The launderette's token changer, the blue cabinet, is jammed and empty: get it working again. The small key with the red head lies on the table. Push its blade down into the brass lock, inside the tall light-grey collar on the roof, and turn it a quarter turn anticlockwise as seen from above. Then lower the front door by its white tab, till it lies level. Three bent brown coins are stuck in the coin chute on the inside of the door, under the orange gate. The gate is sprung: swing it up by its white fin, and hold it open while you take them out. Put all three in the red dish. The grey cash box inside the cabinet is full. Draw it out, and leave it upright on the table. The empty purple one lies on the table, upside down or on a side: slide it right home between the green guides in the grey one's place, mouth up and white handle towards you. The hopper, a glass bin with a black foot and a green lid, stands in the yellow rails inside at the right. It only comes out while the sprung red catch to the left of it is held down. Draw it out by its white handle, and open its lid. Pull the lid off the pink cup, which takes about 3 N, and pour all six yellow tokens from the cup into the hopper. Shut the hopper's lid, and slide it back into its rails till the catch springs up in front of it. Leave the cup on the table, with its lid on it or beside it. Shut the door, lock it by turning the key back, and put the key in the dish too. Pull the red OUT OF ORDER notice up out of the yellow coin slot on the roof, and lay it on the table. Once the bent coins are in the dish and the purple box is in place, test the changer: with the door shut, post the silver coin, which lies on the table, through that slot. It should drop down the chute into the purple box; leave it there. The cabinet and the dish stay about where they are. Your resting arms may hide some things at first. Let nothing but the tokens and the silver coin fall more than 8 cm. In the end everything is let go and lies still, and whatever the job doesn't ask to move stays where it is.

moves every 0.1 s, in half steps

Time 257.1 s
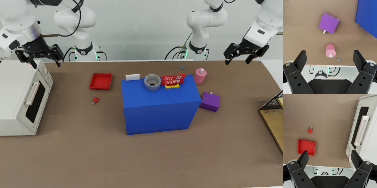C554 R409635378495599510401497486088e403581489 L601635386496599511400497491088e606582497

R510528504498506500500
R520556511498512500500
R522560513498514500500
R529574521496516500464
R533576527494518500464
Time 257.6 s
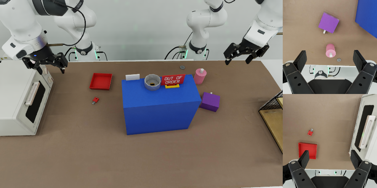C554 R411643378495599510401496490086e403581489 L601635386496599511400497491088e606582497

R535580531492520500467
R537584537492522498484
R537584541492524498500
R537584541492524498500
R537584541492524496500
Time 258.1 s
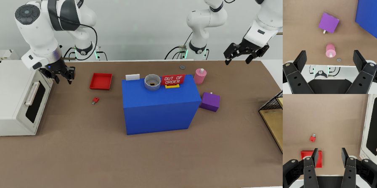C554 R417661380495600508400495504052e404580492 L601635386496599511400497491088e606582497

R539584541492524496500
R539582539492522496500
R541582539494524494500
R541582537494524494500
R541580537492524494500
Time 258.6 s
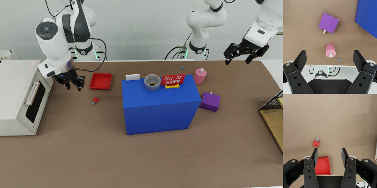C554 R422679384496600506401495516052e405580494 L601635386496599511400497491088e606582497

R541580535492524494500
R541582533492524494500
R541582533494524494500
R541584529494524494500
R539582525496524494500
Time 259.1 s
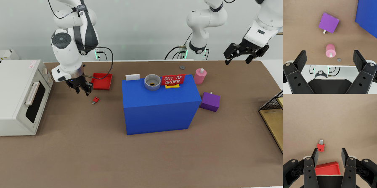C554 R428694389497600503404496529052e406580494 L601635386496599511400497491088e606582497

R537578521496522494500
R534566515496518494500
R532556511498516494500
R528544509498514494500
R526536507498512494500
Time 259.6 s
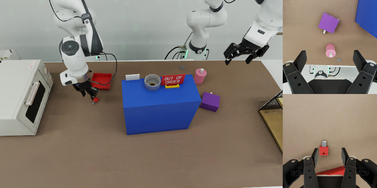C554 R432706391498600502407497537052e407581490 L601635386496599511400497491088e606582497

R524530507498512494500
R522526507498510496500
R522524507498510496500
R520522505498510496500
R520522505498508496500
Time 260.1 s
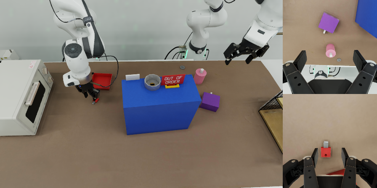C554 R433710392498600501409498540052e407581489 L601635386496599511400497491088e606582497

R518520505498508496500
R516516502498506496500
R514512502498506496500
R512506500498504496500
R512504500
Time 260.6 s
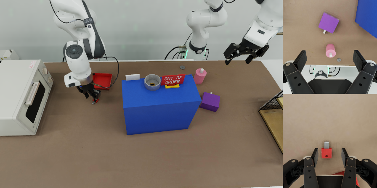C554 R434712393498600501409498541052e407581488 L601635386496599511400497491088e606582497

R512504502
R512504502
R512504502
R510502502
R506502500
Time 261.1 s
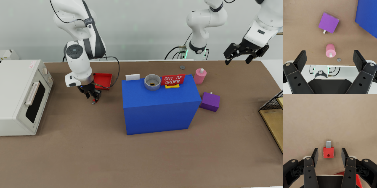C554 R435712393500600500409500542052e407581488 L601635386496599511400497491088e606582497

hold
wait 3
R500512500
R500520498
R500528498
R500522500
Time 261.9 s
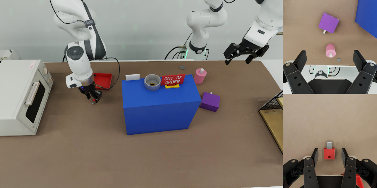C554 R436715393500600500410500543052e408582486 L601635386496599511400497491088e606582497

R500520500
R500516498
R500516498
R500518498
R498520498
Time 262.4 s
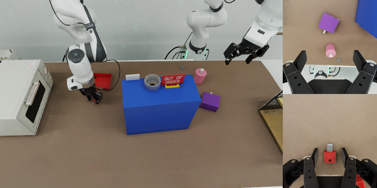C554 R436718393501600500410501543052e408582484 L601635386496599511400497491088e606582497

R498514500
R498508500
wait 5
R496498498
R496498498
R496498498
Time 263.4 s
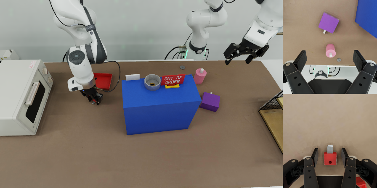C554 R436720393501600500410501543052e408583482 L601635386496599511400497491088e606582497

R496498498
R496498498
hold
hold
R498498500500500500460
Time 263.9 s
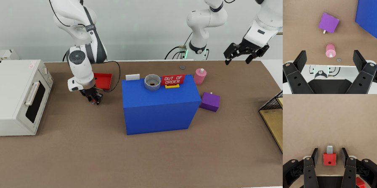C554 R436720393500600500410500543051e408583482 L601635386496599511400497491088e606582497

R498498500500500500460
R498498500500500500460
R498502502502500500467
R498502502502500500475
R498502502502500500475
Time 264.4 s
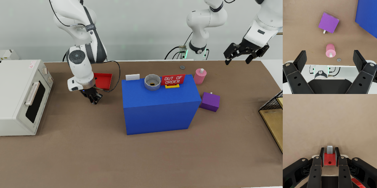C554 R436719392500600500410500543025e408583483 L601635386496599511400497491088e606582497

R498502502502500500475
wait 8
R502472502500502498490 L472500507494500502500
R504442502 L445498516488502504500
R506428500 L433498520486500506500
R518416503496510488490 L417498534482500507460
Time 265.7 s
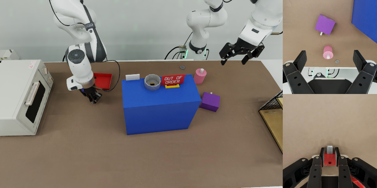C554 R436716392499600502410499543025e408582484 L595635385495600507400496493087e605582499

R530416507497516480490 L409496543480498507460
R538420513495522472490 L405496547478498507460
R532438513495516478490 L429498544482498507461
R532442515497514476490 L429500544482498507477
R533446519497516474490 L427502542480498507485
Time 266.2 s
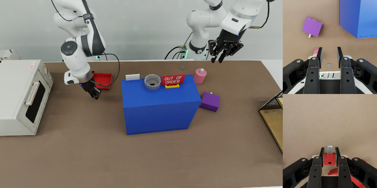C554 R441706392511599501416509554025e407580491 L580634389492600497400492495030e603580510

R539444521497518470490 L413502541478498509500
R527452519497514476490 L431502538482498507500
R529450521497514476490 L429502542482498507500
R533448523497516474490 L427500540482498507500
R539444523497518470490 L415500542478498509500
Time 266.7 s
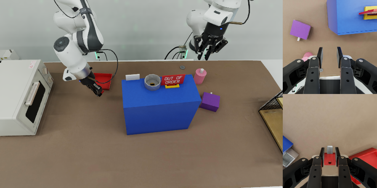C554 R446700393525597500425520564025e406580495 L566634393489598486401488497030e602580519

R531452521497514476490 L433500538482498507500
R531448523497514476490 L431500540482498507500
R533446523499516474490 L429498540482498509500
R539442523501520470490 L417498542478498509500
R529450521499514476490 L437498536482496507500
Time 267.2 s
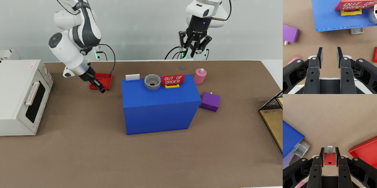C554 R452694395538593498436527572025e405579499 L551634398485596476401485499030e601581527

R529450521499514474490 L435498540482496507500
R533448523499516472490 L431498540482498509500
R539444523501520468490 L419498540478498509500
R529452521499514476490 L439498536484498508500
R529450521501514476490 L437498538482498507500
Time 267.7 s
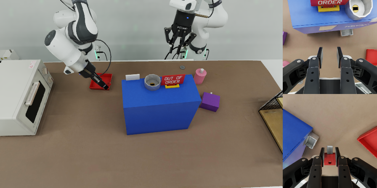C554 R458688396550587497448533579025e404578503 L537634402483592466402482501030e600582533

R533446523503516472490 L435496536482498507500
R537442523505520468490 L423496538478498509500
R529450521501516474490 L441498534482498507500
R527450521503516476490 L439498536482498507500
R531446521505518474490 L437496536480498507500
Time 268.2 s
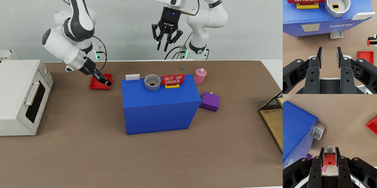C554 R462682397560580496458535584025e404578505 L524633406480588458402479504030e599583537

R537440523507520468490 L425494538478498507500
R529450521505518474490 L445496532482498505500
R527450521507518474490 L445496532482498503500
R531446523509518472490 L445494528478496503500
R535440523511520468490 L435492528476496503500
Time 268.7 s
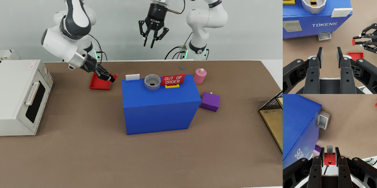C554 R469675399572569495472535589025e403578508 L507633412474582449404474508030e597584539

R527450521507516476490 L455494523478496501500
R527448521509518474490 L455498517478494499500
R531446521511518472490 L452500509476494499500
R535440523513520468490 L440502506474494501500
R539434523515520464490 L448524484478494499500
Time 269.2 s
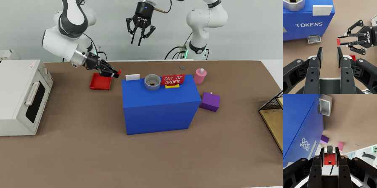C554 R475668400581558494484531594025e402578509 L494634416472576441404473511030e593585540

R539432525517520462490 L463540463484496500500
R533438523515518466490 L481542451490496500500
R531438523517518466490 L491532458494498500500
R529440521517516468490 L495518472
R527444521517516470490 L496506484
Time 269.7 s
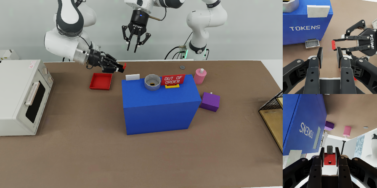C554 R482660402590543493497522597025e401578511 L490640411473573438404474511030e587585537

R521452519513514474490 L496498490
R517458519511512478490 L496494492
R513460518509510480490 L498496494
R512462516509510482490 L498498494
R510464516509510482490 L500500496
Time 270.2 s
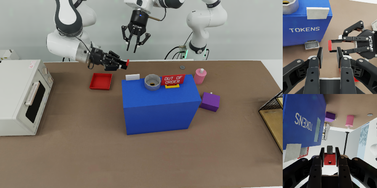C554 R486656403594534493502515599025e401578511 L490640410474572436404474511030e587585537

R508464516506510484490
R508466516506510484490
R506468514506510486490
R502472514504508488490
R498478514502508492490
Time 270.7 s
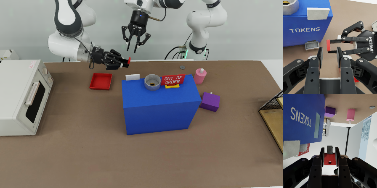C554 R488653404595529493504512599025e400578511 L490640410474572436404474511030e587585537

R496480512500508494490
R496480512500508494490
R496480512500508494490
R496484512500506496490
R496490508
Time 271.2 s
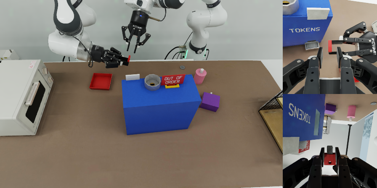C554 R488651405596526491506511599025e400578513 L490640410474572436404474511030e587585537

R496496504
hold
R500504494
R502504494
R502504494
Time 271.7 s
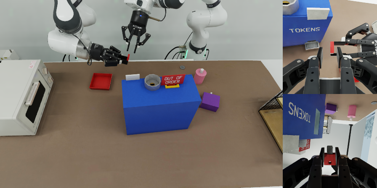C554 R488650406596526490508511599025e399578516 L490640410474572436404474511030e587585537

R502504494
R502504494
R502504494
R502504494
R502504494
R502504494
R502504494
R502504494
R502502494
R502500494
R502500496
hold
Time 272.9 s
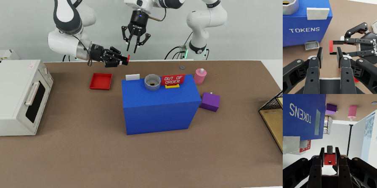C554 R488651405596526490508511599025e399578515 L490640410474572436404474511030e587585537

hold
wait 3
L494508492
L492516486
L491520480
L493516478
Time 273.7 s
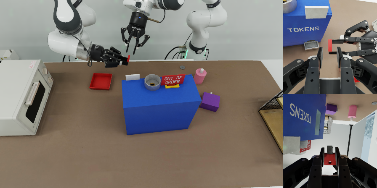C554 R488651405596526490508511599025e399578514 L489642409473573437404475511030e587585535

L495512476
L495510478
L495510480
L495510480
L495510480
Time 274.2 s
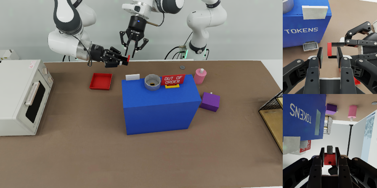C554 R488651405596526490508511599025e399578514 L488644407473573437404475511030e585584532

L497508482
L498506484
L500502488
L502500492
L502498492
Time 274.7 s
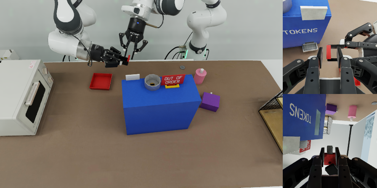C554 R488651405596526490507511599025e399578514 L487645405473573437404474511030e585584530

L502498494
L502500494
L502500496
hold
hold
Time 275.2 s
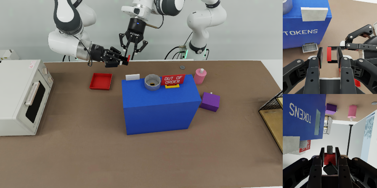C554 R488651405596526490507511599025e399578514 L487645405473572436404474511030e584584530

L502498500500500498471
L502498500500500498471
L502500500500500498473
L502500500500500500489
L500500502500500500492
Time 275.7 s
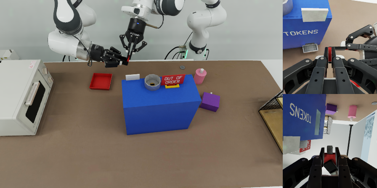C554 R488651405596526490507511599025e399578514 L487645404474572436404474511008e584584530

L500500502500500500492
L500500502500500500492
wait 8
R500500502500500500519
R500500502500500500519
R500500502500500500519
R500500502500500500510
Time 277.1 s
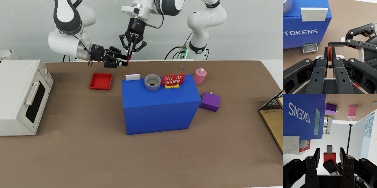C554 R488651405596526490507511599045e399578515 L487645405473572436404475511008e584584530

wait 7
R470492501 L506488494500508496492
R440484504 L510478488502518492492
R432482506 L510476488502520490492
R418476510 L512472486506530488492
R412474513 L508474484510538486492
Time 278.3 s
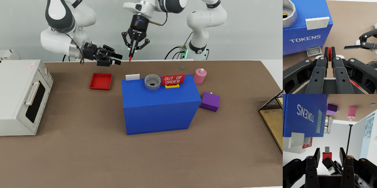C554 R479648406596526489507514599044e397579518 L491640402473572437404480519008e587583529

R426478514 L502482486510536488492
R450484511506500500500 L503484478512542488492
R474492507506500500500 L501486472512548486492
R492500506508500502500 L505482466512554484492
R496502504508500502500 L507480460510558484492
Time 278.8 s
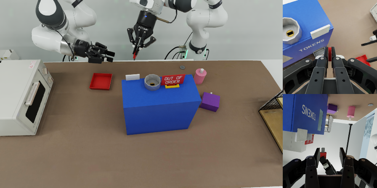C554 R472646407596525489508514599044e396579522 L496633398466577446410488541008e593581524

R496502502508500502500 L509482458508558486492
R496502502506500502500 L507484456508560488492
L509488454506560490492
R496498498 L509490452506560490492
R496496498 L509492450504560492492
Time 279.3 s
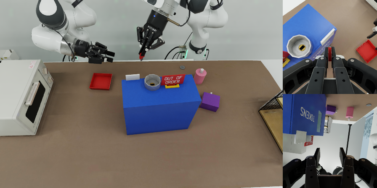C554 R471647407596526490507512599044e396579522 L502627391458581459425495566008e597580516

R498496498 L510494448502560494492
R498496496 L510498446502560496492
L510502444502560498492
L510508442500560500492
L512512440500560502492
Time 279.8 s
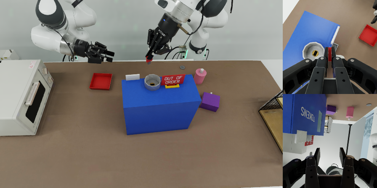C554 R471646407596526489508511599044e395580523 L509624382451584475454499589008e598581505

L512522440498560504492
L514528440498560504492
L510542446498552506492
L507552452500544506492
L497560466500530506492
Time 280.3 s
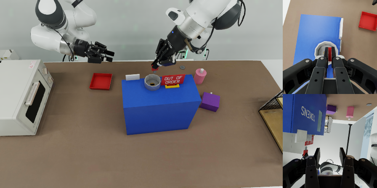C554 R471646407596526489508512599044e395580523 L514629374446583489482501598008e598584493

L491560480502520506492
L488554490502512506492
L488538492502508506492
L490538494500506504492
L492538494500506504492
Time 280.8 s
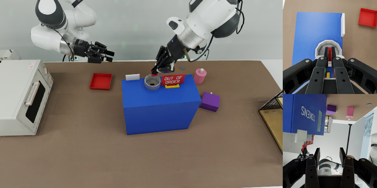C554 R471646407596526489508512599044e395580523 L514635373445583493487500599008e597585489

L492542494500506504492
L492544494500504504492
L490544494500504506492
L490544494500504506492
L490540494500504506492
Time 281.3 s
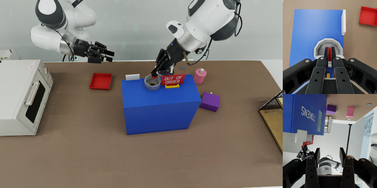C554 R471646407596526489508512599044e395580523 L514639373445583493487500599008e597585489

L490534494
L490528494
L490524494
L490524494
L492522494
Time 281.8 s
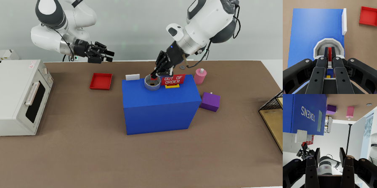C554 R471646407596526489508512599044e395580523 L514640373444582493488500599008e597585489

L494516496
L496506498
hold
L500494502
L502494500
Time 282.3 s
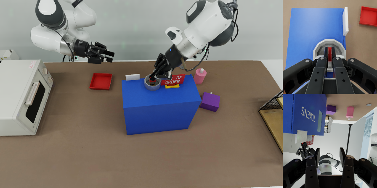C554 R471646407596526490508511599044e396579522 L513643372443582494489500599008e597586487

L504494500
L504494500
L502494502
L500494502
L500496502
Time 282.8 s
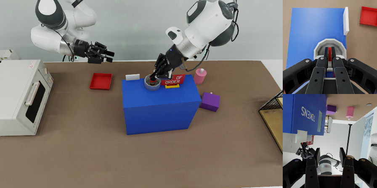C554 R471646407596526490508511599044e396579522 L513643372443582494489500599008e597585487

L500496502
L502498502
L502498504
hold
hold
hold
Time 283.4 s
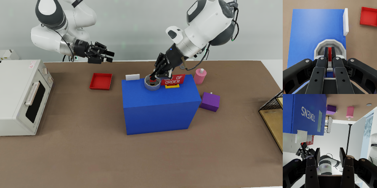C554 R471646407596526490508511599044e396579522 L513642372443582493489500599008e597585488

L502502502
L502502502
L502502502
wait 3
L498502500500500492492
L494502498500500484492
L494502498500500484492
L492500494500498488492
L492502490500498492492
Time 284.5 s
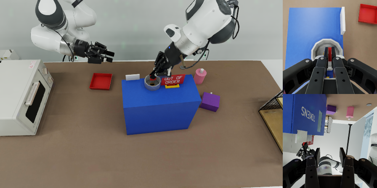C554 R471646407596526490508511599044e396579522 L513642374446584495490500599008e597585488

L494506488500498492492
L496508488500498492492
L494506486500498492492
L492506488
L492506488
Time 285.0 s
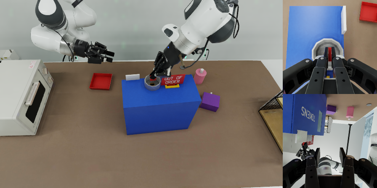C554 R471646407596526490508511599044e396579522 L513642373448585494489500599008e597586487

L494506490
L498504494
hold
hold
L504496502
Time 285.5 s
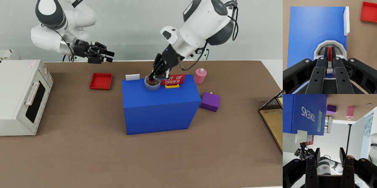C554 R471646407596526490508511599044e396579522 L512643372448586495489500599008e596587485

L504496502
L504498504
L502500504
L502500504
L502500504
L502500504
L502500504
L502500504
L504500504
L504500504
L504500504
L502500504
L502500504
L502508504
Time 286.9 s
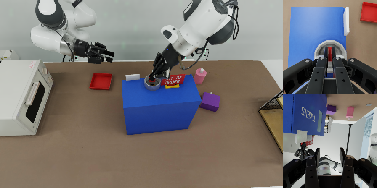C554 R471646407596526490508512599044e396579522 L512642372449586494489500599008e596587485

L502514504
L502520502
L500520498
L498516496
L496518496
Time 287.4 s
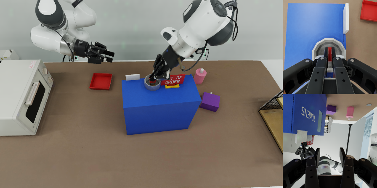C554 R471646407596526490508512599044e396579522 L513644373449586495489499599008e596586485

L496522496
L496522496
L496526496
L496528496
L496524496
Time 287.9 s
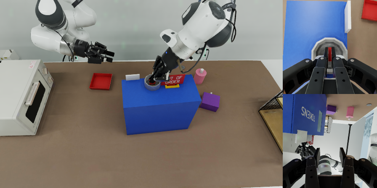C554 R471646407596526490508512599044e396579522 L512647372449586494488499599008e596586485

L496520496
L496514496
L496512496
L496512496
L496512496
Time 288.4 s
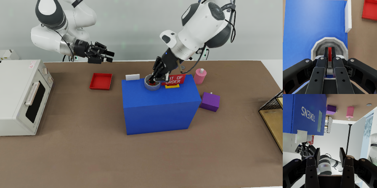C554 R471646407596526490508512599044e396579522 L512648372449586494489500599008e596586485

L496512496
L496512496
L496512496
R518480489496500502491 L496508496
R535460475492500504491 L496504496
R541450469490500506492 L496502496
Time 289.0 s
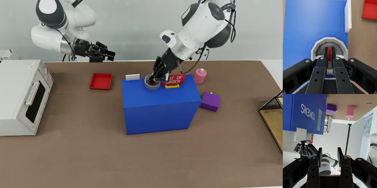C554 R473644407596526490506514599035e396579522 L512648372449586494489500599008e596586485

R553446454482502513500 L496502496500500504516
R564446444473504519500 L496502496500500504516
R558458448475506519500 L496502496500500504516
R560464448471504523500 L496472496500500504505
R556472448465502525500 L496442496
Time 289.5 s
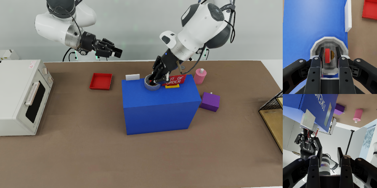C554 R482635400593533485505530595035e397579522 L512648372450586494489500599024e596586486

R550480447463500529500 L504414498500494500500
R548484447463500529500 L514390500502490496500
R539490453469500525500 L520394503504486494500
R535494457471500523500 L532396505504480490500
R533496459471498523500 L540402505506476486500
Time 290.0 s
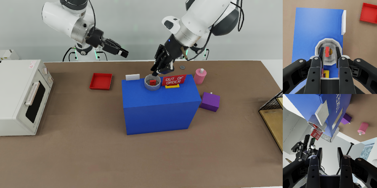C554 R489631395587543477498550587035e400579521 L515634373452587492483500599024e597585488

R531494459471498525500 L548402507506474484500
R527496467479498519500 L536422505506480488500
R527494467479498519500 L546428507504478490500
R527496467477498521500 L558436510504476488500
R529494463473498523500 L572434514504474486500
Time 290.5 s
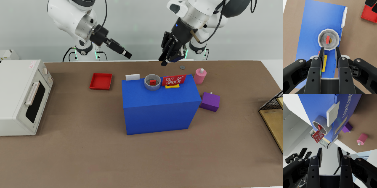C554 R492631392583550473490560580035e401579520 L522623375459591489473499596024e597584491

R525494469479498517500 L558444512504478488500
R527494469479498517500 L568452516502478488500
R525496467479496519500 L577464518502474488500
R527496465475496523500 L593470523502472486500
R525494469481498517500 L575478522502476488500
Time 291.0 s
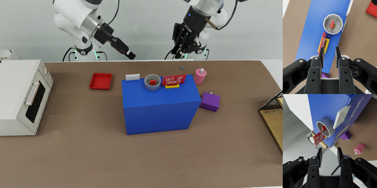C554 R495630390577556469479568571035e403579518 L534616378467593486461500592024e599583495

R525494469481498519500 L579490528502476488500
R525494467479496521500 L583504532502474488500
R525494465477496523500 L595512535502472486500
R523494467482498515500 L577510530500476488500
R521494467483498518500 L579512530498476488500
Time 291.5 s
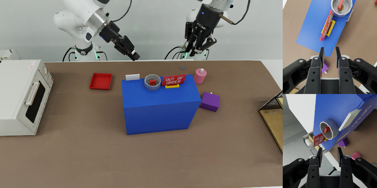C554 R499630387571561465467573560035e405579516 L549617382476596484449502586024e601581504

R519494467481498519500 L581516532498474488500
R521492465479496523500 L589522531496470486500
R521492469483498518500 L571516524496476490500
R523492469485498518500 L573518524494474490500
R523492467483498520500 L577520526494472488500
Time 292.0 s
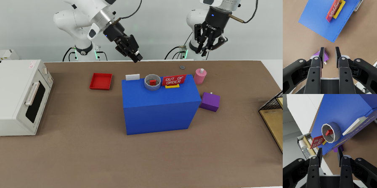C554 R501630385564567461453574549035e407579514 L562622386484597482439505579024e602580513

R523492465481498521500 L589524529494470486500
R523492469488500514500 L569514524494476490500
R525492469485498518500 L573510524492474490500
R525492467483496524500 L579506524492472488500
R525490467483496522500 L573504522492474488500
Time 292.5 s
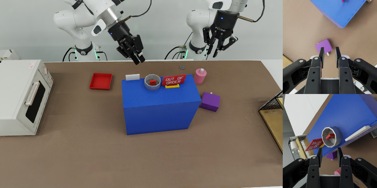C554 R503630383555572457439570538035e409579512 L576626390493598479429510570024e603580521

R531490465481494523500 L552498518492482492500
R533490463479492529500 L528492511494488496500
R535492461477488535500 L514490504494492496500
R539492463477486535500 L508488500496492496500
R539494463481484537500 L508488496496492496500
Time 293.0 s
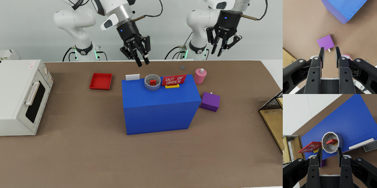C554 R507631379542576451421557521035e412579507 L580627392496597478427512567024e602580525

R535496465483484538500 L506488496496492498500
R533496465485484540500 L504488496496494498500
R535494467485484540500 L502490498
R535496467487484540500 L502494500
R535496469489484540500
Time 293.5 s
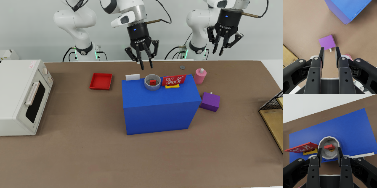C554 R510633376524581446405531504035e414580499 L581626392498597476425514564024e602581525

R535498469491482540500
R535498469491482538500
R537504471493482536500
R539512475495482536500
R535516481497486524500
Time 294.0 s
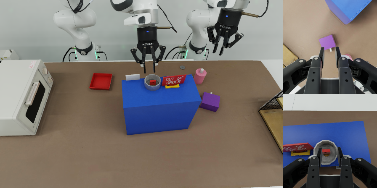C554 R512635373507582443400503492035e417582489 L581626392498597476425514564024e602581526

R530518485500490512500
R524514487
R516510488
R516508490
R516508492
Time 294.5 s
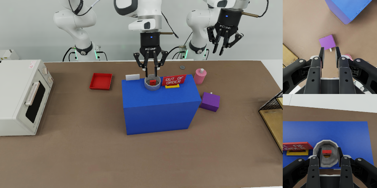C554 R513639372505583444401499489035e418584485 L581626392498597476425514564024e602581526

R518510495
R518508497
R518504497
R518500497
R518496497496500496500
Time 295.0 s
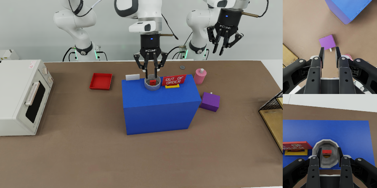C554 R514641371505583444401498489035e418584485 L581626392498597476425514564024e602581526

R518496497496500496500
R518496497496500494500
R516498496498500494500
R512498496
R506500496
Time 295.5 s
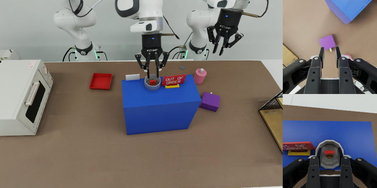C554 R515641372506582443401499488035e419584484 L581626392498597476425514564024e602581526

R502498496
R500498496
R498496496
R498496496
hold
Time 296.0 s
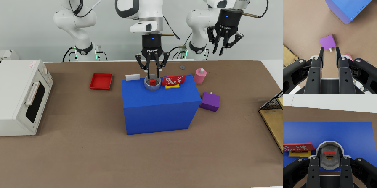C554 R516641371507582443401500488035e419584484 L581626392498597476425514564024e602581526

hold
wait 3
R500512502
R500522502
R500528502
R500524502
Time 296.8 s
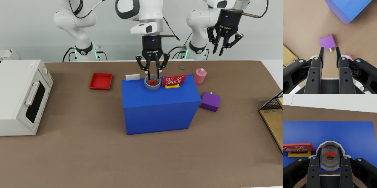C554 R516642371507582443401500488035e419584483 L581626392498597476425514564024e602581525

R498524504
R496522506
R496524506
R496526506
R494524506
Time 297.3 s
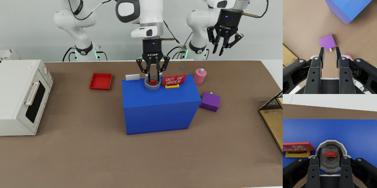C554 R516645370507582444401500488035e419585482 L581626392498597476425514564024e602581525

R494520506
R496518508
R496518508
R498514508
R498514508
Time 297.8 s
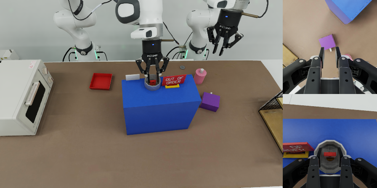C554 R516646370507582443401500488035e419585482 L581626392498597476425514564024e602581525

R498512508
R500510510
R500502508
R500496508
R500496508500502500465
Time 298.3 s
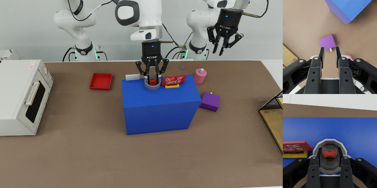C554 R516648370507582443401500488035e419585482 L581626392498597476425514564024e602581525

R500496508500502500465
R500496508500500500467
R498494506500500502474
R498494506500500502474
R498494506500500502474
R498494506
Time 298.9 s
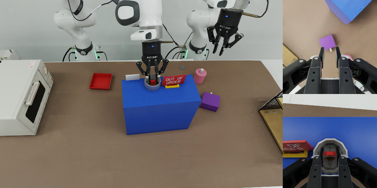C554 R516648370507582443401500488026e419585482 L581626392498597476425514564024e602581525

R498494506
R498494506
R498494506
R498496506
R498496506
R498496506
R498496506
R498496506
R498498506
R498498506
R498498506
R498498506500490500490
R500498506500478500490
R500498506500462500490
R500498506502452498490
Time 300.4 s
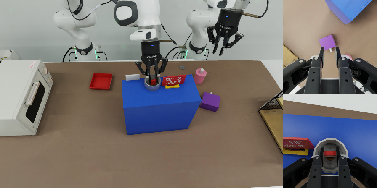C554 R516648370510582443402499481026e418584483 L581626392498597476425514564024e602581525

R500498506502448498490
R500498506502446498490
R500498506500446498490
R500498506500446498490
R500498506500446498490
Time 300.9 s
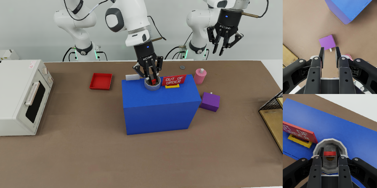C554 R517648371530582452415500447026e416583486 L581626392498597476425514564024e602581525

R498498506498446500490
R498498506498446500490
R498498506498448500490
R498498506500448498490
R498498506500448498490
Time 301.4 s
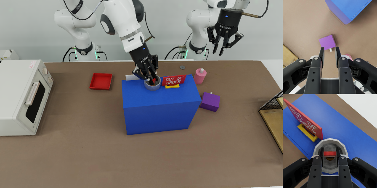C554 R517648371545582463437499422026e415583486 L581626392498597476425514564024e602581525

R498498506502446500490
R498498504502444500490
R498500502504444500490
R502500500506442498490
R502500500508442498490
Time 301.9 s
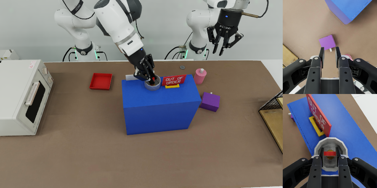C554 R517647373552582476465496407026e413583483 L581626392498597476425514564024e602581525

R502502500510440498490
R502502500510440498490
R500504500510440496490
R500504500510440494490
R500504500512440494490
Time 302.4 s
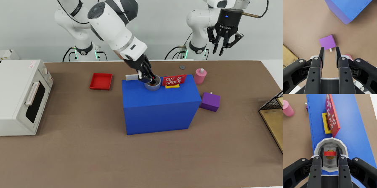C554 R517647373555583494497495400026e412587475 L581626392498597476425514564024e602581525

R500502500512444494490
R500502500512448494490
R500504498510462496490
R500504498508474496490
R500504498508484496490
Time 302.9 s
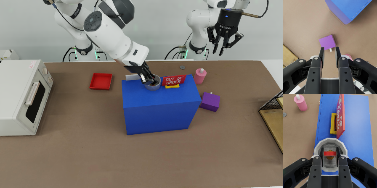C554 R517647373555583509518498402026e411591466 L581626392498597476425514564024e602581525

R500504498506488496490
R500504498506490496490
R500504498506490496490
R500504498506490496490
R500504498506490496490
R500504498506490496514
R500504498506490496508
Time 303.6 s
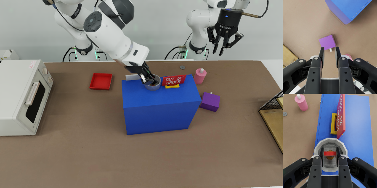C554 R517647373555583509519498402026e411591466 L581626392498597476425514564024e602581525

R500504498506490496508
R498504498506492498500
R496506500506492498500
R496506498506492498500
R496506498506492498500
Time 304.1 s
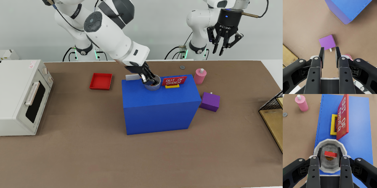C554 R517647373555583509520498402033e411592465 L581626392498597476425514564024e602581525

R496506498506492498500
R496506498506492498500
R496506498506492498500
R496506498506492498500
R496506498506492498500
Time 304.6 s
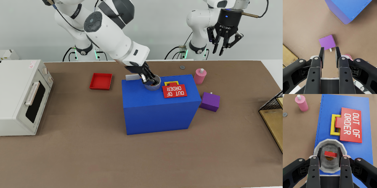C554 R517647373555583509520498402034e411592465 L581626392498597476425514564024e602581525

R496478498506494498500
R496452498508496500500
R492444498512510506500
R486448494516526512500
R479460479514538516500
R469468475513546520500
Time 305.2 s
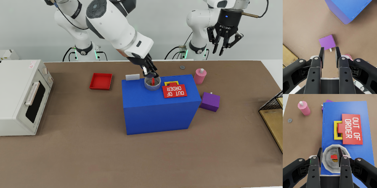C554 R519639376553584511512505401034e412591466 L581626392498597476425514564024e602581525

R461472473513548520500
R459472473511550522500
R455472473511552520500
R455474473509552520500
R453476473509554520500
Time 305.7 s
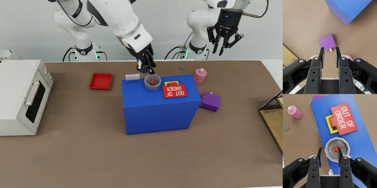C554 R515634376542591502477513404034e415590470 L581626392498597476425514564024e602581525

R451480475507554518500
R449482474507554518500
R447486474505554518500
R445490474506554516500
R445494476504554516500
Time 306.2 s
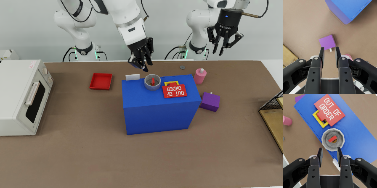C554 R510630376532594494445514417034e416588473 L581626392498597476425514564024e602581525

R445500476502556516500
R443506478502556516500
R443514480500556514500
R442520482500556514500
R442526482498556514500
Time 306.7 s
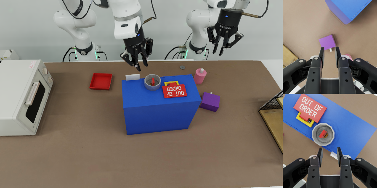C554 R504630375522597487420510441034e416586477 L581626392498597476425514564024e602581525

R446528482496556514500
R452532483494556512500
R457532481492556510500
R461536479490556508500
R463538479490554508500
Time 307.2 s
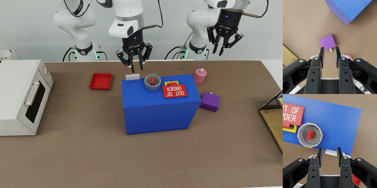C554 R499634375511597480405504469034e417585480 L581626392498597476425514564024e602581525

R467548479490542506500
R473552481492528506500
R475554481492518504500
R477540479494512504500
R479534479494506502500
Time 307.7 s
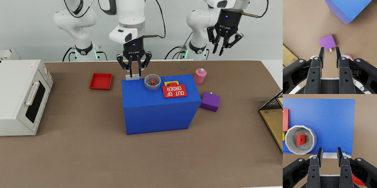C554 R497643376504597477401501487034e417584482 L581626392498597476425514564024e602581525

R481528481494504502500
R481526481494502502500
R483526481
R483526481
R483526481
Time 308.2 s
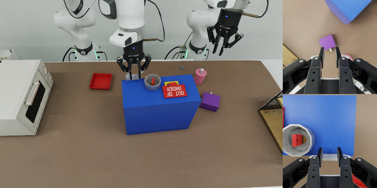C554 R497647376504597476401501487034e416584483 L581626392498597476425514564024e602581525

R483524481
R483518481
R483512481
R482510483
R484508484
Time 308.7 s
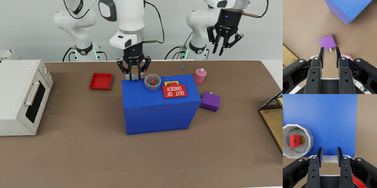C554 R497648376504597476401501488034e416584483 L581626392498597476425514564024e602581525

R484508484
R484508484
R486506484
R490504488
R494500492
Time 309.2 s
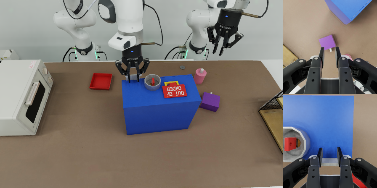C554 R495650374503597474401500488034e416584483 L581626392498597476425514564024e602581525

R496498496
R498498498
hold
hold
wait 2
R499502530
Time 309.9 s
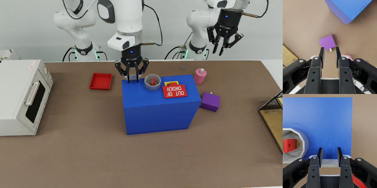C554 R495649374503596474401500488034e416584484 L581626392498597476425514564024e602581525

R494504560498500500500
R494504568
R490506580496502498500
R489512588498502498500
R489518594498502496500
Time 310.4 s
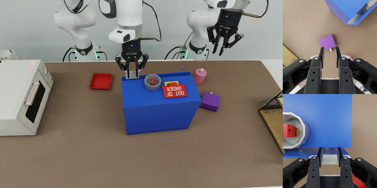C554 R494650382502595469401498488034e415581493 L581626392498597476425514564024e602581525

R489520598
R489530606500502496500
R487540612500502496500
R489544612498502496500
R489552614498500494500
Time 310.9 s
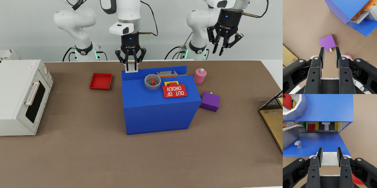C554 R492654395502594465401498488034e413579507 L581626392498597476425514564024e602581525

R491556612496500494500
R491556608496502494500
R491562602496502494500
R493566596496502494500
R495566588496500494500
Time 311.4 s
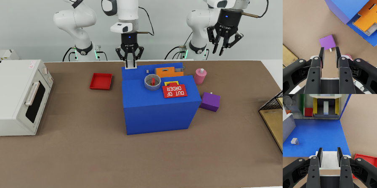C554 R490666412502591459401497488034e410580523 L581626392498597476425514564024e602581525

R498570580496500492500
R500572574496500492500
R500570568496502492500
R502572560496502492500
R504574554494502494500
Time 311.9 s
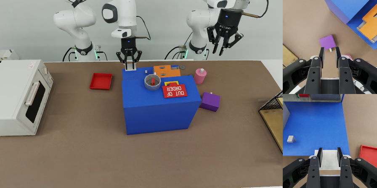C554 R488682423503590456401498488034e409581530 L581626392498597476425514564024e602581525

R505570544492500494500
R505542528492500496500
R506532514492500496500
R508524504492500498500
R510522502492500498500
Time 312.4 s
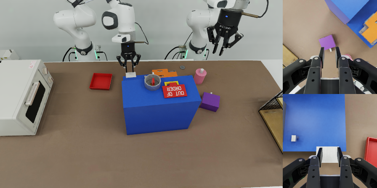C554 R487694429504589454401499489034e411582531 L581626392498597476425514564024e602581525

R514516502494500498500
R516514500496500496500
R520510499
R522510499496500496500
R524510499
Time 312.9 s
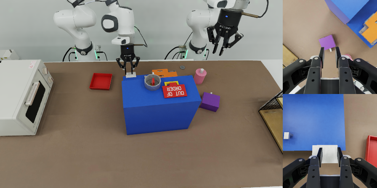C554 R485699429503587451401498489034e414582531 L581626392498597476425514564024e602581525

R524512501
R526512501
R526512501500498494500
R528506499500498494500
R526504501
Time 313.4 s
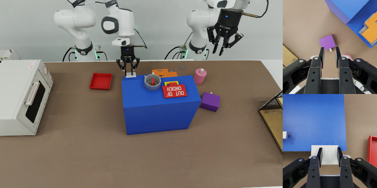C554 R486701429504586449401498489034e417583532 L581626392498597476425514564024e602581525

R524504505
R524504507
R524504507
R524504507
R524504507
R524504507
R524492507 L476516507502508500540
R522478507 L451532517504516500540
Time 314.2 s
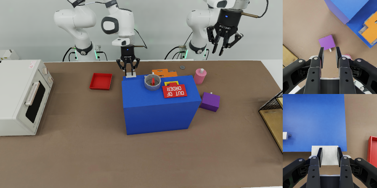C554 R486701428504586448401498489034e417583532 L580626392497597476425514565032e602581525

R522474507 L447536518504518498540
R522466507 L435548524504524498529
R522458507 L431554526504526498517
R522452507 L425558530504530498500
R522454505 L443546520502522500500
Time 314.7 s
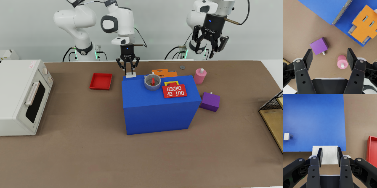C554 R486699429505586449401499489034e414583532 L567633397495598482434510575068e602580525

R522460505 L441548518502524500500
R522466505 L439550520502524500500
R522470505 L429556522502528500500
R520472505 L443546516500522500500
R520472505 L441550518500524500500
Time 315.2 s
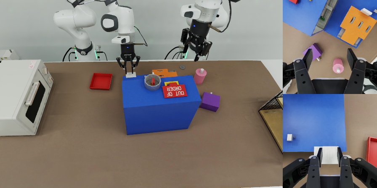C554 R486697429505586449401499489034e413583532 L556640401492599486445508583068e602580523

R518474505 L439552520500526502500
R512482504 L429560524500528502500
R506492502 L445548518500522502500
L445552518500522502500
R498504498 L441556518500524502500
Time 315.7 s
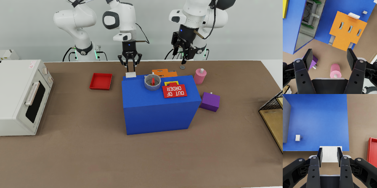C554 R489693429506586450401500488034e412583533 L545648405490599490456505590068e601580521

R496504498 L433564522500528502500
R498504498 L447554518500522502500
R498504498 L445558518500524502500
R498504500 L445560518500526504500
R498504500 L437568520500528504500
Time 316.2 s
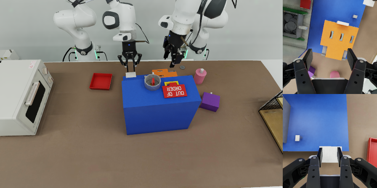C554 R489693429506586450401500489034e412583533 L534656408487599494469502595068e600580518

R498504500 L453556517498522504500
R498504500 L453564517500522504500
R498504500 L453568517500524504500
R500504500 L447578518500528504500
L451582517498524504500
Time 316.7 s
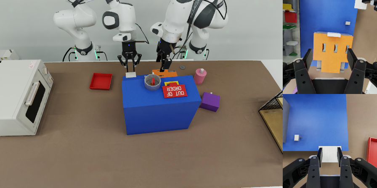C554 R488694429505586450401500489034e412583533 L525667411485599498482500598068e599580513

L460582513498520504500
L476562509498514502500
L486554506498510502500
L492546504496506502500
L494542502496504502500
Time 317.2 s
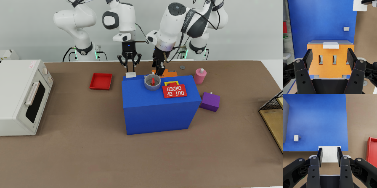C554 R488694429505586450401500489034e412583533 L520677412484599500487498599068e597581508

L496534504496504502500
L496532504496504502500
L496528504496504502500
L494530504496504502500
L494530506496504500500
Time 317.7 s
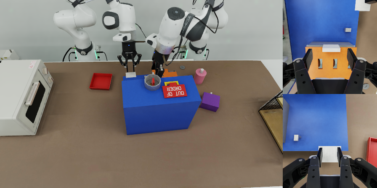C554 R488694429505586450401499489034e412583533 L520681412483599500487498599068e597581506

L494530506496504500500
L494530504496504500500
L498526504494504500500
L500520502494504500500
L500514504494504500500
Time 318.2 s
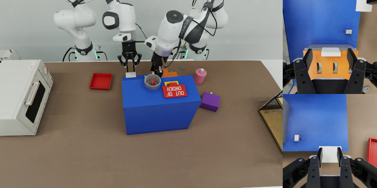C554 R488694429506586450401500489034e412583533 L519684412483599500488498599068e596581505

L502512504494504500500
L502510504494504500500
L502510504494504500500
L502508504
L504504504
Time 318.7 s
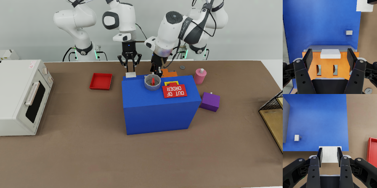C554 R488694429506586450401500489034e412583533 L518686412483598499489499599068e596581505

L506500502
L506496500
L506494500
L506494500
L506494500
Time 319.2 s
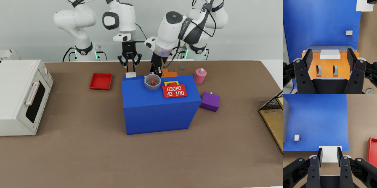C554 R488694429506586450401500488034e412583533 L518686413482598498490500599068e596581505

L506496502
L506498502
L504500500
hold
hold
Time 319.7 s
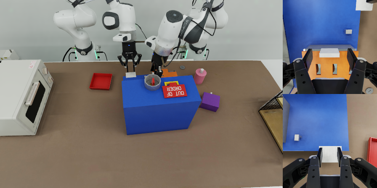C554 R488694429506586450401500488034e412583533 L519685413483598497490501599068e596581506

hold
L502502498502500500460
L502502500502500500460
L502502500502500500460
L500502500502500500460
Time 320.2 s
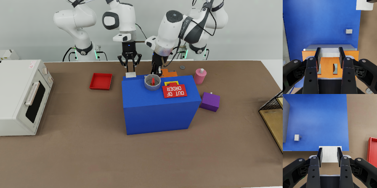C554 R488694429506586450401500488034e412583533 L519685413483598497490501599037e596581506

L500502500502500500463
L500502500502500500463
L500502500502500500463
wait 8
L510472500502500506490
L520444501500500512490
L536414503499500520490
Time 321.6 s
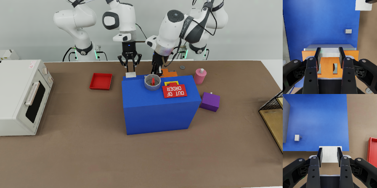C554 R489694429506586450401500488034e412583533 L519683413481598498490500599037e597581508

L552388506497500526490
L574382506495498528490
L588384509493498528490
L596402509491498528490
L600418509491496526490
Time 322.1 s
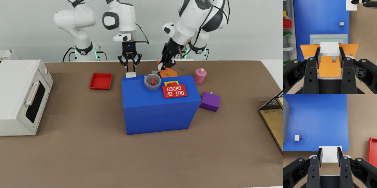C554 R489694429506586450401500488034e412583533 L531666414466594499491497600037e603580521

L584440506491496522490
L586454507491496520490
L588464507491496522490
L578472506491496520490
L584480506491496520490
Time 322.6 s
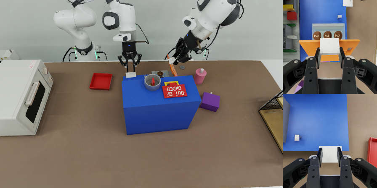C554 R489694429506586450401500488034e412583533 L545659416455589498491498600037e609581531

L582486506493496518490
L578490506493496518490
L564494504494496516490
L554498502494496514490
L546498501494494512490
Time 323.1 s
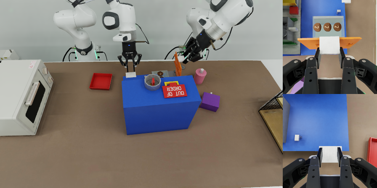C554 R489694429506586450401500488034e412583533 L556659417448585497492498600037e613583536

L542500501494494510490
L538500501494494510490
L534500501496494508490
L532500499496494508490
L530498499496496508490
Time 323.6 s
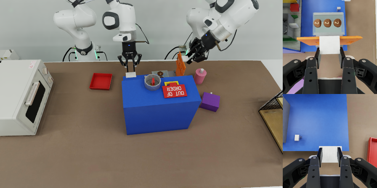C554 R489694429506586450401500488034e412583533 L560660418445584496491499600037e614583537

L528498499496496508490
L524496499496496508490
L518494499496494506490
L514494498496494506490
L510492498496494506490
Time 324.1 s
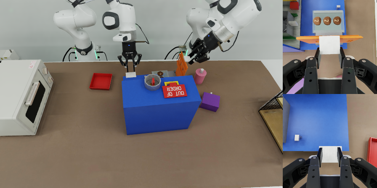C554 R489694429506586450401500489034e412583533 L563661418444583497492498600037e614583537

L510492496496494506490
L510492496496494506490
L508492496496494504490
L506490496496494502490
L502490496496496502490
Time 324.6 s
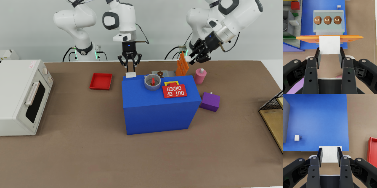C554 R489694429506586450401500489034e412583533 L564661418443582496491499600037e614583538

L500488496
L498488496
L498488496
L498488496
L498488496
L498488496
L498488496
R509470480500500500512 L498488496
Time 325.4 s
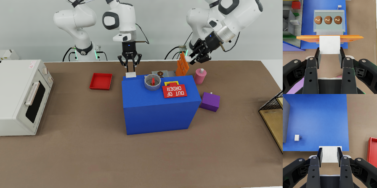C554 R489694429506586450401500489034e412583533 L564661418443582495490499599037e614584539

R517438460500500500512 L498488496
R532404437500500500511 L498488496
R544384423 L498488496
R562386418500496502500 L498488496
R575394412502494502500 L498488496
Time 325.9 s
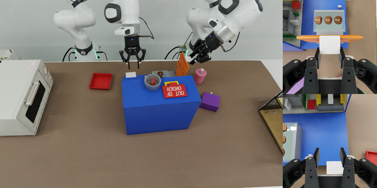C554 R495675418506585448400501491046e412582529 L564661418443582495490499599037e614584539

R578428424502494504500 L498488496
R580458436504494504500 L498488496
R579482452504494504500 L498488496
R581490460 L498488496
R581504476 L498488496
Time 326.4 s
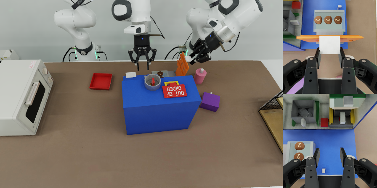C554 R507667406505585448401500490046e417580514 L564661418443582495490499599037e614584539

R582516490 L498488496
R584526500 L498488496
R584532506 L498488496
R579542524502498498500 L498488496
R575550538 L498488496
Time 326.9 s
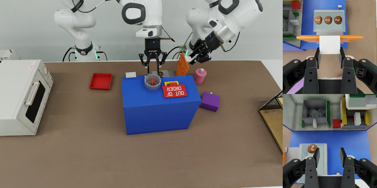C554 R519671406505585447401499490046e418581499 L564661418443582495490499599037e614584539

R567554548 L498488496
R557546552 L498488496
R547536551 L498488496
R537526549 L498488496
R529520545 L498488496
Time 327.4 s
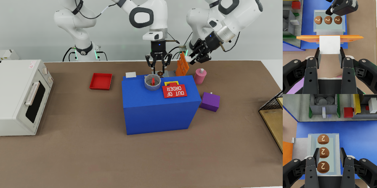C554 R527679413506586449400501490046e420583489 L564661418443582495490499599037e614584539

R523516541 L498488496
R519514535 L498488496
R515514532498496502500 L498488496
R513514530 L498488496
R513516532 L498488496
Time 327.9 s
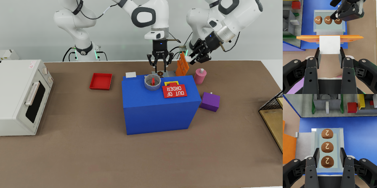C554 R529681416506585448401501490046e421583488 L564661418443582495490499599037e614584539

R511518534 L498488496
R509516530 L498488496
R507514526 L498488496
R503510520 L498488496
R503508518 L498488496
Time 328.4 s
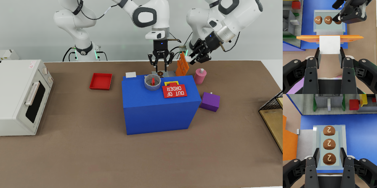C554 R531682418507585448401502490046e421584488 L564661418443582495490499599037e614584539

R503508518 L498488496
R503508518 L498488496
R502508516 L498488496
R502506512 L498488496
R500502506 L498488496
L498488496
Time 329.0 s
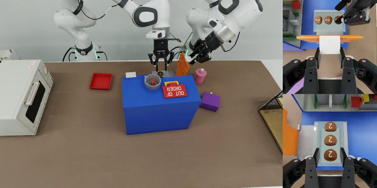C554 R531683421506585448401500488046e422584488 L564661418443582495490499599037e614584539

L498488496
L498488496
R498510498 L498488496
R498520498 L498488496
R498526498 L498488496
R500524498 L498488496
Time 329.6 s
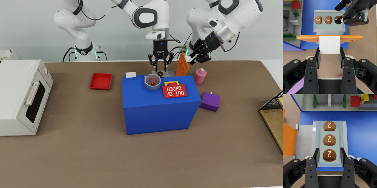C554 R530685420506585447401500489046e422584487 L564661418443582495490499599037e614584539

R504522498 L498488496
R504520498 L498488496
R504520498 L498488496
R504522498 L498488496
R504522498 L498488496
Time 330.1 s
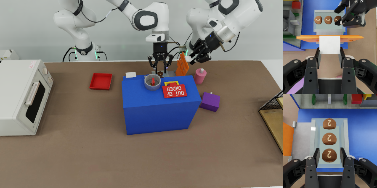C554 R530688420506585447401500489046e422585485 L564661418443582495490499599037e614584539

R504516498 L498488496
R504510500 L498488496
R504506498 L498488496
R504502498 L498488496
R504502498 L498488496
L498488496
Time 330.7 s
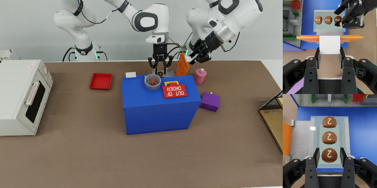C554 R530690420505585448401499489046e423585484 L564661418443582495490499599037e614584539

L498488496
L498488496
L498488496
R502500500500500500460 L498488496
R502500500500500500460 L498488496
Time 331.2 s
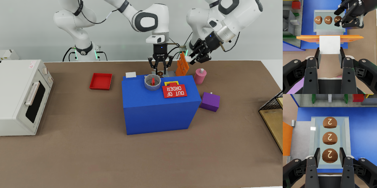C554 R531690420506585448401500489038e423585484 L564661418443582495490499599037e614584539

R502500500500500500460 L498488496
R498502498500500500468 L498488496
R498502498500500500468 L498488496
R498502498500500500468 L498488496
L498488496
L498488496
L498488496
L498488496
L498488496
L498488496
L498488496
L498488496
L498488496
L498488496
L498488496
L498488496
R498478502 L498488496
R498454502 L498488496
R482432503496508502490 L498488496
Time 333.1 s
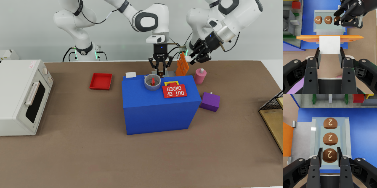C554 R531690420506585447401500489033e423585484 L564661418443582494490499599037e614584539

R464412503494516504490 L498488496
R432410506486526508490 L498488496
R406416511480532513490 L498488496
R414434513482528511490 L498488496
R407448519482530511490 L498488496
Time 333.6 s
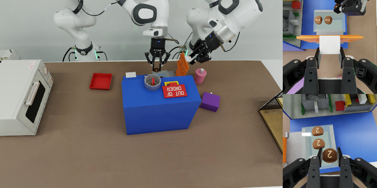C554 R524681419498582443400498501033e421582493 L564661418443582494490499599037e614584539

R407460517482528509490 L498488496
R409464517482528507490 L498488496
R422466516486524506490 L498488496
R430466514486522506490 L498488496
R438466512488520506490 L498488496
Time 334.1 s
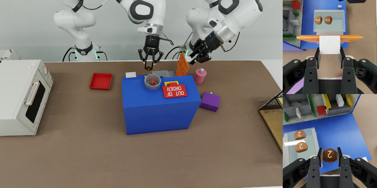C554 R512679420487577438401495514033e420581503 L564661418443582494490499599037e614584539

R444468512490518504490 L498488496
R450472513492516504490 L498488496
R454472513492514504490 L498488496
R454470511492514504490 L498488496
R456470511492514502490 L498488496
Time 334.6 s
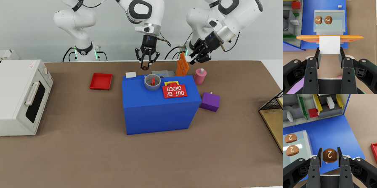C554 R507679421482575436402494520033e419580507 L564661418443582494490499599037e614584539

R456470513492512502490 L498488496
R464470513492510502490 L498488496
R470470513494510502490 L498488496
R476472511494508502490 L498488496
R480472511496508502490 L498488496
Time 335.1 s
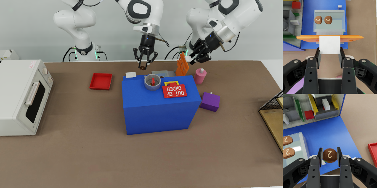C554 R505679421481574435403494523033e419580509 L564661418443582494490499599037e614584539

R480474511496506502490 L498488496
R480474511496506502490 L498488496
R482474511496506502490 L498488496
R486476508 L498488496
R492480506 L498488496
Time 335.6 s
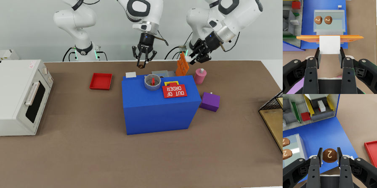C554 R502676422478573435404495526033e418580513 L564661418443582494490499599037e614584539

R498488502 L498488496
R500496498 L498488496
L498488496
R502504496 L498488496
R504504498 L498488496
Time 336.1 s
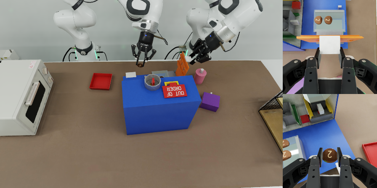C554 R501675422477571434404494526033e418580515 L564661418443582494490499599037e614584539

R506504500 L498488496
R508504502 L498488496
R508504502 L498488496
R508504502 L498488496
R508504500 L498488496
R508504500 L498488496
R506504500 L498488496
R506504500 L498488496
R506504500 L498488496
R506504500 L498488496
R506504500 L498488496
R498506500e498500496 L498488496
R480512497498504500490e494498498 L498488496
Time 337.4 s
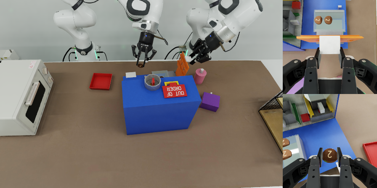C554 R502675422478572435404494526033e418580515 L564661418443582494490499599037e614584539

R450520495494510502490e486498500 L498488496
R416534492488518504490e478496501 L498488496
R382546491482524505490e470494501 L498488496
R358554492476526507490e462494501 L498488496
R344558495472526507490e456494499 L498488496
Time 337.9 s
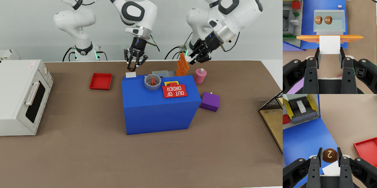C554 R489682421470570436407493535033e415580513 L564661418443582494490499599037e614584539

R336560501470526507490e452494497 L498488496
R336560507470524505490e450494495 L498488496
R342558513470520503490e450494493 L498488496
R353554520472516503490e450496493 L498488496
R369548524474510501490e450496493 L498488496
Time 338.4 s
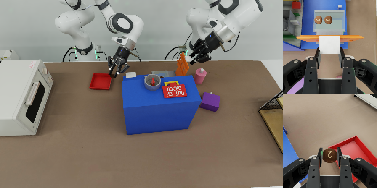C554 R459698423455560434415494552033e409579509 L564661418443582494490499599037e614584539

R387538525476506499490e452498495 L498488496
R411524521478504497490e456498499 L498488496
R438508514482500497490e460498503 L498488496
R464492505484498498490e464498509 L498488496
R480480497486496496490 L498488496
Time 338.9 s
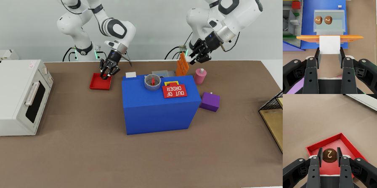C554 R446706427452556433417496556033e406578506 L564661418443582494490499599037e614584539

R488476496488496496490 L498488496
R488476494488496496490 L498488496
R490476494488496496490 L498488496
R490476494488496496490 L498488496
R490478498490496496490 L498488496
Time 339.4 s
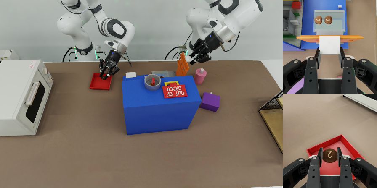C554 R445705426453554430417498555033e405578506 L564661418443582494490499599037e614584539

R492482500494498498490 L498488496
R494488502 L498488496
R498494500 L498488496
L498488496
L498488496
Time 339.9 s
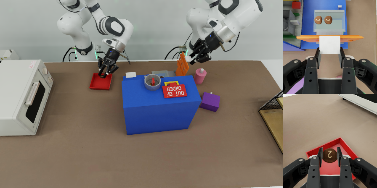C554 R444702427454553429416500554033e401578508 L564661418443582494490499599037e614584539

R502504498 L498488496
R502504498 L498488496
R502504498 L498488496
R502504498 L498488496
R502504498 L498488496
R502504498 L498488496
R502504498 L498488496
R502504498 L498488496
R502504498 L498488496
R502504498 L498488496
R502504498 L498488496
R504502498 L498488496
R504502498 L498488496
L498488496
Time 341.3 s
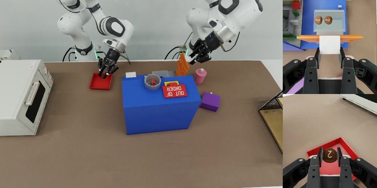C554 R445703426454553429416500554033e403578508 L564661418443582494490499599037e614584539

L498488496
R496512496 L498488496
R494524494 L498488496
R492534490 L498488496
R494540488 L498488496
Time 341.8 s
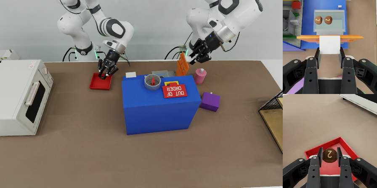C554 R444705426453552429416498554033e405578506 L564661418443582494490500599037e614584539

R498540488 L498488496
R500532492500500494490 L498488496
R502528492500500492490 L498488496
R502526492500500492490 L498488496
R502526492498500492490 L498488496
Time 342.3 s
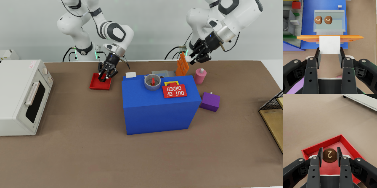C554 R443709424452552429416497554033e410579503 L564661418443582494490500599037e614584539

R500526492500500492490 L498488496
R500526494500500492490 L498488496
R502522496500500492490 L498488496
R502516496500500492490 L498488496
R504512498500500492490 L498488496
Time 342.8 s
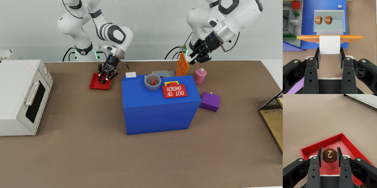C554 R442711424452552429416498554033e412579502 L564661418443582494490500599037e614584539

R504510498500500492490 L498488496
R504510498500500492490 L498488496
R502510498500500494490 L498488496
R500508500 L498488496
R500506500 L498488496
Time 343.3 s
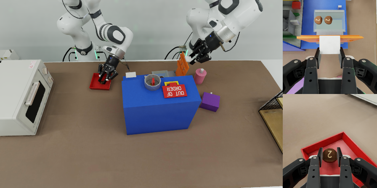C554 R443712423454553429416499554033e412579501 L564661418443582494490500599037e614584539

R500504502 L498488496
L498488496
L498488496
L498488496
L498488496
R500498502500500500514 L498488496
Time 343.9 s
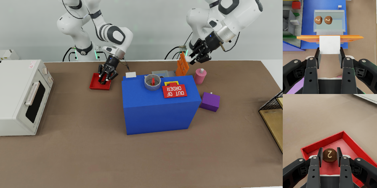C554 R443713423454553429416500555033e412579501 L564661418443582494490500599037e614584539

R500498502500500500514 L498488496
R500498502500500500514 L498488496
R500498502500500500507 L498488496
L498488496
L498488496
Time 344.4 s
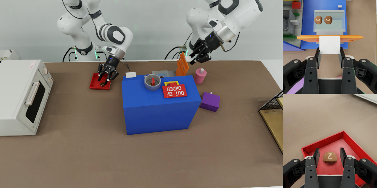C554 R443713423454553429416500554046e411579502 L564661418443582494490500599037e614584539

L498488496
L498488496
L498488496
L498488496
L498488496
R508470516 L498488496
R519442531 L498488496
R541406529506492498500 L498488496
R561376522514486498500 L498488496
R582362506520478497500 L498488496
R592364497524476497500 L498488496
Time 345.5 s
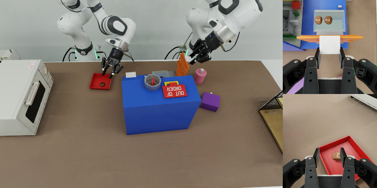C554 R453699425460557428412498548046e402578508 L564661418443582494490500599037e614584539

R592388495524476497500 L498488496
R592418495524478497500 L498488496
R590442495524480497500 L498488496
R592458493524480497500 L498488496
R596464493524480497500 L498488496
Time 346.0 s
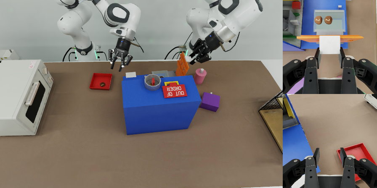C554 R469683422471565429406497535046e396578511 L564661418443582494490500599037e614584539

R598470491524480497500 L498488496
R604480489522480499500 L498488496
R608488485522480501500 L498488496
R613494483522480501500 L498488496
R615500481522480501500 L498488496
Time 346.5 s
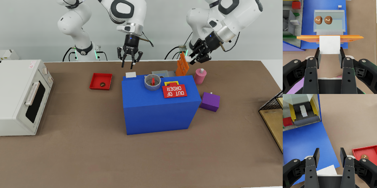C554 R486678420482571432403497523046e400578508 L564661418443582494490500599037e614584539

R617502479522478501500 L498488496
R617504479522478501500 L498488496
R617506479520478499500 L498488496
R617508479520478499500 L498488496
R617512481518478499500 L498488496
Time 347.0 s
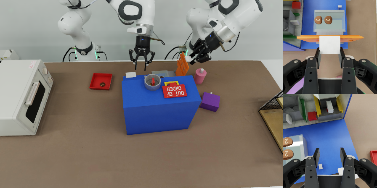C554 R504677416492578437400497510046e410579503 L564661418443582494490500599037e614584539

R617516479518478499500 L498488496
R613520479516478498500 L498488496
R605520481514478498500 L498488496
R588518485512482498500 L498488496
R576516486512484500500 L498488496
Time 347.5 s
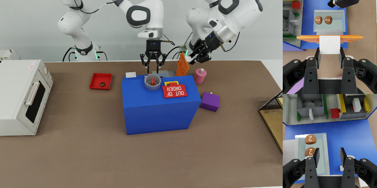C554 R520680413500582442400499498046e420581498 L564661418443582494490500599037e614584539

R564514490510486500500 L498488496
R556512490508488500500 L498488496
R548512491508490500500 L498488496
R542510493508490500500 L498488496
R540510493508492500500 L498488496
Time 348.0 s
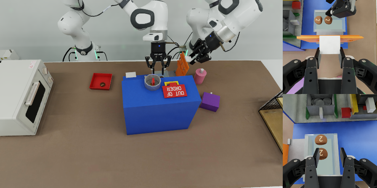C554 R526682412503583444400499493046e425583495 L564661418443582494490500599037e614584539

R538508493508492498500 L498488496
R538508493506492498500 L498488496
R534508493506492498500 L498488496
R528508495506494500500 L498488496
R522506495506494500500 L498488496
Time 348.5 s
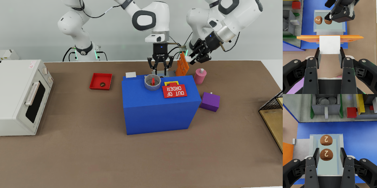C554 R530683411505584445400500491046e427584494 L564661418443582494490500599037e614584539

R520504495506494500500 L498488496
R518502497504496500500 L498488496
R516502496504496500500 L498488496
R514502496 L498488496
R512502498 L498488496
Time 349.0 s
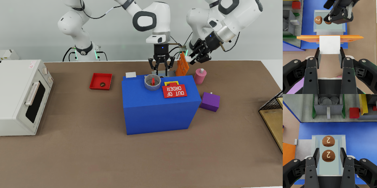C554 R531683411506584447401501489046e428584494 L564661418443582494490500599037e614584539

R508502500 L498488496
R504502504 L498488496
L498488496
L498488496
R496498500 L498488496
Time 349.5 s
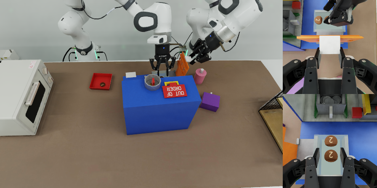C554 R532683411506585447401500488046e429585494 L564661418443582494490500599037e614584539

R496498500 L498488496
R496498500 L498488496
R496498502 L498488496
L498488496
L498488496
L498488496
L498488496
L498488496
L498488496
L498488496
L498488496
L498488496
L498488496
R496510502 L498488496
R496518502 L498488496
R496526502 L498488496
R500522500 L498488496
R502522498 L498488496
R506524496 L498488496
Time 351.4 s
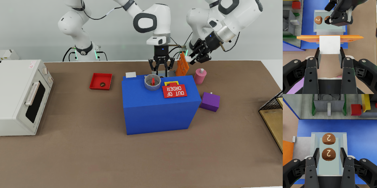C554 R531686412506585448401499488046e429585493 L564661418443582494490500599037e614584539

R506526494 L498488496
R506530494 L498488496
R508530490 L498488496
R508526488 L498488496
R510520486 L498488496
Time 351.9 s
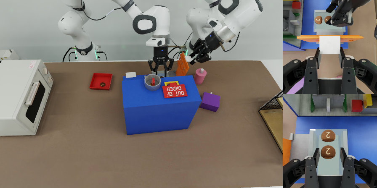C554 R531688413506586449401500489046e429585493 L564661418443582494490500599037e614584539

R510516486 L498488496
R510514486 L498488496
R510514486 L498488496
R510514486 L498488496
R508512486 L498488496
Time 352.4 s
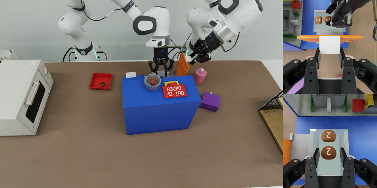C554 R531689412506586449401500489046e430585493 L564661418443582494490500599037e614584539

R506508488 L498488496
R506502490 L498488496
R504500494 L498488496
R504500494 L498488496
R504500496 L498488496
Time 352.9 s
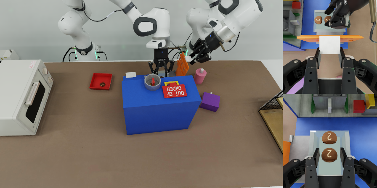C554 R532690411506585447401500489046e431586492 L564661418443582494490500599037e614584539

L498488496
L498488496
L498488496
L498488496
R498500502500500500460 L498488496
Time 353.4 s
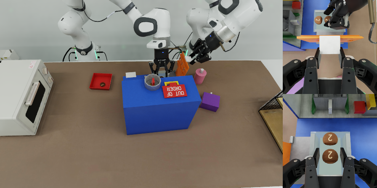C554 R532690410507585447401501489045e431586492 L564661418443582494490500599037e614584539

R498500502500500500460 L498488496
R498500504502500500460 L498488496
R496498506502500502468 L498488496
R496498506502500502468 L498488496
R496498506502500502468 L498488496
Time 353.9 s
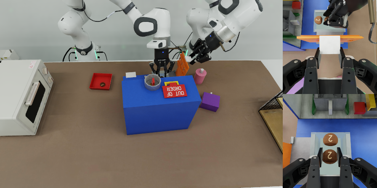C554 R532690410507584447401501489032e431586492 L564661418443582494490500599037e614584539

R496498506 L498488496
R496498506 L498488496
R496498506 L498488496
R496498506 L498488496
R496498506 L498488496
R496498506 L498488496
R496498504 L498488496
R496498504 L498488496
R496498502 L498488496
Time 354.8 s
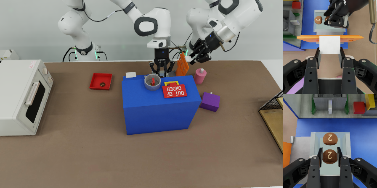C554 R532690411506585447401500489032e431586492 L564661418443582494490500599037e614584539

R496498502 L498488496
R496498502 L498488496
R496498502 L498488496
R498498502 L498488496
L498488496
L498488496
L498488496
L498488496
L498488496
L498488496
L498488496
L498488496
L498488496
R498472502 L498488496
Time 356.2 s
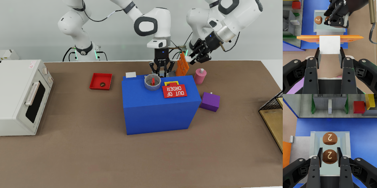C554 R532689411506585448401500489032e431586493 L564661418443582494490500599037e614584539

R496446502 L498488496
R472428507496506500490 L498488496
R450418513494512502490 L498488496
R425434520490516502490 L498488496
R411456525490520502490 L498488496
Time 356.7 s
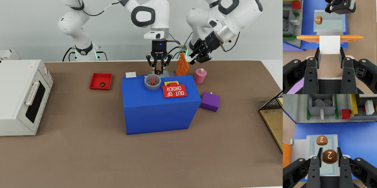C554 R525678412501584446400497494032e424583496 L564661418443582494490500599037e614584539

R403474529488522502490 L498488496
R427486520488516502490 L498488496
R430490516484516500490 L498488496
R426492516482518499490 L498488496
R413492517480520501490 L498488496
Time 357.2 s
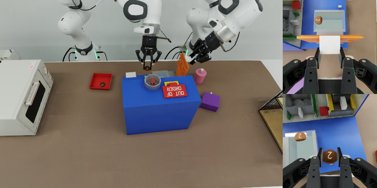C554 R511676417494583444400495504032e414580501 L564661418443582494489500599037e614584539

R436490512484516500490 L498488496
R434490514482514499490 L498488496
R428492512480516499490 L498488496
R416494516478518499490 L498488496
R436494510482514497490 L498488496
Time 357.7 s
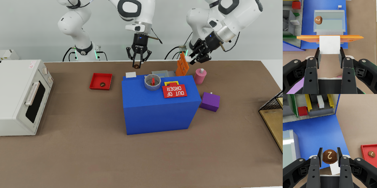C554 R495677421484579441402491516032e405578505 L564661418443582494489500599037e614584539

R434496512480514497490 L498488496
R430496510478516497490 L498488496
R418502512476518497490 L498488496
R440498506480512497490 L498488496
R438502506480512497490 L498488496
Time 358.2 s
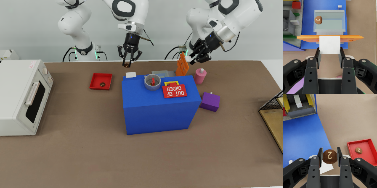C554 R482679426476575438404490526032e398578509 L564661418443582494489500599037e614584539

R432504504478514497490 L498488496
R422510506476516497490 L498488496
R442504502478512495490 L498488496
R442508502478510495490 L498488496
R438512502476512495490 L498488496
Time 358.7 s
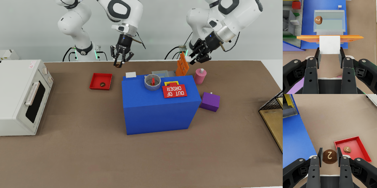C554 R468683429468570436407490536032e393579512 L564661418443582494489500599037e614584539

R428520506474514495490 L498488496
R450514501476510495490 L498488496
R452520501476508495490 L498488496
R450524501476510495490 L498488496
R442534500474512495490 L498488496
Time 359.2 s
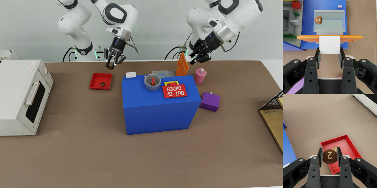C554 R456690432460564434411492545032e391579514 L564661418443582494489500599037e614584539

R460524497478508495490 L498488496
R464532495476508495490 L498488496
R468542493476508495490 L498488496
R466552493474510497490 L498488496
R482542489480506497490 L498488496
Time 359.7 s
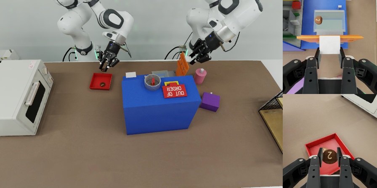C554 R445698435455558432415496553032e393579514 L564661418443582494489500599037e614584539

R494544484484504498490 L498488496
R505544478486500498490 L498488496
R513536476488500498490 L498488496
R515540476490498498490 L498488496
R519540477492496496490 L498488496
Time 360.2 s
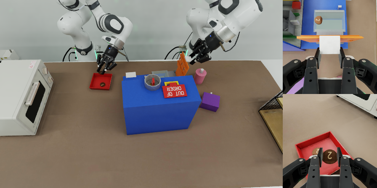C554 R440704435451554431417496556032e399578511 L564661418443582494489500599037e614584539

R523538475492496494490 L498488496
R527532477494496494490 L498488496
R527532477494496494490 L498488496
R529530475494494492490 L498488496
R531532475494494492490 L498488496
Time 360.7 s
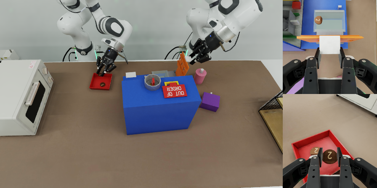C554 R439707434451553431417497556032e403578509 L564661418443582494489500599037e614584539

R529534475496494492490 L498488496
R527534475496496492490 L498488496
R529530477496496492490 L498488496
R529524477496496492490 L498488496
R531520477496496492490 L498488496
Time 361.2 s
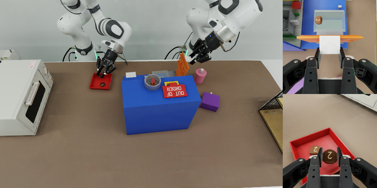C554 R439710434451553431417497556032e406578507 L564661418443582494489500599037e614584539

R531516477496496492490 L498488496
R533516477496496492490 L498488496
R531516477496496492490 L498488496
R527516481496496494490 L498488496
R516514486 L498488496
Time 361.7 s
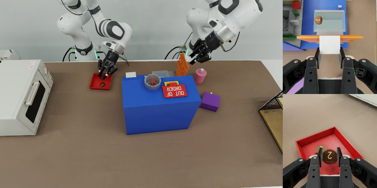C554 R442711432454553429416500554032e407578506 L564661418443582494489500599037e614584539

R508508494 L498488496
R504502498 L498488496
L498488496
R500494502 L498488496
R498494502 L498488496
R498494502 L498488496
R498494502 L498488496
R498494502 L498488496
R498494502 L498488496
R498494502 L498488496
R498494502 L498488496
R498494502 L498488496
R498494502 L498488496
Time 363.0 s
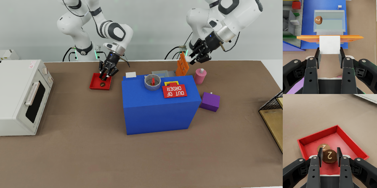C554 R443713431454553429416500554032e410579504 L564661418443582494489500599037e614584539

R498494502 L498488496
R496496504 L498488496
R496498504 L498488496
R498500504 L498488496
R500500502 L498488496
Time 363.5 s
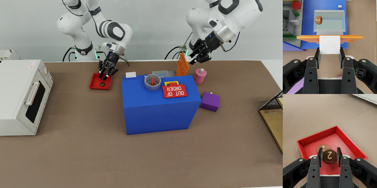C554 R443712431455553428416501554032e409579505 L564661418443582494489500599037e614584539

L498488496
L498488496
L498488496
R502500500500500502514 L498488496
R502500500500500502514 L498488496
R502500500500500502514 L498488496
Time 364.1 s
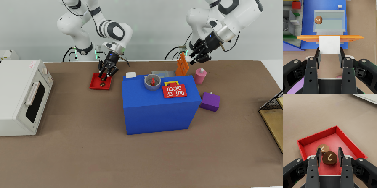C554 R443712431455553428416501554042e409579505 L564661418443582494489500599037e614584539

R502500500500500502507 L498488496
L498488496
L498488496
L498488496
L498488496
L498488496
L498488496
L498488496
R512470514 L498488496
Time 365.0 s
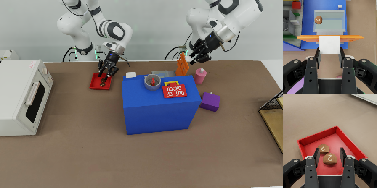C554 R443712431455553428416500553046e408579506 L564661418443582494489500599037e614584539

R523442529 L498488496
R547408521510494498500 L498488496
R568382510516488494500 L498488496
R582374488522482491500 L498488496
R591378475524478491500 L498488496
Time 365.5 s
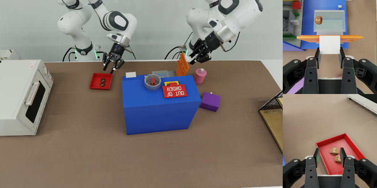C554 R453698432458555428412496548046e400578511 L564661418443582494489500599037e614584539

R587406471524480491500 L498488496
R585436472522482491500 L498488496
R585458474522484491500 L498488496
R562480484518490493500 L498488496
R567488482518490493500 L498488496
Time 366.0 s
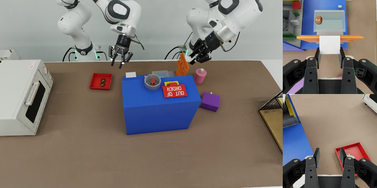C554 R469681426470564429406495535046e393579513 L564661418443582494489500599037e614584539

R575494478518488495500 L498488496
R589494471520486495500 L498488496
R573502474518490497500 L498488496
R579506470518490497500 L498488496
R587510469518488495500 L498488496
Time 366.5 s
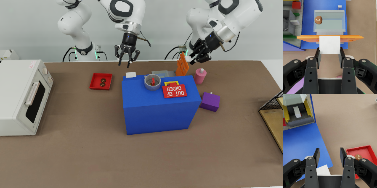C554 R481677422478569431403494525046e397578510 L564661418443582494489500599037e614584539

R599508465520486495500 L498488496
R579510470516490494500 L498488496
R581512466516490496500 L498488496
R587514465516488494500 L498488496
R599514461518486495500 L498488496
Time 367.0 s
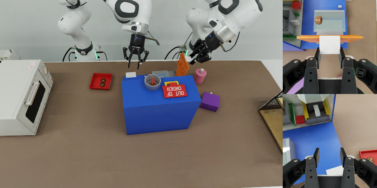C554 R494675417485574435401494515046e404578506 L564661418443582494489500599037e614584539

R579514466514490494500 L498488496
R583518462514490494500 L498488496
R589522463514488494500 L498488496
R599524459516484494500 L498488496
R579522462514488494500 L498488496
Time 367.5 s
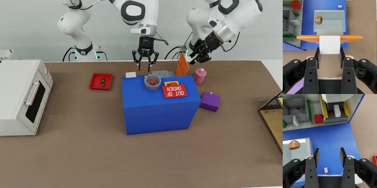C554 R508675412493579439400495505046e413580501 L564661418443582494489500599037e614584539

R583526460512488494500 L498488496
R585528458512488494500 L498488496
R587528459512486494500 L498488496
R579528460512488494500 L498488496
R569528460510490494500 L498488496
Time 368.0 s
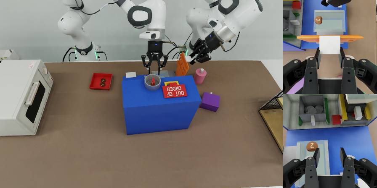C554 R521677408499582442400496496046e422582496 L564661418443582494489500599037e614584539

R559528464510492494500 L498488496
R549526465508494494500 L498488496
R541524469508494494500 L498488496
R535522471506496494500 L498488496
R531522473506498494500 L498488496
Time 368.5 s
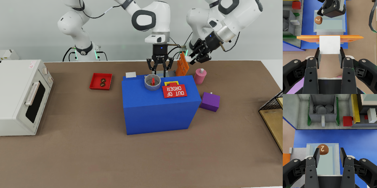C554 R528679405503583445401497490046e428584493 L564661418443582494489500599037e614584539

R529520473506498494500 L498488496
R529520473506498494500 L498488496
R529520473506498494500 L498488496
R523520477506498494500 L498488496
R517518478506500494500 L498488496
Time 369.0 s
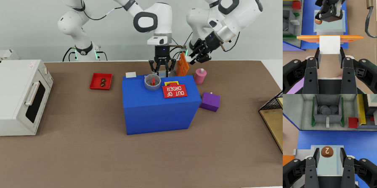C554 R531680404505584446401498488046e430585492 L564661418443582494489500599037e614584539

R513516480504500494500 L498488496
R511514482504502496500 L498488496
R511514482504502496500 L498488496
R509514482504502496500 L498488496
R508514484 L498488496
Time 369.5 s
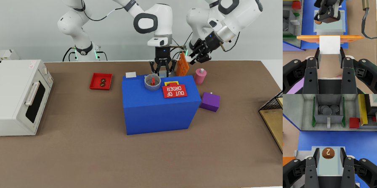C554 R532681403505584447401499488046e431586491 L564661418443582494489500599037e614584539

R506512488 L498488496
R504506494 L498488496
L498488496
R500496504 L498488496
R500496504 L498488496
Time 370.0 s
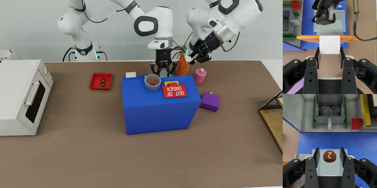C554 R533683401506585447401500489046e432587490 L564661418443582494489500599037e614584539

R498498504 L498488496
R498498506 L498488496
R498498506 L498488496
R498498506 L498488496
R496498504 L498488496
R496498504 L498488496
R496498504 L498488496
R496498504 L498488496
R496498504 L498488496
R496498502 L498488496
R496498502 L498488496
R496498502 L498488496
R496498502 L498488496
R496510502 L498488496
R496520502 L498488496
R496526502 L498488496
R498524502 L498488496
R502522498 L498488496
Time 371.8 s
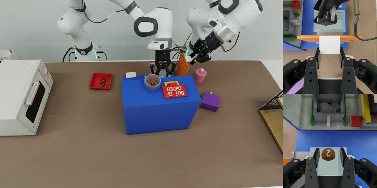C554 R532685402505585448401499488046e432587490 L564661418443582494489500599037e614584539

R504524496 L498488496
R506526494 L498488496
R506530492 L498488496
R508530490 L498488496
R508526488 L498488496
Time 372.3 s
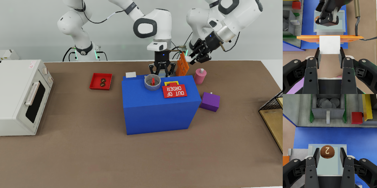C554 R531687403505586449401499488046e432587490 L564661418443582494489500599037e614584539

R510520486 L498488496
R510518484496502496500 L498488496
R510516484496502496500 L498488496
R510516484496502496500 L498488496
R510516484496502496500 L498488496
R508514484 L498488496
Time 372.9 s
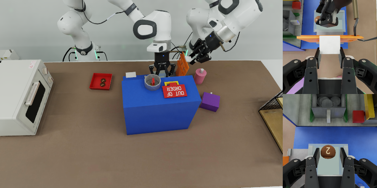C554 R532688403506586449401500488046e433587490 L564661418443582494489500599037e614584539

R506510486 L498488496
R506502490 L498488496
R504498494 L498488496
R504498494 L498488496
R504498496498500502460 L498488496
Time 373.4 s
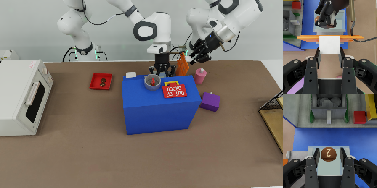C554 R532690402506585448401500488045e434588489 L564661418443582494489500599037e614584539

R504498496498500502460 L498488496
R502498498500500500460 L498488496
R500502500500502502468 L498488496
R498500502500502502468 L498488496
R498500502500502502468 L498488496
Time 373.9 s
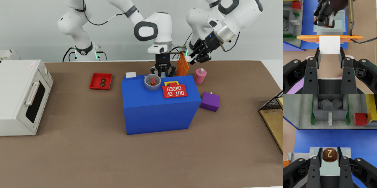C554 R533690401507585447401500488033e434588489 L564661418443582494489500599037e614584539

R496502502 L498488496
R496502504 L498488496
R496500504 L498488496
R498500504 L498488496
R498502504 L498488496
L498488496
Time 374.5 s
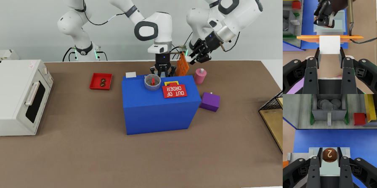C554 R533689401506585447401500489033e434588489 L564661418443582494489500599037e614584539

L498488496
L498488496
L498488496
L498488496
L498488496
L498488496
R498472502 L498488496
R498444502502498500490 L498488496
R476418509504488502490 L498488496
R454394515508478504490 L498488496
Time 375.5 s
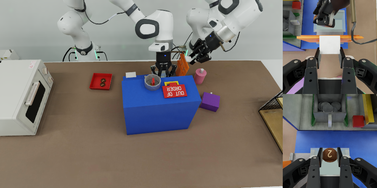C554 R533687401505584446401498489033e434588489 L564661418443582494489500599037e614584539

R423402524512468504490 L498488496
R401418531516464506490 L498488496
R391442539516462504490 L498488496
R387464545516462504490 L498488496
R389478547514460502490 L498488496
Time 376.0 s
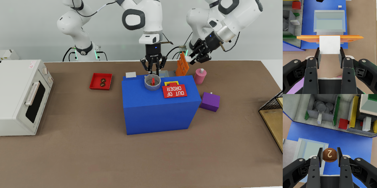C554 R519675404508588454406491468033e419582495 L564661418443582494489500599037e614584539

R395488545512460500490 L498488496
R395496543512458498490 L498488496
R395500541512458496490 L498488496
R399502539510460494490 L498488496
R399504539510458492490 L498488496
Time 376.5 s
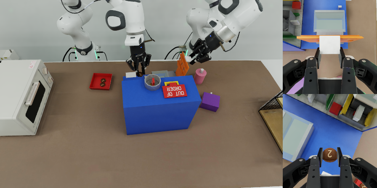C554 R503678409511592461415489449033e407579501 L564661418443582494489500599037e614584539

R401508543510458492490 L498488496
R407508545510458492490 L498488496
R411510547508458490490 L498488496
R415512550508458488490 L498488496
R419514548508458488490 L498488496
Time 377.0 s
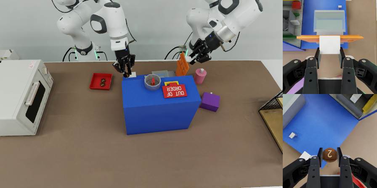C554 R483684413516594471431490428033e393579505 L564661418443582494489500599037e614584539

R419516548508458486490 L498488496
R421518548506458484490 L498488496
R425516548506458484490 L498488496
R427518550507458482490 L498488496
R429518550507456482490 L498488496
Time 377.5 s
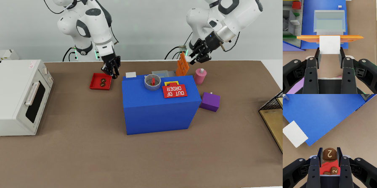C554 R467692417521596480450493414033e379581508 L564661418443582494489500599037e614584539

R431516550505458480490 L498488496
R431518550505456480490 L498488496
R431518550503456480490 L498488496
R431516548503456482490 L498488496
R431516548501456482490 L498488496
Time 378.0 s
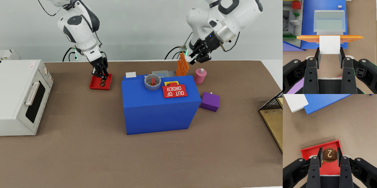C554 R451699422527596490471498404033e366586511 L564661418442582494489500599037e614584539

R429514548501456480490 L498488496
R433510544499458480490 L498488496
R449516539499466480490 L498488496
R469520533497474480490 L498488496
R491514526497480482490e441546520 L498488496
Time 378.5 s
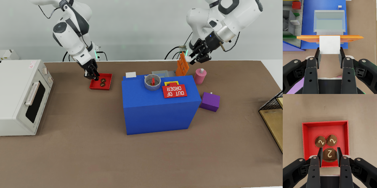C554 R438706427531595498490501401033e355592514 L564661418442582494489500599037e614584539

R505516520496486484490e456532505 L498488496
R518514513494490484490 L498488496
R526512511494492484490 L498488496
R526506507494494486490 L498488496
R522506505494494488490 L498488496
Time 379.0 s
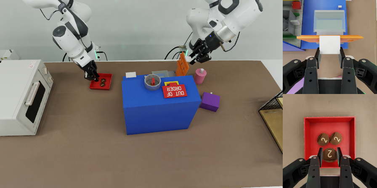C554 R437710429533594500493502400033e353594513 L564661418442582494489500599037e614584539

R520508501494494488490 L498488496
R518512501494494490490e484510486 L498488496
R516516498494494490490e489508480 L498488496
R516518498494496492490 L498488496
R516514498496498492490 L498488496
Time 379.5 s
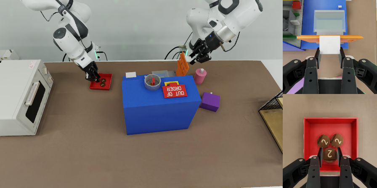C554 R438713429535594500494502400033e352594510 L564661418442582494489500599037e614584539

R514510498496498494490 L498488496
R510506498496498494490 L498488496
R510502496494498494490 L498488496
R510500496494498492490 L498488496
R510498496494498492490 L498488496
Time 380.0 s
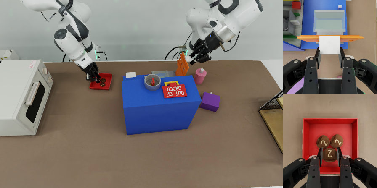C554 R439713429535594499494501400033e353594509 L564661418442582494489500599037e614584539

R508500500496498494490 L498488496
R506500500 L498488496
R504498500 L498488496
R504498500 L498488496
L498488496
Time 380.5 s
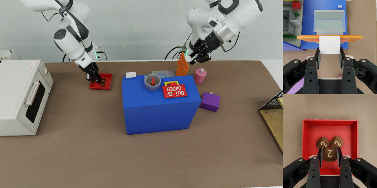C554 R440714429537593498495500400033e352594509 L564661418442582494489500599037e614584539

L498488496
L498488496
L498488496
L498488496
R500498500500500500514 L498488496
R500498500500500500514 L498488496
R500498500500500500514 L498488496
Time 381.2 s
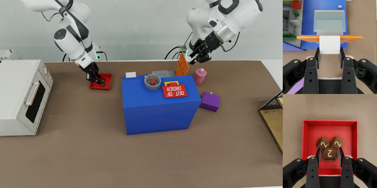C554 R440714429537593498495500400043e352594509 L564661418442582494489500599037e614584539

R500498500500500500507 L498488496
L498488496
L498488496
L498488496
L498488496
L498488496
L498488496
L498488496
R496478500 L468482493498500494490
R492458502 L440474490500500488490
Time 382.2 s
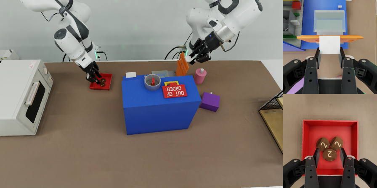C554 R440713429537593498496499400046e352594510 L563661418443582494489500599037e614584539

R490456502 L438474490500500486490
R486444502 L420480488503500482490
R486438504504504494500 L410486487505502480490
R490440506504504494500e447550550 L412490487505504480490
R496454506504504494500e453544537 L402502485507504478490
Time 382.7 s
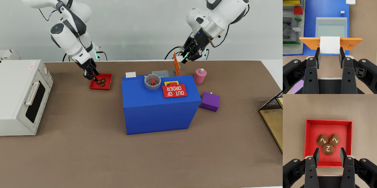C554 R437707428535594497497498400046e349597516 L553658417450586491487503599037e611583539

R500468508504504494500 L392512485509506478490
R500480508504504496500 L396516485509506478490
R498488506504506498500 L390532485509506478490
R496492506504506500500 L386544485511506478490
R496492506504506500500 L394548485509506480490
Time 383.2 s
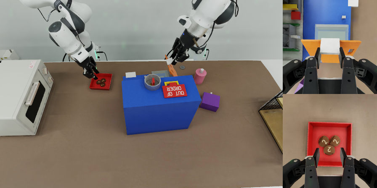C554 R438704429537593498496500400046e346600518 L540661415461592491486504599037e606582532

R496492504 L396564485511506478490
R498492502 L398578487511506478490
R498494500 L408580487511506478490
Re486514502 L416588488511506480490
Re488512500 L428588490511506480490
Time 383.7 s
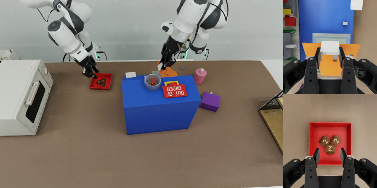C554 R437702429537593498495500400046e344602519 L528668414471595493486503599037e602580523

L438586490509506482490
L452574493508506486490
R502504500 L460570493508506486490
R504504500 L466566495508506488490
R504504500 L468564495508506488490
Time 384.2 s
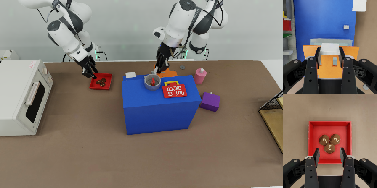C554 R437702429537593498494500400046e343603519 L523674413475597494487503599037e600580517

R506502500 L472558495508506488490
R506502500e490510494 L474558495508506488490
Re488510494 L476558495508506488490
L476560495506506488490
R502496498 L476562495506506488490
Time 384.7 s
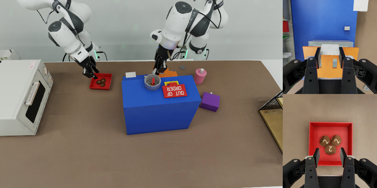C554 R438703430538593499495500400046e342604517 L522677413478597494487503599037e599580514

R498496498 L478560495506506488490
R496498498 L480556495506506490490
L482550495506506490490
L484546498506506492490
L486544498506506492490
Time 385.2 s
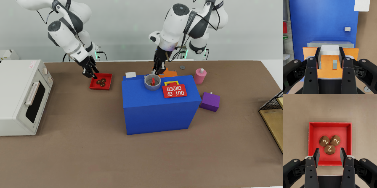C554 R438703429538593498495500400046e341604517 L521679413479598495487503599037e598580512

L486542498506506492490
L486542498506504492490
L488536498506504494490
L490528498506504498490
L494516498
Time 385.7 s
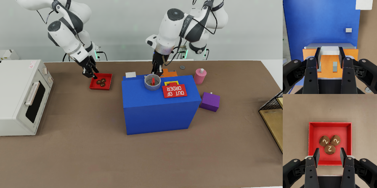C554 R438703429537593498495500400046e341604517 L519684413483598497489501599037e597581508

L498506498
hold
hold
L498500498500500502520
L498500498500500502520
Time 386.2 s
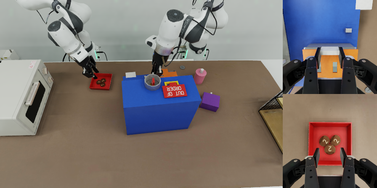C554 R438703429537593498495500400046e341604517 L519684413483598498489500599037e597581507

L498500498500500502520
L498498498500500502512
L498496504
L498492506
L498492508
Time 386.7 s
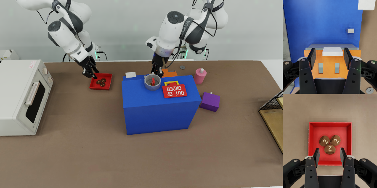C554 R438703429537593498495500400046e341604517 L519685412482598498489500599057e596581506

L498492508
L500494508
L502494508
L504494506
R508494496492492502500 L510466506
R516486494484484504500 L516438508
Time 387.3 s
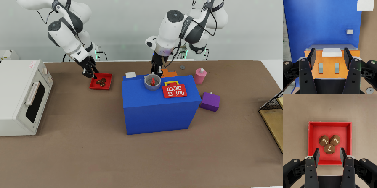C554 R437703429537593498496499400046e341604517 L519683412482598497489501599057e597581507

R520484495484482504500 L518434511
R530478493480476503500 L539438525502504502532
R536478493478470503500 L559450540504508504532
R540476491476468503500e493506482 L571462548506510506530
R542476489474468503500e493504480 L589484547506510506516
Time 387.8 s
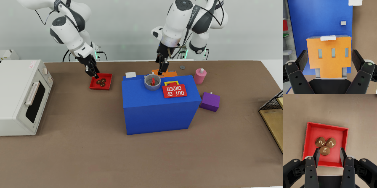C554 R440700427533594491509488401046e341604516 L526673415481598498494500600086e600580515

R544474489474468505500 L599500545504510506500
R544472489474466505500 L603514543504510506500
R544472487474466507500 L603522533504512508500
R544472485474464507500 L603528525504512508500
R544474485476466509500e509490468 L602530517504512508500
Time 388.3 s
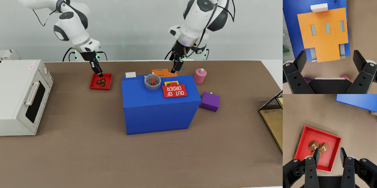C554 R446696425531594483526474407046e341605513 L544674418477597501503500600088e605580524

R547476483476464509500e511486464 L598534507504510508500
R549476483476464511500 L596534501504510510500
R548476485476464511500 L594536495504510510500
R549476483476466513500 L592538489504512510500
R549478483476466515500 L588540485504512510500
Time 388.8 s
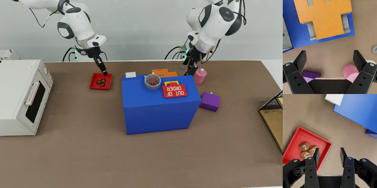C554 R453691423529592475543464417046e341604508 L562680416473596503511500599088e608580524

R549482481475466517500e539464461 L585542480506512510500
R551486479477464519500e545458455 L581548472506510510500
R553490478477464521500 L577552464508510510500
R553490478477464523500 L575556458508512510500
R553490476477466525500 L572556448508512510500
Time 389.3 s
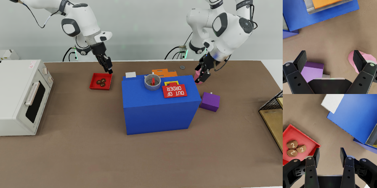C554 R460686420528590468559457431046e343602502 L577687412468595506520500598088e609580518

R555490476477466527500 L570554440506512510500
R557492474477466527500 L568554436506512508500
R559492474477466529500 L566554432506512510500
R563492474477466529500 L562556430508512510500
R565492474477466529500 L562556428508512510500
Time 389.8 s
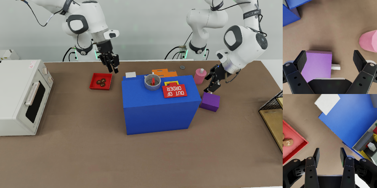C554 R467682416524589461573456448046e351597497 L590695402465593509528501596088e609581504

R573490472475464531500 L560558424508512510500
R579488470473462535500 L556560422506512510500
R571494476477466531500e601446469 L542552433506508510500
R581492472477466533500e615444469 L525538453506504508500
R589492469475464537500 L511524472506502506500
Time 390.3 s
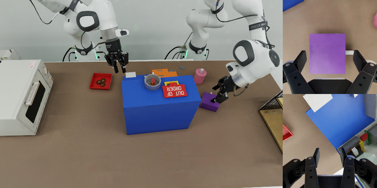C554 R476678412521586453585460465046e360591492 L599702392462592512534502594088e608584489

R577496474481468531500 L502512486506500504500
R585496470479468533500 L500504492504500504500
R591498469479468535500 L500504496504498504500
R587500471481470533500 L500506496504498504500
R589502471483472534500 L500508496504498504500
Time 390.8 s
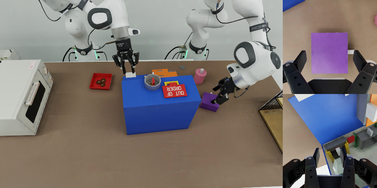C554 R489673407517583446594471484046e376585489 L599703391461591513534501594088e608585487

R589506473483474532500 L502508496
R593508475485476530500 L500508496
R597508477487476530500 L498504496
R603514477489476528500
R607516477491478526500
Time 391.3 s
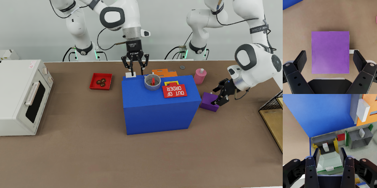C554 R500671401512580441598482496046e392581489 L599704390460591514534500594088e608586485

R609520477489478524500
R611520475489480524500
R611528475489480522500 L502498504
R611534475489482520500 L502498504
R611538473489484520500
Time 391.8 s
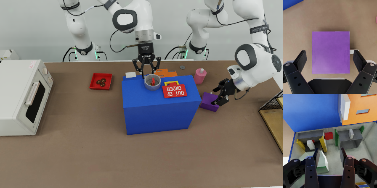C554 R512671396510579439599490504046e411580493 L599704390460591514534500594088e608586485

R611542473489484518500
R603550473490486516500
R595560473492488514500
R587570475494488512500
R585576474496488512500
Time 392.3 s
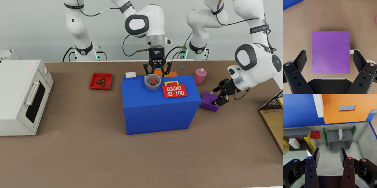C554 R525675391508577437600495507046e432585499 L599704390460591514534500594088e608586485

R573584468496490510500
R563592462498490508500
R551580471498490508500
R543582471498490508500
R539578477500490506500
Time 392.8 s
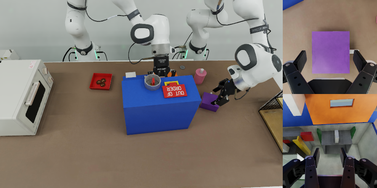C554 R530682385507576435600498507046e443591498 L599704390460591514534500594088e608586485

R539578479500490506500
R536570487502490506500
R536570489502490506500
R536568491502490504500
R536568493502490504500
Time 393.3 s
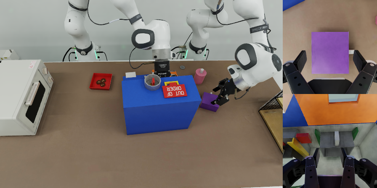C554 R531686381506576435600498507046e447594496 L599704390460591514534500594088e608586485

R534568491502490504500
R534568493502490504500
R534568493502490504500
R534568495502490506500
R534564497502490506500
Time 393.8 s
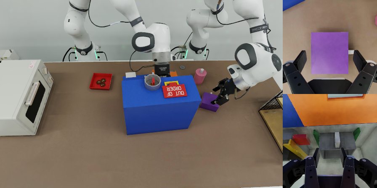C554 R531688379506576435600498507046e449595495 L599704391460591514534500594088e608586485

R534560501502490506500
R532558505502490504500
R530556507502490504500
R530556507502490504500
R530556507502490504500
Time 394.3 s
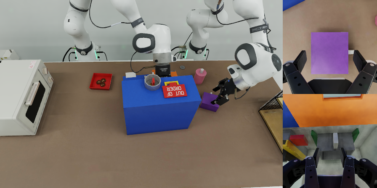C554 R533690379507576436600498509046e450597495 L599704391460591514534500594088e608586485

R524554505502492504500
R516544500500494504500
R506530498
R500516498
hold
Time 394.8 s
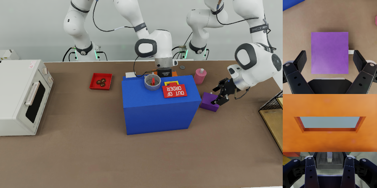C554 R535697379508576436599500512046e455600494 L599704391460591514534500594088e608586485

R496494502
R496490502
R496492504
R494494504
R494496506
R494496506
R494496506
R496496508
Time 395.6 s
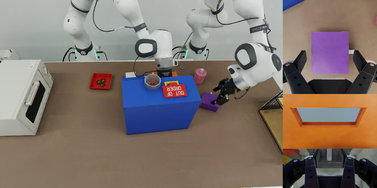C554 R536696378508576435599499512046e455601494 L599704390460591514534501594088e608586485

R494498508
R494500508
R494502508
R496504506
R498502506
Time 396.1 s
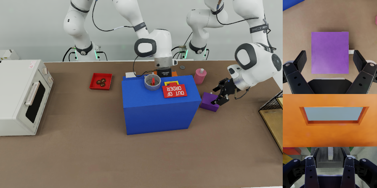C554 R535696378508576436599499512046e454600494 L599704390460591514534501594088e608586485

R500502504
hold
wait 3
L500512500
L500524500
L500534500
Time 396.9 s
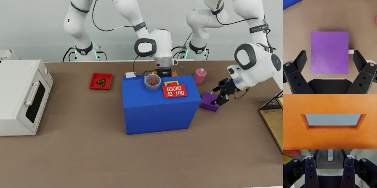C554 R535696379508576436599499512046e454600494 L599704391460591514534501594088e608586485

L498538498
L498536496
L496528494
L496526492
L496524492
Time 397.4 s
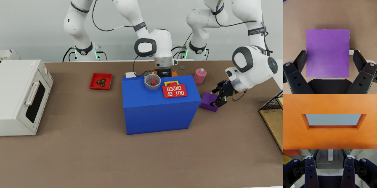C554 R535696379508576436599499512046e454600494 L600709391462591514533499594088e608587483

L496526492
L496528492
L494522492
L494518492
L492512492
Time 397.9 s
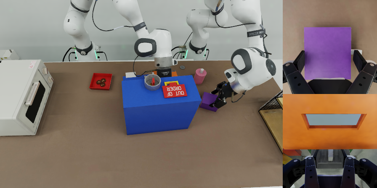C554 R535696379508576436599499512046e454600494 L600712391463592514533499594088e608587482

L492508492
L492508492
L492508492
L494508492
L498506494
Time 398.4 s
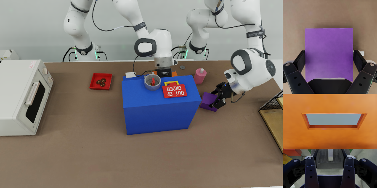C554 R535696379508576436599499512046e454600494 L599713391461591514534500594088e608587481

L500504494
L500500496
L502496496
L502496496
L502496496
L502496496
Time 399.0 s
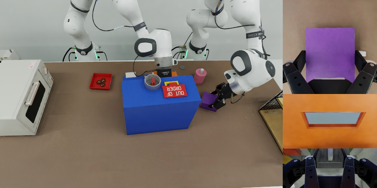C554 R535696379508576436599499512046e454600494 L599713391460591514534501594088e608588481

hold
hold
hold
hold
R500500500500500502460 L502500502502500500460
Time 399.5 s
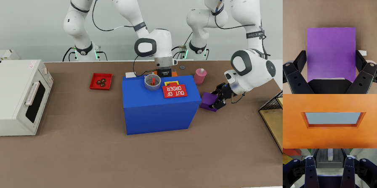C554 R535696379508576436599499512045e454600494 L599713390461591513534501594087e608588481

R500500500500500502460 L500500502502500500460
R500500500500500500460 L500500502502500500460
R502502500500500500473 L500500502502500500460
R502502500500500500488 L500500502502500500460
R502502500500500500490 L500500502500500500460
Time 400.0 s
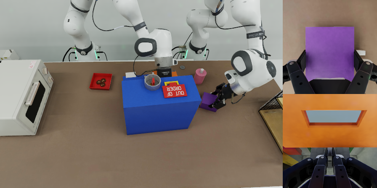C554 R535696379508576436599500512010e454600495 L599713390460591514534501594081e608588481

R502502500500500500490
R502502500500500500490
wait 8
R500482510 L500480502
R497462518 L500460502
R497434528 L500440502
R495406534 L500422502
R493386538 L502430504
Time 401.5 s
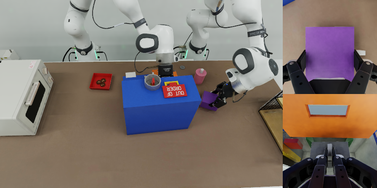C554 R536690381506576435599502512010e452597496 L598708390459590514534502594081e608587482

R491380540 L506448506
R485400534 L508468508
R483412544 L508482508502500494490
R480422555 L508486508504500494490
R480440555 L506486506
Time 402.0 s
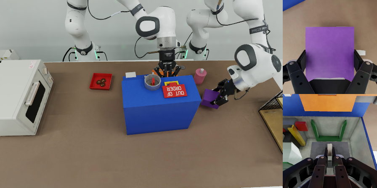C554 R536672387506575435599502512010e442590499 L599704390460590514534501594081e608586485

R480456573 L502486502
R475470587506500496490 L500490500
R473482585506500496490e416462498 L500496500
R469484593506500496490
R465482599506502494490
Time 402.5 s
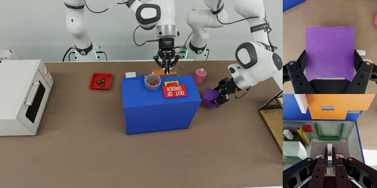C554 R534666400505574433599503511010e432585500 L599702390460591514534500594081e609586486

R465482589508502494490
R449484589508512494490
R432486584508520494490
R430492574506524496490
R418498564506528494490
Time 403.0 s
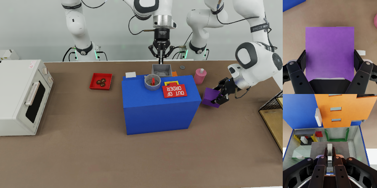C554 R526662412498575434600502499010e421581500 L599702391460591514534500594081e609586486

R408504555506530494490
R413506543506528496490
R407512535506528496490
R403516531504530496490
R401518527504530494490
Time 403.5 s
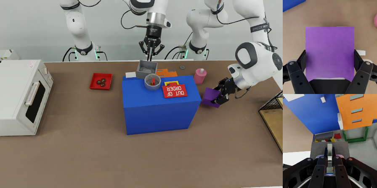C554 R511662416484575436597501478010e413580498 L599702391460591514534500594081e609586486

R397524521504528494490
R402526515504526494490
R406528509504522496490
R420524510504518496490
R434524508504514496490
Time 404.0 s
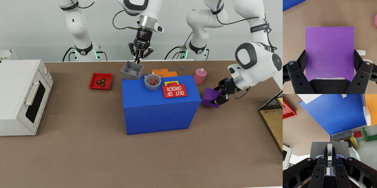C554 R496665415473575439592501461010e406579496 L599703391460591515534500594081e609586486

R446522510504510496490
R454520511504508496490
R460518511504506496490
R464516511504504496490
R468514511504504496490
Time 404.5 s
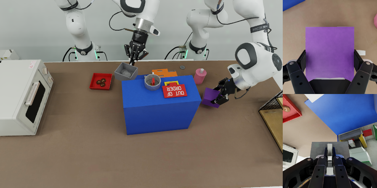C554 R490667414470575441589501455010e404579495 L599703391460591515534500594081e609586486

R468514511504504496490
R470516511502504496490
R472516511
R476514513
R482512513
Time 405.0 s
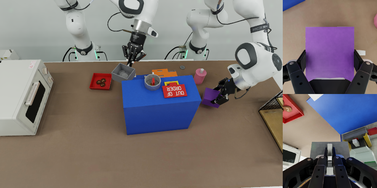C554 R487668414468575442588500452010e403579495 L599703391460591515534500594081e609586486

R484508516504498496490
R486508514504498496490
R488508514504498496490
R488508514504498496490
R488508514
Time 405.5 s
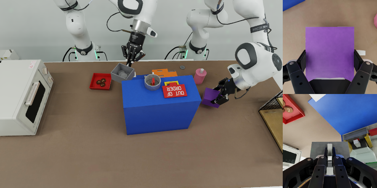C554 R486669414468575442588500452010e401579495 L599703391460591515534500594081e609586486

R492506510
R498502508
R502500504
R504500500
R506502498
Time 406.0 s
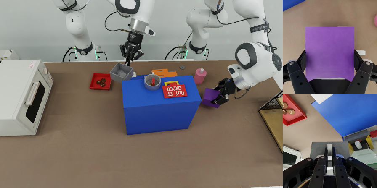C554 R485669416471577443588500453010e398580494 L599703391461591514534500594081e609586485

R504502496
R504502496
R504502496
R504502496
R504502496
R504502496
R504502496
R504502496
R504502496
R502502496
R502500496
R502500496
R502498496
R500498494e504500502
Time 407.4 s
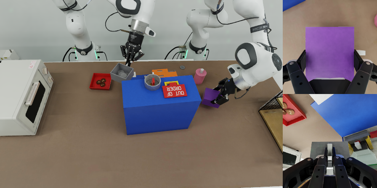C554 R485670416470576443588500453010e399580494 L599703390461591514534500594081e609586485

R494498486498504500490e506498506
R485502474496506500490e510498512
R475508461494508500490e515496518
R465516451492510500490e523496523
R456528443490512502490e529496523
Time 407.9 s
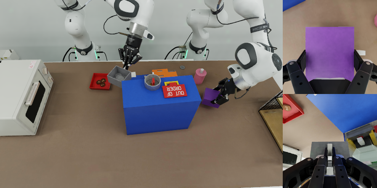C554 R481670409468575442586498449010e401579496 L599703390461591514534500594081e609586485

R446544438492514502490e535498519
R436558438492514504490e540500513
R428568438496514504490e542502507
R422576442498514502490e540504499
R418582446502514502490e538506489
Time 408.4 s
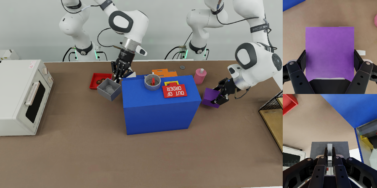C554 R469682396461572443581498442010e409579497 L599703390461591514534500594081e609586485

R415586454504516500490e533506481
R417586464504514498490e527508475
R425582472506514496490e519508473
R432574482506512496490e513508474
R444562490506510496490e507506478
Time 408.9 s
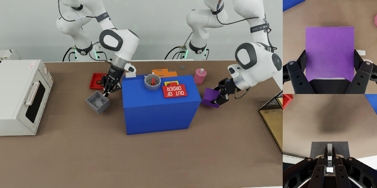C554 R454699388456575450575500434010e415581492 L599703390461591514534500594081e609586485

R456546495504508496490e501504482
R470528499502506496490e494502490
R484510504e490498498
R494498506
R498492508
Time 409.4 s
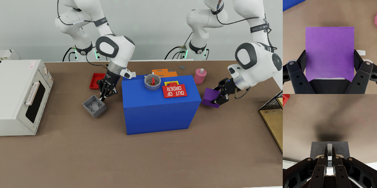C554 R449705387456577454573501432010e417582489 L599703390461591514534500594081e609586485

R500490508
R498490506
R498490506
R496490506
R496490506
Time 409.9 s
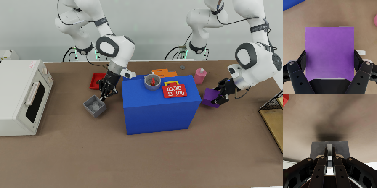C554 R450705387456576453573501432010e417582489 L599703390461591514534500594081e609586485

R496490506
R496490506
R496492504
R498494504
hold
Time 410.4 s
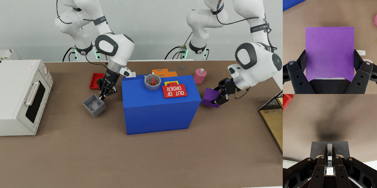C554 R449704388456576453573500432010e415582490 L599703390461591514534500594081e609586485

hold
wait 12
R502516498
R502528496
R502538496
R502536496
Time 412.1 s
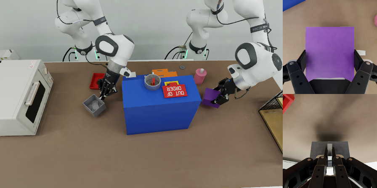C554 R449705389456576453574501433010e416582489 L599703390461591514534500594081e609586486

R502536496
R502530494
R502528492
R502528492
R502530492
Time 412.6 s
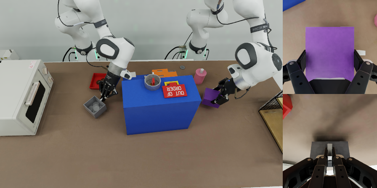C554 R449709389456576453574501433010e418583488 L599703390461591514534500594081e609586486

R502530492
R502524492
R500518492
R502514492
R502514492
R502514492
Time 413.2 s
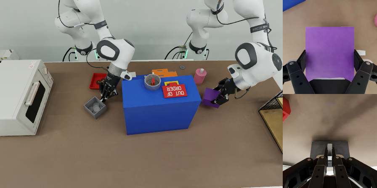C554 R449711389456576453574501433010e419583486 L599703390460591514534500594081e609586486

R502514492
R502512492
R500512492
R500510494
R500508496
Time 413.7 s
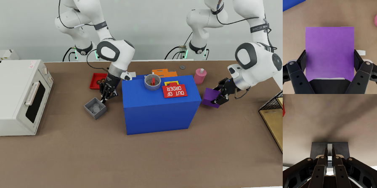C554 R449712388456576452573500432010e419584486 L599703390460591514534500594081e609586486

R500506498
R500506500
R500506502
R500506502
R500506502502500500524
R500506502502500500524
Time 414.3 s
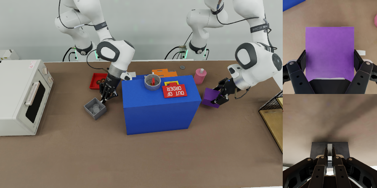C554 R449712388456576452573500432010e419584485 L599703390460591514534500594081e609586486

R500506502502500500524
R500502502502500500513
R502494502
R502488502
R502488502
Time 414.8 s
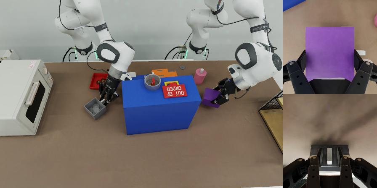C554 R449714387456577453573500432034e420585484 L599703390460591514534500594081e609586486

R500488504
R498490506
R498492508
R498492508
R507460518 L490478516508494508490
R517426529 L479458533514488514490
R535400545494504494506 L466434551523480523490
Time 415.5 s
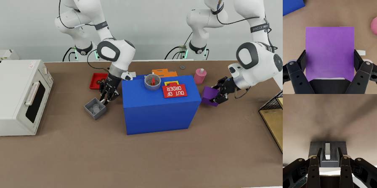C554 R451709388457577452573499432034e419583487 L597701393455588518532498595081e609585486

R550386559486508486506 L460416565529474525490
R554402566481510479505 L456412569531472525490
R550426569479514473500 L456414569531472523490
R532456561483516475500 L464434557526476517490
R530468559483518473500 L460442561528476517490
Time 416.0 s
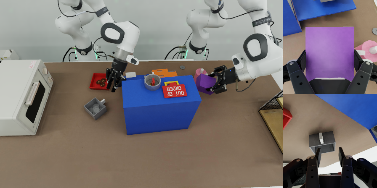C554 R463693395465576445568481430040e411580498 L588687403439575526522485596081e610584491

R534468555481518471500 L456446565532476517490
R533472549483516473500 L460456561530480515490
R539466551481514471500 L456454563530480515490
R539462551479516469500 L450452565532478515490
R535466545481514471500 L456458561530480513490
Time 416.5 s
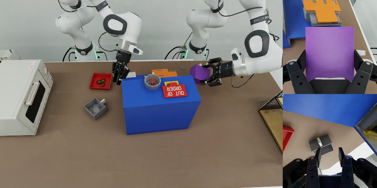C554 R471687403472575440556461427040e406579504 L579678411428562532516470594081e610583495

R537464545481512469500 L450458565532480513490
R539460545479512467500 L442456566536482515490
R535464539481510471500 L446462560532484513490
R541462541481510467500 L440464558534484511490
R543460543479510465500 L432466558538484511490
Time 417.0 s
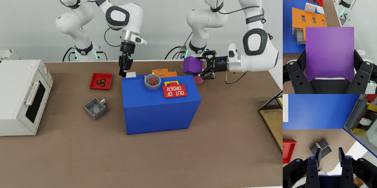C554 R479680409480573434541445427040e402578509 L569671419419546536513455588081e610582498

R539466537481510469500 L436470554534486509490
R541462539481508467500 L430470554536488511490
R543460541481510465500 L424468554538490511490
R539464537483508467500 L431472548536490509490
R541462539483508465500 L425472544538492509490
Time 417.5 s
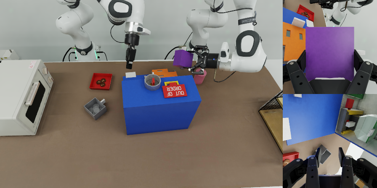C554 R488673416489569429523432431040e399578513 L556664425413529539515440578081e610582499

R545460541483508461500 L419470542540492511490
R539464537485506466500 L429474536538494509490
R541462539485506464500 L425474526540496509490
R545460541485508462500 L422474514542498509490
R539464537485506466500 L432480506538498509490
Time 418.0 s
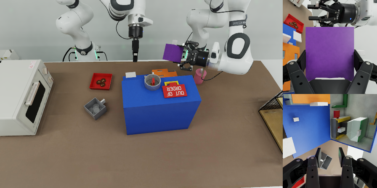C554 R495667422498565424505424435040e397579516 L544658429410514541519428567081e608582499

R545460541485506462500 L434482490540500509490
R553454544485508456500 L439482476542502509490
R541464535489504466500 L457488477536502507490
R547458537489504462500 L473498481524504501490
R553452540489506458500 L486506490516504496490
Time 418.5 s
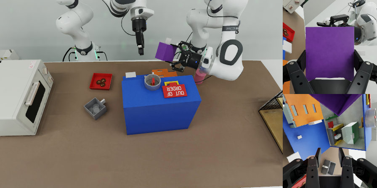C554 R503660429507560420485421440040e395579520 L534653426409499541525420554081e606583492

R545460531491504464500 L494506496512504496490
R551454536491504462500 L494502500510502496490
R557450540491504456500 L494502502510502496490
R547458531491502464500 L496504500508502496490
R553456536493502460500 L496504500504502496490
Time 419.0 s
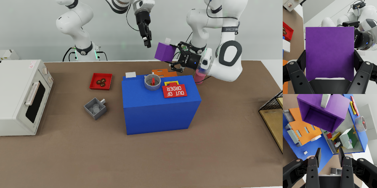C554 R513652436518553417462426445040e394579522 L533653426409498542525417550081e606584491

R557452540493502456500 L500504498
R547460531495502464500 L502504498
R553454538495502460500 L504504498
R559450542495502456500 L504504498
R547458531495500464500 L504502500
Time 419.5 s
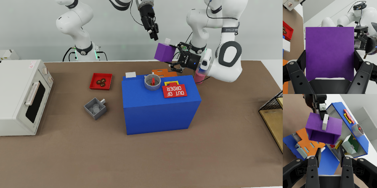C554 R520646441526547415446434447040e394580523 L533654425409498542524416549081e605584491

R553460530497500462500
R555462524497500462500
R553466522499498462500
R548482501499498474500
R541500483500498484500
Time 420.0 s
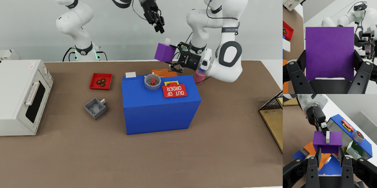C554 R528639447534539414433446449040e394580524 L533654425409498542524416549081e606584491

R537510471500498490500
R539518469502496494500
R539520471502496494500
R539520475502496496500
R537518477502496494500
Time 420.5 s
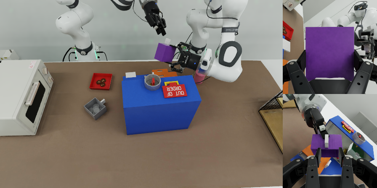C554 R530640442535537414431448450040e398579522 L533654425409499542524416549081e606584491

R535518477502496494500
R535516477502496494500
R531514481
R528512487
R526510491
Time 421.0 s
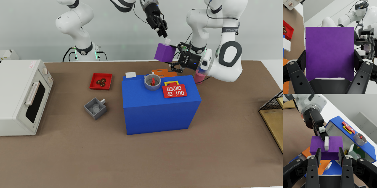C554 R531640440535537414431448449040e400579521 L533654425409499542524416549081e606584491

R524510493
R520510493
R514508494
R508504496
hold
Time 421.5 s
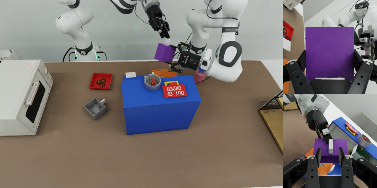C554 R534642439537538415431450448040e402579519 L533654425409499542524416549081e606584491

hold
R496496502
R496498502
R496498502
R496498502
R496498502
R496498502
R496498502
R496498502
R496498502
R496498502
R496498502
R496498502
R496498502
R496498502
R496498502
R496498502
R500502492
R502506484
R505510476
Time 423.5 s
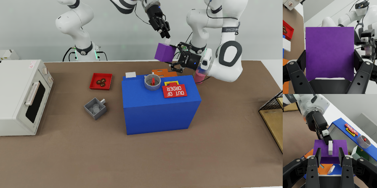C554 R535641438537537415431450448040e402579518 L533654425409499542524417550081e606584491

R505512478
R509516476
R513520478502502502500
R517522476
R519524475
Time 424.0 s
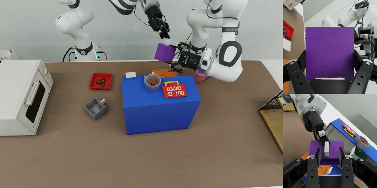C554 R534641436537535414431449449040e403579518 L533654425409499542524417550081e606584491

R523526471
R523522475
R523520479
R525516483
R524514485
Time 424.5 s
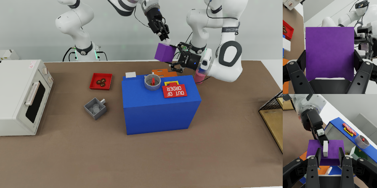C554 R534643434536536414431448450040e404579517 L533654426409499542524417550081e606584491

R524512487
R524512487
R522514487
R518512491
R512508494
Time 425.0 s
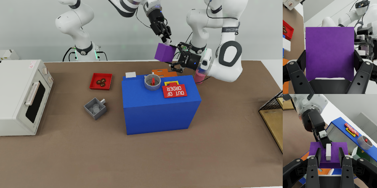C554 R536644432536537414431449449040e406579515 L533654426409499542524417550081e606584491

R504502500
R498496502
R494494504
R494494504
R494494504
R492494504
R492494504
R494494504
R492494504
R494496504
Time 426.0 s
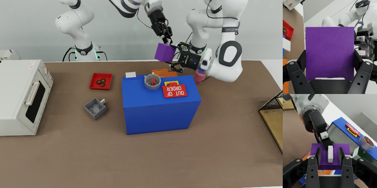C554 R537644432536537415431449449040e408579514 L533654426409499542524417550081e606584491

R494496504
R494500504
R494502504
R494504502
R496504502
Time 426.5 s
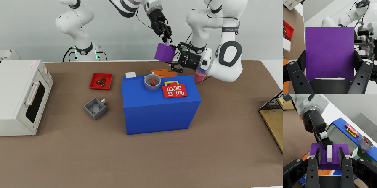C554 R537644433536537414431449449040e407579514 L533654426409499542524417550081e606584491

hold
hold
hold
R500500500500500498460
R500500500500500498460
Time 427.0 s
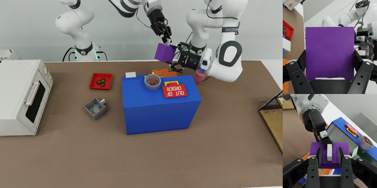C554 R537644433536537414431449449029e407579515 L533654426409499542524417550081e606584491

R500500500500500498463
R500500500500500500479
R500498498500500500490
R500498498500500500490
R500498498500500500490
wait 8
L500500500502500502514
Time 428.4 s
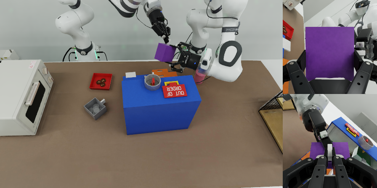C554 R537644433536537414431449449010e407579515 L533654426409499542524417550081e606584491

L500500500502500502507
L500500500502500502507
hold
hold
hold
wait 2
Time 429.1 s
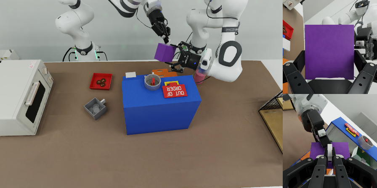C554 R536644432536537414430449449010e407579515 L533654426409499542524416549088e606584491

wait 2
L498500496
R502502508500496510490 L527502483
R500504514501492520490 L553502472
R498504516501492522490 L563504466
R493504522503490530490 L579508460496500490500
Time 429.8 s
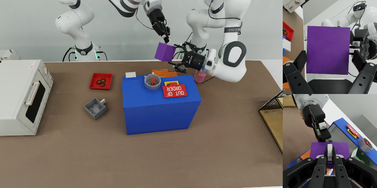C554 R537644433537538415436444447010e406579515 L538653423408497540524416549088e607584491

R491506526505488536490 L589514461491500480500
R491508526505490534490 L579514468491502478500
R489508528505488538490 L567512478487500468500
R487510532507484542490 L552512488483498457500
R483514526507480548490 L544512495480494447500
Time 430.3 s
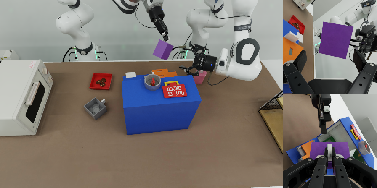C554 R536645438535547419456432442010e404579516 L550655418408511537512418556088e609583493

R479514521507478550490 L544504499478492441500
R480516505507476550490 L546500503476490439500
R480518495509476550490 L544502507476488439500
R484520486509474550490 L544506509476486441500
R491520482511472550490 L544510509476484441500
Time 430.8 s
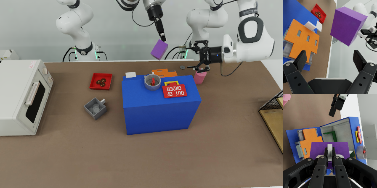C554 R532646437530558424488424437010e402578515 L557655417415545527484427567088e610580509

R497520480511470548490 L546512509476484441500
R503522480513468548490 L548512507476484441500
R509526478513468546490 L552512508476484441500
R513532478515466546490 L554510506476482441500
R517536476515466546490 L556510504474482441500
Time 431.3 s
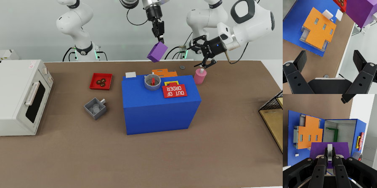C554 R529646431527568432522427436010e402578513 L563657417432572514458446573088e609580525

R521540477515464546490 L558508502474482441500
R521540477515464546490 L558506502474482439500
R521542477517464547490 L560506500472482439500
R519540477517462547490 L560504498472482439500
R519540477517462547490 L560502498472482441500
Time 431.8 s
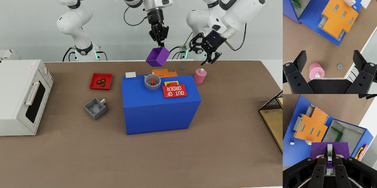C554 R529648426523577441554439442010e406578509 L569658417457590498440473575088e605583538

R521540479519460545490 L560500498472482445500
R521542479519460545490 L558498496474482447500
R521542481519458543490 L548498495479486461500
R521542481519458543490 L538496495485490472500
R521544481521458541490 L532494493489492482500
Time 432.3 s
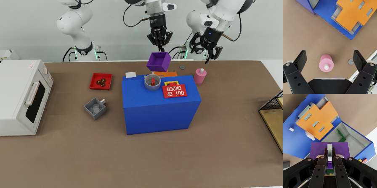C554 R528651420518585450580458457010e411579504 L574659418477596487432493573088e601586546

R523544483523456539490 L530494491490492486500
R523544483523456537490 L528494491492494486500
R525544483523454537490 L526492491492494486500
R523544483523454535490 L518492495492494490500
R525544483525452535490 L510492498494496494500
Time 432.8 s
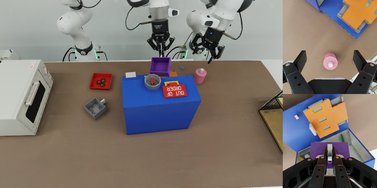C554 R528653415512591460594477476010e416580500 L576659417481597484431498572088e600586547

R525544483525452533490 L506496500
R523546481527452531490 L504500502
R525554471527452529490
R525564461527454527490
R528576449523468519490
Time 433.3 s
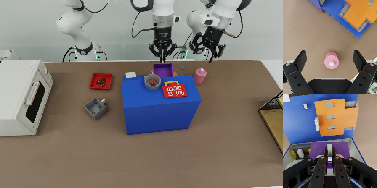C554 R529657408505596472600496505010e425583493 L577658417483597482430501571088e599587549

R530588441518480513490
R532596437516490508490
R531580457514492504490
R533582471512494502490
R530580485512494500490
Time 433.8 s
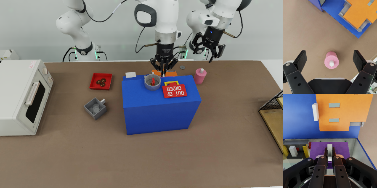C554 R530668397502597475599500510010e432588485 L577658417483597482430501571088e599587549

R526580493512496500490
R522570499510496500490
R520566503510496500490
R518562507510496500490
R514560508510496500490
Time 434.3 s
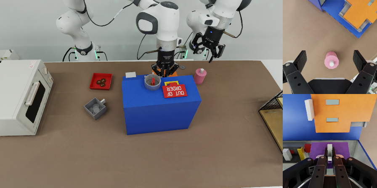C554 R532675395503597475599500511010e435590483 L577658417483597482430501571088e599587549

R512560508510496500490
R510560510510496500490
R510558510510498500490
R510558512510498500490
R510556512510498500490
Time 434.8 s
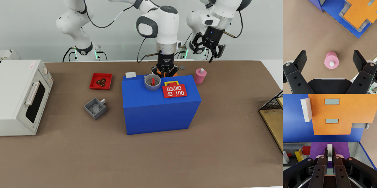C554 R532678395503597475599500511010e436591482 L578658417483597482430501571088e599587549

R510550512510498500490
R510544512510498500490
R510540512510498500490
R510538512510498500490 L496498498
R510538512510498500490 L496498498
R510538512510498500490 L496496498
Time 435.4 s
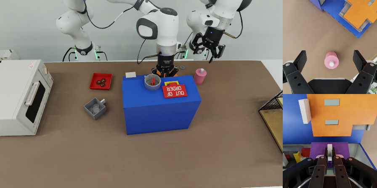C554 R532680395503597476599500511010e436591482 L578658417483597483430500571088e599587548

R508534510508498502490 L496496498
R508524506506498502490
R506512504
R506498502
R506492500
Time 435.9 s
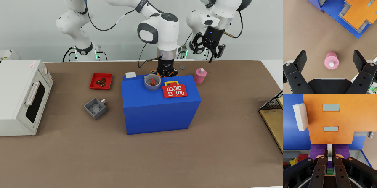C554 R533685396502598479599500512010e438593481 L577658417483597483430500571088e599587548

R504490500
R502494502
hold
R498502504
R496502504
R496502502
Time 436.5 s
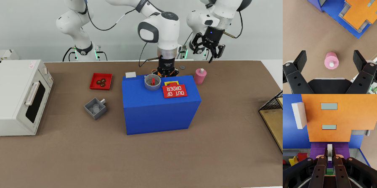C554 R534684396503598479599500512010e438593481 L577658417483597483430500571088e599587548

hold
hold
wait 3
R502500494
R502502488498500498490
R503504482
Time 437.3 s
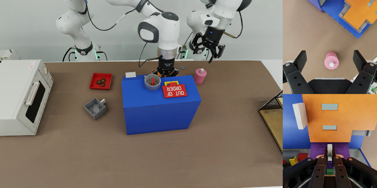C554 R533684396502598479599500512010e438593480 L577658417483597483430500571088e599587548

R503506478496500498490
R503506472494500498490
R503506468492498498490
R505506466492498498490
R505506464490498498490
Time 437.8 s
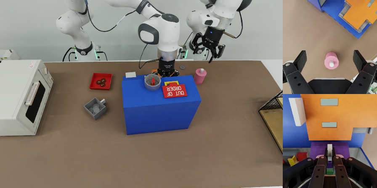C554 R534685394503598479599500511010e439594480 L577658417483597483430500571088e599587548

R503506462490498498490
R503504460490498498490
R501504462490498498490
R501506464484498498490
R501512468478498497490
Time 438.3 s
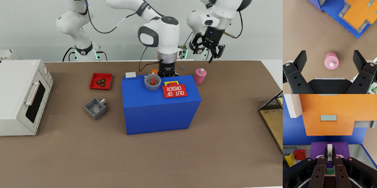C554 R534687390504597477599499512010e440595478 L577658417483597483430500571088e599587548

R501516472472498497490
R501520478470500497490
R498516488474500497490
R498516494474500497490
R498516496472500495490
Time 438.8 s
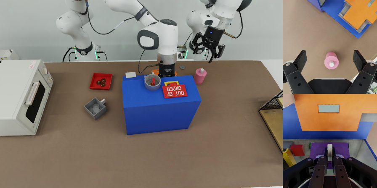C554 R535689386505594466599500513010e440595479 L577658417483597483430500571088e599587548

R498518498470500495490
R496520502468500495490
R496518506470500493490
R496518506470498493490
R496516506472498493490
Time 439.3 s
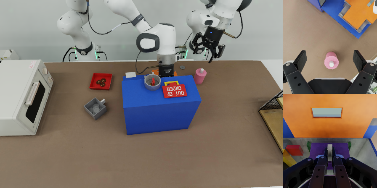C554 R535693384505586449599501512010e442595481 L577658417483597483430500571088e599587548

R496516508472498493490
R496510508480498493490
R496508504486498494490
R498506496490498496490
R498504488490498496490
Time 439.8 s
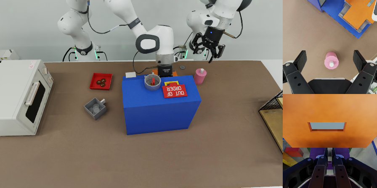C554 R535695384506581441599501511010e443595483 L577658417483597483430500571088e599587548

R500506486490496496490
R502508484490498496490
R503508482488498496490
R503508480488498496490
R505506478488498496490
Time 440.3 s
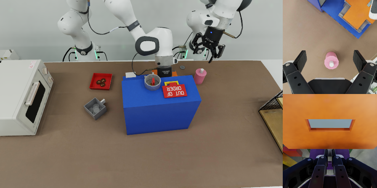C554 R535696381507579439599500512010e444596482 L577658417483597483430500571088e599587548

R505506476490498496490
R505506476490498496490
R505504482490498498490
R504504488492498498490
R504504494494498498490
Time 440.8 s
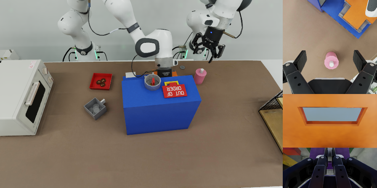C554 R535696378507577437599500512010e445597482 L577658417483597483430500571088e599587548

R504504494494498498490
R504504494494498498490
R504504494494498498490
R504504494
R502504494
R502504494
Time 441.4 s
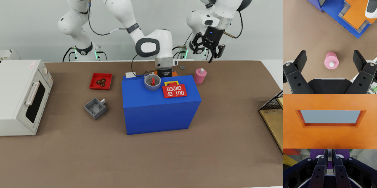C554 R535696378507576436599501512010e445597482 L577658417483597483430500571088e599587548

R502504494
R502504494
R502504494498498498522
R502504494498498498522
R502504494498498498522
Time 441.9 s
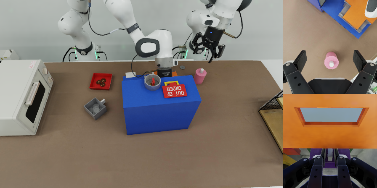C554 R535696378508576435599500512027e445597482 L577658417483597483430500571088e599587548

R502504496498498498510
R502504500
hold
hold
hold
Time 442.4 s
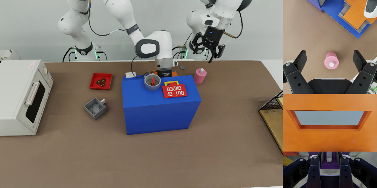C554 R536697378509575435599500513032e446597482 L577658417483597483430500571088e599587548

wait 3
R495478520
R493454540
R493452542
R484432560
R472424573
R466428577
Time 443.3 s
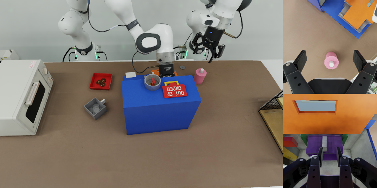C554 R538689382511574434599498514032e443594485 L577658417483597483430500571088e599587548

R455424587502504504508 L482508491496500504500
R445424590502504504508 L465516481492500510500
R439424594502504504508 L449524470486500512500
R433436586 L433538460482500515460
R432450576502502502500 L423550454480500515460
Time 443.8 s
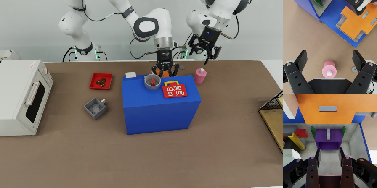C554 R534676391510573432599498513040e433587491 L570658413475594476430500571077e600587548

R430464568 L419556452479498517460
R430472562 L419556450479498517460
R432474562500502504500 L417556450479498517460
R434472562 L419554450481500517460
R418480558 L419554450481500517472
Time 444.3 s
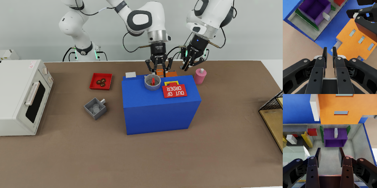C554 R527672397510572432599498513040e424583495 L555665405464586464430500571008e603584541

R398492551498502504500 L419554450481500517488
R381500545 L417554448479500517500
R397502537 L441546462486500512500
R401510517500502502500 L455542469490498508500
R408518499498500500500 L465534473492498506500
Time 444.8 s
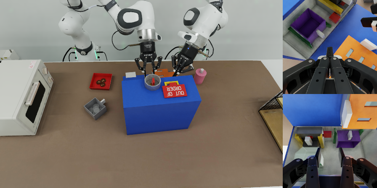C554 R513673399508571430599500512040e414580497 L543671399455577455429500571001e605581529

R408528485 L463526469490498508500
R424526492 L469520473492500506500
R435520480500500498500 L465522471492500506500
R443512466498500498500 L463524467492500506500
R443512450496500498500 L459524465490498506500
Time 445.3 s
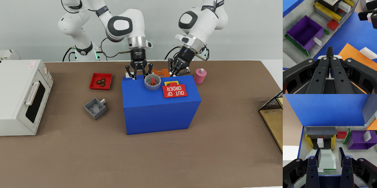C554 R501677390509569428599500512040e412580496 L537673396450572451429499571001e605580522

R457510463 L467524469492498502500
R469522461 L461528467492498502500
R483530459 L457532463492498504500
R495538458 L451534457490498506500
R503544452 L445538452488498506500
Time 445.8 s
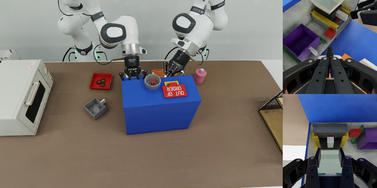C554 R495681382509569428599499512040e414581493 L530676393445565447430498571001e603580513

R511546450 L447546448492498502500
R515548450 L452552445494498498500
R516546448 L458558445
R516544448 L462562445500496494500
R513530462 L465562449502496494500
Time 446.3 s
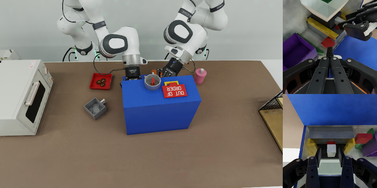C554 R496690373509569428599500512040e423584487 L521682386443561445430499571001e596582501

R511516478 L471558453502496494500
R508504490 L477552459502496494500
R504496496 L487542470502496492500
R502494500 L491536474502498492500
R502494500 L493534478502498494500
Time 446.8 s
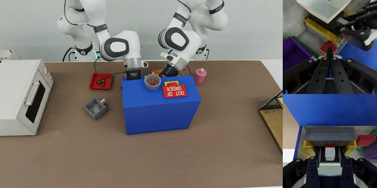C554 R497692371509569428599500512040e426586485 L517687381443561445430499571001e592584493

R502496502 L493534480502498494500
R502496502 L493534480502498494500
L491536480502498494500
L491536480502496494500
L492534484502496494500
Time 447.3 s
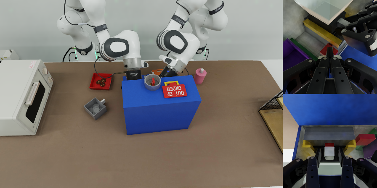C554 R497692371509569428599499512040e425586484 L515688378443561445430499571001e590586491

L496530488502498494500
L498528492502498494500
R498498502 L500524494502498494500
R496498502 L502524494502498494500
R496498502 L500522496502498494500
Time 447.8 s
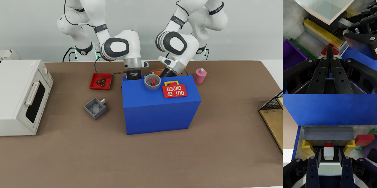C554 R498692371509569428599499512040e425586484 L515690378444561444429500571001e589586489

R496498502 L500522496502498494500
R496498502 L498516498
R496498502 L498508498
R496498502
R496498502
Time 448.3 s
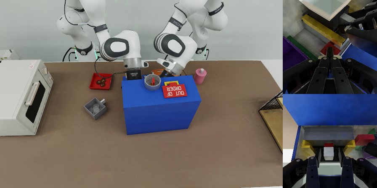C554 R498692371509569428599499512040e425586484 L515693377446563445429501570001e588587487

R496498502 L502496500
R496498502 L502496502
L502496502
L502498504
L502498504
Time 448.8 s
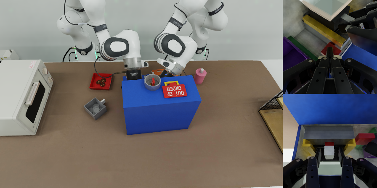C554 R497691371509568428599499512040e425586484 L515693377446563444429501570001e588587487

R498502504 L502498504
L502496502
L502496502
L502496502
L502496502
L502498504
L502498502
L502498502
L502498504
L502498504
L500498504
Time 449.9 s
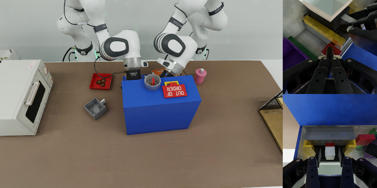C554 R497691371509569428599499512040e425586485 L515692377446563444429501570001e588587487

L502500504
L502500504
L502502504
L500512502
L498518500
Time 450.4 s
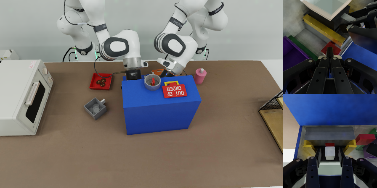C554 R497691371509569428599499512040e425586485 L515693377446563444429501570001e588587487

L496524498
L494520496
L492524494
L490528494
L490534494
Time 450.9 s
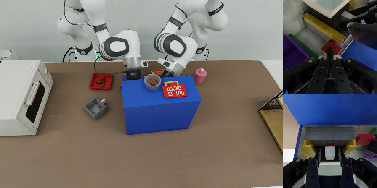C554 R497691371509569428599499512040e425586485 L516693378446562444429501570001e588587487

L490540494
L490540494
L490538494
L490532494
L490530494
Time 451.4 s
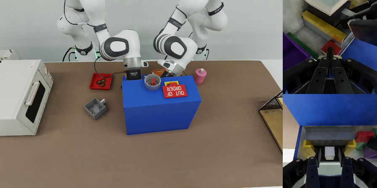C554 R497691371509569428599499512040e425586485 L516695378446562444429501570001e588588487

L490528494
L490528494
L490526494
L490524494
L490524494
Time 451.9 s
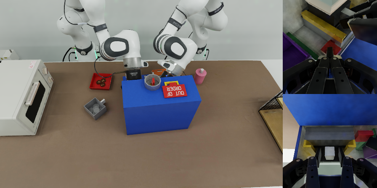C554 R497691371509569428599499512040e425586485 L516695378445562444429501570001e588588486

R500500498498500500460 L490524494
R500500498498500500460 L490524494
R500500498498500500462 L490524494
R502500498500500500479 L490524494
R502500498500500500482 L490524494
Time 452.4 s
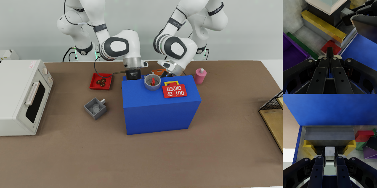C554 R497691371509568427599500512018e425586485 L516695378445562444429501570001e588588486

R502500498500500500482 L490524494
R502500498500500500482 L490524494
L490524494
L490524494
L490524494
L490524494
L490524494
L490524494
L490524494
L490524494
L490524494
L490524494
L490524494
L490524494
R500498504 L490524494
R500498510 L490524494
R500496516 L490524494
R497496522 L490524494
R495494528 L490524494
R495492532 L490524494
R493492538 L490524494
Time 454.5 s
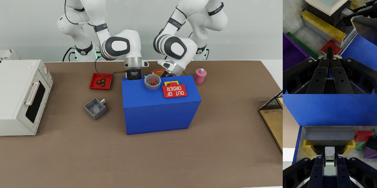C554 R497691372508568427599501511018e425586485 L516695378445562444429501570001e588588486

R493490542 L490524494
R493490546 L490524494
R493490544 L490524494
R493488542 L490524494
R493486542 L490524494
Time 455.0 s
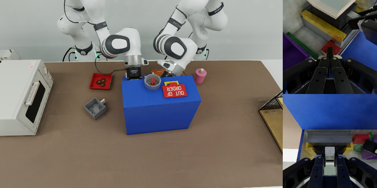C554 R497691375508568427599501511018e423585487 L516695378445562444429501570001e588588486

R493486542 L490524494
R493484542 L490524494
R493482542 L490524494
R493482542 L490524494
R493480542 L490524494
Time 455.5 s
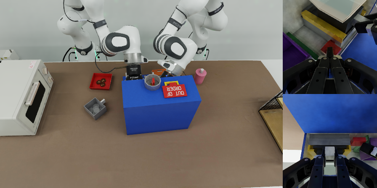C554 R497691379508569428599501511018e422584488 L516695378445562444429501570001e588588486

R493480540 L490524494
R493478540 L490524494
R493478540 L490524494
R493476538 L490524494
R493476538 L490524494
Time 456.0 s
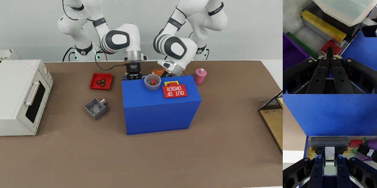C554 R496691383507569428599500511018e419583490 L516695378445562444429501570001e588588486

R493476540 L490524494
R493476538 L490524494
R493476540 L490524494
R493474542 L490524494
R491474546 L490524494
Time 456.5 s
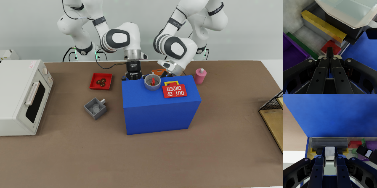C554 R496691385507569428599500510018e418582491 L516695378445562444429501570001e588588486

R491474548 L490524494
R491474550 L490524494
R491472550 L492524494
R490472552 L492524494
R490472552 L492524494
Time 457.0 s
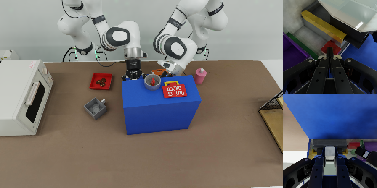C554 R496691388507569428600501510018e417581492 L516695378445562444429501570001e588588486

R500500500500500500490 L492524494
R500500500 L492524494
L492524494
L492524494
R500500504 L492524494
R500498510 L492524494
R498498516 L492524494
R497496520 L492524494
R497496522 L492524494
R495496528 L492524494
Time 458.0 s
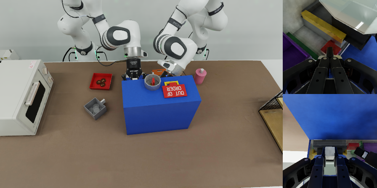C554 R496691389506569428600501510018e416581493 L516695378445562444429501570001e588588486

R493496532 L492524494
R493494538500498498490 L492524494
R491492542500498496490 L492524494
R491492542 L492524494
R491490544 L492524494
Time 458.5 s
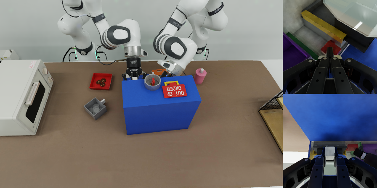C554 R496691392506569428600501509018e415581494 L516695378445562444429501570001e588588486

R491488542 L492524494
R489488542 L492524494
R489486542 L492524494
R489486538 L492524494
R489484538496500500490 L492524494
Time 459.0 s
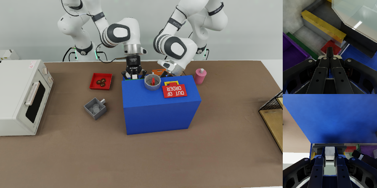C554 R495691395507570428600500509018e414580495 L516695378445562444429501570001e588588486

R489484536 L492524494
R489484536 L492524494
R487482536 L492524494
R487482532 L492524494
R485480534 L492524494
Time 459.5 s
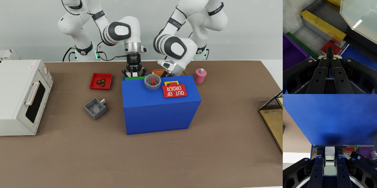C554 R495691399506569428600501509018e412580496 L516695378445562444429501570001e588588486

R485480534498498498490 L492524494
R483480534 L492524494
R483480534 L492524494
R483478530 L492524494
R485478524 L492524494
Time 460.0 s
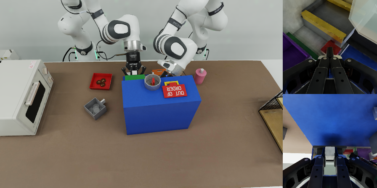C554 R495691402507569428599501510018e410579498 L516695378445562444429501570001e588588486

R487478518 L492524494
R488480516 L492524494
R488480514 L492524494
R488480514 L492524494
R490482512 L492524494
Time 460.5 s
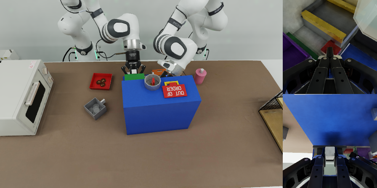C554 R494690404507569428600501510018e408579499 L516695378445562444429501570001e588588486

R492486510 L492524494
R494492504 L492524494
L492524494
R500502496 L492524494
R502504494 L492524494
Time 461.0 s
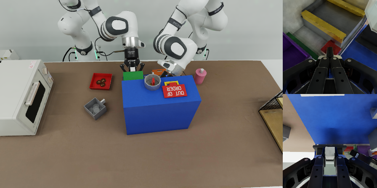C554 R493688405507569428600500510018e405579500 L516695378445562444429501570001e588588487

R502504494 L492524494
R502504494 L492524494
R502514512500498500490 L496496498
R501524528 L502466504
R501526532502496500490 L504460504
R499530544 L515446518
R497530550 L529440531
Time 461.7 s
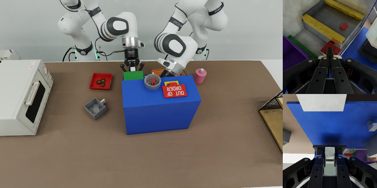C554 R493692410508569428599500511018e405579501 L515692378446563444429501571001e589587488

R496530552 L543438543
R497526550 L551436548
R497516538 L545444541
R497508530 L541450539
R497504524 L533456533
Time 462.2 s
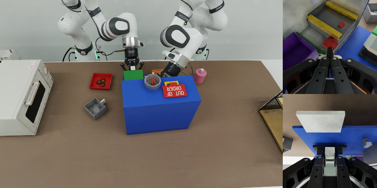C554 R492696416508569428599500511018e406579501 L521685384446563445429501570001e594583497

R497506524 L529460529
R495506524 L525462525
R495508524 L523464523
R495508524 L521466521
R495510524 L519468521
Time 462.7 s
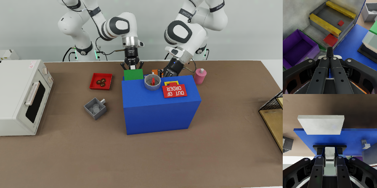C554 R492697417508568427599500512018e406579502 L524682387446563445429501570001e597582502

R495510524 L517468519
R495512524 L515468518
R495510522 L512472514
R495510522 L510474512
R495510520 L508478508
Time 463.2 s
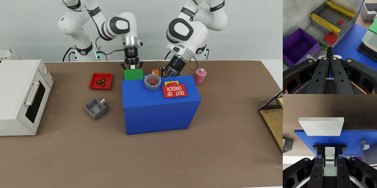C554 R492697418508568427599500512018e405579502 L526680388446563445429501570001e598581505

R495510520 L506478506
R497510520 L504480506
R497510518 L504480506
R498508512 L504482506
R498504506 L506486504
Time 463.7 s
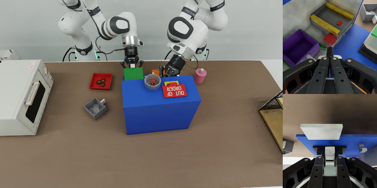C554 R492698421509568428599500512018e405579502 L526678389446563445429501570001e599581507

L504492502
hold
hold
L498504498
L498504496
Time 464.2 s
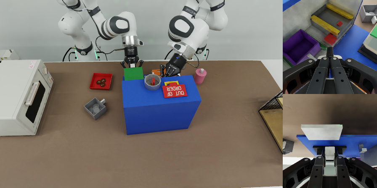C554 R492698421509569428599500512018e405579502 L527677390446563444429501570001e600580508

L498502496
L498502496
L498502496
L498502496
L498502496
L498502496
L498502496
L498502498
L498502498
L498502498
L498502498
L498502498
R500502500500498500514 L498502498
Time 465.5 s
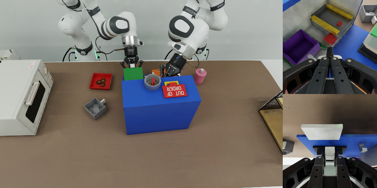C554 R492698421509569428599500512018e404579502 L527677389446563444429501570001e600580508

R500502500500498500514 L498502496
R500502500500498500514
R500502500498498500505
hold
hold
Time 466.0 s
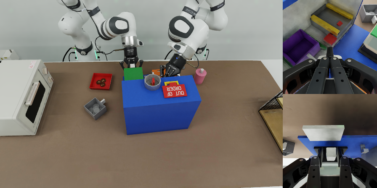C554 R491698421509569428599499511032e404579502 L527678389446563445429501570001e600581508

R504498500
R504498500
R504498500
R504498498
hold
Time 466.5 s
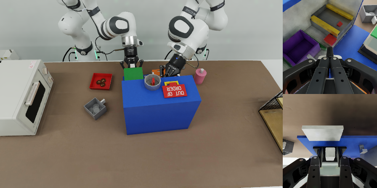C554 R492698421509569428599500513032e404578502 L526678389446563445429501570001e600581508

R500480506492500500500 L525496519502508498540
R500462514486502498500 L549494537502514498540
R498456514484502498500 L555494546502514498540
R493440520480502497500 L566490562502516500540
R489428526476502497500 L568482572502518502540
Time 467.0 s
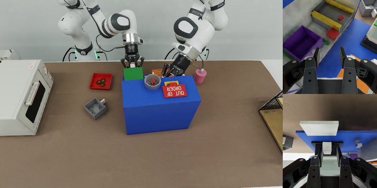C554 R493694422510564423599500513032e402578504 L532678390444565449434502575047e603580511

R487440522480502497500 L570480578502520502540
R489456518486502498500 L574480580502520502533
R490474512492502498500 L580482586502522502520
R490486506 L585484591502524502508
R494490504 L589486593500524502500
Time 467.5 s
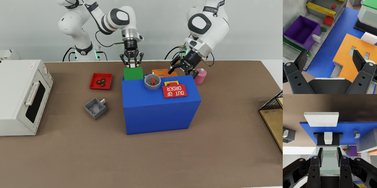C554 R492688424510559420599500512032e398578507 L545677399438567459445501583086e611580523

R494490504 L591488593500524502500
R496490504 L589488595500524502500
R496492504 L587490593500526502500
R496496502 L585492591498526502500
L585494589498526504500
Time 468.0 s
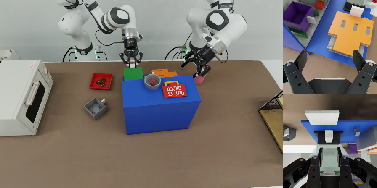C554 R492687425510557419599499512032e397578508 L561677411434569470458499591086e616583536

L582496586496526504500
L582500584494528504500
L580502580494528504500
L578502578494528506500
L576506576494528506500
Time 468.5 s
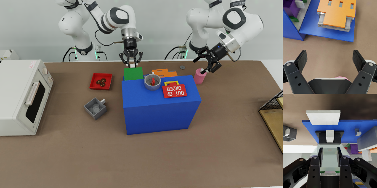C554 R491687425510557419599499511032e396578508 L576678421430569481471497596086e618585543

L574508572492528508500
L572508568492528508500
L572510562492528508500
L572516556492528508500
L573522548494528508500e499486464
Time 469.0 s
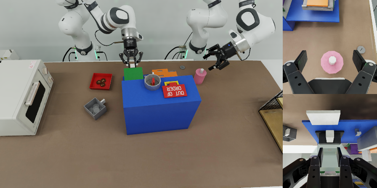C554 R491687425510557419599499511032e396578508 L593682433426567492488498599086e619586544

L563536534496528508500e500478434
L553546520498528508500
L546556509498528506500
L540556505498528506500
L526542503498522506500
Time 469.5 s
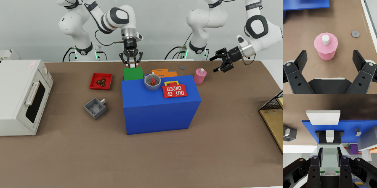C554 R491687425510557419599499511032e396578508 L604691437424565501501499600086e620583532

L508534494498520506500
L494528488498518506500
L486522486496516506500
L484512486496512508500
L482508485496510510500
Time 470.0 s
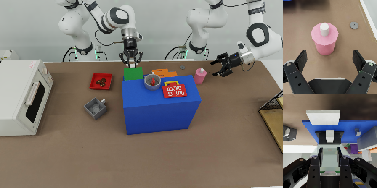C554 R491687425510557419599499511032e396578508 L606697436425566509509497600086e620581519

L482506483494508510500
L481506481494508512500
L479506479494508512500
L479506479494506512500
L481506481494506512500
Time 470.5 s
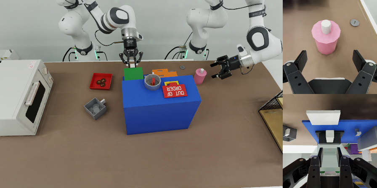C554 R491687425510557419599499511032e396578508 L605700435425565512513497599086e619581513

L480500483494504512500
L482496487494502512500
L482492487494502512500
L480488489494500512500
L480488489492500512500
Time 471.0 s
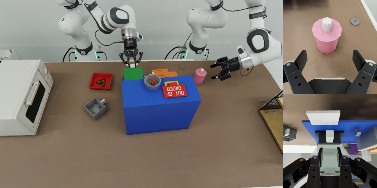C554 R491687425510557419599499512032e396578508 L605701434425565513514497599086e619581510

L480488489492500510500
L484492494494500508500
L490496498496500506500
L494498500
hold
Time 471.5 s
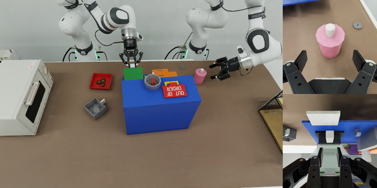C554 R491687425510557419599500512032e396578508 L603700433422562511515501599086e619581510

hold
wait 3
L486512504
L474520505
L464530507
L460538507
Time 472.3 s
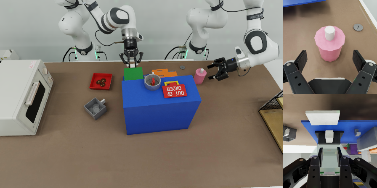C554 R491687425510557419599500512032e397578507 L600701434421560511514500599086e619581509

L470530505
L472528503
L476526501
L476524501
L482520501
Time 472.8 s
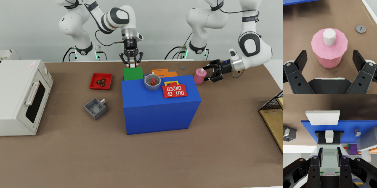C554 R491687425510557419599500512032e397578507 L595705434421560511514500599086e618581507

L484520502
L486518500
L486518500
L484520502
L482520501
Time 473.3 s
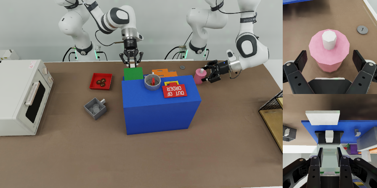C554 R491687425510557419599500512032e397578507 L592707435421560511514500599086e617581506

L486518502
L492514500
L496510498
L498508498
L498506498
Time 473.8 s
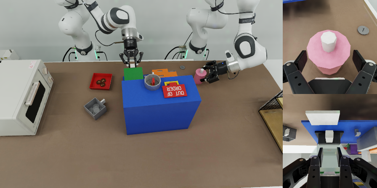C554 R491687425510557419599500512032e397578507 L591709435421560511514500599086e617581506

L498506498
L498506498
hold
hold
hold
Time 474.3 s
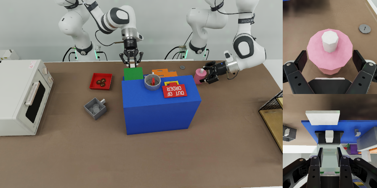C554 R491687425510557419599500512032e397578507 L590710435422562511515500599086e617581506

L502498500500500500460
L502498500500500500460
L502498500500500500460
L502498500500500500460
L502498500500500500460
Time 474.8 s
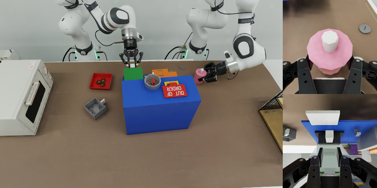C554 R491687425510557419599500512032e397578507 L590710435422562511515500599060e617581506

L502498500500500500460
L502498500500500500460
hold
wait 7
R500490500500500500470 L500478500
R500478498500500500470 L500458500
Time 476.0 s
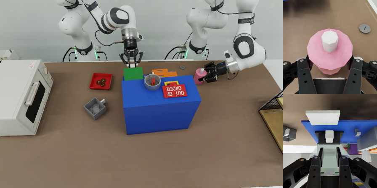C554 R491687425510557419599499512021e396578507 L591710435422562511514501599060e617581506

R500468496500500500473 L500438502
R498458496500500502489 L500420502
R496434492 L500430506
R494410492 L500446506
R493394478 L500466508
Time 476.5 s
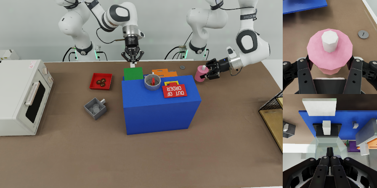C554 R493680423509559419599500512002e394578508 L591702433422562509514503599060e618581513

R489388468 L500480512
R485410470 L498486514506502498490
R487420458 L498488514506502498490
R489428450 L498486510
R493442456 L498488506
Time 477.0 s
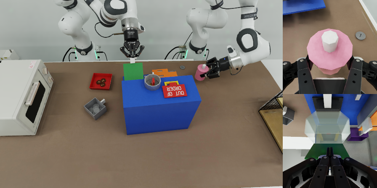C554 R493666415509557419599500511002e389579510 L591700435422562511514500599060e619581515

R498444446 L498492502
R502448438 L500496502
R502458446
R504470438 L500504502
R510484436 L500504502
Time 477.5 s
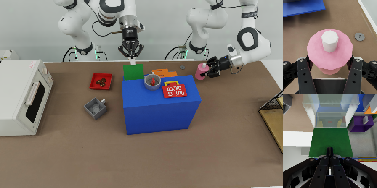C554 R493657405510557418599499511002e389579509 L591699435422562511514500599060e619581517

R514492436 L500504502
R514498448
R515504454
R513506460
R511508464
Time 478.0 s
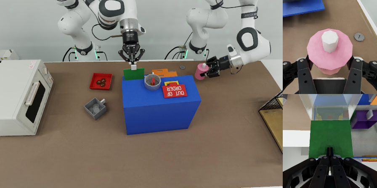C554 R494656397509558419599499511002e393579506 L590699435422562511514500599060e619581517

R509506466
R509504470
R509504472
R509502472
R509502472
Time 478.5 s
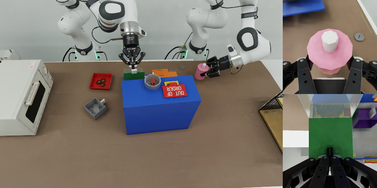C554 R494657393509558419599499510002e396578504 L591699435422562511514500599060e619581517

R509502476
R509500482
R506500488
R506500490
R506498492
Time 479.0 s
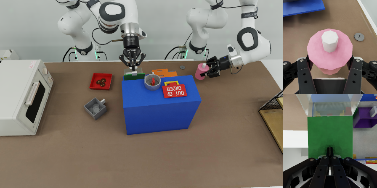C554 R495658391509558419599499510002e398578503 L591699435422562511514500599060e619581517

R504498492
R504498492
R504500494
R502500496
hold
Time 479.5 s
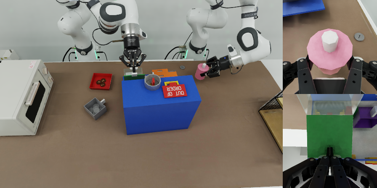C554 R495658390509558419599500512002e399578503 L591699435422562511514500599060e619581517

hold
hold
hold
R497490530 L478482499500508496490
R494482560 L456462499500514490490
R492482564 L454458499500514490490
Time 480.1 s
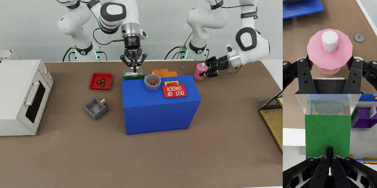C554 R497657391510557419599501513002e398578503 L588698435423563514518501598060e619581517

R481474585 L444442498500516486490
R471472603502506498498 L444430498500518484490
R465470615504506496498 L440422500500518484490
R476466621510504494540 L434414500500520484490
R489464618514502492540 L432412504502522484490
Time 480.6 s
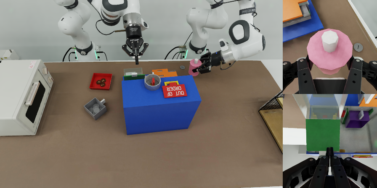C554 R499652405512557419599499514010e391579508 L577688435431569521530501595060e618581523

R499466610518500493540 L434416504503522482490
R515466598520496493529 L436418504505522482490
R527468591524494493516 L436420504505522482490
R536466583526494493500 L436422504505522482490
R544460577528494493500 L434424504505522482490
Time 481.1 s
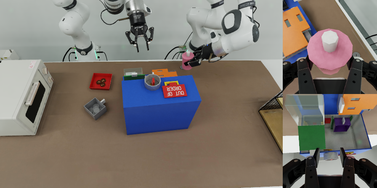C554 R507645419520564426598490518046e386580510 L564676435440574531544498590060e618581525

R548458575528494493500 L434424504505522482490
R550460575528492493500 L434428504507522482490
R552464576528492493500 L430434502507524480490
R554468574530492493500 L426440498509524480490
R556470572530492495500 L424448494509524480490
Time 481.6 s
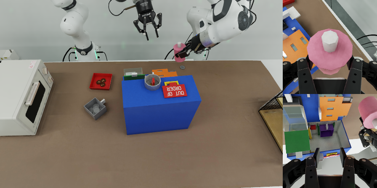C554 R518636431530572437595480522046e386580508 L551663437451578538556495583060e616581522

R564478566530492495500 L422462490509524480490
R566486560530492497500 L428474488509520480490
R562494554528492497500 L436482488509518482490
R551500544524494499500 L452488491508514484490
R535516525518496503500 L472492491508508488490
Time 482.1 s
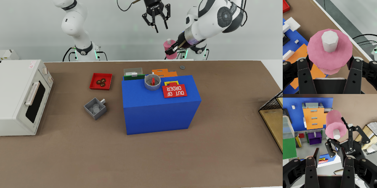C554 R529632438537577448593472524046e390579505 L539658436461580545565490575060e611580514

R524526513514498502500 L488494492506504490490
R518534507512498504500 L496496494506502492490
R516534506510498502500 L498496498504500492490
R514530508510498502500 L500496498504500492490
R512526510510498500500 L500496498504500492490
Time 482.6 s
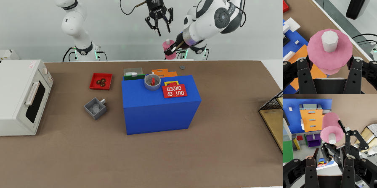C554 R532636437536578449593472523046e395579504 L538658436462580546566488575060e609580512

R512524510510498500500 L498496498504500494490
R510522510510498500500 L496498498
R510522510510498500500 L496502498
R506518512510498502500
R506514514508498502500
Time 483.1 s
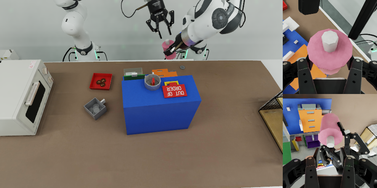C554 R533638435536578449593472524046e396578504 L538658435464580548565485574060e608580510

R503510518508498502500
R503508518508498500500
R503508518508498500500
R501508518508498500500
R502508516508498500500
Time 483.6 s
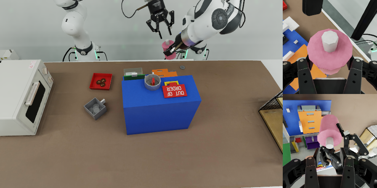C554 R534639436536579451593472523046e397578504 L537658435464580548565485574060e608580510

R500506514
R500504508
R498502504
R496502502
R496502500
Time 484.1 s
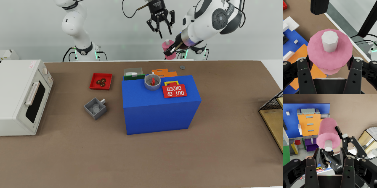C554 R534639438537580453593471523046e397578504 L538658435464580548565485574060e608580510

R496502500
R496502500
R496502500 L500498504
R496502500
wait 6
R502508494
R506514488500500502500
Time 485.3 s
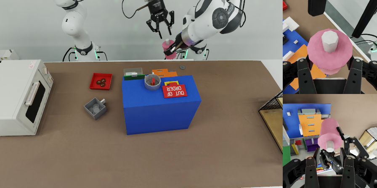C554 R534640437536580453593472523046e397578503 L538658435464580548565485574060e608580511

R510518484
R512516486
R516514488
R520512489502498500500
R522510487
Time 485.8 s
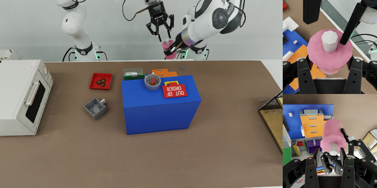C554 R533643436534582454594474523046e398578503 L538658436464580548565485574060e608580511

R525510483
R527508481
R524504485
R522498489
R522494491
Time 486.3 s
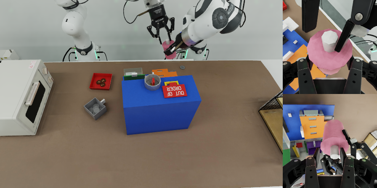C554 R534646434534582454594474523046e400578502 L538658436464580548565485574060e608580511

R520492493
R520492493
R520492493
R516494492
R512498492
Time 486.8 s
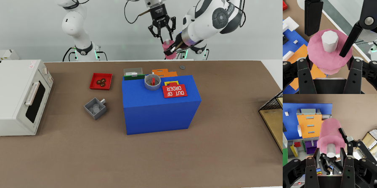C554 R536645434535582454593473523046e401578502 L538658436464580548565485574060e608580511

R506500494
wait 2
R496498500
R496498500
R496498500
R496498500
R496498500
R496498500
R496498502
R496498502
R496498502
R496498502
R498498504
R498498504
R498498504
R498498504
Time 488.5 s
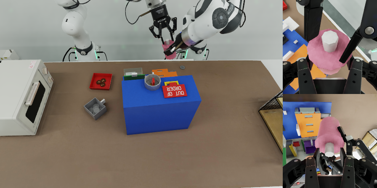C554 R537645433535581454593473523046e403578502 L538658436464580548565485574060e608580511

R498498504500500500460
R498500502500500500460
R496500502500500500460
R496502500500502500473
R496502502500500500481
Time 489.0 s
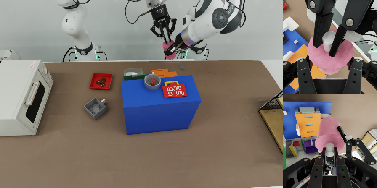C554 R537645433535581454593473523019e402578502 L538658436464580548565485574060e608580511

R496502502500500500481
R496502502500500500481
R496502502
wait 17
R498490500
R494478500
R490468506
R486458510
R477444531
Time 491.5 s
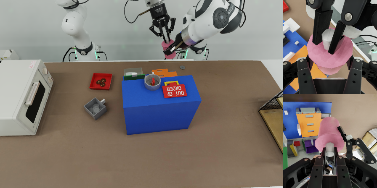C554 R536643434535581454593472523019e400578503 L537657436463580548565486575060e608580511

R470432555 L504504498
R464426571 L506508496
R464428581 L506508494
R474450557 L504508498
R487474532 L500508502498504494490
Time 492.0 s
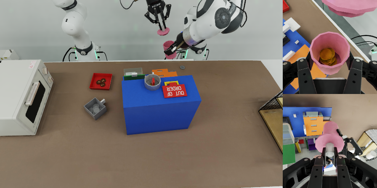C554 R529632444535581453593473525019e391579505 L538657435462580547565486575060e609580511

R500490510 L498506502
R506498502 L496504502
R510496500 L494504502
R510494500 L494502500
R512492498 L496502498
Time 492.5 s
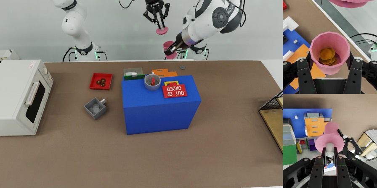C554 R529633446535581454593473524019e389579506 L538658436464581547566485574060e608580511

R510492498
R510492496
R508494496 L498496498
R508498496 L498496498
R508502496 L500496498
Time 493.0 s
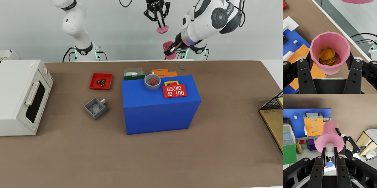C554 R529631446536581454593472524019e389579505 L538658436465581547566485574060e608580511

R506504496 L500496498
R506504496
R504504498
hold
hold
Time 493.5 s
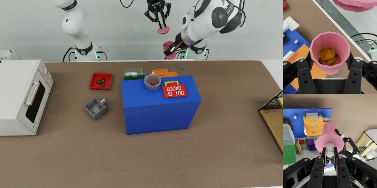C554 R530632445535581454593473523019e391579505 L538658435465581547566486574060e608580511

hold
hold
R484520516504510502490
R471542533508518506490
R469546537508518506490
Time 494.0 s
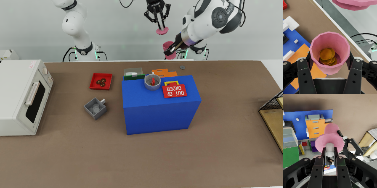C554 R528634447532583454595474518019e391579505 L538658435465581547565485574060e608580511

R465562543508520508490
R463572543510522508490
R457582543510524510490
R461592537510526510490
R467600531510528510490
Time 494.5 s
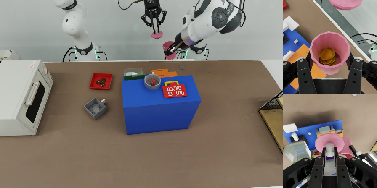C554 R523647454520587455598478502019e392579506 L538658435465581547565485574060e608580511

R473604523510528510490
R477608517510528510490
R480608513510528510490
R480608511510530510490
R482608511510530510490
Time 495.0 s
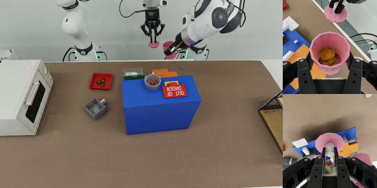C554 R520665457507589456597484484019e400578506 L538657435465581547565485574060e608580511

R484608514510530512490
R484606514508530512490
R484606512508530512490
R486606512508530512490
R488604510508530512490
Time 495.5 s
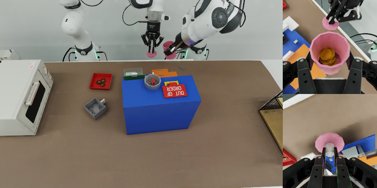C554 R518682458495590458594490468019e411579505 L538657435465581547565485574060e608580511

R492602510508530512490
R496602508508532512490
R498598508506530510490
R498572506506522508490
R498562506506518506490
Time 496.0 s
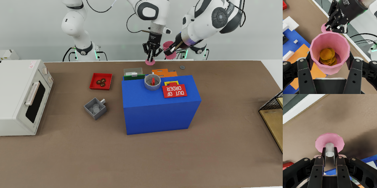C554 R517701459481590461587497451019e426582503 L538657435465581547565485574060e608580511

R498552506506514504490
R498548508506512504490
R498540508506508502490
R500538508506506500490
R502534508506504500490
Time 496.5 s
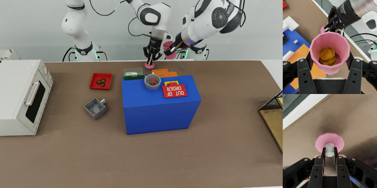C554 R516708459477590462585499447019e432585502 L538657435465581547565485574060e608580511

R502532506506504498490
R504530506506502498490
R504530506506502498490
R504530506
R502526506
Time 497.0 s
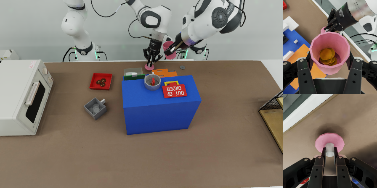C554 R516712459476590462584500446019e434586502 L538657435465581547565485574060e608580511

R502520504
R502514504
R504510504
R504510504
R502510504
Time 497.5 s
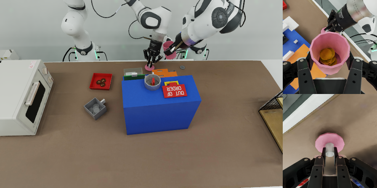C554 R517713459476590463584500446019e435586502 L538657435465581547565485574060e608580511

R500510504
R500510506
R500508506
R500508506
R500508506
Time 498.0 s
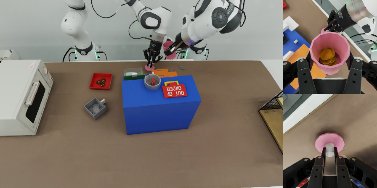C554 R517713459477590464584500446019e435586501 L538658435465581547565485574060e608580511

R500508506502500498519
R500508506502500500519
R498508506502500500519
R496506504500500500510
R496502502
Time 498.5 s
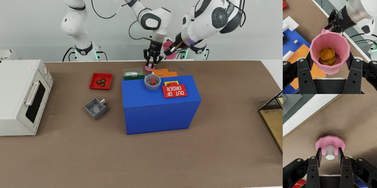C554 R517715460477591465584500446038e436586501 L538658435465581547565485574060e608580511

R496496500
R496494500
R496494500
R496494500
R496494500
R496494500
R494464498
R494434498
R494422498
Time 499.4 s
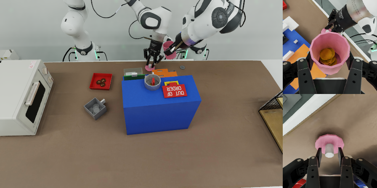C554 R517712459478591464583499445038e434586501 L538658435465581547565485574060e608580511

R478408487500502498500
R467406479502504496500
R455406471502506496500
R457430475
R447436468504504496500 L494502494498492498490
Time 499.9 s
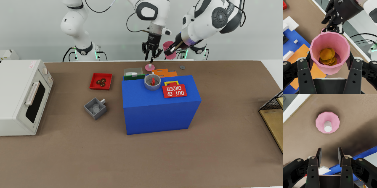C554 R514697455480591463581494441038e423582503 L538658435465581547565485574060e608580511

R443440466506506494500 L488502490494486494490
R435436458506508492500 L484502484490482492490
R443446466506506492500 L484502488490484492490
R441442466506506492500 L480502489488482490490
R439440466504508492500 L478502487486478488490
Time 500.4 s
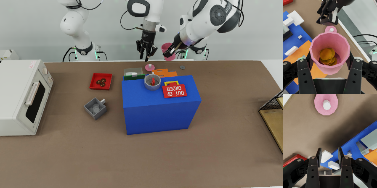C554 R506687447484592465576489436038e412579504 L536658432465584542557484580060e608580511

R435434462504508490500 L476500485482474487490
R445446470506506492500 L482498491484480490490
R443442468506506492500 L484498494482478489490
R441440468506506492500 L486502494482476489490
R437434462506508490500 L484504492480474487490
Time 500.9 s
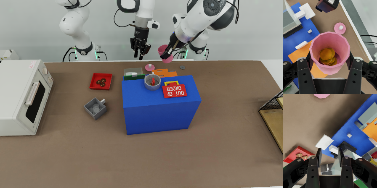C554 R499679440487593466571485431038e402578505 L532658428467589532546486588060e607580513

R445446470506506492500 L488506500482480489490
R443444470506506492500 L490506500482480489490
R441442468506508492500 L490506496480478489490
R437436464506508490500 L488506492478474487490
R447446470506506492500 L492506496480478489490
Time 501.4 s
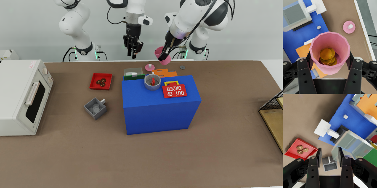C554 R489667432491594468563480425038e391579508 L527659424471594518532492594060e607580515

R445442468506506492500 L492504498480478489490
R445440468506506490500 L492506494478478489490
R441434462508508490500 L492506490476476487490
R451442469508506492500 L496506494480480491490
R449438466508506492500 L496504494478480491490
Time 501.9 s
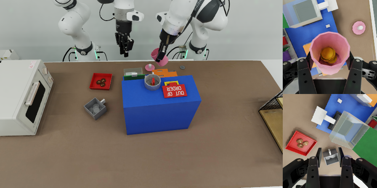C554 R480658425496595470556477421038e383580510 L523659421477597505520499598060e606580517

R449434464506506492500 L498504490476480489490
R445428458506508490500 L496506486474478487490
R455440467506506492500 L498504492478482489490
R451438467508506492500 L498504490478482491490
R449436464508508490500 L498506486476480489490
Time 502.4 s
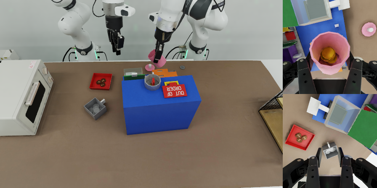C554 R472648417499596471549475416038e379581512 L520659419484598492510510599060e605580518

R445430458508508490500 L497506482474478487490
R453440467506506492500 L498508488478482489490
R451438467508506492500 L494508486476484491490
R451436465508506490500 L493510480476484489490
R445430458508508490500 L491510476472482489490
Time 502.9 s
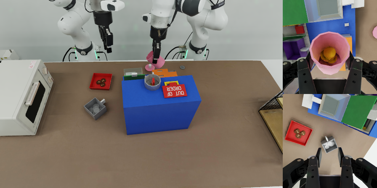C554 R464638410504596473541474412038e377582512 L518659416494597478501522597060e603580519

R455442465508506492500 L491512482478484491490
R453440465508506492500 L485512478476484489490
R451438465508506490500 L483514471472482487490
R455442467508506492500 L481512469472484487490
R467456475506502494500 L471512467468482487490
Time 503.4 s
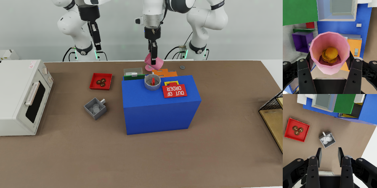C554 R456628403508596475533474409038e376582512 L516660413506592462493538592060e599580518

R482474487 L465508461464480485490
R494486496 L461506457458480483490
R496494500504496502500 L457508457458480483490
R496494500504496502500 L461510463463484477490
R496494500504496502500 L463512467467486471490
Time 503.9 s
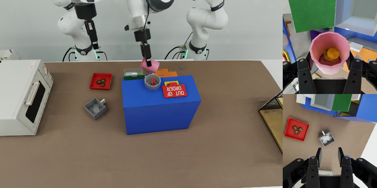C554 R455627402509597475532474409038e375582512 L511660407523577441490563577060e593581511

R498494498504496502500 L471516475477492463490
R498494496 L472520483485496458490
R498498494 L474522489491498454490
R500502492 L474524493493500452490
R502504494 L472522497493500450490
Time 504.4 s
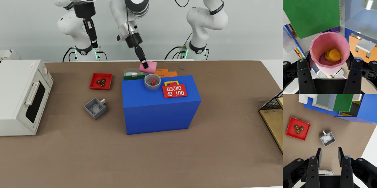C554 R454625402509597477534475409038e376582511 L510661404546559434508572569060e583586496

R502504494 L472522499495500450490
L472516501495502452490
L472512501497502454490
L476504499499502456490
L478500497499502456490
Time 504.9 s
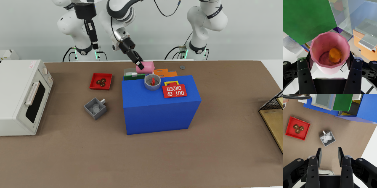C554 R454626401508597477534476409038e377582511 L507663405561539431528571565060e571595485

L478496497501502458490
L480496497501502458490
L480498499501502460490
L480498499499502460490
L480498499499502462490
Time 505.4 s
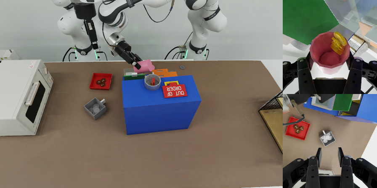C554 R454626401508597477534476409038e377582511 L504662405568521430544564563060e562602482

L480498501499502462490
L484500500503500472490
L488502500505500482490
L492502498504500490490
L496498496504502494490
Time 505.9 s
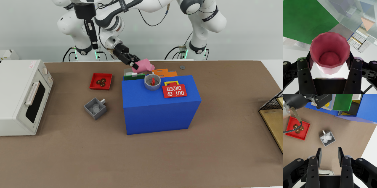C554 R454626401508597477534476409038e377582511 L503662405571512430551560562060e557606481

L496498496504502494490
L496498498506502494490
L496500498504502496490
hold
hold
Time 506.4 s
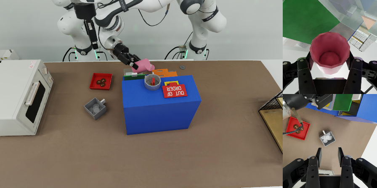C554 R454626401508597477534476409038e377582511 L502661405571512430552557563060e557606481

hold
hold
hold
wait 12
L504494500502500512490
L508490500503500524490
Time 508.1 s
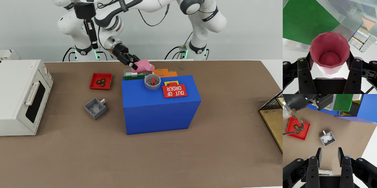C554 R454626402509597477534476409038e377582511 L501662404570513430552558563060e558606481

L516484500507500540490
L528478503511498550490
L538472507512496556490
L544470511512496558490
L546474517510498558490
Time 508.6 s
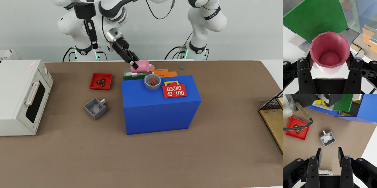C554 R454626402509597477534476409038e377582511 L501658401562538431533567566060e567598484

L545480521508498558490
L545484525508498556490
L545486527506496556490
L547490533504494554490
L549496539502490554490
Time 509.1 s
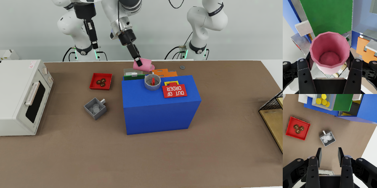C554 R454626402509597477534476409038e377582511 L503653401544561434508571570060e581588493

L558514560493482550490
L566530574485472546490
L573542588479466541490
L575548596477464539490
L577544596477462539490
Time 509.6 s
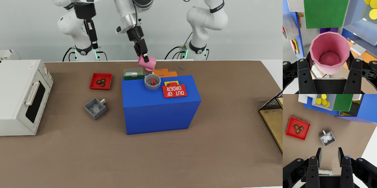C554 R454626402509597477534476409038e377582511 L509657410535565433478575562060e589582507

L577540596477462539490
L575536596477462539490
L575536596475462539490
L575538596475462539490
L575540594475462541490
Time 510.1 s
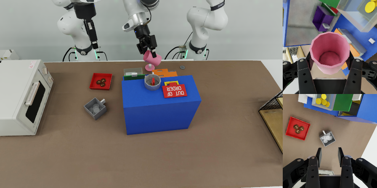C554 R454626402509597477534475409038e377582511 L517663423534564431449574543060e596581520

L575542592477462541490
L575542588477462541490
L576546586477462541490
L574548582475462541490
L574552580475462541490
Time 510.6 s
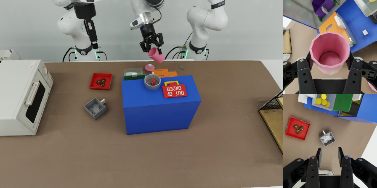C554 R454626402509597477534475409038e377582511 L524671437533563429424562520060e601582532

L574554578475462543490e541528605
L572558572475462543490e537530603
L572560568475462543490
L572562560475462543490
L570566554475462543490
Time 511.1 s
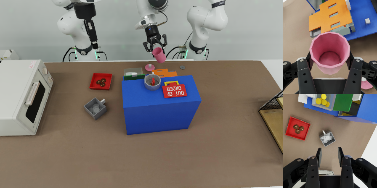C554 R454626402509597477534475409038e377582511 L530682449530562428409541497060e605584542

L569568548475462543490
L565572544475462543490
L563574538475460543490
L559574530475460541490
L554554514479470529490
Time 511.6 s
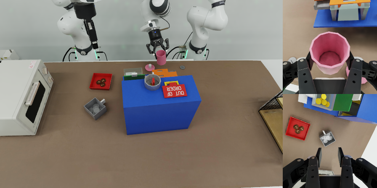C554 R454626402509597477534475409038e377582511 L535695458528560426404514475060e605586548

L548550503483474524490
L544548497487478520490
L540548497487480518490
L540540495490482512490
L538538493492486508490e476506509
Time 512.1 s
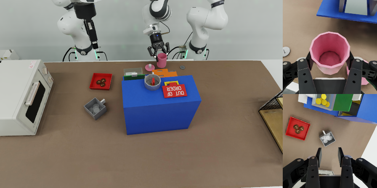C554 R454626402509597477534475409038e377582511 L536702460528559424405503468060e602588550

L534536493496488504490e476502501
L532536491498490502490
L528538491498492500490
L528538491498492500490
L528540491498492500490
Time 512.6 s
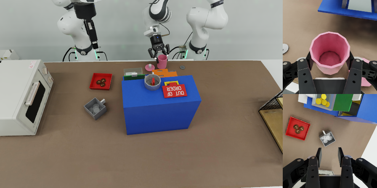C554 R454626402509597477534475409038e377582511 L537706460528559424406501466060e599588550

L526538491498492500490
L526532491498494500490
L524524493498494500490
L524518493498494500490
L524516493498494500490
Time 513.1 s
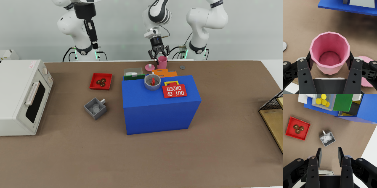C554 R454626402509597477534475409038e377582511 L538708460528559424406501466060e596587549

L524514493498494500490
L524514493498494500490
L522514493498494500490
L518512495
L510508496
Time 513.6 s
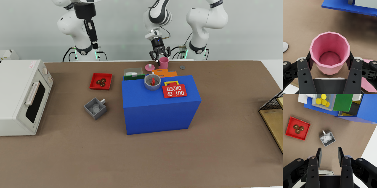C554 R454626402509597477534475409038e377582511 L540709459530558424407500463060e595588548

L506504500
L504504502
L504504502
L504504502
L504504502
L504504502502500500520
L504504502502500500520
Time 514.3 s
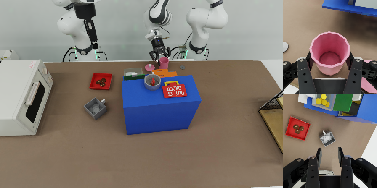C554 R454626402509597477534475409038e377582511 L540710459530558424407500463064e595588548

L504504502502500500520
L502502502502500500513
L496494500
L492490500
L492490500
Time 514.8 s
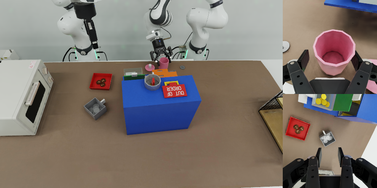C554 R454626402509597477534475409038e377582511 L542711459530558425407501463080e595587548

L492490500
L490492500
L492492502
L496494502
L494470516
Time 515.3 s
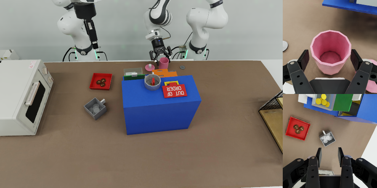C554 R454626402509597477534475409038e377582511 L540710459530559425407500463080e596587548

L491446530
L489436536
L489418534
L491406528494500498500
L495394524494500498500
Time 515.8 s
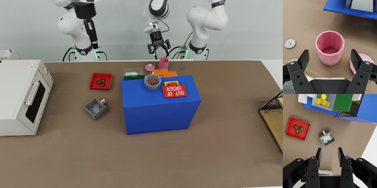C554 R454626402509597477534475409038e377582511 L537700466530560426407501463080e605587549

L498410516494500500500
R508502496500508498500 L500412494498496506507
R514504490502518496500 L505414472502492512507
R518506489502522496500 L509416460504490514507
R527510483502528496463 L512424442507484520500
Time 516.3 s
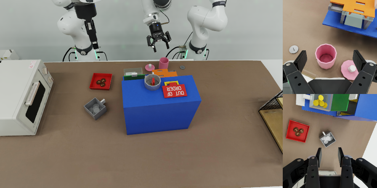C554 R455626401509597476526475407036e377582511 L536686463529563428409496459087e614589553

R533512477504532496463 L512434432509482524500
R537512477504532496465 L510446430511482526500
R539510475504534494481 L506448422513480526500
R541506473504536494500 L506448418513478526500
R539504473504536492500 L504448420511480526500
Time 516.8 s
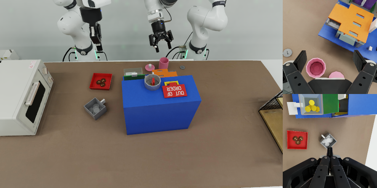C554 R460628398507597475505474403000e381581509 L537676450527573437416485448087e615589552

R541504471506536492500 L502448420513478526500
R541504469506536492500 L500450420515478526500
R537504469506536492500 L498456424515478524500
R539506469506536492500 L494458420517476523500
R539508469506538492500 L492462416519476523500
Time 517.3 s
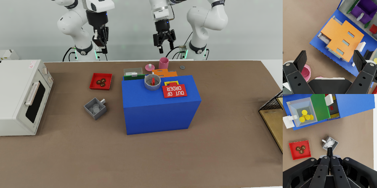C554 R466630395507596474482476405000e387579506 L538666436522581445428476435087e612587549

R539508469506536492500 L490466420519476521500
R539508469506536492500 L490466416521476521500
R541508467506536490500 L490464416523474521500
R539508469506534490500 L490466420523474519500
R539508469506536490500 L490464418523474519500
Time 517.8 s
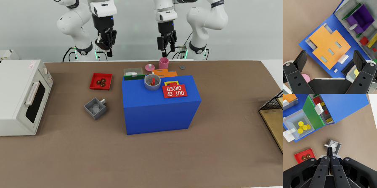C554 R471631392506596474460479411000e394579503 L538658422518589457443473422087e607583538

R541508467506538492500 L491464414523472519500
R539508469506536492500 L490466418523474519500
R545510465506540490500 L490468424522476517500
R549512463506544488500 L488472430520478515500
R553514460506548488500 L488474434520478513500
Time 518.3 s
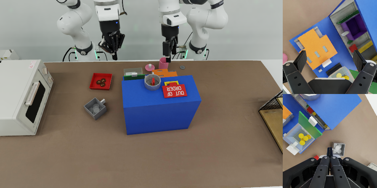C554 R477632388505596474438482423000e400579500 L538651408514594469459477412087e602580524

R555516458506550488500 L486474436520478513500
R557516456506552486500 L486476436520476513500
R557518456504552486500 L486478434520476515500
R557516456504552486500 L486480434520474515500
R555516456506552486500 L486480432520474515500
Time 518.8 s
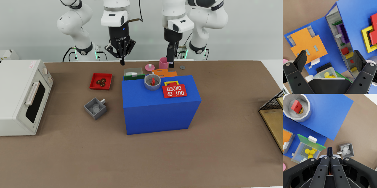C554 R485634383503596473416488448000e408580495 L539647396511597480472483406087e598581510

R555516456506552486500 L486480432520474513500
R555518456506552486500 L486482430520474513500
R555518458506552486500 L484484430520474513500
R557520458506552486500 L484486428520474515500
R547530465506542488500 L484492428520474515500
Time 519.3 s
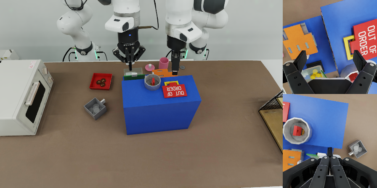C554 R493636378502596472403496478000e417582491 L539644385508599490486491401087e595584494

R539542473506534490500 L486496428520474513500
R526556485506520492500 L486500428520474513500
R520560493506512494500 L484500430520474513500
R514550496506506494500 L484500445516480512500
R508550502506502494500 L485502456514482510500
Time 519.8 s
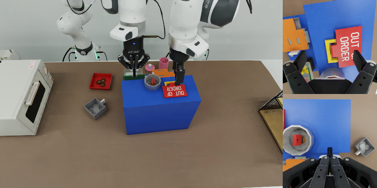C554 R496644376501596472401498489000e420583488 L538645373505600500499500400087e592591478

R506548504506500494500 L487504466512484510500
R504546506506500496500 L489502472512486510500
R504540506506500496500 L489500478510488508500
R504528504506502496500 L491500480510488508500
R504518502504502494500 L491500480510488508500
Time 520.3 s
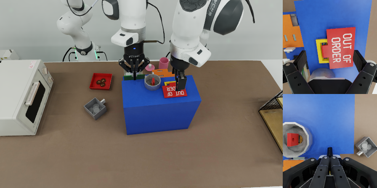C554 R496649377501596473401498489000e420583488 L538646369504600504504504400087e591596470

R504514502504500494500 L491502482510488508500
R504512502504500496500 L489502480508488508500
R502512502504500496500 L489504480508488508500
R502510502504500496500 L488502484508490508500
R502510502504500496500 L488500492506492506500
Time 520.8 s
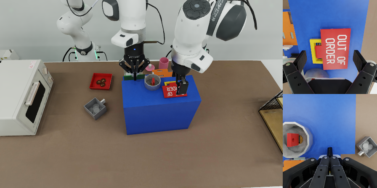C554 R497650377502596473401499490000e420583488 L538648365502600507509507401087e589600465

R500506502 L488496496506494506500
L488494500504496506500
L490492502504496506500
L492494502504496506500
L494496500502496504500
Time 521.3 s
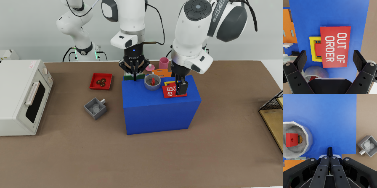C554 R497651377503597474400500490000e420583488 L537647365500600508510508401087e589601464

L496498498
hold
hold
hold
hold
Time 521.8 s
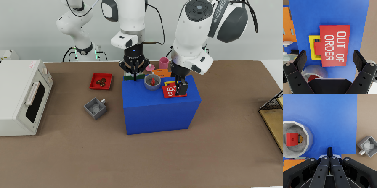C554 R497651377503597474401500489000e420583488 L537647365499600509511509401087e589602463

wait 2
L500510502
L500518502
L502526502
L502530502
L502532500
L502530502
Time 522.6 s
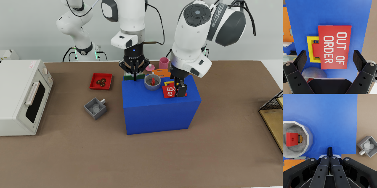C554 R497651377503597474401500489000e420583488 L537650364499600510511510401087e589602463

L504528502
L504526504
L504520504
L506514506
L506508506
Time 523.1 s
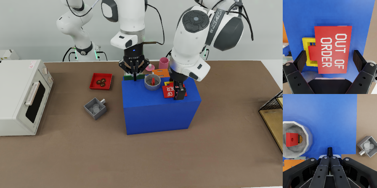C554 R497651377503597474401500489000e420583488 L536654364499600510511510401087e589602463

L506504506
L506504506
L506504506
L508504510
L508504512
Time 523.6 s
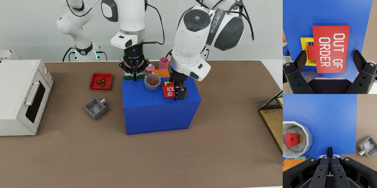C554 R497651377503597474401500489000e420583488 L536654363498600508511508401087e590601463

L506506512
L504508510
L500508504
L500506500
hold
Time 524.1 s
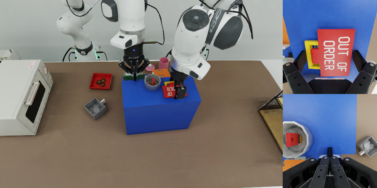C554 R497651377503597474401500489000e420583488 L537655365499600509511509401087e590599465

L498498496
L498498496
L498498496
L498498496
L498498496
L498498496
L498498496
L498498496
L498498496
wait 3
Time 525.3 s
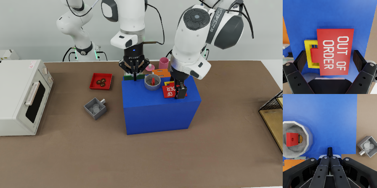C554 R497651377503597474401500489000e420583488 L537654365499600508511508401087e591599465

L498504500
L498504500
L498504500502500500460
L498502500502500500460
L498500500502500500460
L500508504504500498460
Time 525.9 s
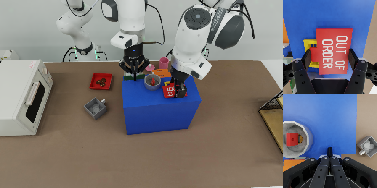C554 R497651377503597474401500489000e420583488 L537653364499600508511508401071e590600465

L498508504502500500460
L498508504502500500460
L498508504
L498508504
L498508504
L498508504
L498508504
L498508504
L498508504
L498508504
L498508504
L498508504
L498508504
L498508504
R497500520 L498484504
R497500542 L498460504
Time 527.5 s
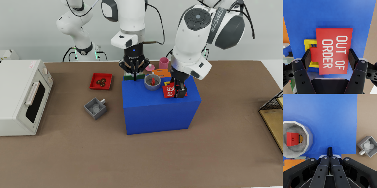C554 R497651378503597474401500489000e420583489 L537653365499600509511509401071e590600464

R492500562 L506436506500502500490
R488500576 L514418506498504500490
R481498589 L532424513496510500490
R477498597 L545438519494514500490
R478498577496504504500 L542458515494514500490
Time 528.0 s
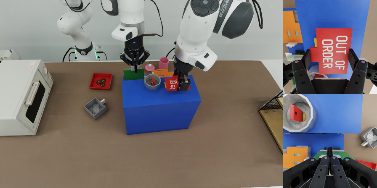C554 R497650391505597477401502488000e413580494 L540644366498599510508510401071e590601464

R476506577494504504500 L553464526496514500490
R476512579494504504500 L559466536496516500490
R476514563492506504500 L555470538496514500490
R480520559492504504500 L567464548496518498490
R480526553490504504500 L578460554494520500490
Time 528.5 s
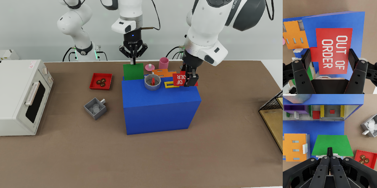C554 R495653404504598479401501488000e405579500 L547639369498599510500510401071e594596469

R482532552490504502500 L588456561492524500490
R485524538490504502500 L575466552492518500490
R487528536488504502540 L580476556492518498490
R485530536486504502540 L582486560492520498490
R487538542486504502540 L592494565492524498490
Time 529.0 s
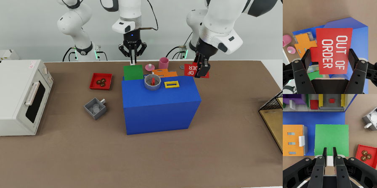C554 R494660413504597478401501488022e400578504 L559634376498600509487509401071e599589479

R487528532486504502540 L578496554492518500490
R487520536480504499540 L577506552492516500490
R485510540474504499540 L571518550492516500490
R485508548468502497530 L573530550492518498490
R482508556466502497517 L576534554492520498490
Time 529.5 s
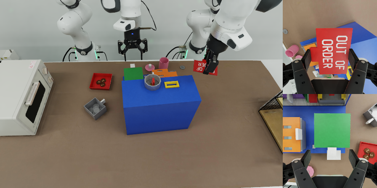C554 R493665421503595470401500489082e395578508 L570636382498600509476508403071e601584490

R480512567460502495500 L571540552492518500490
R476516575454502495500 L565542548490518500490
R476514567456502495500 L553536544490514500490
R474524565452502493500 L551538542490514500490
R474530559450502493500 L549540541492516500490
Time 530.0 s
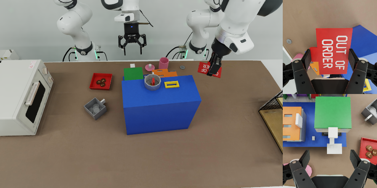C554 R492670436505586450401499489084e386580518 L577644386498600508467507406071e602582498

R477528543456502493500 L545534537492514500490
R481536525458502493500 L549548537492516500490
R488538504458500493500 L551562538490518500490
R492544490456500493500 L553576540490522500490
R496534488466500495500 L545560537490518500490
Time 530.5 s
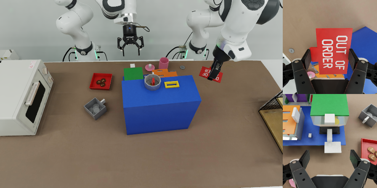C554 R489679441507572431401499490084e386581526 L583656389498600507457506410071e602581502

R501528482474500495500 L543562539490518500490
R509524474478498495500 L543566537490520500490
R515524466478498495500 L545576537490524500490
R517524472484498496500 L539558535490518500490
R521530475486498498500 L537562533490520500490
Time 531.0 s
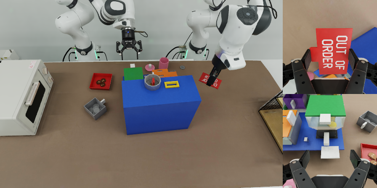C554 R487683438507563422400499490084e391581528 L587670392499600506448505415071e603581505

R523532475484498498500 L535564531490520500490
R523534471482498495500 L537576531490524500490
R523528477486498496500 L533558529490518500490
R523528465488498498500 L533562529490520500490
R525528453486498498500 L533566527490522500490
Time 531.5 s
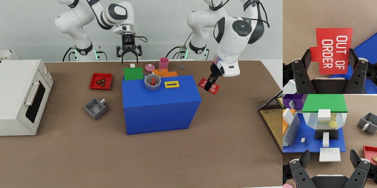C554 R487688435508557418401499490084e397580525 L590683394498600505438503421071e603581505

R530528441484500498500 L533578525490524500490
R529526451488500496500 L529560523492520500490
R533526453494500496500 L527566521492520500490
R536524449 L526572515492522500490
R534520443 L528586513492526500490
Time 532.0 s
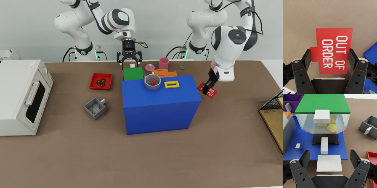C554 R488692428508553415400499490084e404579519 L592696396498600502430500429071e603581504

R531516451 L526570511492520500490
R529516455 L526574511494520500490
R529516461 L524568509492520500490
R527514463 L524566509492520498490
R525512469 L522550509494516498490
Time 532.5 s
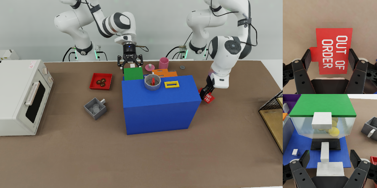C554 R489694423507553415400499491084e408579514 L594710397497600501423499436071e604582498

R525512467 L520544509494512498490
R525512465 L520534505494510498490
R525512463 L520532505494510498490
R525512467 L522522505494508496490
R525512469 L522520505494508496490
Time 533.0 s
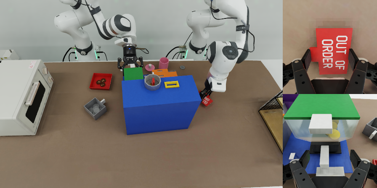C554 R489695419507553415400499491084e410579511 L594717398497600501422498438071e605583494

R525510473 L522516505494506496490
R525510473496496496500 L522516505494506496490
R525510471496496496500 L522518505494506496490
R523510471 L522520505494506496490
R523510471 L522518505494506496490
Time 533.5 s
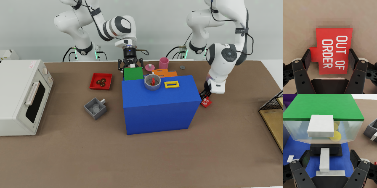C554 R490696417508553415401498490084e411579509 L593720398496600501422498438071e605584492

R523510475 L522512505494508496490
R523508479 L524506505494508496490
R500500500500500500500 L500500500500500500490
R500500500
hold
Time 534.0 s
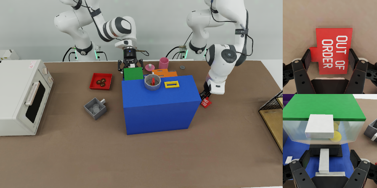C554 R490697417507553415401498490084e412579508 L593721398496600502422498438071e605584491

hold
hold
R502496498
R502496498 L500500500500500500516
R502496498 L500500500500500500516
R502496498 L500500500500500500516
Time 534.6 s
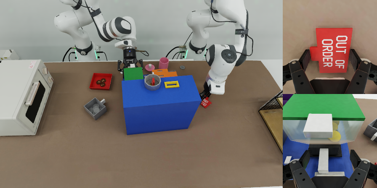C554 R489697416507553415400498490084e412579508 L593721398496600502422498438082e605584491

R504496500 L500500500500500500510
R504496500
R504496500 L502496498
R504496500 L502496498
R502496498
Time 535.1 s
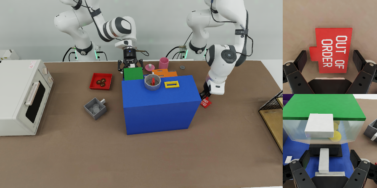C554 R490697417507553415401498490084e412579508 L593721398496600502422498438087e605584490

hold
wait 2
R504500498 L502474502
R506500496 L502454502
R508502494500500498500 L502444504
R508502494 L504438506
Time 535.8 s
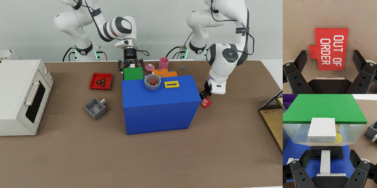C554 R490696416508552415400498490084e412579508 L593717396496600502422498437087e605583492

R508506494 L504440510
R508506494500498498500 L504448512
R508508494 L504456512
R508510494 L504464512
R508510494 L504468512
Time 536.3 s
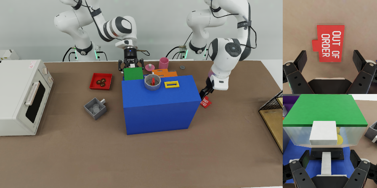C554 R491695416508552415400499490084e412579508 L593710396496600502422498437087e604582496

R508510494 L504470512
R512512490498498498500 L504476512
R516512486 L504480510
R516512488 L504486510
R514514488 L504488510
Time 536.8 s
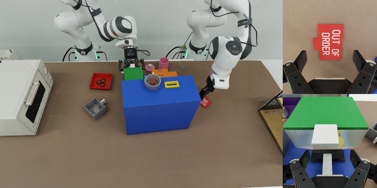C554 R491695415508552415400499490084e412579508 L593708396496600502422498437087e604582498

R512518490 L504488512
R512518492 L504488512
R512520492 L504488510
R512518492 L502492508
R510518492 L502496508
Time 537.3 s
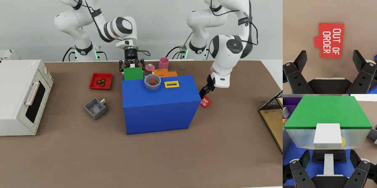C554 R492696415509551415401500489084e413579507 L593707397496600502422498437087e604582499

R506514494 L502502506
R504508496 L502504506
L502506504
R500494500 L500504502
R498492500
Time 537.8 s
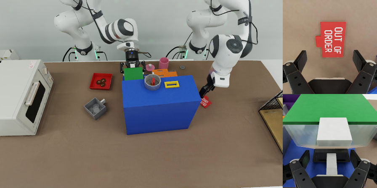C554 R493698414509552415401500490084e415580504 L594707398496600503422499438087e604581500

R496492502
R496494502
R496494502
R496494502
R496494502
R496494502
R496494502
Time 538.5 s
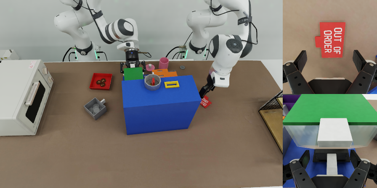C554 R493698414509552415401500490084e415580504 L593707398496600502422498438087e604581500

R496494502
R496494502
R496494502
R496496502
R494498504
R494500504
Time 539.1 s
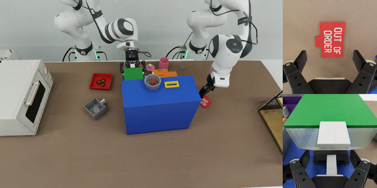C554 R493697414509551414401500490084e414579504 L593707398496600502422498438087e604581500

R496502504
hold
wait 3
R500504502
R498506506502498498500
R498506504502498498460
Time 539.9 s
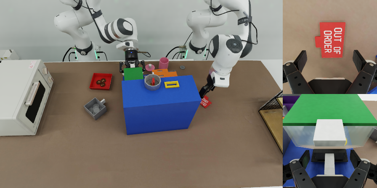C554 R492697414509551415401499489083e414579505 L593707398496600502422498438087e604581500

R498504504502498498460
R500502502502498498460
R502500502502498498460
R502500502500500498460
R502500502500500498460
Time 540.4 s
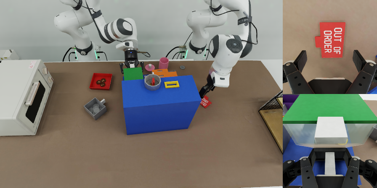C554 R492697414509551415401499489060e414579505 L593707398496600502422498438087e604581500

R502500502500500498460
hold
hold
hold
hold
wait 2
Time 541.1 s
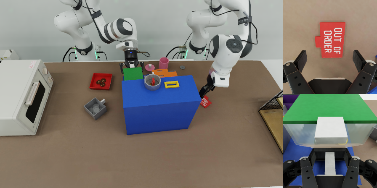C554 R492697414509551415401500489060e414579505 L593707398496600502422498438087e604581500

hold
hold
R502482492
R501462480500502500490
R507450458500508500490
R510444440498514502490
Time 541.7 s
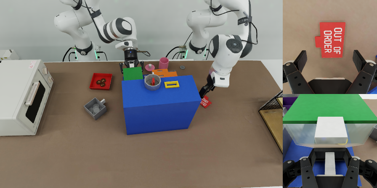C554 R492695413510552415401502490060e413579506 L593707398496600502422498438087e604581500

R512448436498516504490
R514460434500514506490
R510474436500512506490
R508486438500512508490
R506496446502512508490
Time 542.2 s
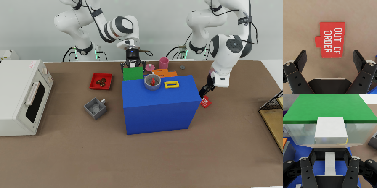C554 R494689407507551414400504494060e412579505 L593707398496600502422498438087e604581500

R506504448502510510490
R507506450502508510490
R505506450502508510490
R505506450502508510490
R506504448502506510490
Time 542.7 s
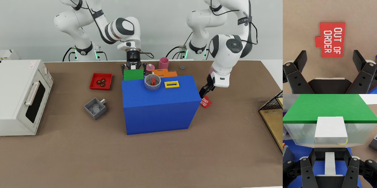C554 R495689403506551414400504496060e414580502 L593707398496600502422498438087e604581500

R505504450500506510490
R503504456500506508490
R503504462500504508490
R503502466500504508490
R505500466500504508490
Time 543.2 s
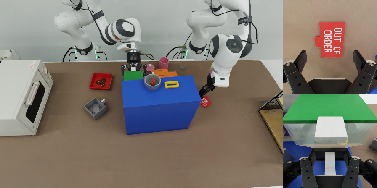C554 R495689401505552415400504497060e415580500 L593707398496600502422498438087e604581500

R505500468500504508490
R505500468500504508490
R503502472500504508490
R503506480500504506490
R502506492
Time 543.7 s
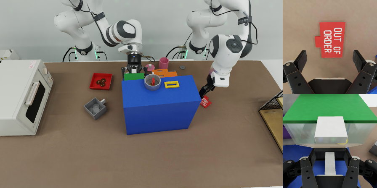C554 R495689396502551414400501498060e416580498 L593707398496600502422498438087e604581500

R502504502
R502498506
R498494506
R496492504
R494494502
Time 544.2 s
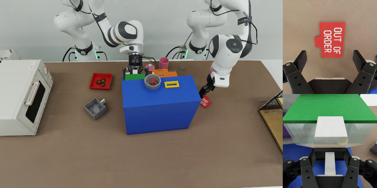C554 R496690396501552414400500499060e417581496 L593707398496600502422498438087e604581500

R494494502
R494494502
R496494504
R496494504
R496494504
R496494504
R496494504
R496496504
R496498504
R496500504
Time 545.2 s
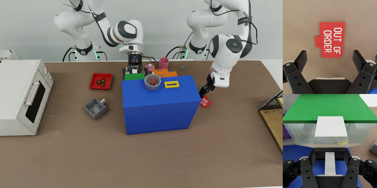C554 R495689396501551414400500499060e417581497 L593707398496600502422498438087e604581500

R498502504
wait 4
R504502496
R504502492
R504504488500498500490
R506504484
R507508480498498502490
R507510478
R507514476
R509520474
R511522472
R515524472
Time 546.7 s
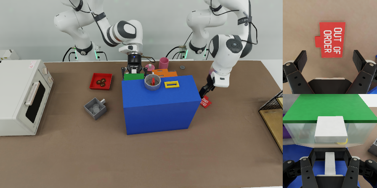C554 R494689397501551414400500499060e417581497 L593707398496600502422498438087e604581500

R521524471
R525524469
R525524465
R525526461
R523528457
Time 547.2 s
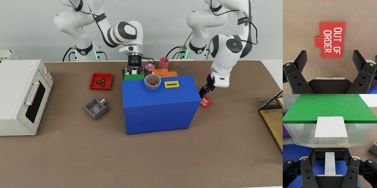C554 R495690396500551414400499499060e418581496 L593707398496600502422498438087e604581500

R521532455
R517532454498496500490
R515530454498494498490
R513530456500492498490
R513530456500492496490
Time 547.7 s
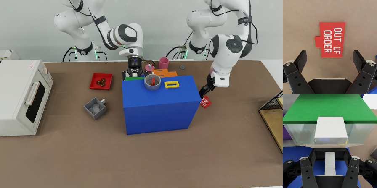C554 R495691392502550413400498497061e419582493 L593707398496600502422498438087e604581500

R511530456502490496490
R509532454502490496490
R507532454502492496490
R505532452502492498490
R507532450504494498490
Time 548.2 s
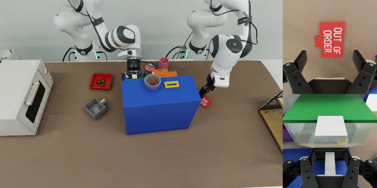C554 R495691389506549413400498492061e418582492 L593707398496600502422498438087e604581500

R508532448504494498490
R508532448504496498490
R506532448
R505532450
R505532450502496500490
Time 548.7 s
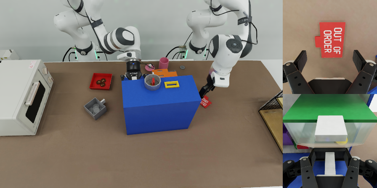C554 R496691385507549413400499491061e419582490 L593707398496600502422498438087e604581500

R503532454
R503532460
R503532466
R503532470
R503532472
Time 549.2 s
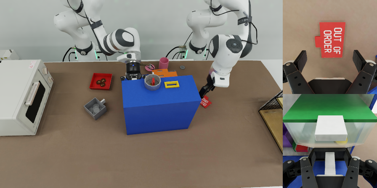C554 R496691382508549413401499490061e419583488 L593707398496600502422498438087e604581500

R503530474
R503530482
R502530492
R500530498
R500530504
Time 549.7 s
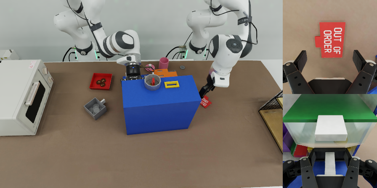C554 R496691379509548413401499490061e420584486 L593707398496600502422498438087e604581500

R500530506506498500490
R500530508506500500490
R498516506504500500490
R498502504500500500490
R498502504500500500514
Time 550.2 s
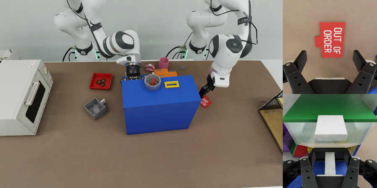C554 R496691379509548413401499489061e420584486 L593707398496600502422498438087e604581500

R498502504500500500509
R498502504502500500509
R498502504
R504500508
R506498508
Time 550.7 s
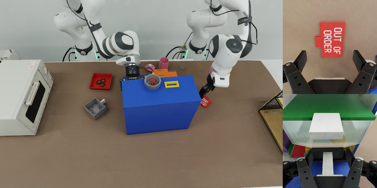C554 R495692378508548413401499490069e420584486 L593707398496600502422498438087e604581500

R504498508
R504498506
R502496506
R502496506
R502496504
R499494522
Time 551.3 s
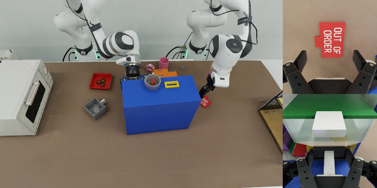C554 R496692379509549413401499489069e420584486 L593707398496600502422498438087e604581500

R497492540504498500500
R492490558
R486486570506500498500
R482484560
R479482543
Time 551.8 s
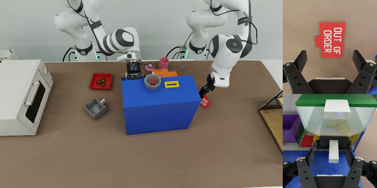C554 R498692385512551415401500486069e419583489 L593707398496600502422498438087e604581500

R477484525502504500463
R479488517502504500463
R482490513502506500465
R482492511502506500482
R484490510
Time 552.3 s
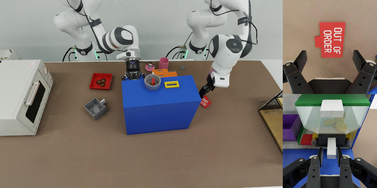C554 R496691388511552415401501488032e418582491 L593707398496600502422498438087e604581500

R488490508
R492492504
R496496502
R500500500
R502504498
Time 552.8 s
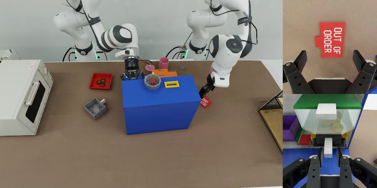C554 R495690389510552415401501489032e416581494 L593707398496600502422498438087e604581500

R504504496
R504504496
R504508484
R507512470
R509514458
R516516448
R520520441
R524522435
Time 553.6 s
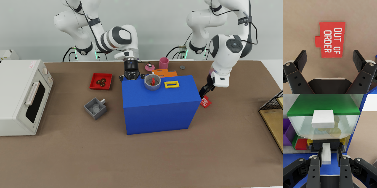C554 R494689385508551415400500490032e417582492 L593707398496600502422498438087e604581500

R526522431
R526522427
R524520431500494500500
R520520433500494500500
R518518440500494500500
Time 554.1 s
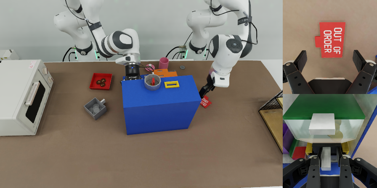C554 R495690377508552415400500491032e419584486 L593707398496600502422498438087e604581500

R518518446
R515516452
R515514454498494500500
R515514454498494500500
R515514454
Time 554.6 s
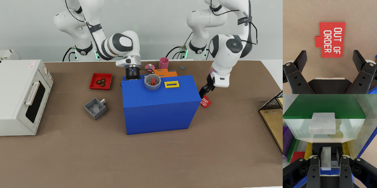C554 R496690373508552415400500491032e420585484 L593707398496600502422498438087e604581500

R515514452
R515514452
R515514458
R513516464
R513516468
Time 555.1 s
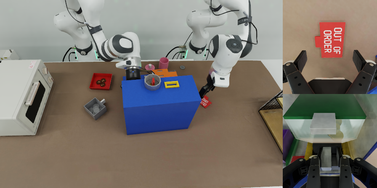C554 R496690371508552415400500491032e421585482 L593707398496600502422498438087e604581500

R513516470
R513516472
R513516472
R511514474
R511512482
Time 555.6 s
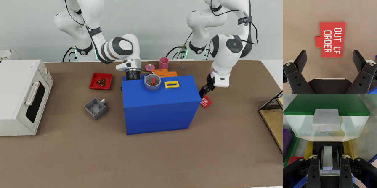C554 R497691369510552415401499488032e421586480 L593707398496600502422498438087e604581500

R508506488
R504500488
R504496488
R502496488
R502496490
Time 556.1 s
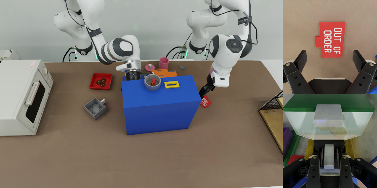C554 R497692369510552415401500488032e421587479 L593707398496600502422498438087e604581500

R499478518
R495462546
R492448572
R483438598
R471432617502504500500
R462442635506504502500
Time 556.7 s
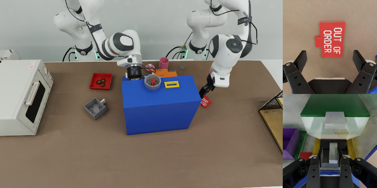C554 R499687375512552416401502487033e419584485 L593707398496600502422498438087e604581500

R460454645508502504500
R458466649508502504500
R454478649510504504500
R448482645512504506500
R446484640512504506500
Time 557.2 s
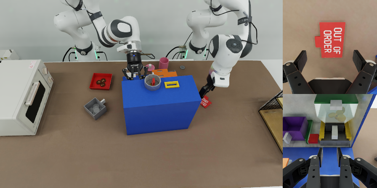C554 R498684393512557418401502487033e414580498 L593707398496600502422498438087e604581500

R444484638512504506500
R442486636512504504500
R442488636512502504500
R440494636512502504500
R440500634512502504500
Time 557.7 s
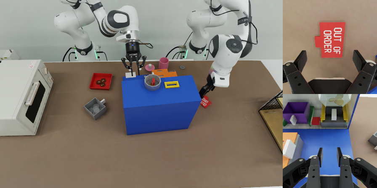C554 R496683412511563423401501487033e407578512 L593707398496600502422498438087e604581500

R440506632512502504500
R438516628512504504500
R436526624512504504500
R435534618512504504500
R437546608512504506500
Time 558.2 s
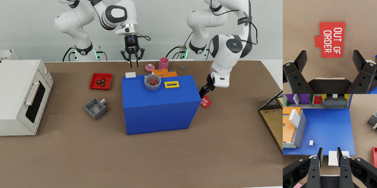C554 R494688433512571430401502486033e399579521 L593707398496600502422498438087e604581500

R437556600512506506500
R437562592510506506500
R442572572510506506500
R446582554510508504500
R455576523508508502500
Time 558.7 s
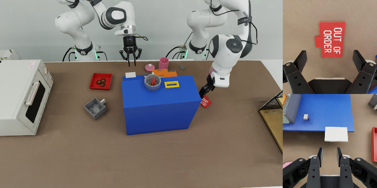C554 R490698444510575434401500485033e398579523 L593707398496600502422498438087e604581500

R468572495506506500500
R475564473506506500500
R481556469506506502500
R487546472504504502500
R490532486
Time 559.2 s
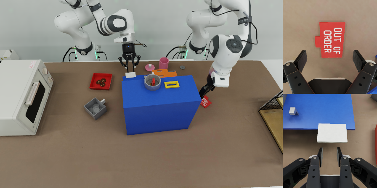C554 R488707439509576436401500486033e406579515 L593707398496600502422498438087e604581500

R490528492
R488522496
R486520496
R486518496
R484520496
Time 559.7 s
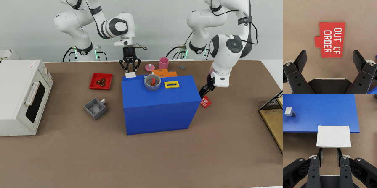C554 R489710436509576436401500486033e410579510 L593707398496600502422498438087e604581500

R486520496
R484518498
R484514502
R484512506
R484508510
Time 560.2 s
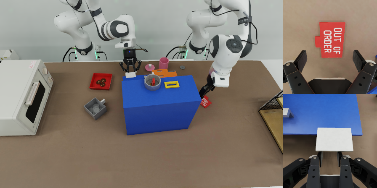C554 R489712434509577436401500486033e412579507 L593707398496600502422498438087e604581500

R482506509
R482506509
R482506509
R482506509
R482506509
R486502508
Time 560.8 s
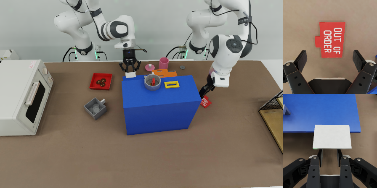C554 R488713435508577437401500487032e412579507 L593707398496600502422498438087e604581500

R490498506
R494494502
R498490500
R500490500
R500490500
R500490500
R498490500
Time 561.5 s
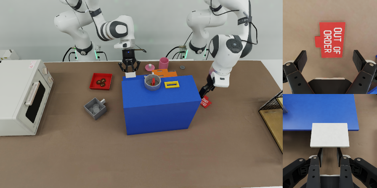C554 R487713435508577437401500488032e412579507 L593707398496600502422498438087e604581500

R498494500
R498496502
hold
hold
hold
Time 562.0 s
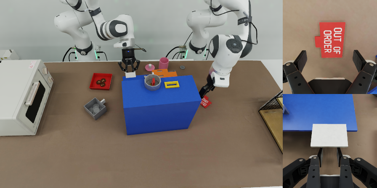C554 R487712435508576436401500487032e410579509 L593707398496600502422498438087e604581500

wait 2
R502490488
R505478478
R507436476
R509398480
R511366478
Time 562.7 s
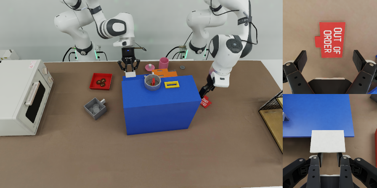C554 R486709434507578438401499489032e409579511 L593707398496600502422498438087e604581500

R511336468
R509358464492500496500
R508352448490500498500
R508350436492500498500
R508348418
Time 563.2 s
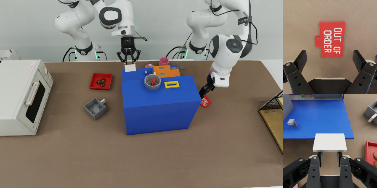C554 R488687430509578438401501487032e396579522 L593707398496600502422498438087e604581500

R511346402
R508382418
R509396408
R509404400
R511412390500504506500
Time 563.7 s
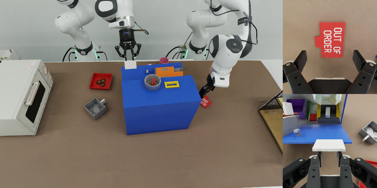C554 R489667417510576436401502487032e392580522 L593707398496600502422498438087e604581500

R515422384502504506500
R519438385504502506500
R524454381504502506500
R526466379504502504500
R525474383504502504500
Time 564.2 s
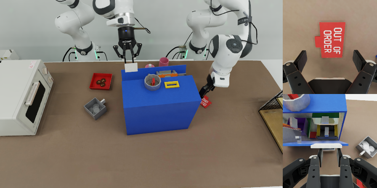C554 R490655402510575434401502488032e395579517 L593707398496600502422498438087e604581500

R523486405506502504500
R521496415506500506500
R520502423506500506500
R518504428506500504500
R518508438506500504500
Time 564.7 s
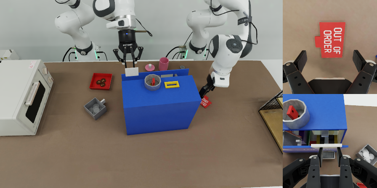C554 R491652393509575434401502488032e399578511 L593707398496600502422498438087e604581500

R518510442506500504500
R516512446506500504500
R516512446506500504500
R516514448506498504500
R516514446506498504500
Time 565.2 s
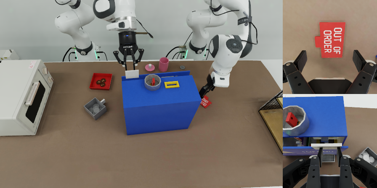C554 R491651388508575434401501489032e401578508 L593707398496600502422498438087e604581500

R516514446506498504500
R515516450
R515516456
R515516462
R513518466
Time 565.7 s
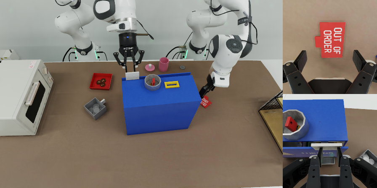C554 R492651385508575435401501489032e403578506 L593707398496600502422498438087e604581500

R513518468
R513518472
R513518478
R510518490
R506514498
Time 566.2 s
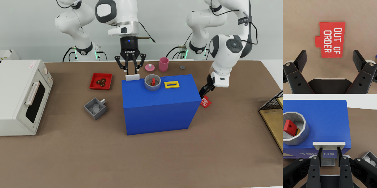C554 R494653382508577437401500488032e406579503 L593707398496600502422498438087e604581500

R500506500
hold
R496498500
R496498500
R493474518 L491500528508504502500
R491452538 L482498556516506506500
R489446544 L480496557516508506500
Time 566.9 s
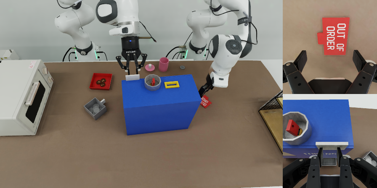C554 R495651382508577437401501488032e406579503 L593708402496600507421501439087e604581500

R485436548502492502500 L472490571518510511465
R480436551504484506500 L466484583520510515465
R478438553508478508500 L459480595522510517467
R481446547510474508500 L459478603521510519484
R483454540510472508500 L457478607521510521500
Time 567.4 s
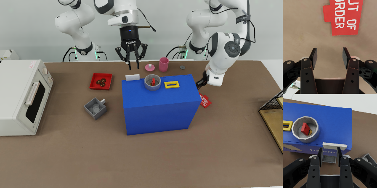C554 R496641385514579440403499476032e403578506 L589707415492597524416507445052e603581502

R485462532510470510500 L459482609521508521500
R487468528512470510500 L459484611519508521500
R491470528512468508500 L459488613519508521500
R493470526512468508500 L459488613519508521500
R497472524510466506500 L459492613521508521500
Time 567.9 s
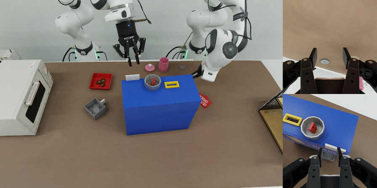C554 R496635384521583448410496456032e402578505 L583706433487590541412508453052e603580507

R499474522510466506500 L459496613521508523500
R503476520512466506500 L459498609519508523500
R506480516512466506500 L459506609519506523500
R512482510510466506500 L459512609519506525500
R514484506510466506500 L459514607519504525500
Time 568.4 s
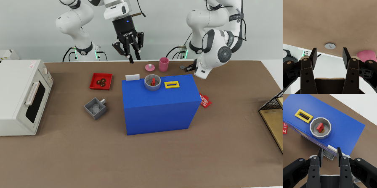C554 R498630384530585457422495437032e401578503 L577707450482581556409507460052e603580508

R520490503510462504500 L459524605521504525500
R524492499510458504500 L459534601521504525500
R520496501510468504500 L466530577515502520500
R522500497508464504500 L473524549510500514500
R526502497510460502500 L479514525504496510500
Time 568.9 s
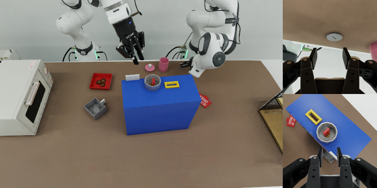C554 R502628381537587466437496422032e405579498 L574711464478572566406504465052e603580507

R530508495508452500500 L480508511502496510500
R530510491508450500500 L480504507500494510500
R530514489506448498500 L482504507500494508500
R532516491506448498500 L482504507500494508500
R532518489506448496500 L488506508500496506500
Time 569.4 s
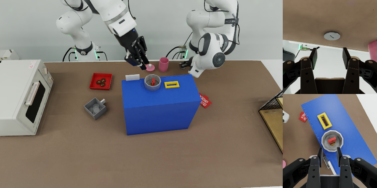C554 R509630377548586483469499405032e414582490 L572711465476571566407502464052e603580507

R530518489504450496500 L492506506
R528518487504450494500 L496506504
R526516487502450492500 L498504500
R524516487502452492500
R520516489502456492500
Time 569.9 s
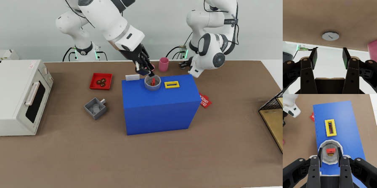C554 R515635373556583499501499400032e423587480 L572712466474571566407500463052e603580507

R514510496502470494500
R508510504504482498500
R504510514504492500500
R499508522506496500500
R495508526506496500500
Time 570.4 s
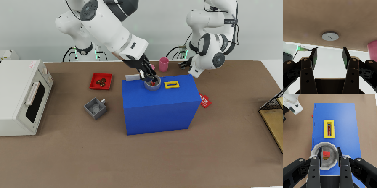C554 R517639370557582504511497401032e427590475 L571712465474571566407500463052e603580507

R493510524506498500500
R491514524506498500500
R491516524506500500500
R491512524506500498500
R491506524506500498500
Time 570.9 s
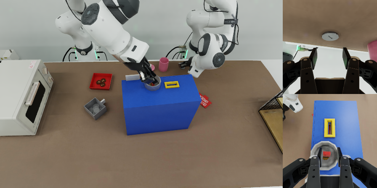C554 R517641370556582505512498401032e427591474 L571712465474571566407500463052e603580507

R491500524506500498500
R491498522
R493498524
R493498524
R493498524
R491496522
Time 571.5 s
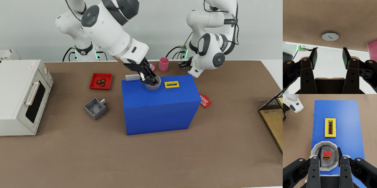C554 R517642370557582506512499401032e427591474 L571712465474571566407500463052e603580507

R491494520
R491490518
R494492514
R498494508
R500500504
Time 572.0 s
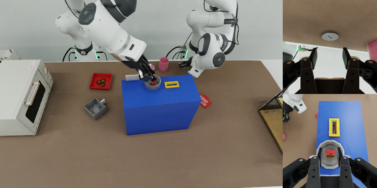C554 R516641373558581507513500401032e426589476 L571712465474571566407500463052e603580507

R502504498
R502506496
R502504496
R502502496
R502502494
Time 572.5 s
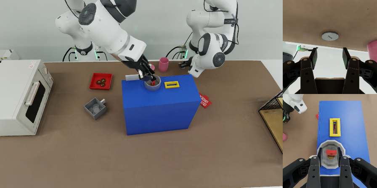C554 R516641373557581508512501401032e426589476 L571712465474571565407500463052e603580507

R502502494
R502502494
R502502494
R502502494
R502502494
R500502494
R500502492
R500506492 L502514502
R502508492 L500528502
R502512492 L500542500
R502512490 L500550498
R502510492 L498544498
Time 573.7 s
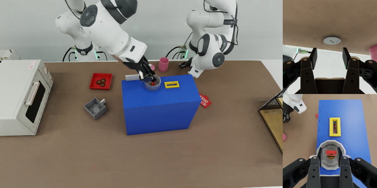C554 R516642373557582508512501401032e426589476 L572715466474572565407501462052e603580506

R502516492 L496536496
R502518494 L494526496
R502518494 L494520494
R500520496 L494516494
R500522498 L494516492
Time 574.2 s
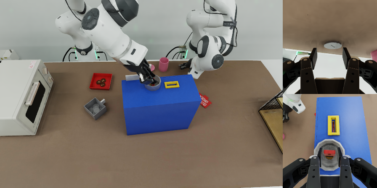C554 R517645372556582508511501401032e427590475 L572717466475572565407502462052e603581504

R500524500 L494514494
R500524502 L494510494
R500518502 L492504494
R500514500 L492500492
R498510500 L494500494
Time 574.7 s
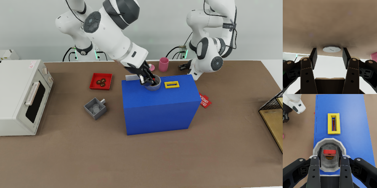C554 R517647372556582508511502401032e427590475 L572718466475571566407501463052e603581501

R498508500 L496500498
R498508500
R498508500
R498506500
R496504500
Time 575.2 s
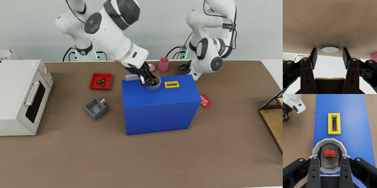C554 R517648372556582508512501401032e427590475 L571719466474571566407500463052e603581501

R494500498
R494498498
R494498498500502500468 L502500500500500500460
R492498498500502500468 L502500500500500500460
R494498500500502500470 L502500500500500500460
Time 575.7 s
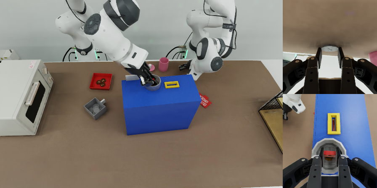C554 R518649372557582507512500401026e427590476 L571718465474571566407500463033e603581501

R494498500500502500474 L506498500500500500467
R494498500500502502474 L506498500500500500468
R494498500500500502474 L506498500500500500468
R494498500 L506498500
R494498500 L506498500
R494498500 L506498500
R494498500 L506498500
R494498500 L506498500
R494498500 L506498500
R494498500 L506498502
R494498500 L506498502
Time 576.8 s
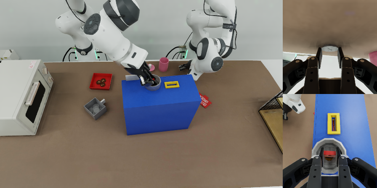C554 R517649372557582507512500401026e427590476 L571718465474571566407500463033e603581501

R494498502 L504498502
R494498502 L504498502
R494498500 L504498502
R494498502 L504498504
R494498502 L504498504
R494498502 L504498504
R494498502 L502498504
R494498502 L502498504
R494498502 L502498502
R494498502
R494498502
R494498502
R494498502
R494498500500512502490
R494498500500524502490
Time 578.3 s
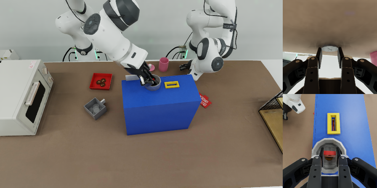C554 R517649372557582506510501400026e426590476 L572718465474570566407500463033e603581501

R494498500500538502490
R496498500498546502490
R496498500498552502490
R494498500498554502490
R494498500498556500490
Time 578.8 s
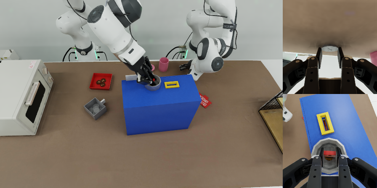C554 R517649371556582490481501402026e423586482 L572718465474570566407500463033e603581501

R494498500498554500490
R494498500498554500490
R494498502498554500490
R494498502500554498490
R494498502500554498490
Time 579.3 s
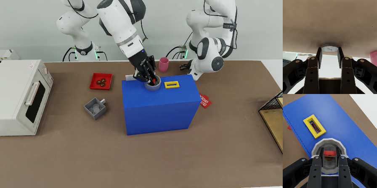C554 R517649371549583473452500412026e420584487 L572718465474571566407500463033e603581501

R494498502500554498490
R496498502500554498490
R496498502500554498490
R496498502500554496490
R496498502500554496490
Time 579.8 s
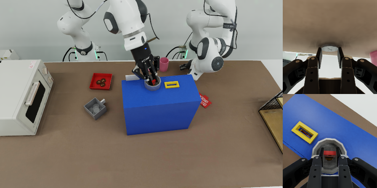C554 R517649370535582456423499436026e420583490 L572718465474571566407500463033e603581501

R496498504500552496490
R496498504500552498490
R496498504502552498490
R496498502502554498490
R498498502504556500490
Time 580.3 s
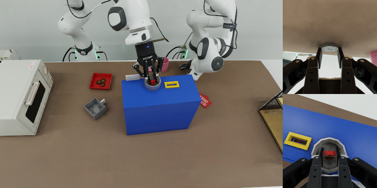C554 R516648370522581446407501463026e421583490 L572718465474571566407500464033e603581501

R498498502504556502490
R500498500504558504490
R500498500504554506490
R500500500504550506490
R502502500502536506490
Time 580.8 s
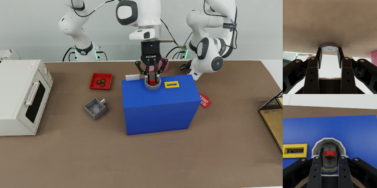C554 R515648370506582443400502493026e425584490 L572718465474571566407500464033e603581501

R502502500502522506490
R502502500500514506490
R502502500500510504490
R502502500500510504490
R502502500500510504490
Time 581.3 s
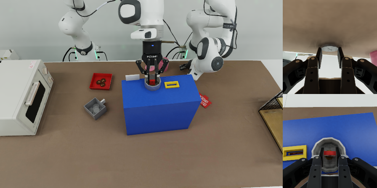C554 R515648371503582443400502497026e426585490 L572718465474571566407500463033e603581501

R502502500500508504490
R502502498500506504490
R502502498500506504490
R502502498500506504490
R504498498500496504490 L500470498
R504496498500486504490 L498442496498500500490
R504494498500480504490 L498428494
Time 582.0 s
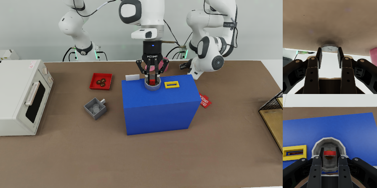C554 R515648371502582443400500496026e427585490 L572715466474570566407500463033e603581505

R504466498500482504490 L487408462480500497490
R504438498500484500490 L476396431466502497490
R502410500502488498490 L465388409454504495490
R502388500502492496490 L457384401448504494490
R495400522508496492490 L459394411452506493490
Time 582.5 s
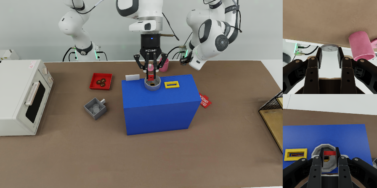C554 R512637369503581441400498492026e424584490 L567697453476584548407493464033e603580522

R497426548512496486490 L464410419456506493490
R496448568516496484490 L470424425460504493490
R496474576516496484490 L472434425462504493490
R494492580518496485490 L470436423464504491490
R494508580519496483490 L470434423464504491490
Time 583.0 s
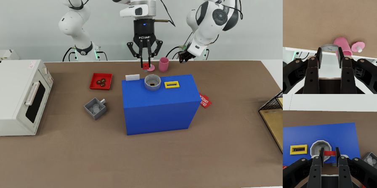C554 R507628375506584445400503494026e417581493 L562682440480595525406488469033e603582535

R494514580519498483490 L466432423464506491490
R492516580517500480490 L466430423464506491490
R494514580517500480490 L466430425464506491490
R485522590519502479490 L468432425466504491490
R477530595523502475490 L468434427466504489490
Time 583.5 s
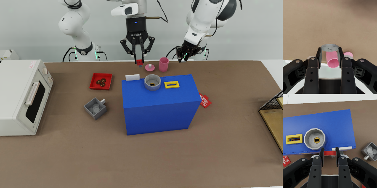C554 R501631383509587452400509497026e407579497 L557669427485599502404486474033e603583539

R469538601525504473490 L468436427468504489490
R477532587521502475490 L474452443476504491490
R476536583519502475490 L474454441476504491490
R476542577519504473490 L474452435474504491490
R470550577521506473490 L472446427470504489490
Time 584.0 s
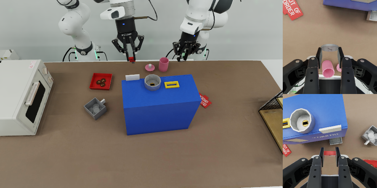C554 R492639395515591461402517503026e394579502 L553659417490598484403487479033e602584540

R478540565519504475490 L476456439476504491490
R476542563519504475490 L476456437476502491490
R474544563519506475490 L476456429476502489490
R468552565521508473490 L476452421472502487490
R478540557517506474490 L478462431478502489490
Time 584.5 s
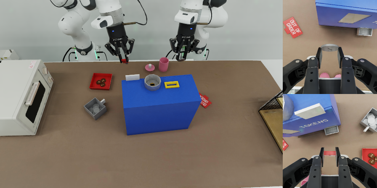C554 R484648403520593470403523509026e385580505 L549650408494595468402488482033e600584540

R476542555519506475490 L472464427478502489490
R474544555519508475490 L470466419476502489490
R468552555521508475490 L467462407474504487490
R477540545517508476490 L468474419480504491490
R477542545519508477490 L467478413482504491490
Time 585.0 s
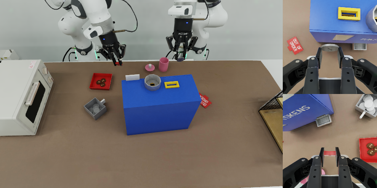C554 R475661410525595480406529518026e376582509 L545640398500587450401492486033e596584539

R475544543519508475490 L465480405480502489490
R471552543521508475490 L461478397476502489490
R479538535517504476490 L463486409482502491490
R477540533517504476490 L461500409482502493490
R475542531517504476490 L463510405482502491490
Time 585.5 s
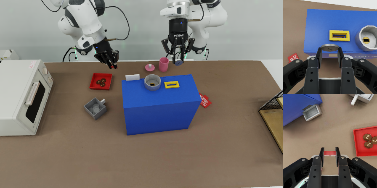C554 R467673416531595490409532528026e370584510 L541635386506577437401498487033e592583533

R469550531519506477490 L461518399478504491490
R477538525515506478490 L465520413484504494490e470496423
R475540521515506478490 L472536431492504498490e476496433
R475542519517506478490 L482546447
R470552515519508477490 L487552458
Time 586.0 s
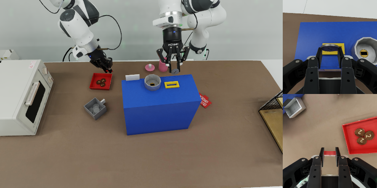C554 R458685420535594500413533536026e367586510 L536639377510570430401502488033e587583526

R478538509515508478490 L489546466
R478542501515508478490 L491536472
R478546493517508480490 L495526476
R474556487519510481490 L495518476
R483546481514508484490 L497516478
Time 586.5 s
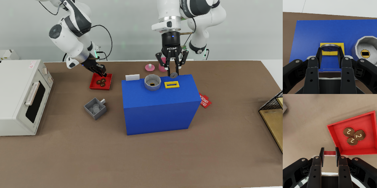C554 R449696422543590510418535545026e364587507 L536643376510570430401502488033e587583523

R487550476512506490490 L497516478
R495548470508506492490 L497516478
R497546466506506494490 L497514480
R497540460504506496490 L494510484
R501532460e559480456 L494502490
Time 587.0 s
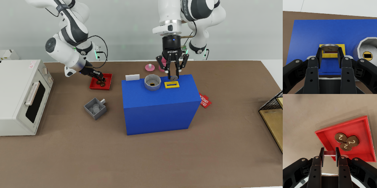C554 R446705423548586517420534550026e366587501 L536645374508571430401501489033e587582521

R505526460 L494494494
R507522462494502502490 L494490498
R507520464494502502490 L498492500
R507518466494502500490 L500496502
R507516466494502500490 L502500504
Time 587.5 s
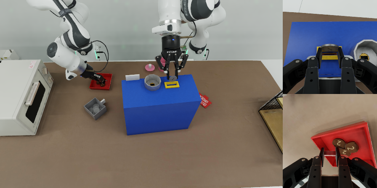C554 R446710422547586518420533550026e370585497 L535644373507571430401500489033e587582520

R505516466494502500490 L504502504
R505510466494504500490 L504502504
R507504466494504500490 L504500502
R507500466492504500490
R507496466492502498490
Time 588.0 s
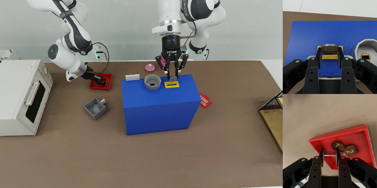C554 R446712422547586518420533550026e372585495 L535645373508571430401500489033e587582520

R507496466492502498490
R507496468494502498490
R505498472
R503500482
R500500490
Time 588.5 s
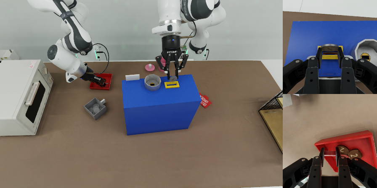C554 R447712418548586515421535550026e374584494 L535645373508571430401500489033e587582520

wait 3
R502498504
R502498504
R502498504
R502498504
R502498504
R502498504
R502498504
R502498504
R502498504
R502498504
R502498504
R502498502
R502496502
R502496502
R502496502
R502496502 L500506502
L500514500
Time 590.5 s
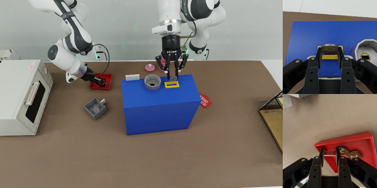C554 R447712418547587515421535550026e375584493 L535644373508571430401501489033e587582520

L500516500
L500522500
L500530500498500500490
L500532500
L498528498
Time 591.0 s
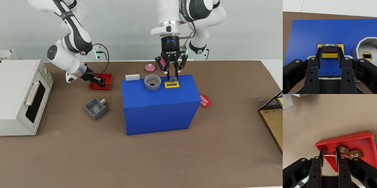C554 R447711418548586515421536550026e374584494 L535646374510571430401502489033e587582520

L498520496
L498514494
L498512492
L498512492
L500512494
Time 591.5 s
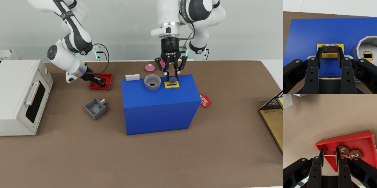C554 R447711418548586515421536550026e374584494 L535647373509570429401502489033e587582520

L500510496
L498506498
R496502498
R496502498
hold
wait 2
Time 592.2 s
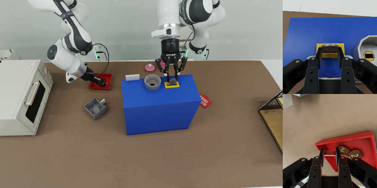C554 R447711418548586515421536550026e374584494 L535649373509570429401501489033e586582519

R498502500500500502516 L498498498502500500514
R498502500500500502516 L498498498502500500514
R498502500500500502516 L498498498502500500514
R498502498500500502508 L498498498502500500507
hold
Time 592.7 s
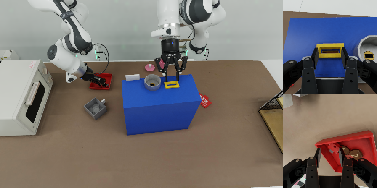C554 R447711418548586515421536550042e374584494 L535648373509570429401501489047e586582519

hold
hold
hold
hold
hold
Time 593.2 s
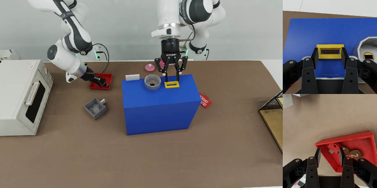C554 R447711418548586515421536550042e374584494 L535648373509571430401501488047e587582519

hold
R498470498 L498468504
R498440498 L498434508
R500398500 L495398528
R504364500 L495378550
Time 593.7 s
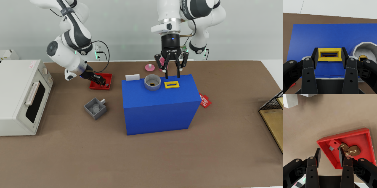C554 R446706418544589515419532549042e374584498 L534641373508571430401501489047e588582520

R506348502500504492500 L498368576
R506344504500504490500 L503366596
R504384510500504490500 L537400587
R504426512502502490500 L566436570
R504464514502502492500 L583470548
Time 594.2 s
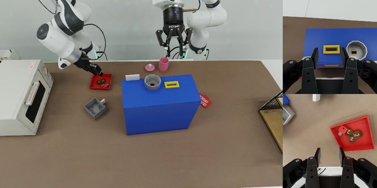C554 R446686416546588514420534549042e367586508 L537621383509571430401502489047e590583531

R506484514504500494500 L579496534
R506490514 L567506530
R506490512 L553504530
R506490510 L543500529496502504500
R506488508 L537498529494502504500
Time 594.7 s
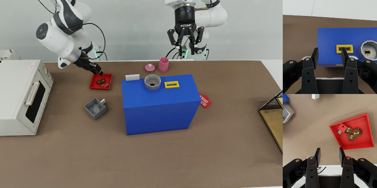C554 R446685417546587515420534550042e366586508 L547621384510572432401503488047e592584536

R506490506 L531498529494502504500
R506494504 L529498529494502504500
R504498502 L527496529496502504500
L527496529496502504500
R502504500 L525496527496502504500
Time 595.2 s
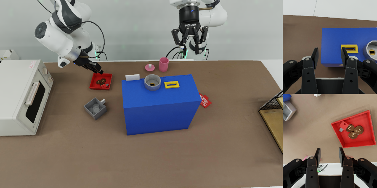C554 R447684418548586515421535550042e364587509 L551621384511572431401503488047e593584538

R500504500 L519496527496502504500
L513496526496502504500
L509496524494504504500
L507496524494504504500
L507496524496502504500
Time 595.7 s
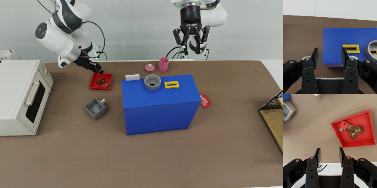C554 R447684418548586516421535550042e364587509 L552621385510572431401502488047e593584539

L509496524496502504500
L509496522
L507496518
L504498512
L500498506
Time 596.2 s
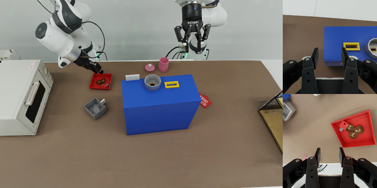C554 R447684418548586516421535550042e364587509 L554621388509570430401501488047e593586543

L498500498
L496500494
L496502492
L496502492
L496502492
L496502492
L496502492
L496502492
L496500492
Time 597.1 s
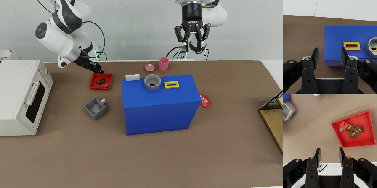C554 R447684418548586516421535550042e364587509 L554621388509571430401501488047e593586544

L496498494
L496496496
L498494496
L498494498
hold
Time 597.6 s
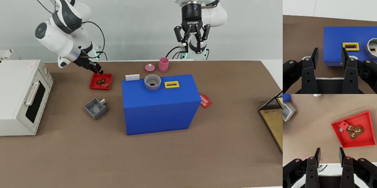C554 R447684418548586515421535550042e364587509 L553621388508571430401500489047e593586543

hold
hold
hold
hold
hold
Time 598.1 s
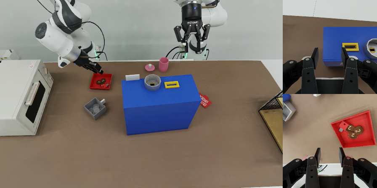C554 R447684418548586515421535550042e364587509 L553621388508571430401500489047e593586543

hold
hold
hold
hold
hold
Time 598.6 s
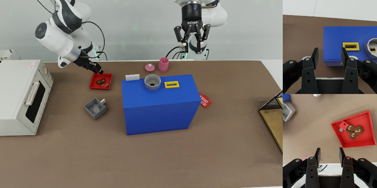C554 R447684418548586515421535550042e364587509 L553621388508571430401501489047e593586543

hold
hold
hold
hold
hold
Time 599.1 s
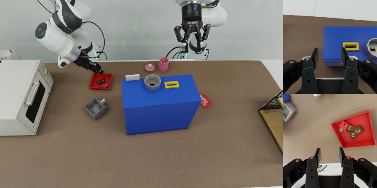C554 R447684418548586515421535550042e364587509 L553621388508571430401501489047e593586543

done
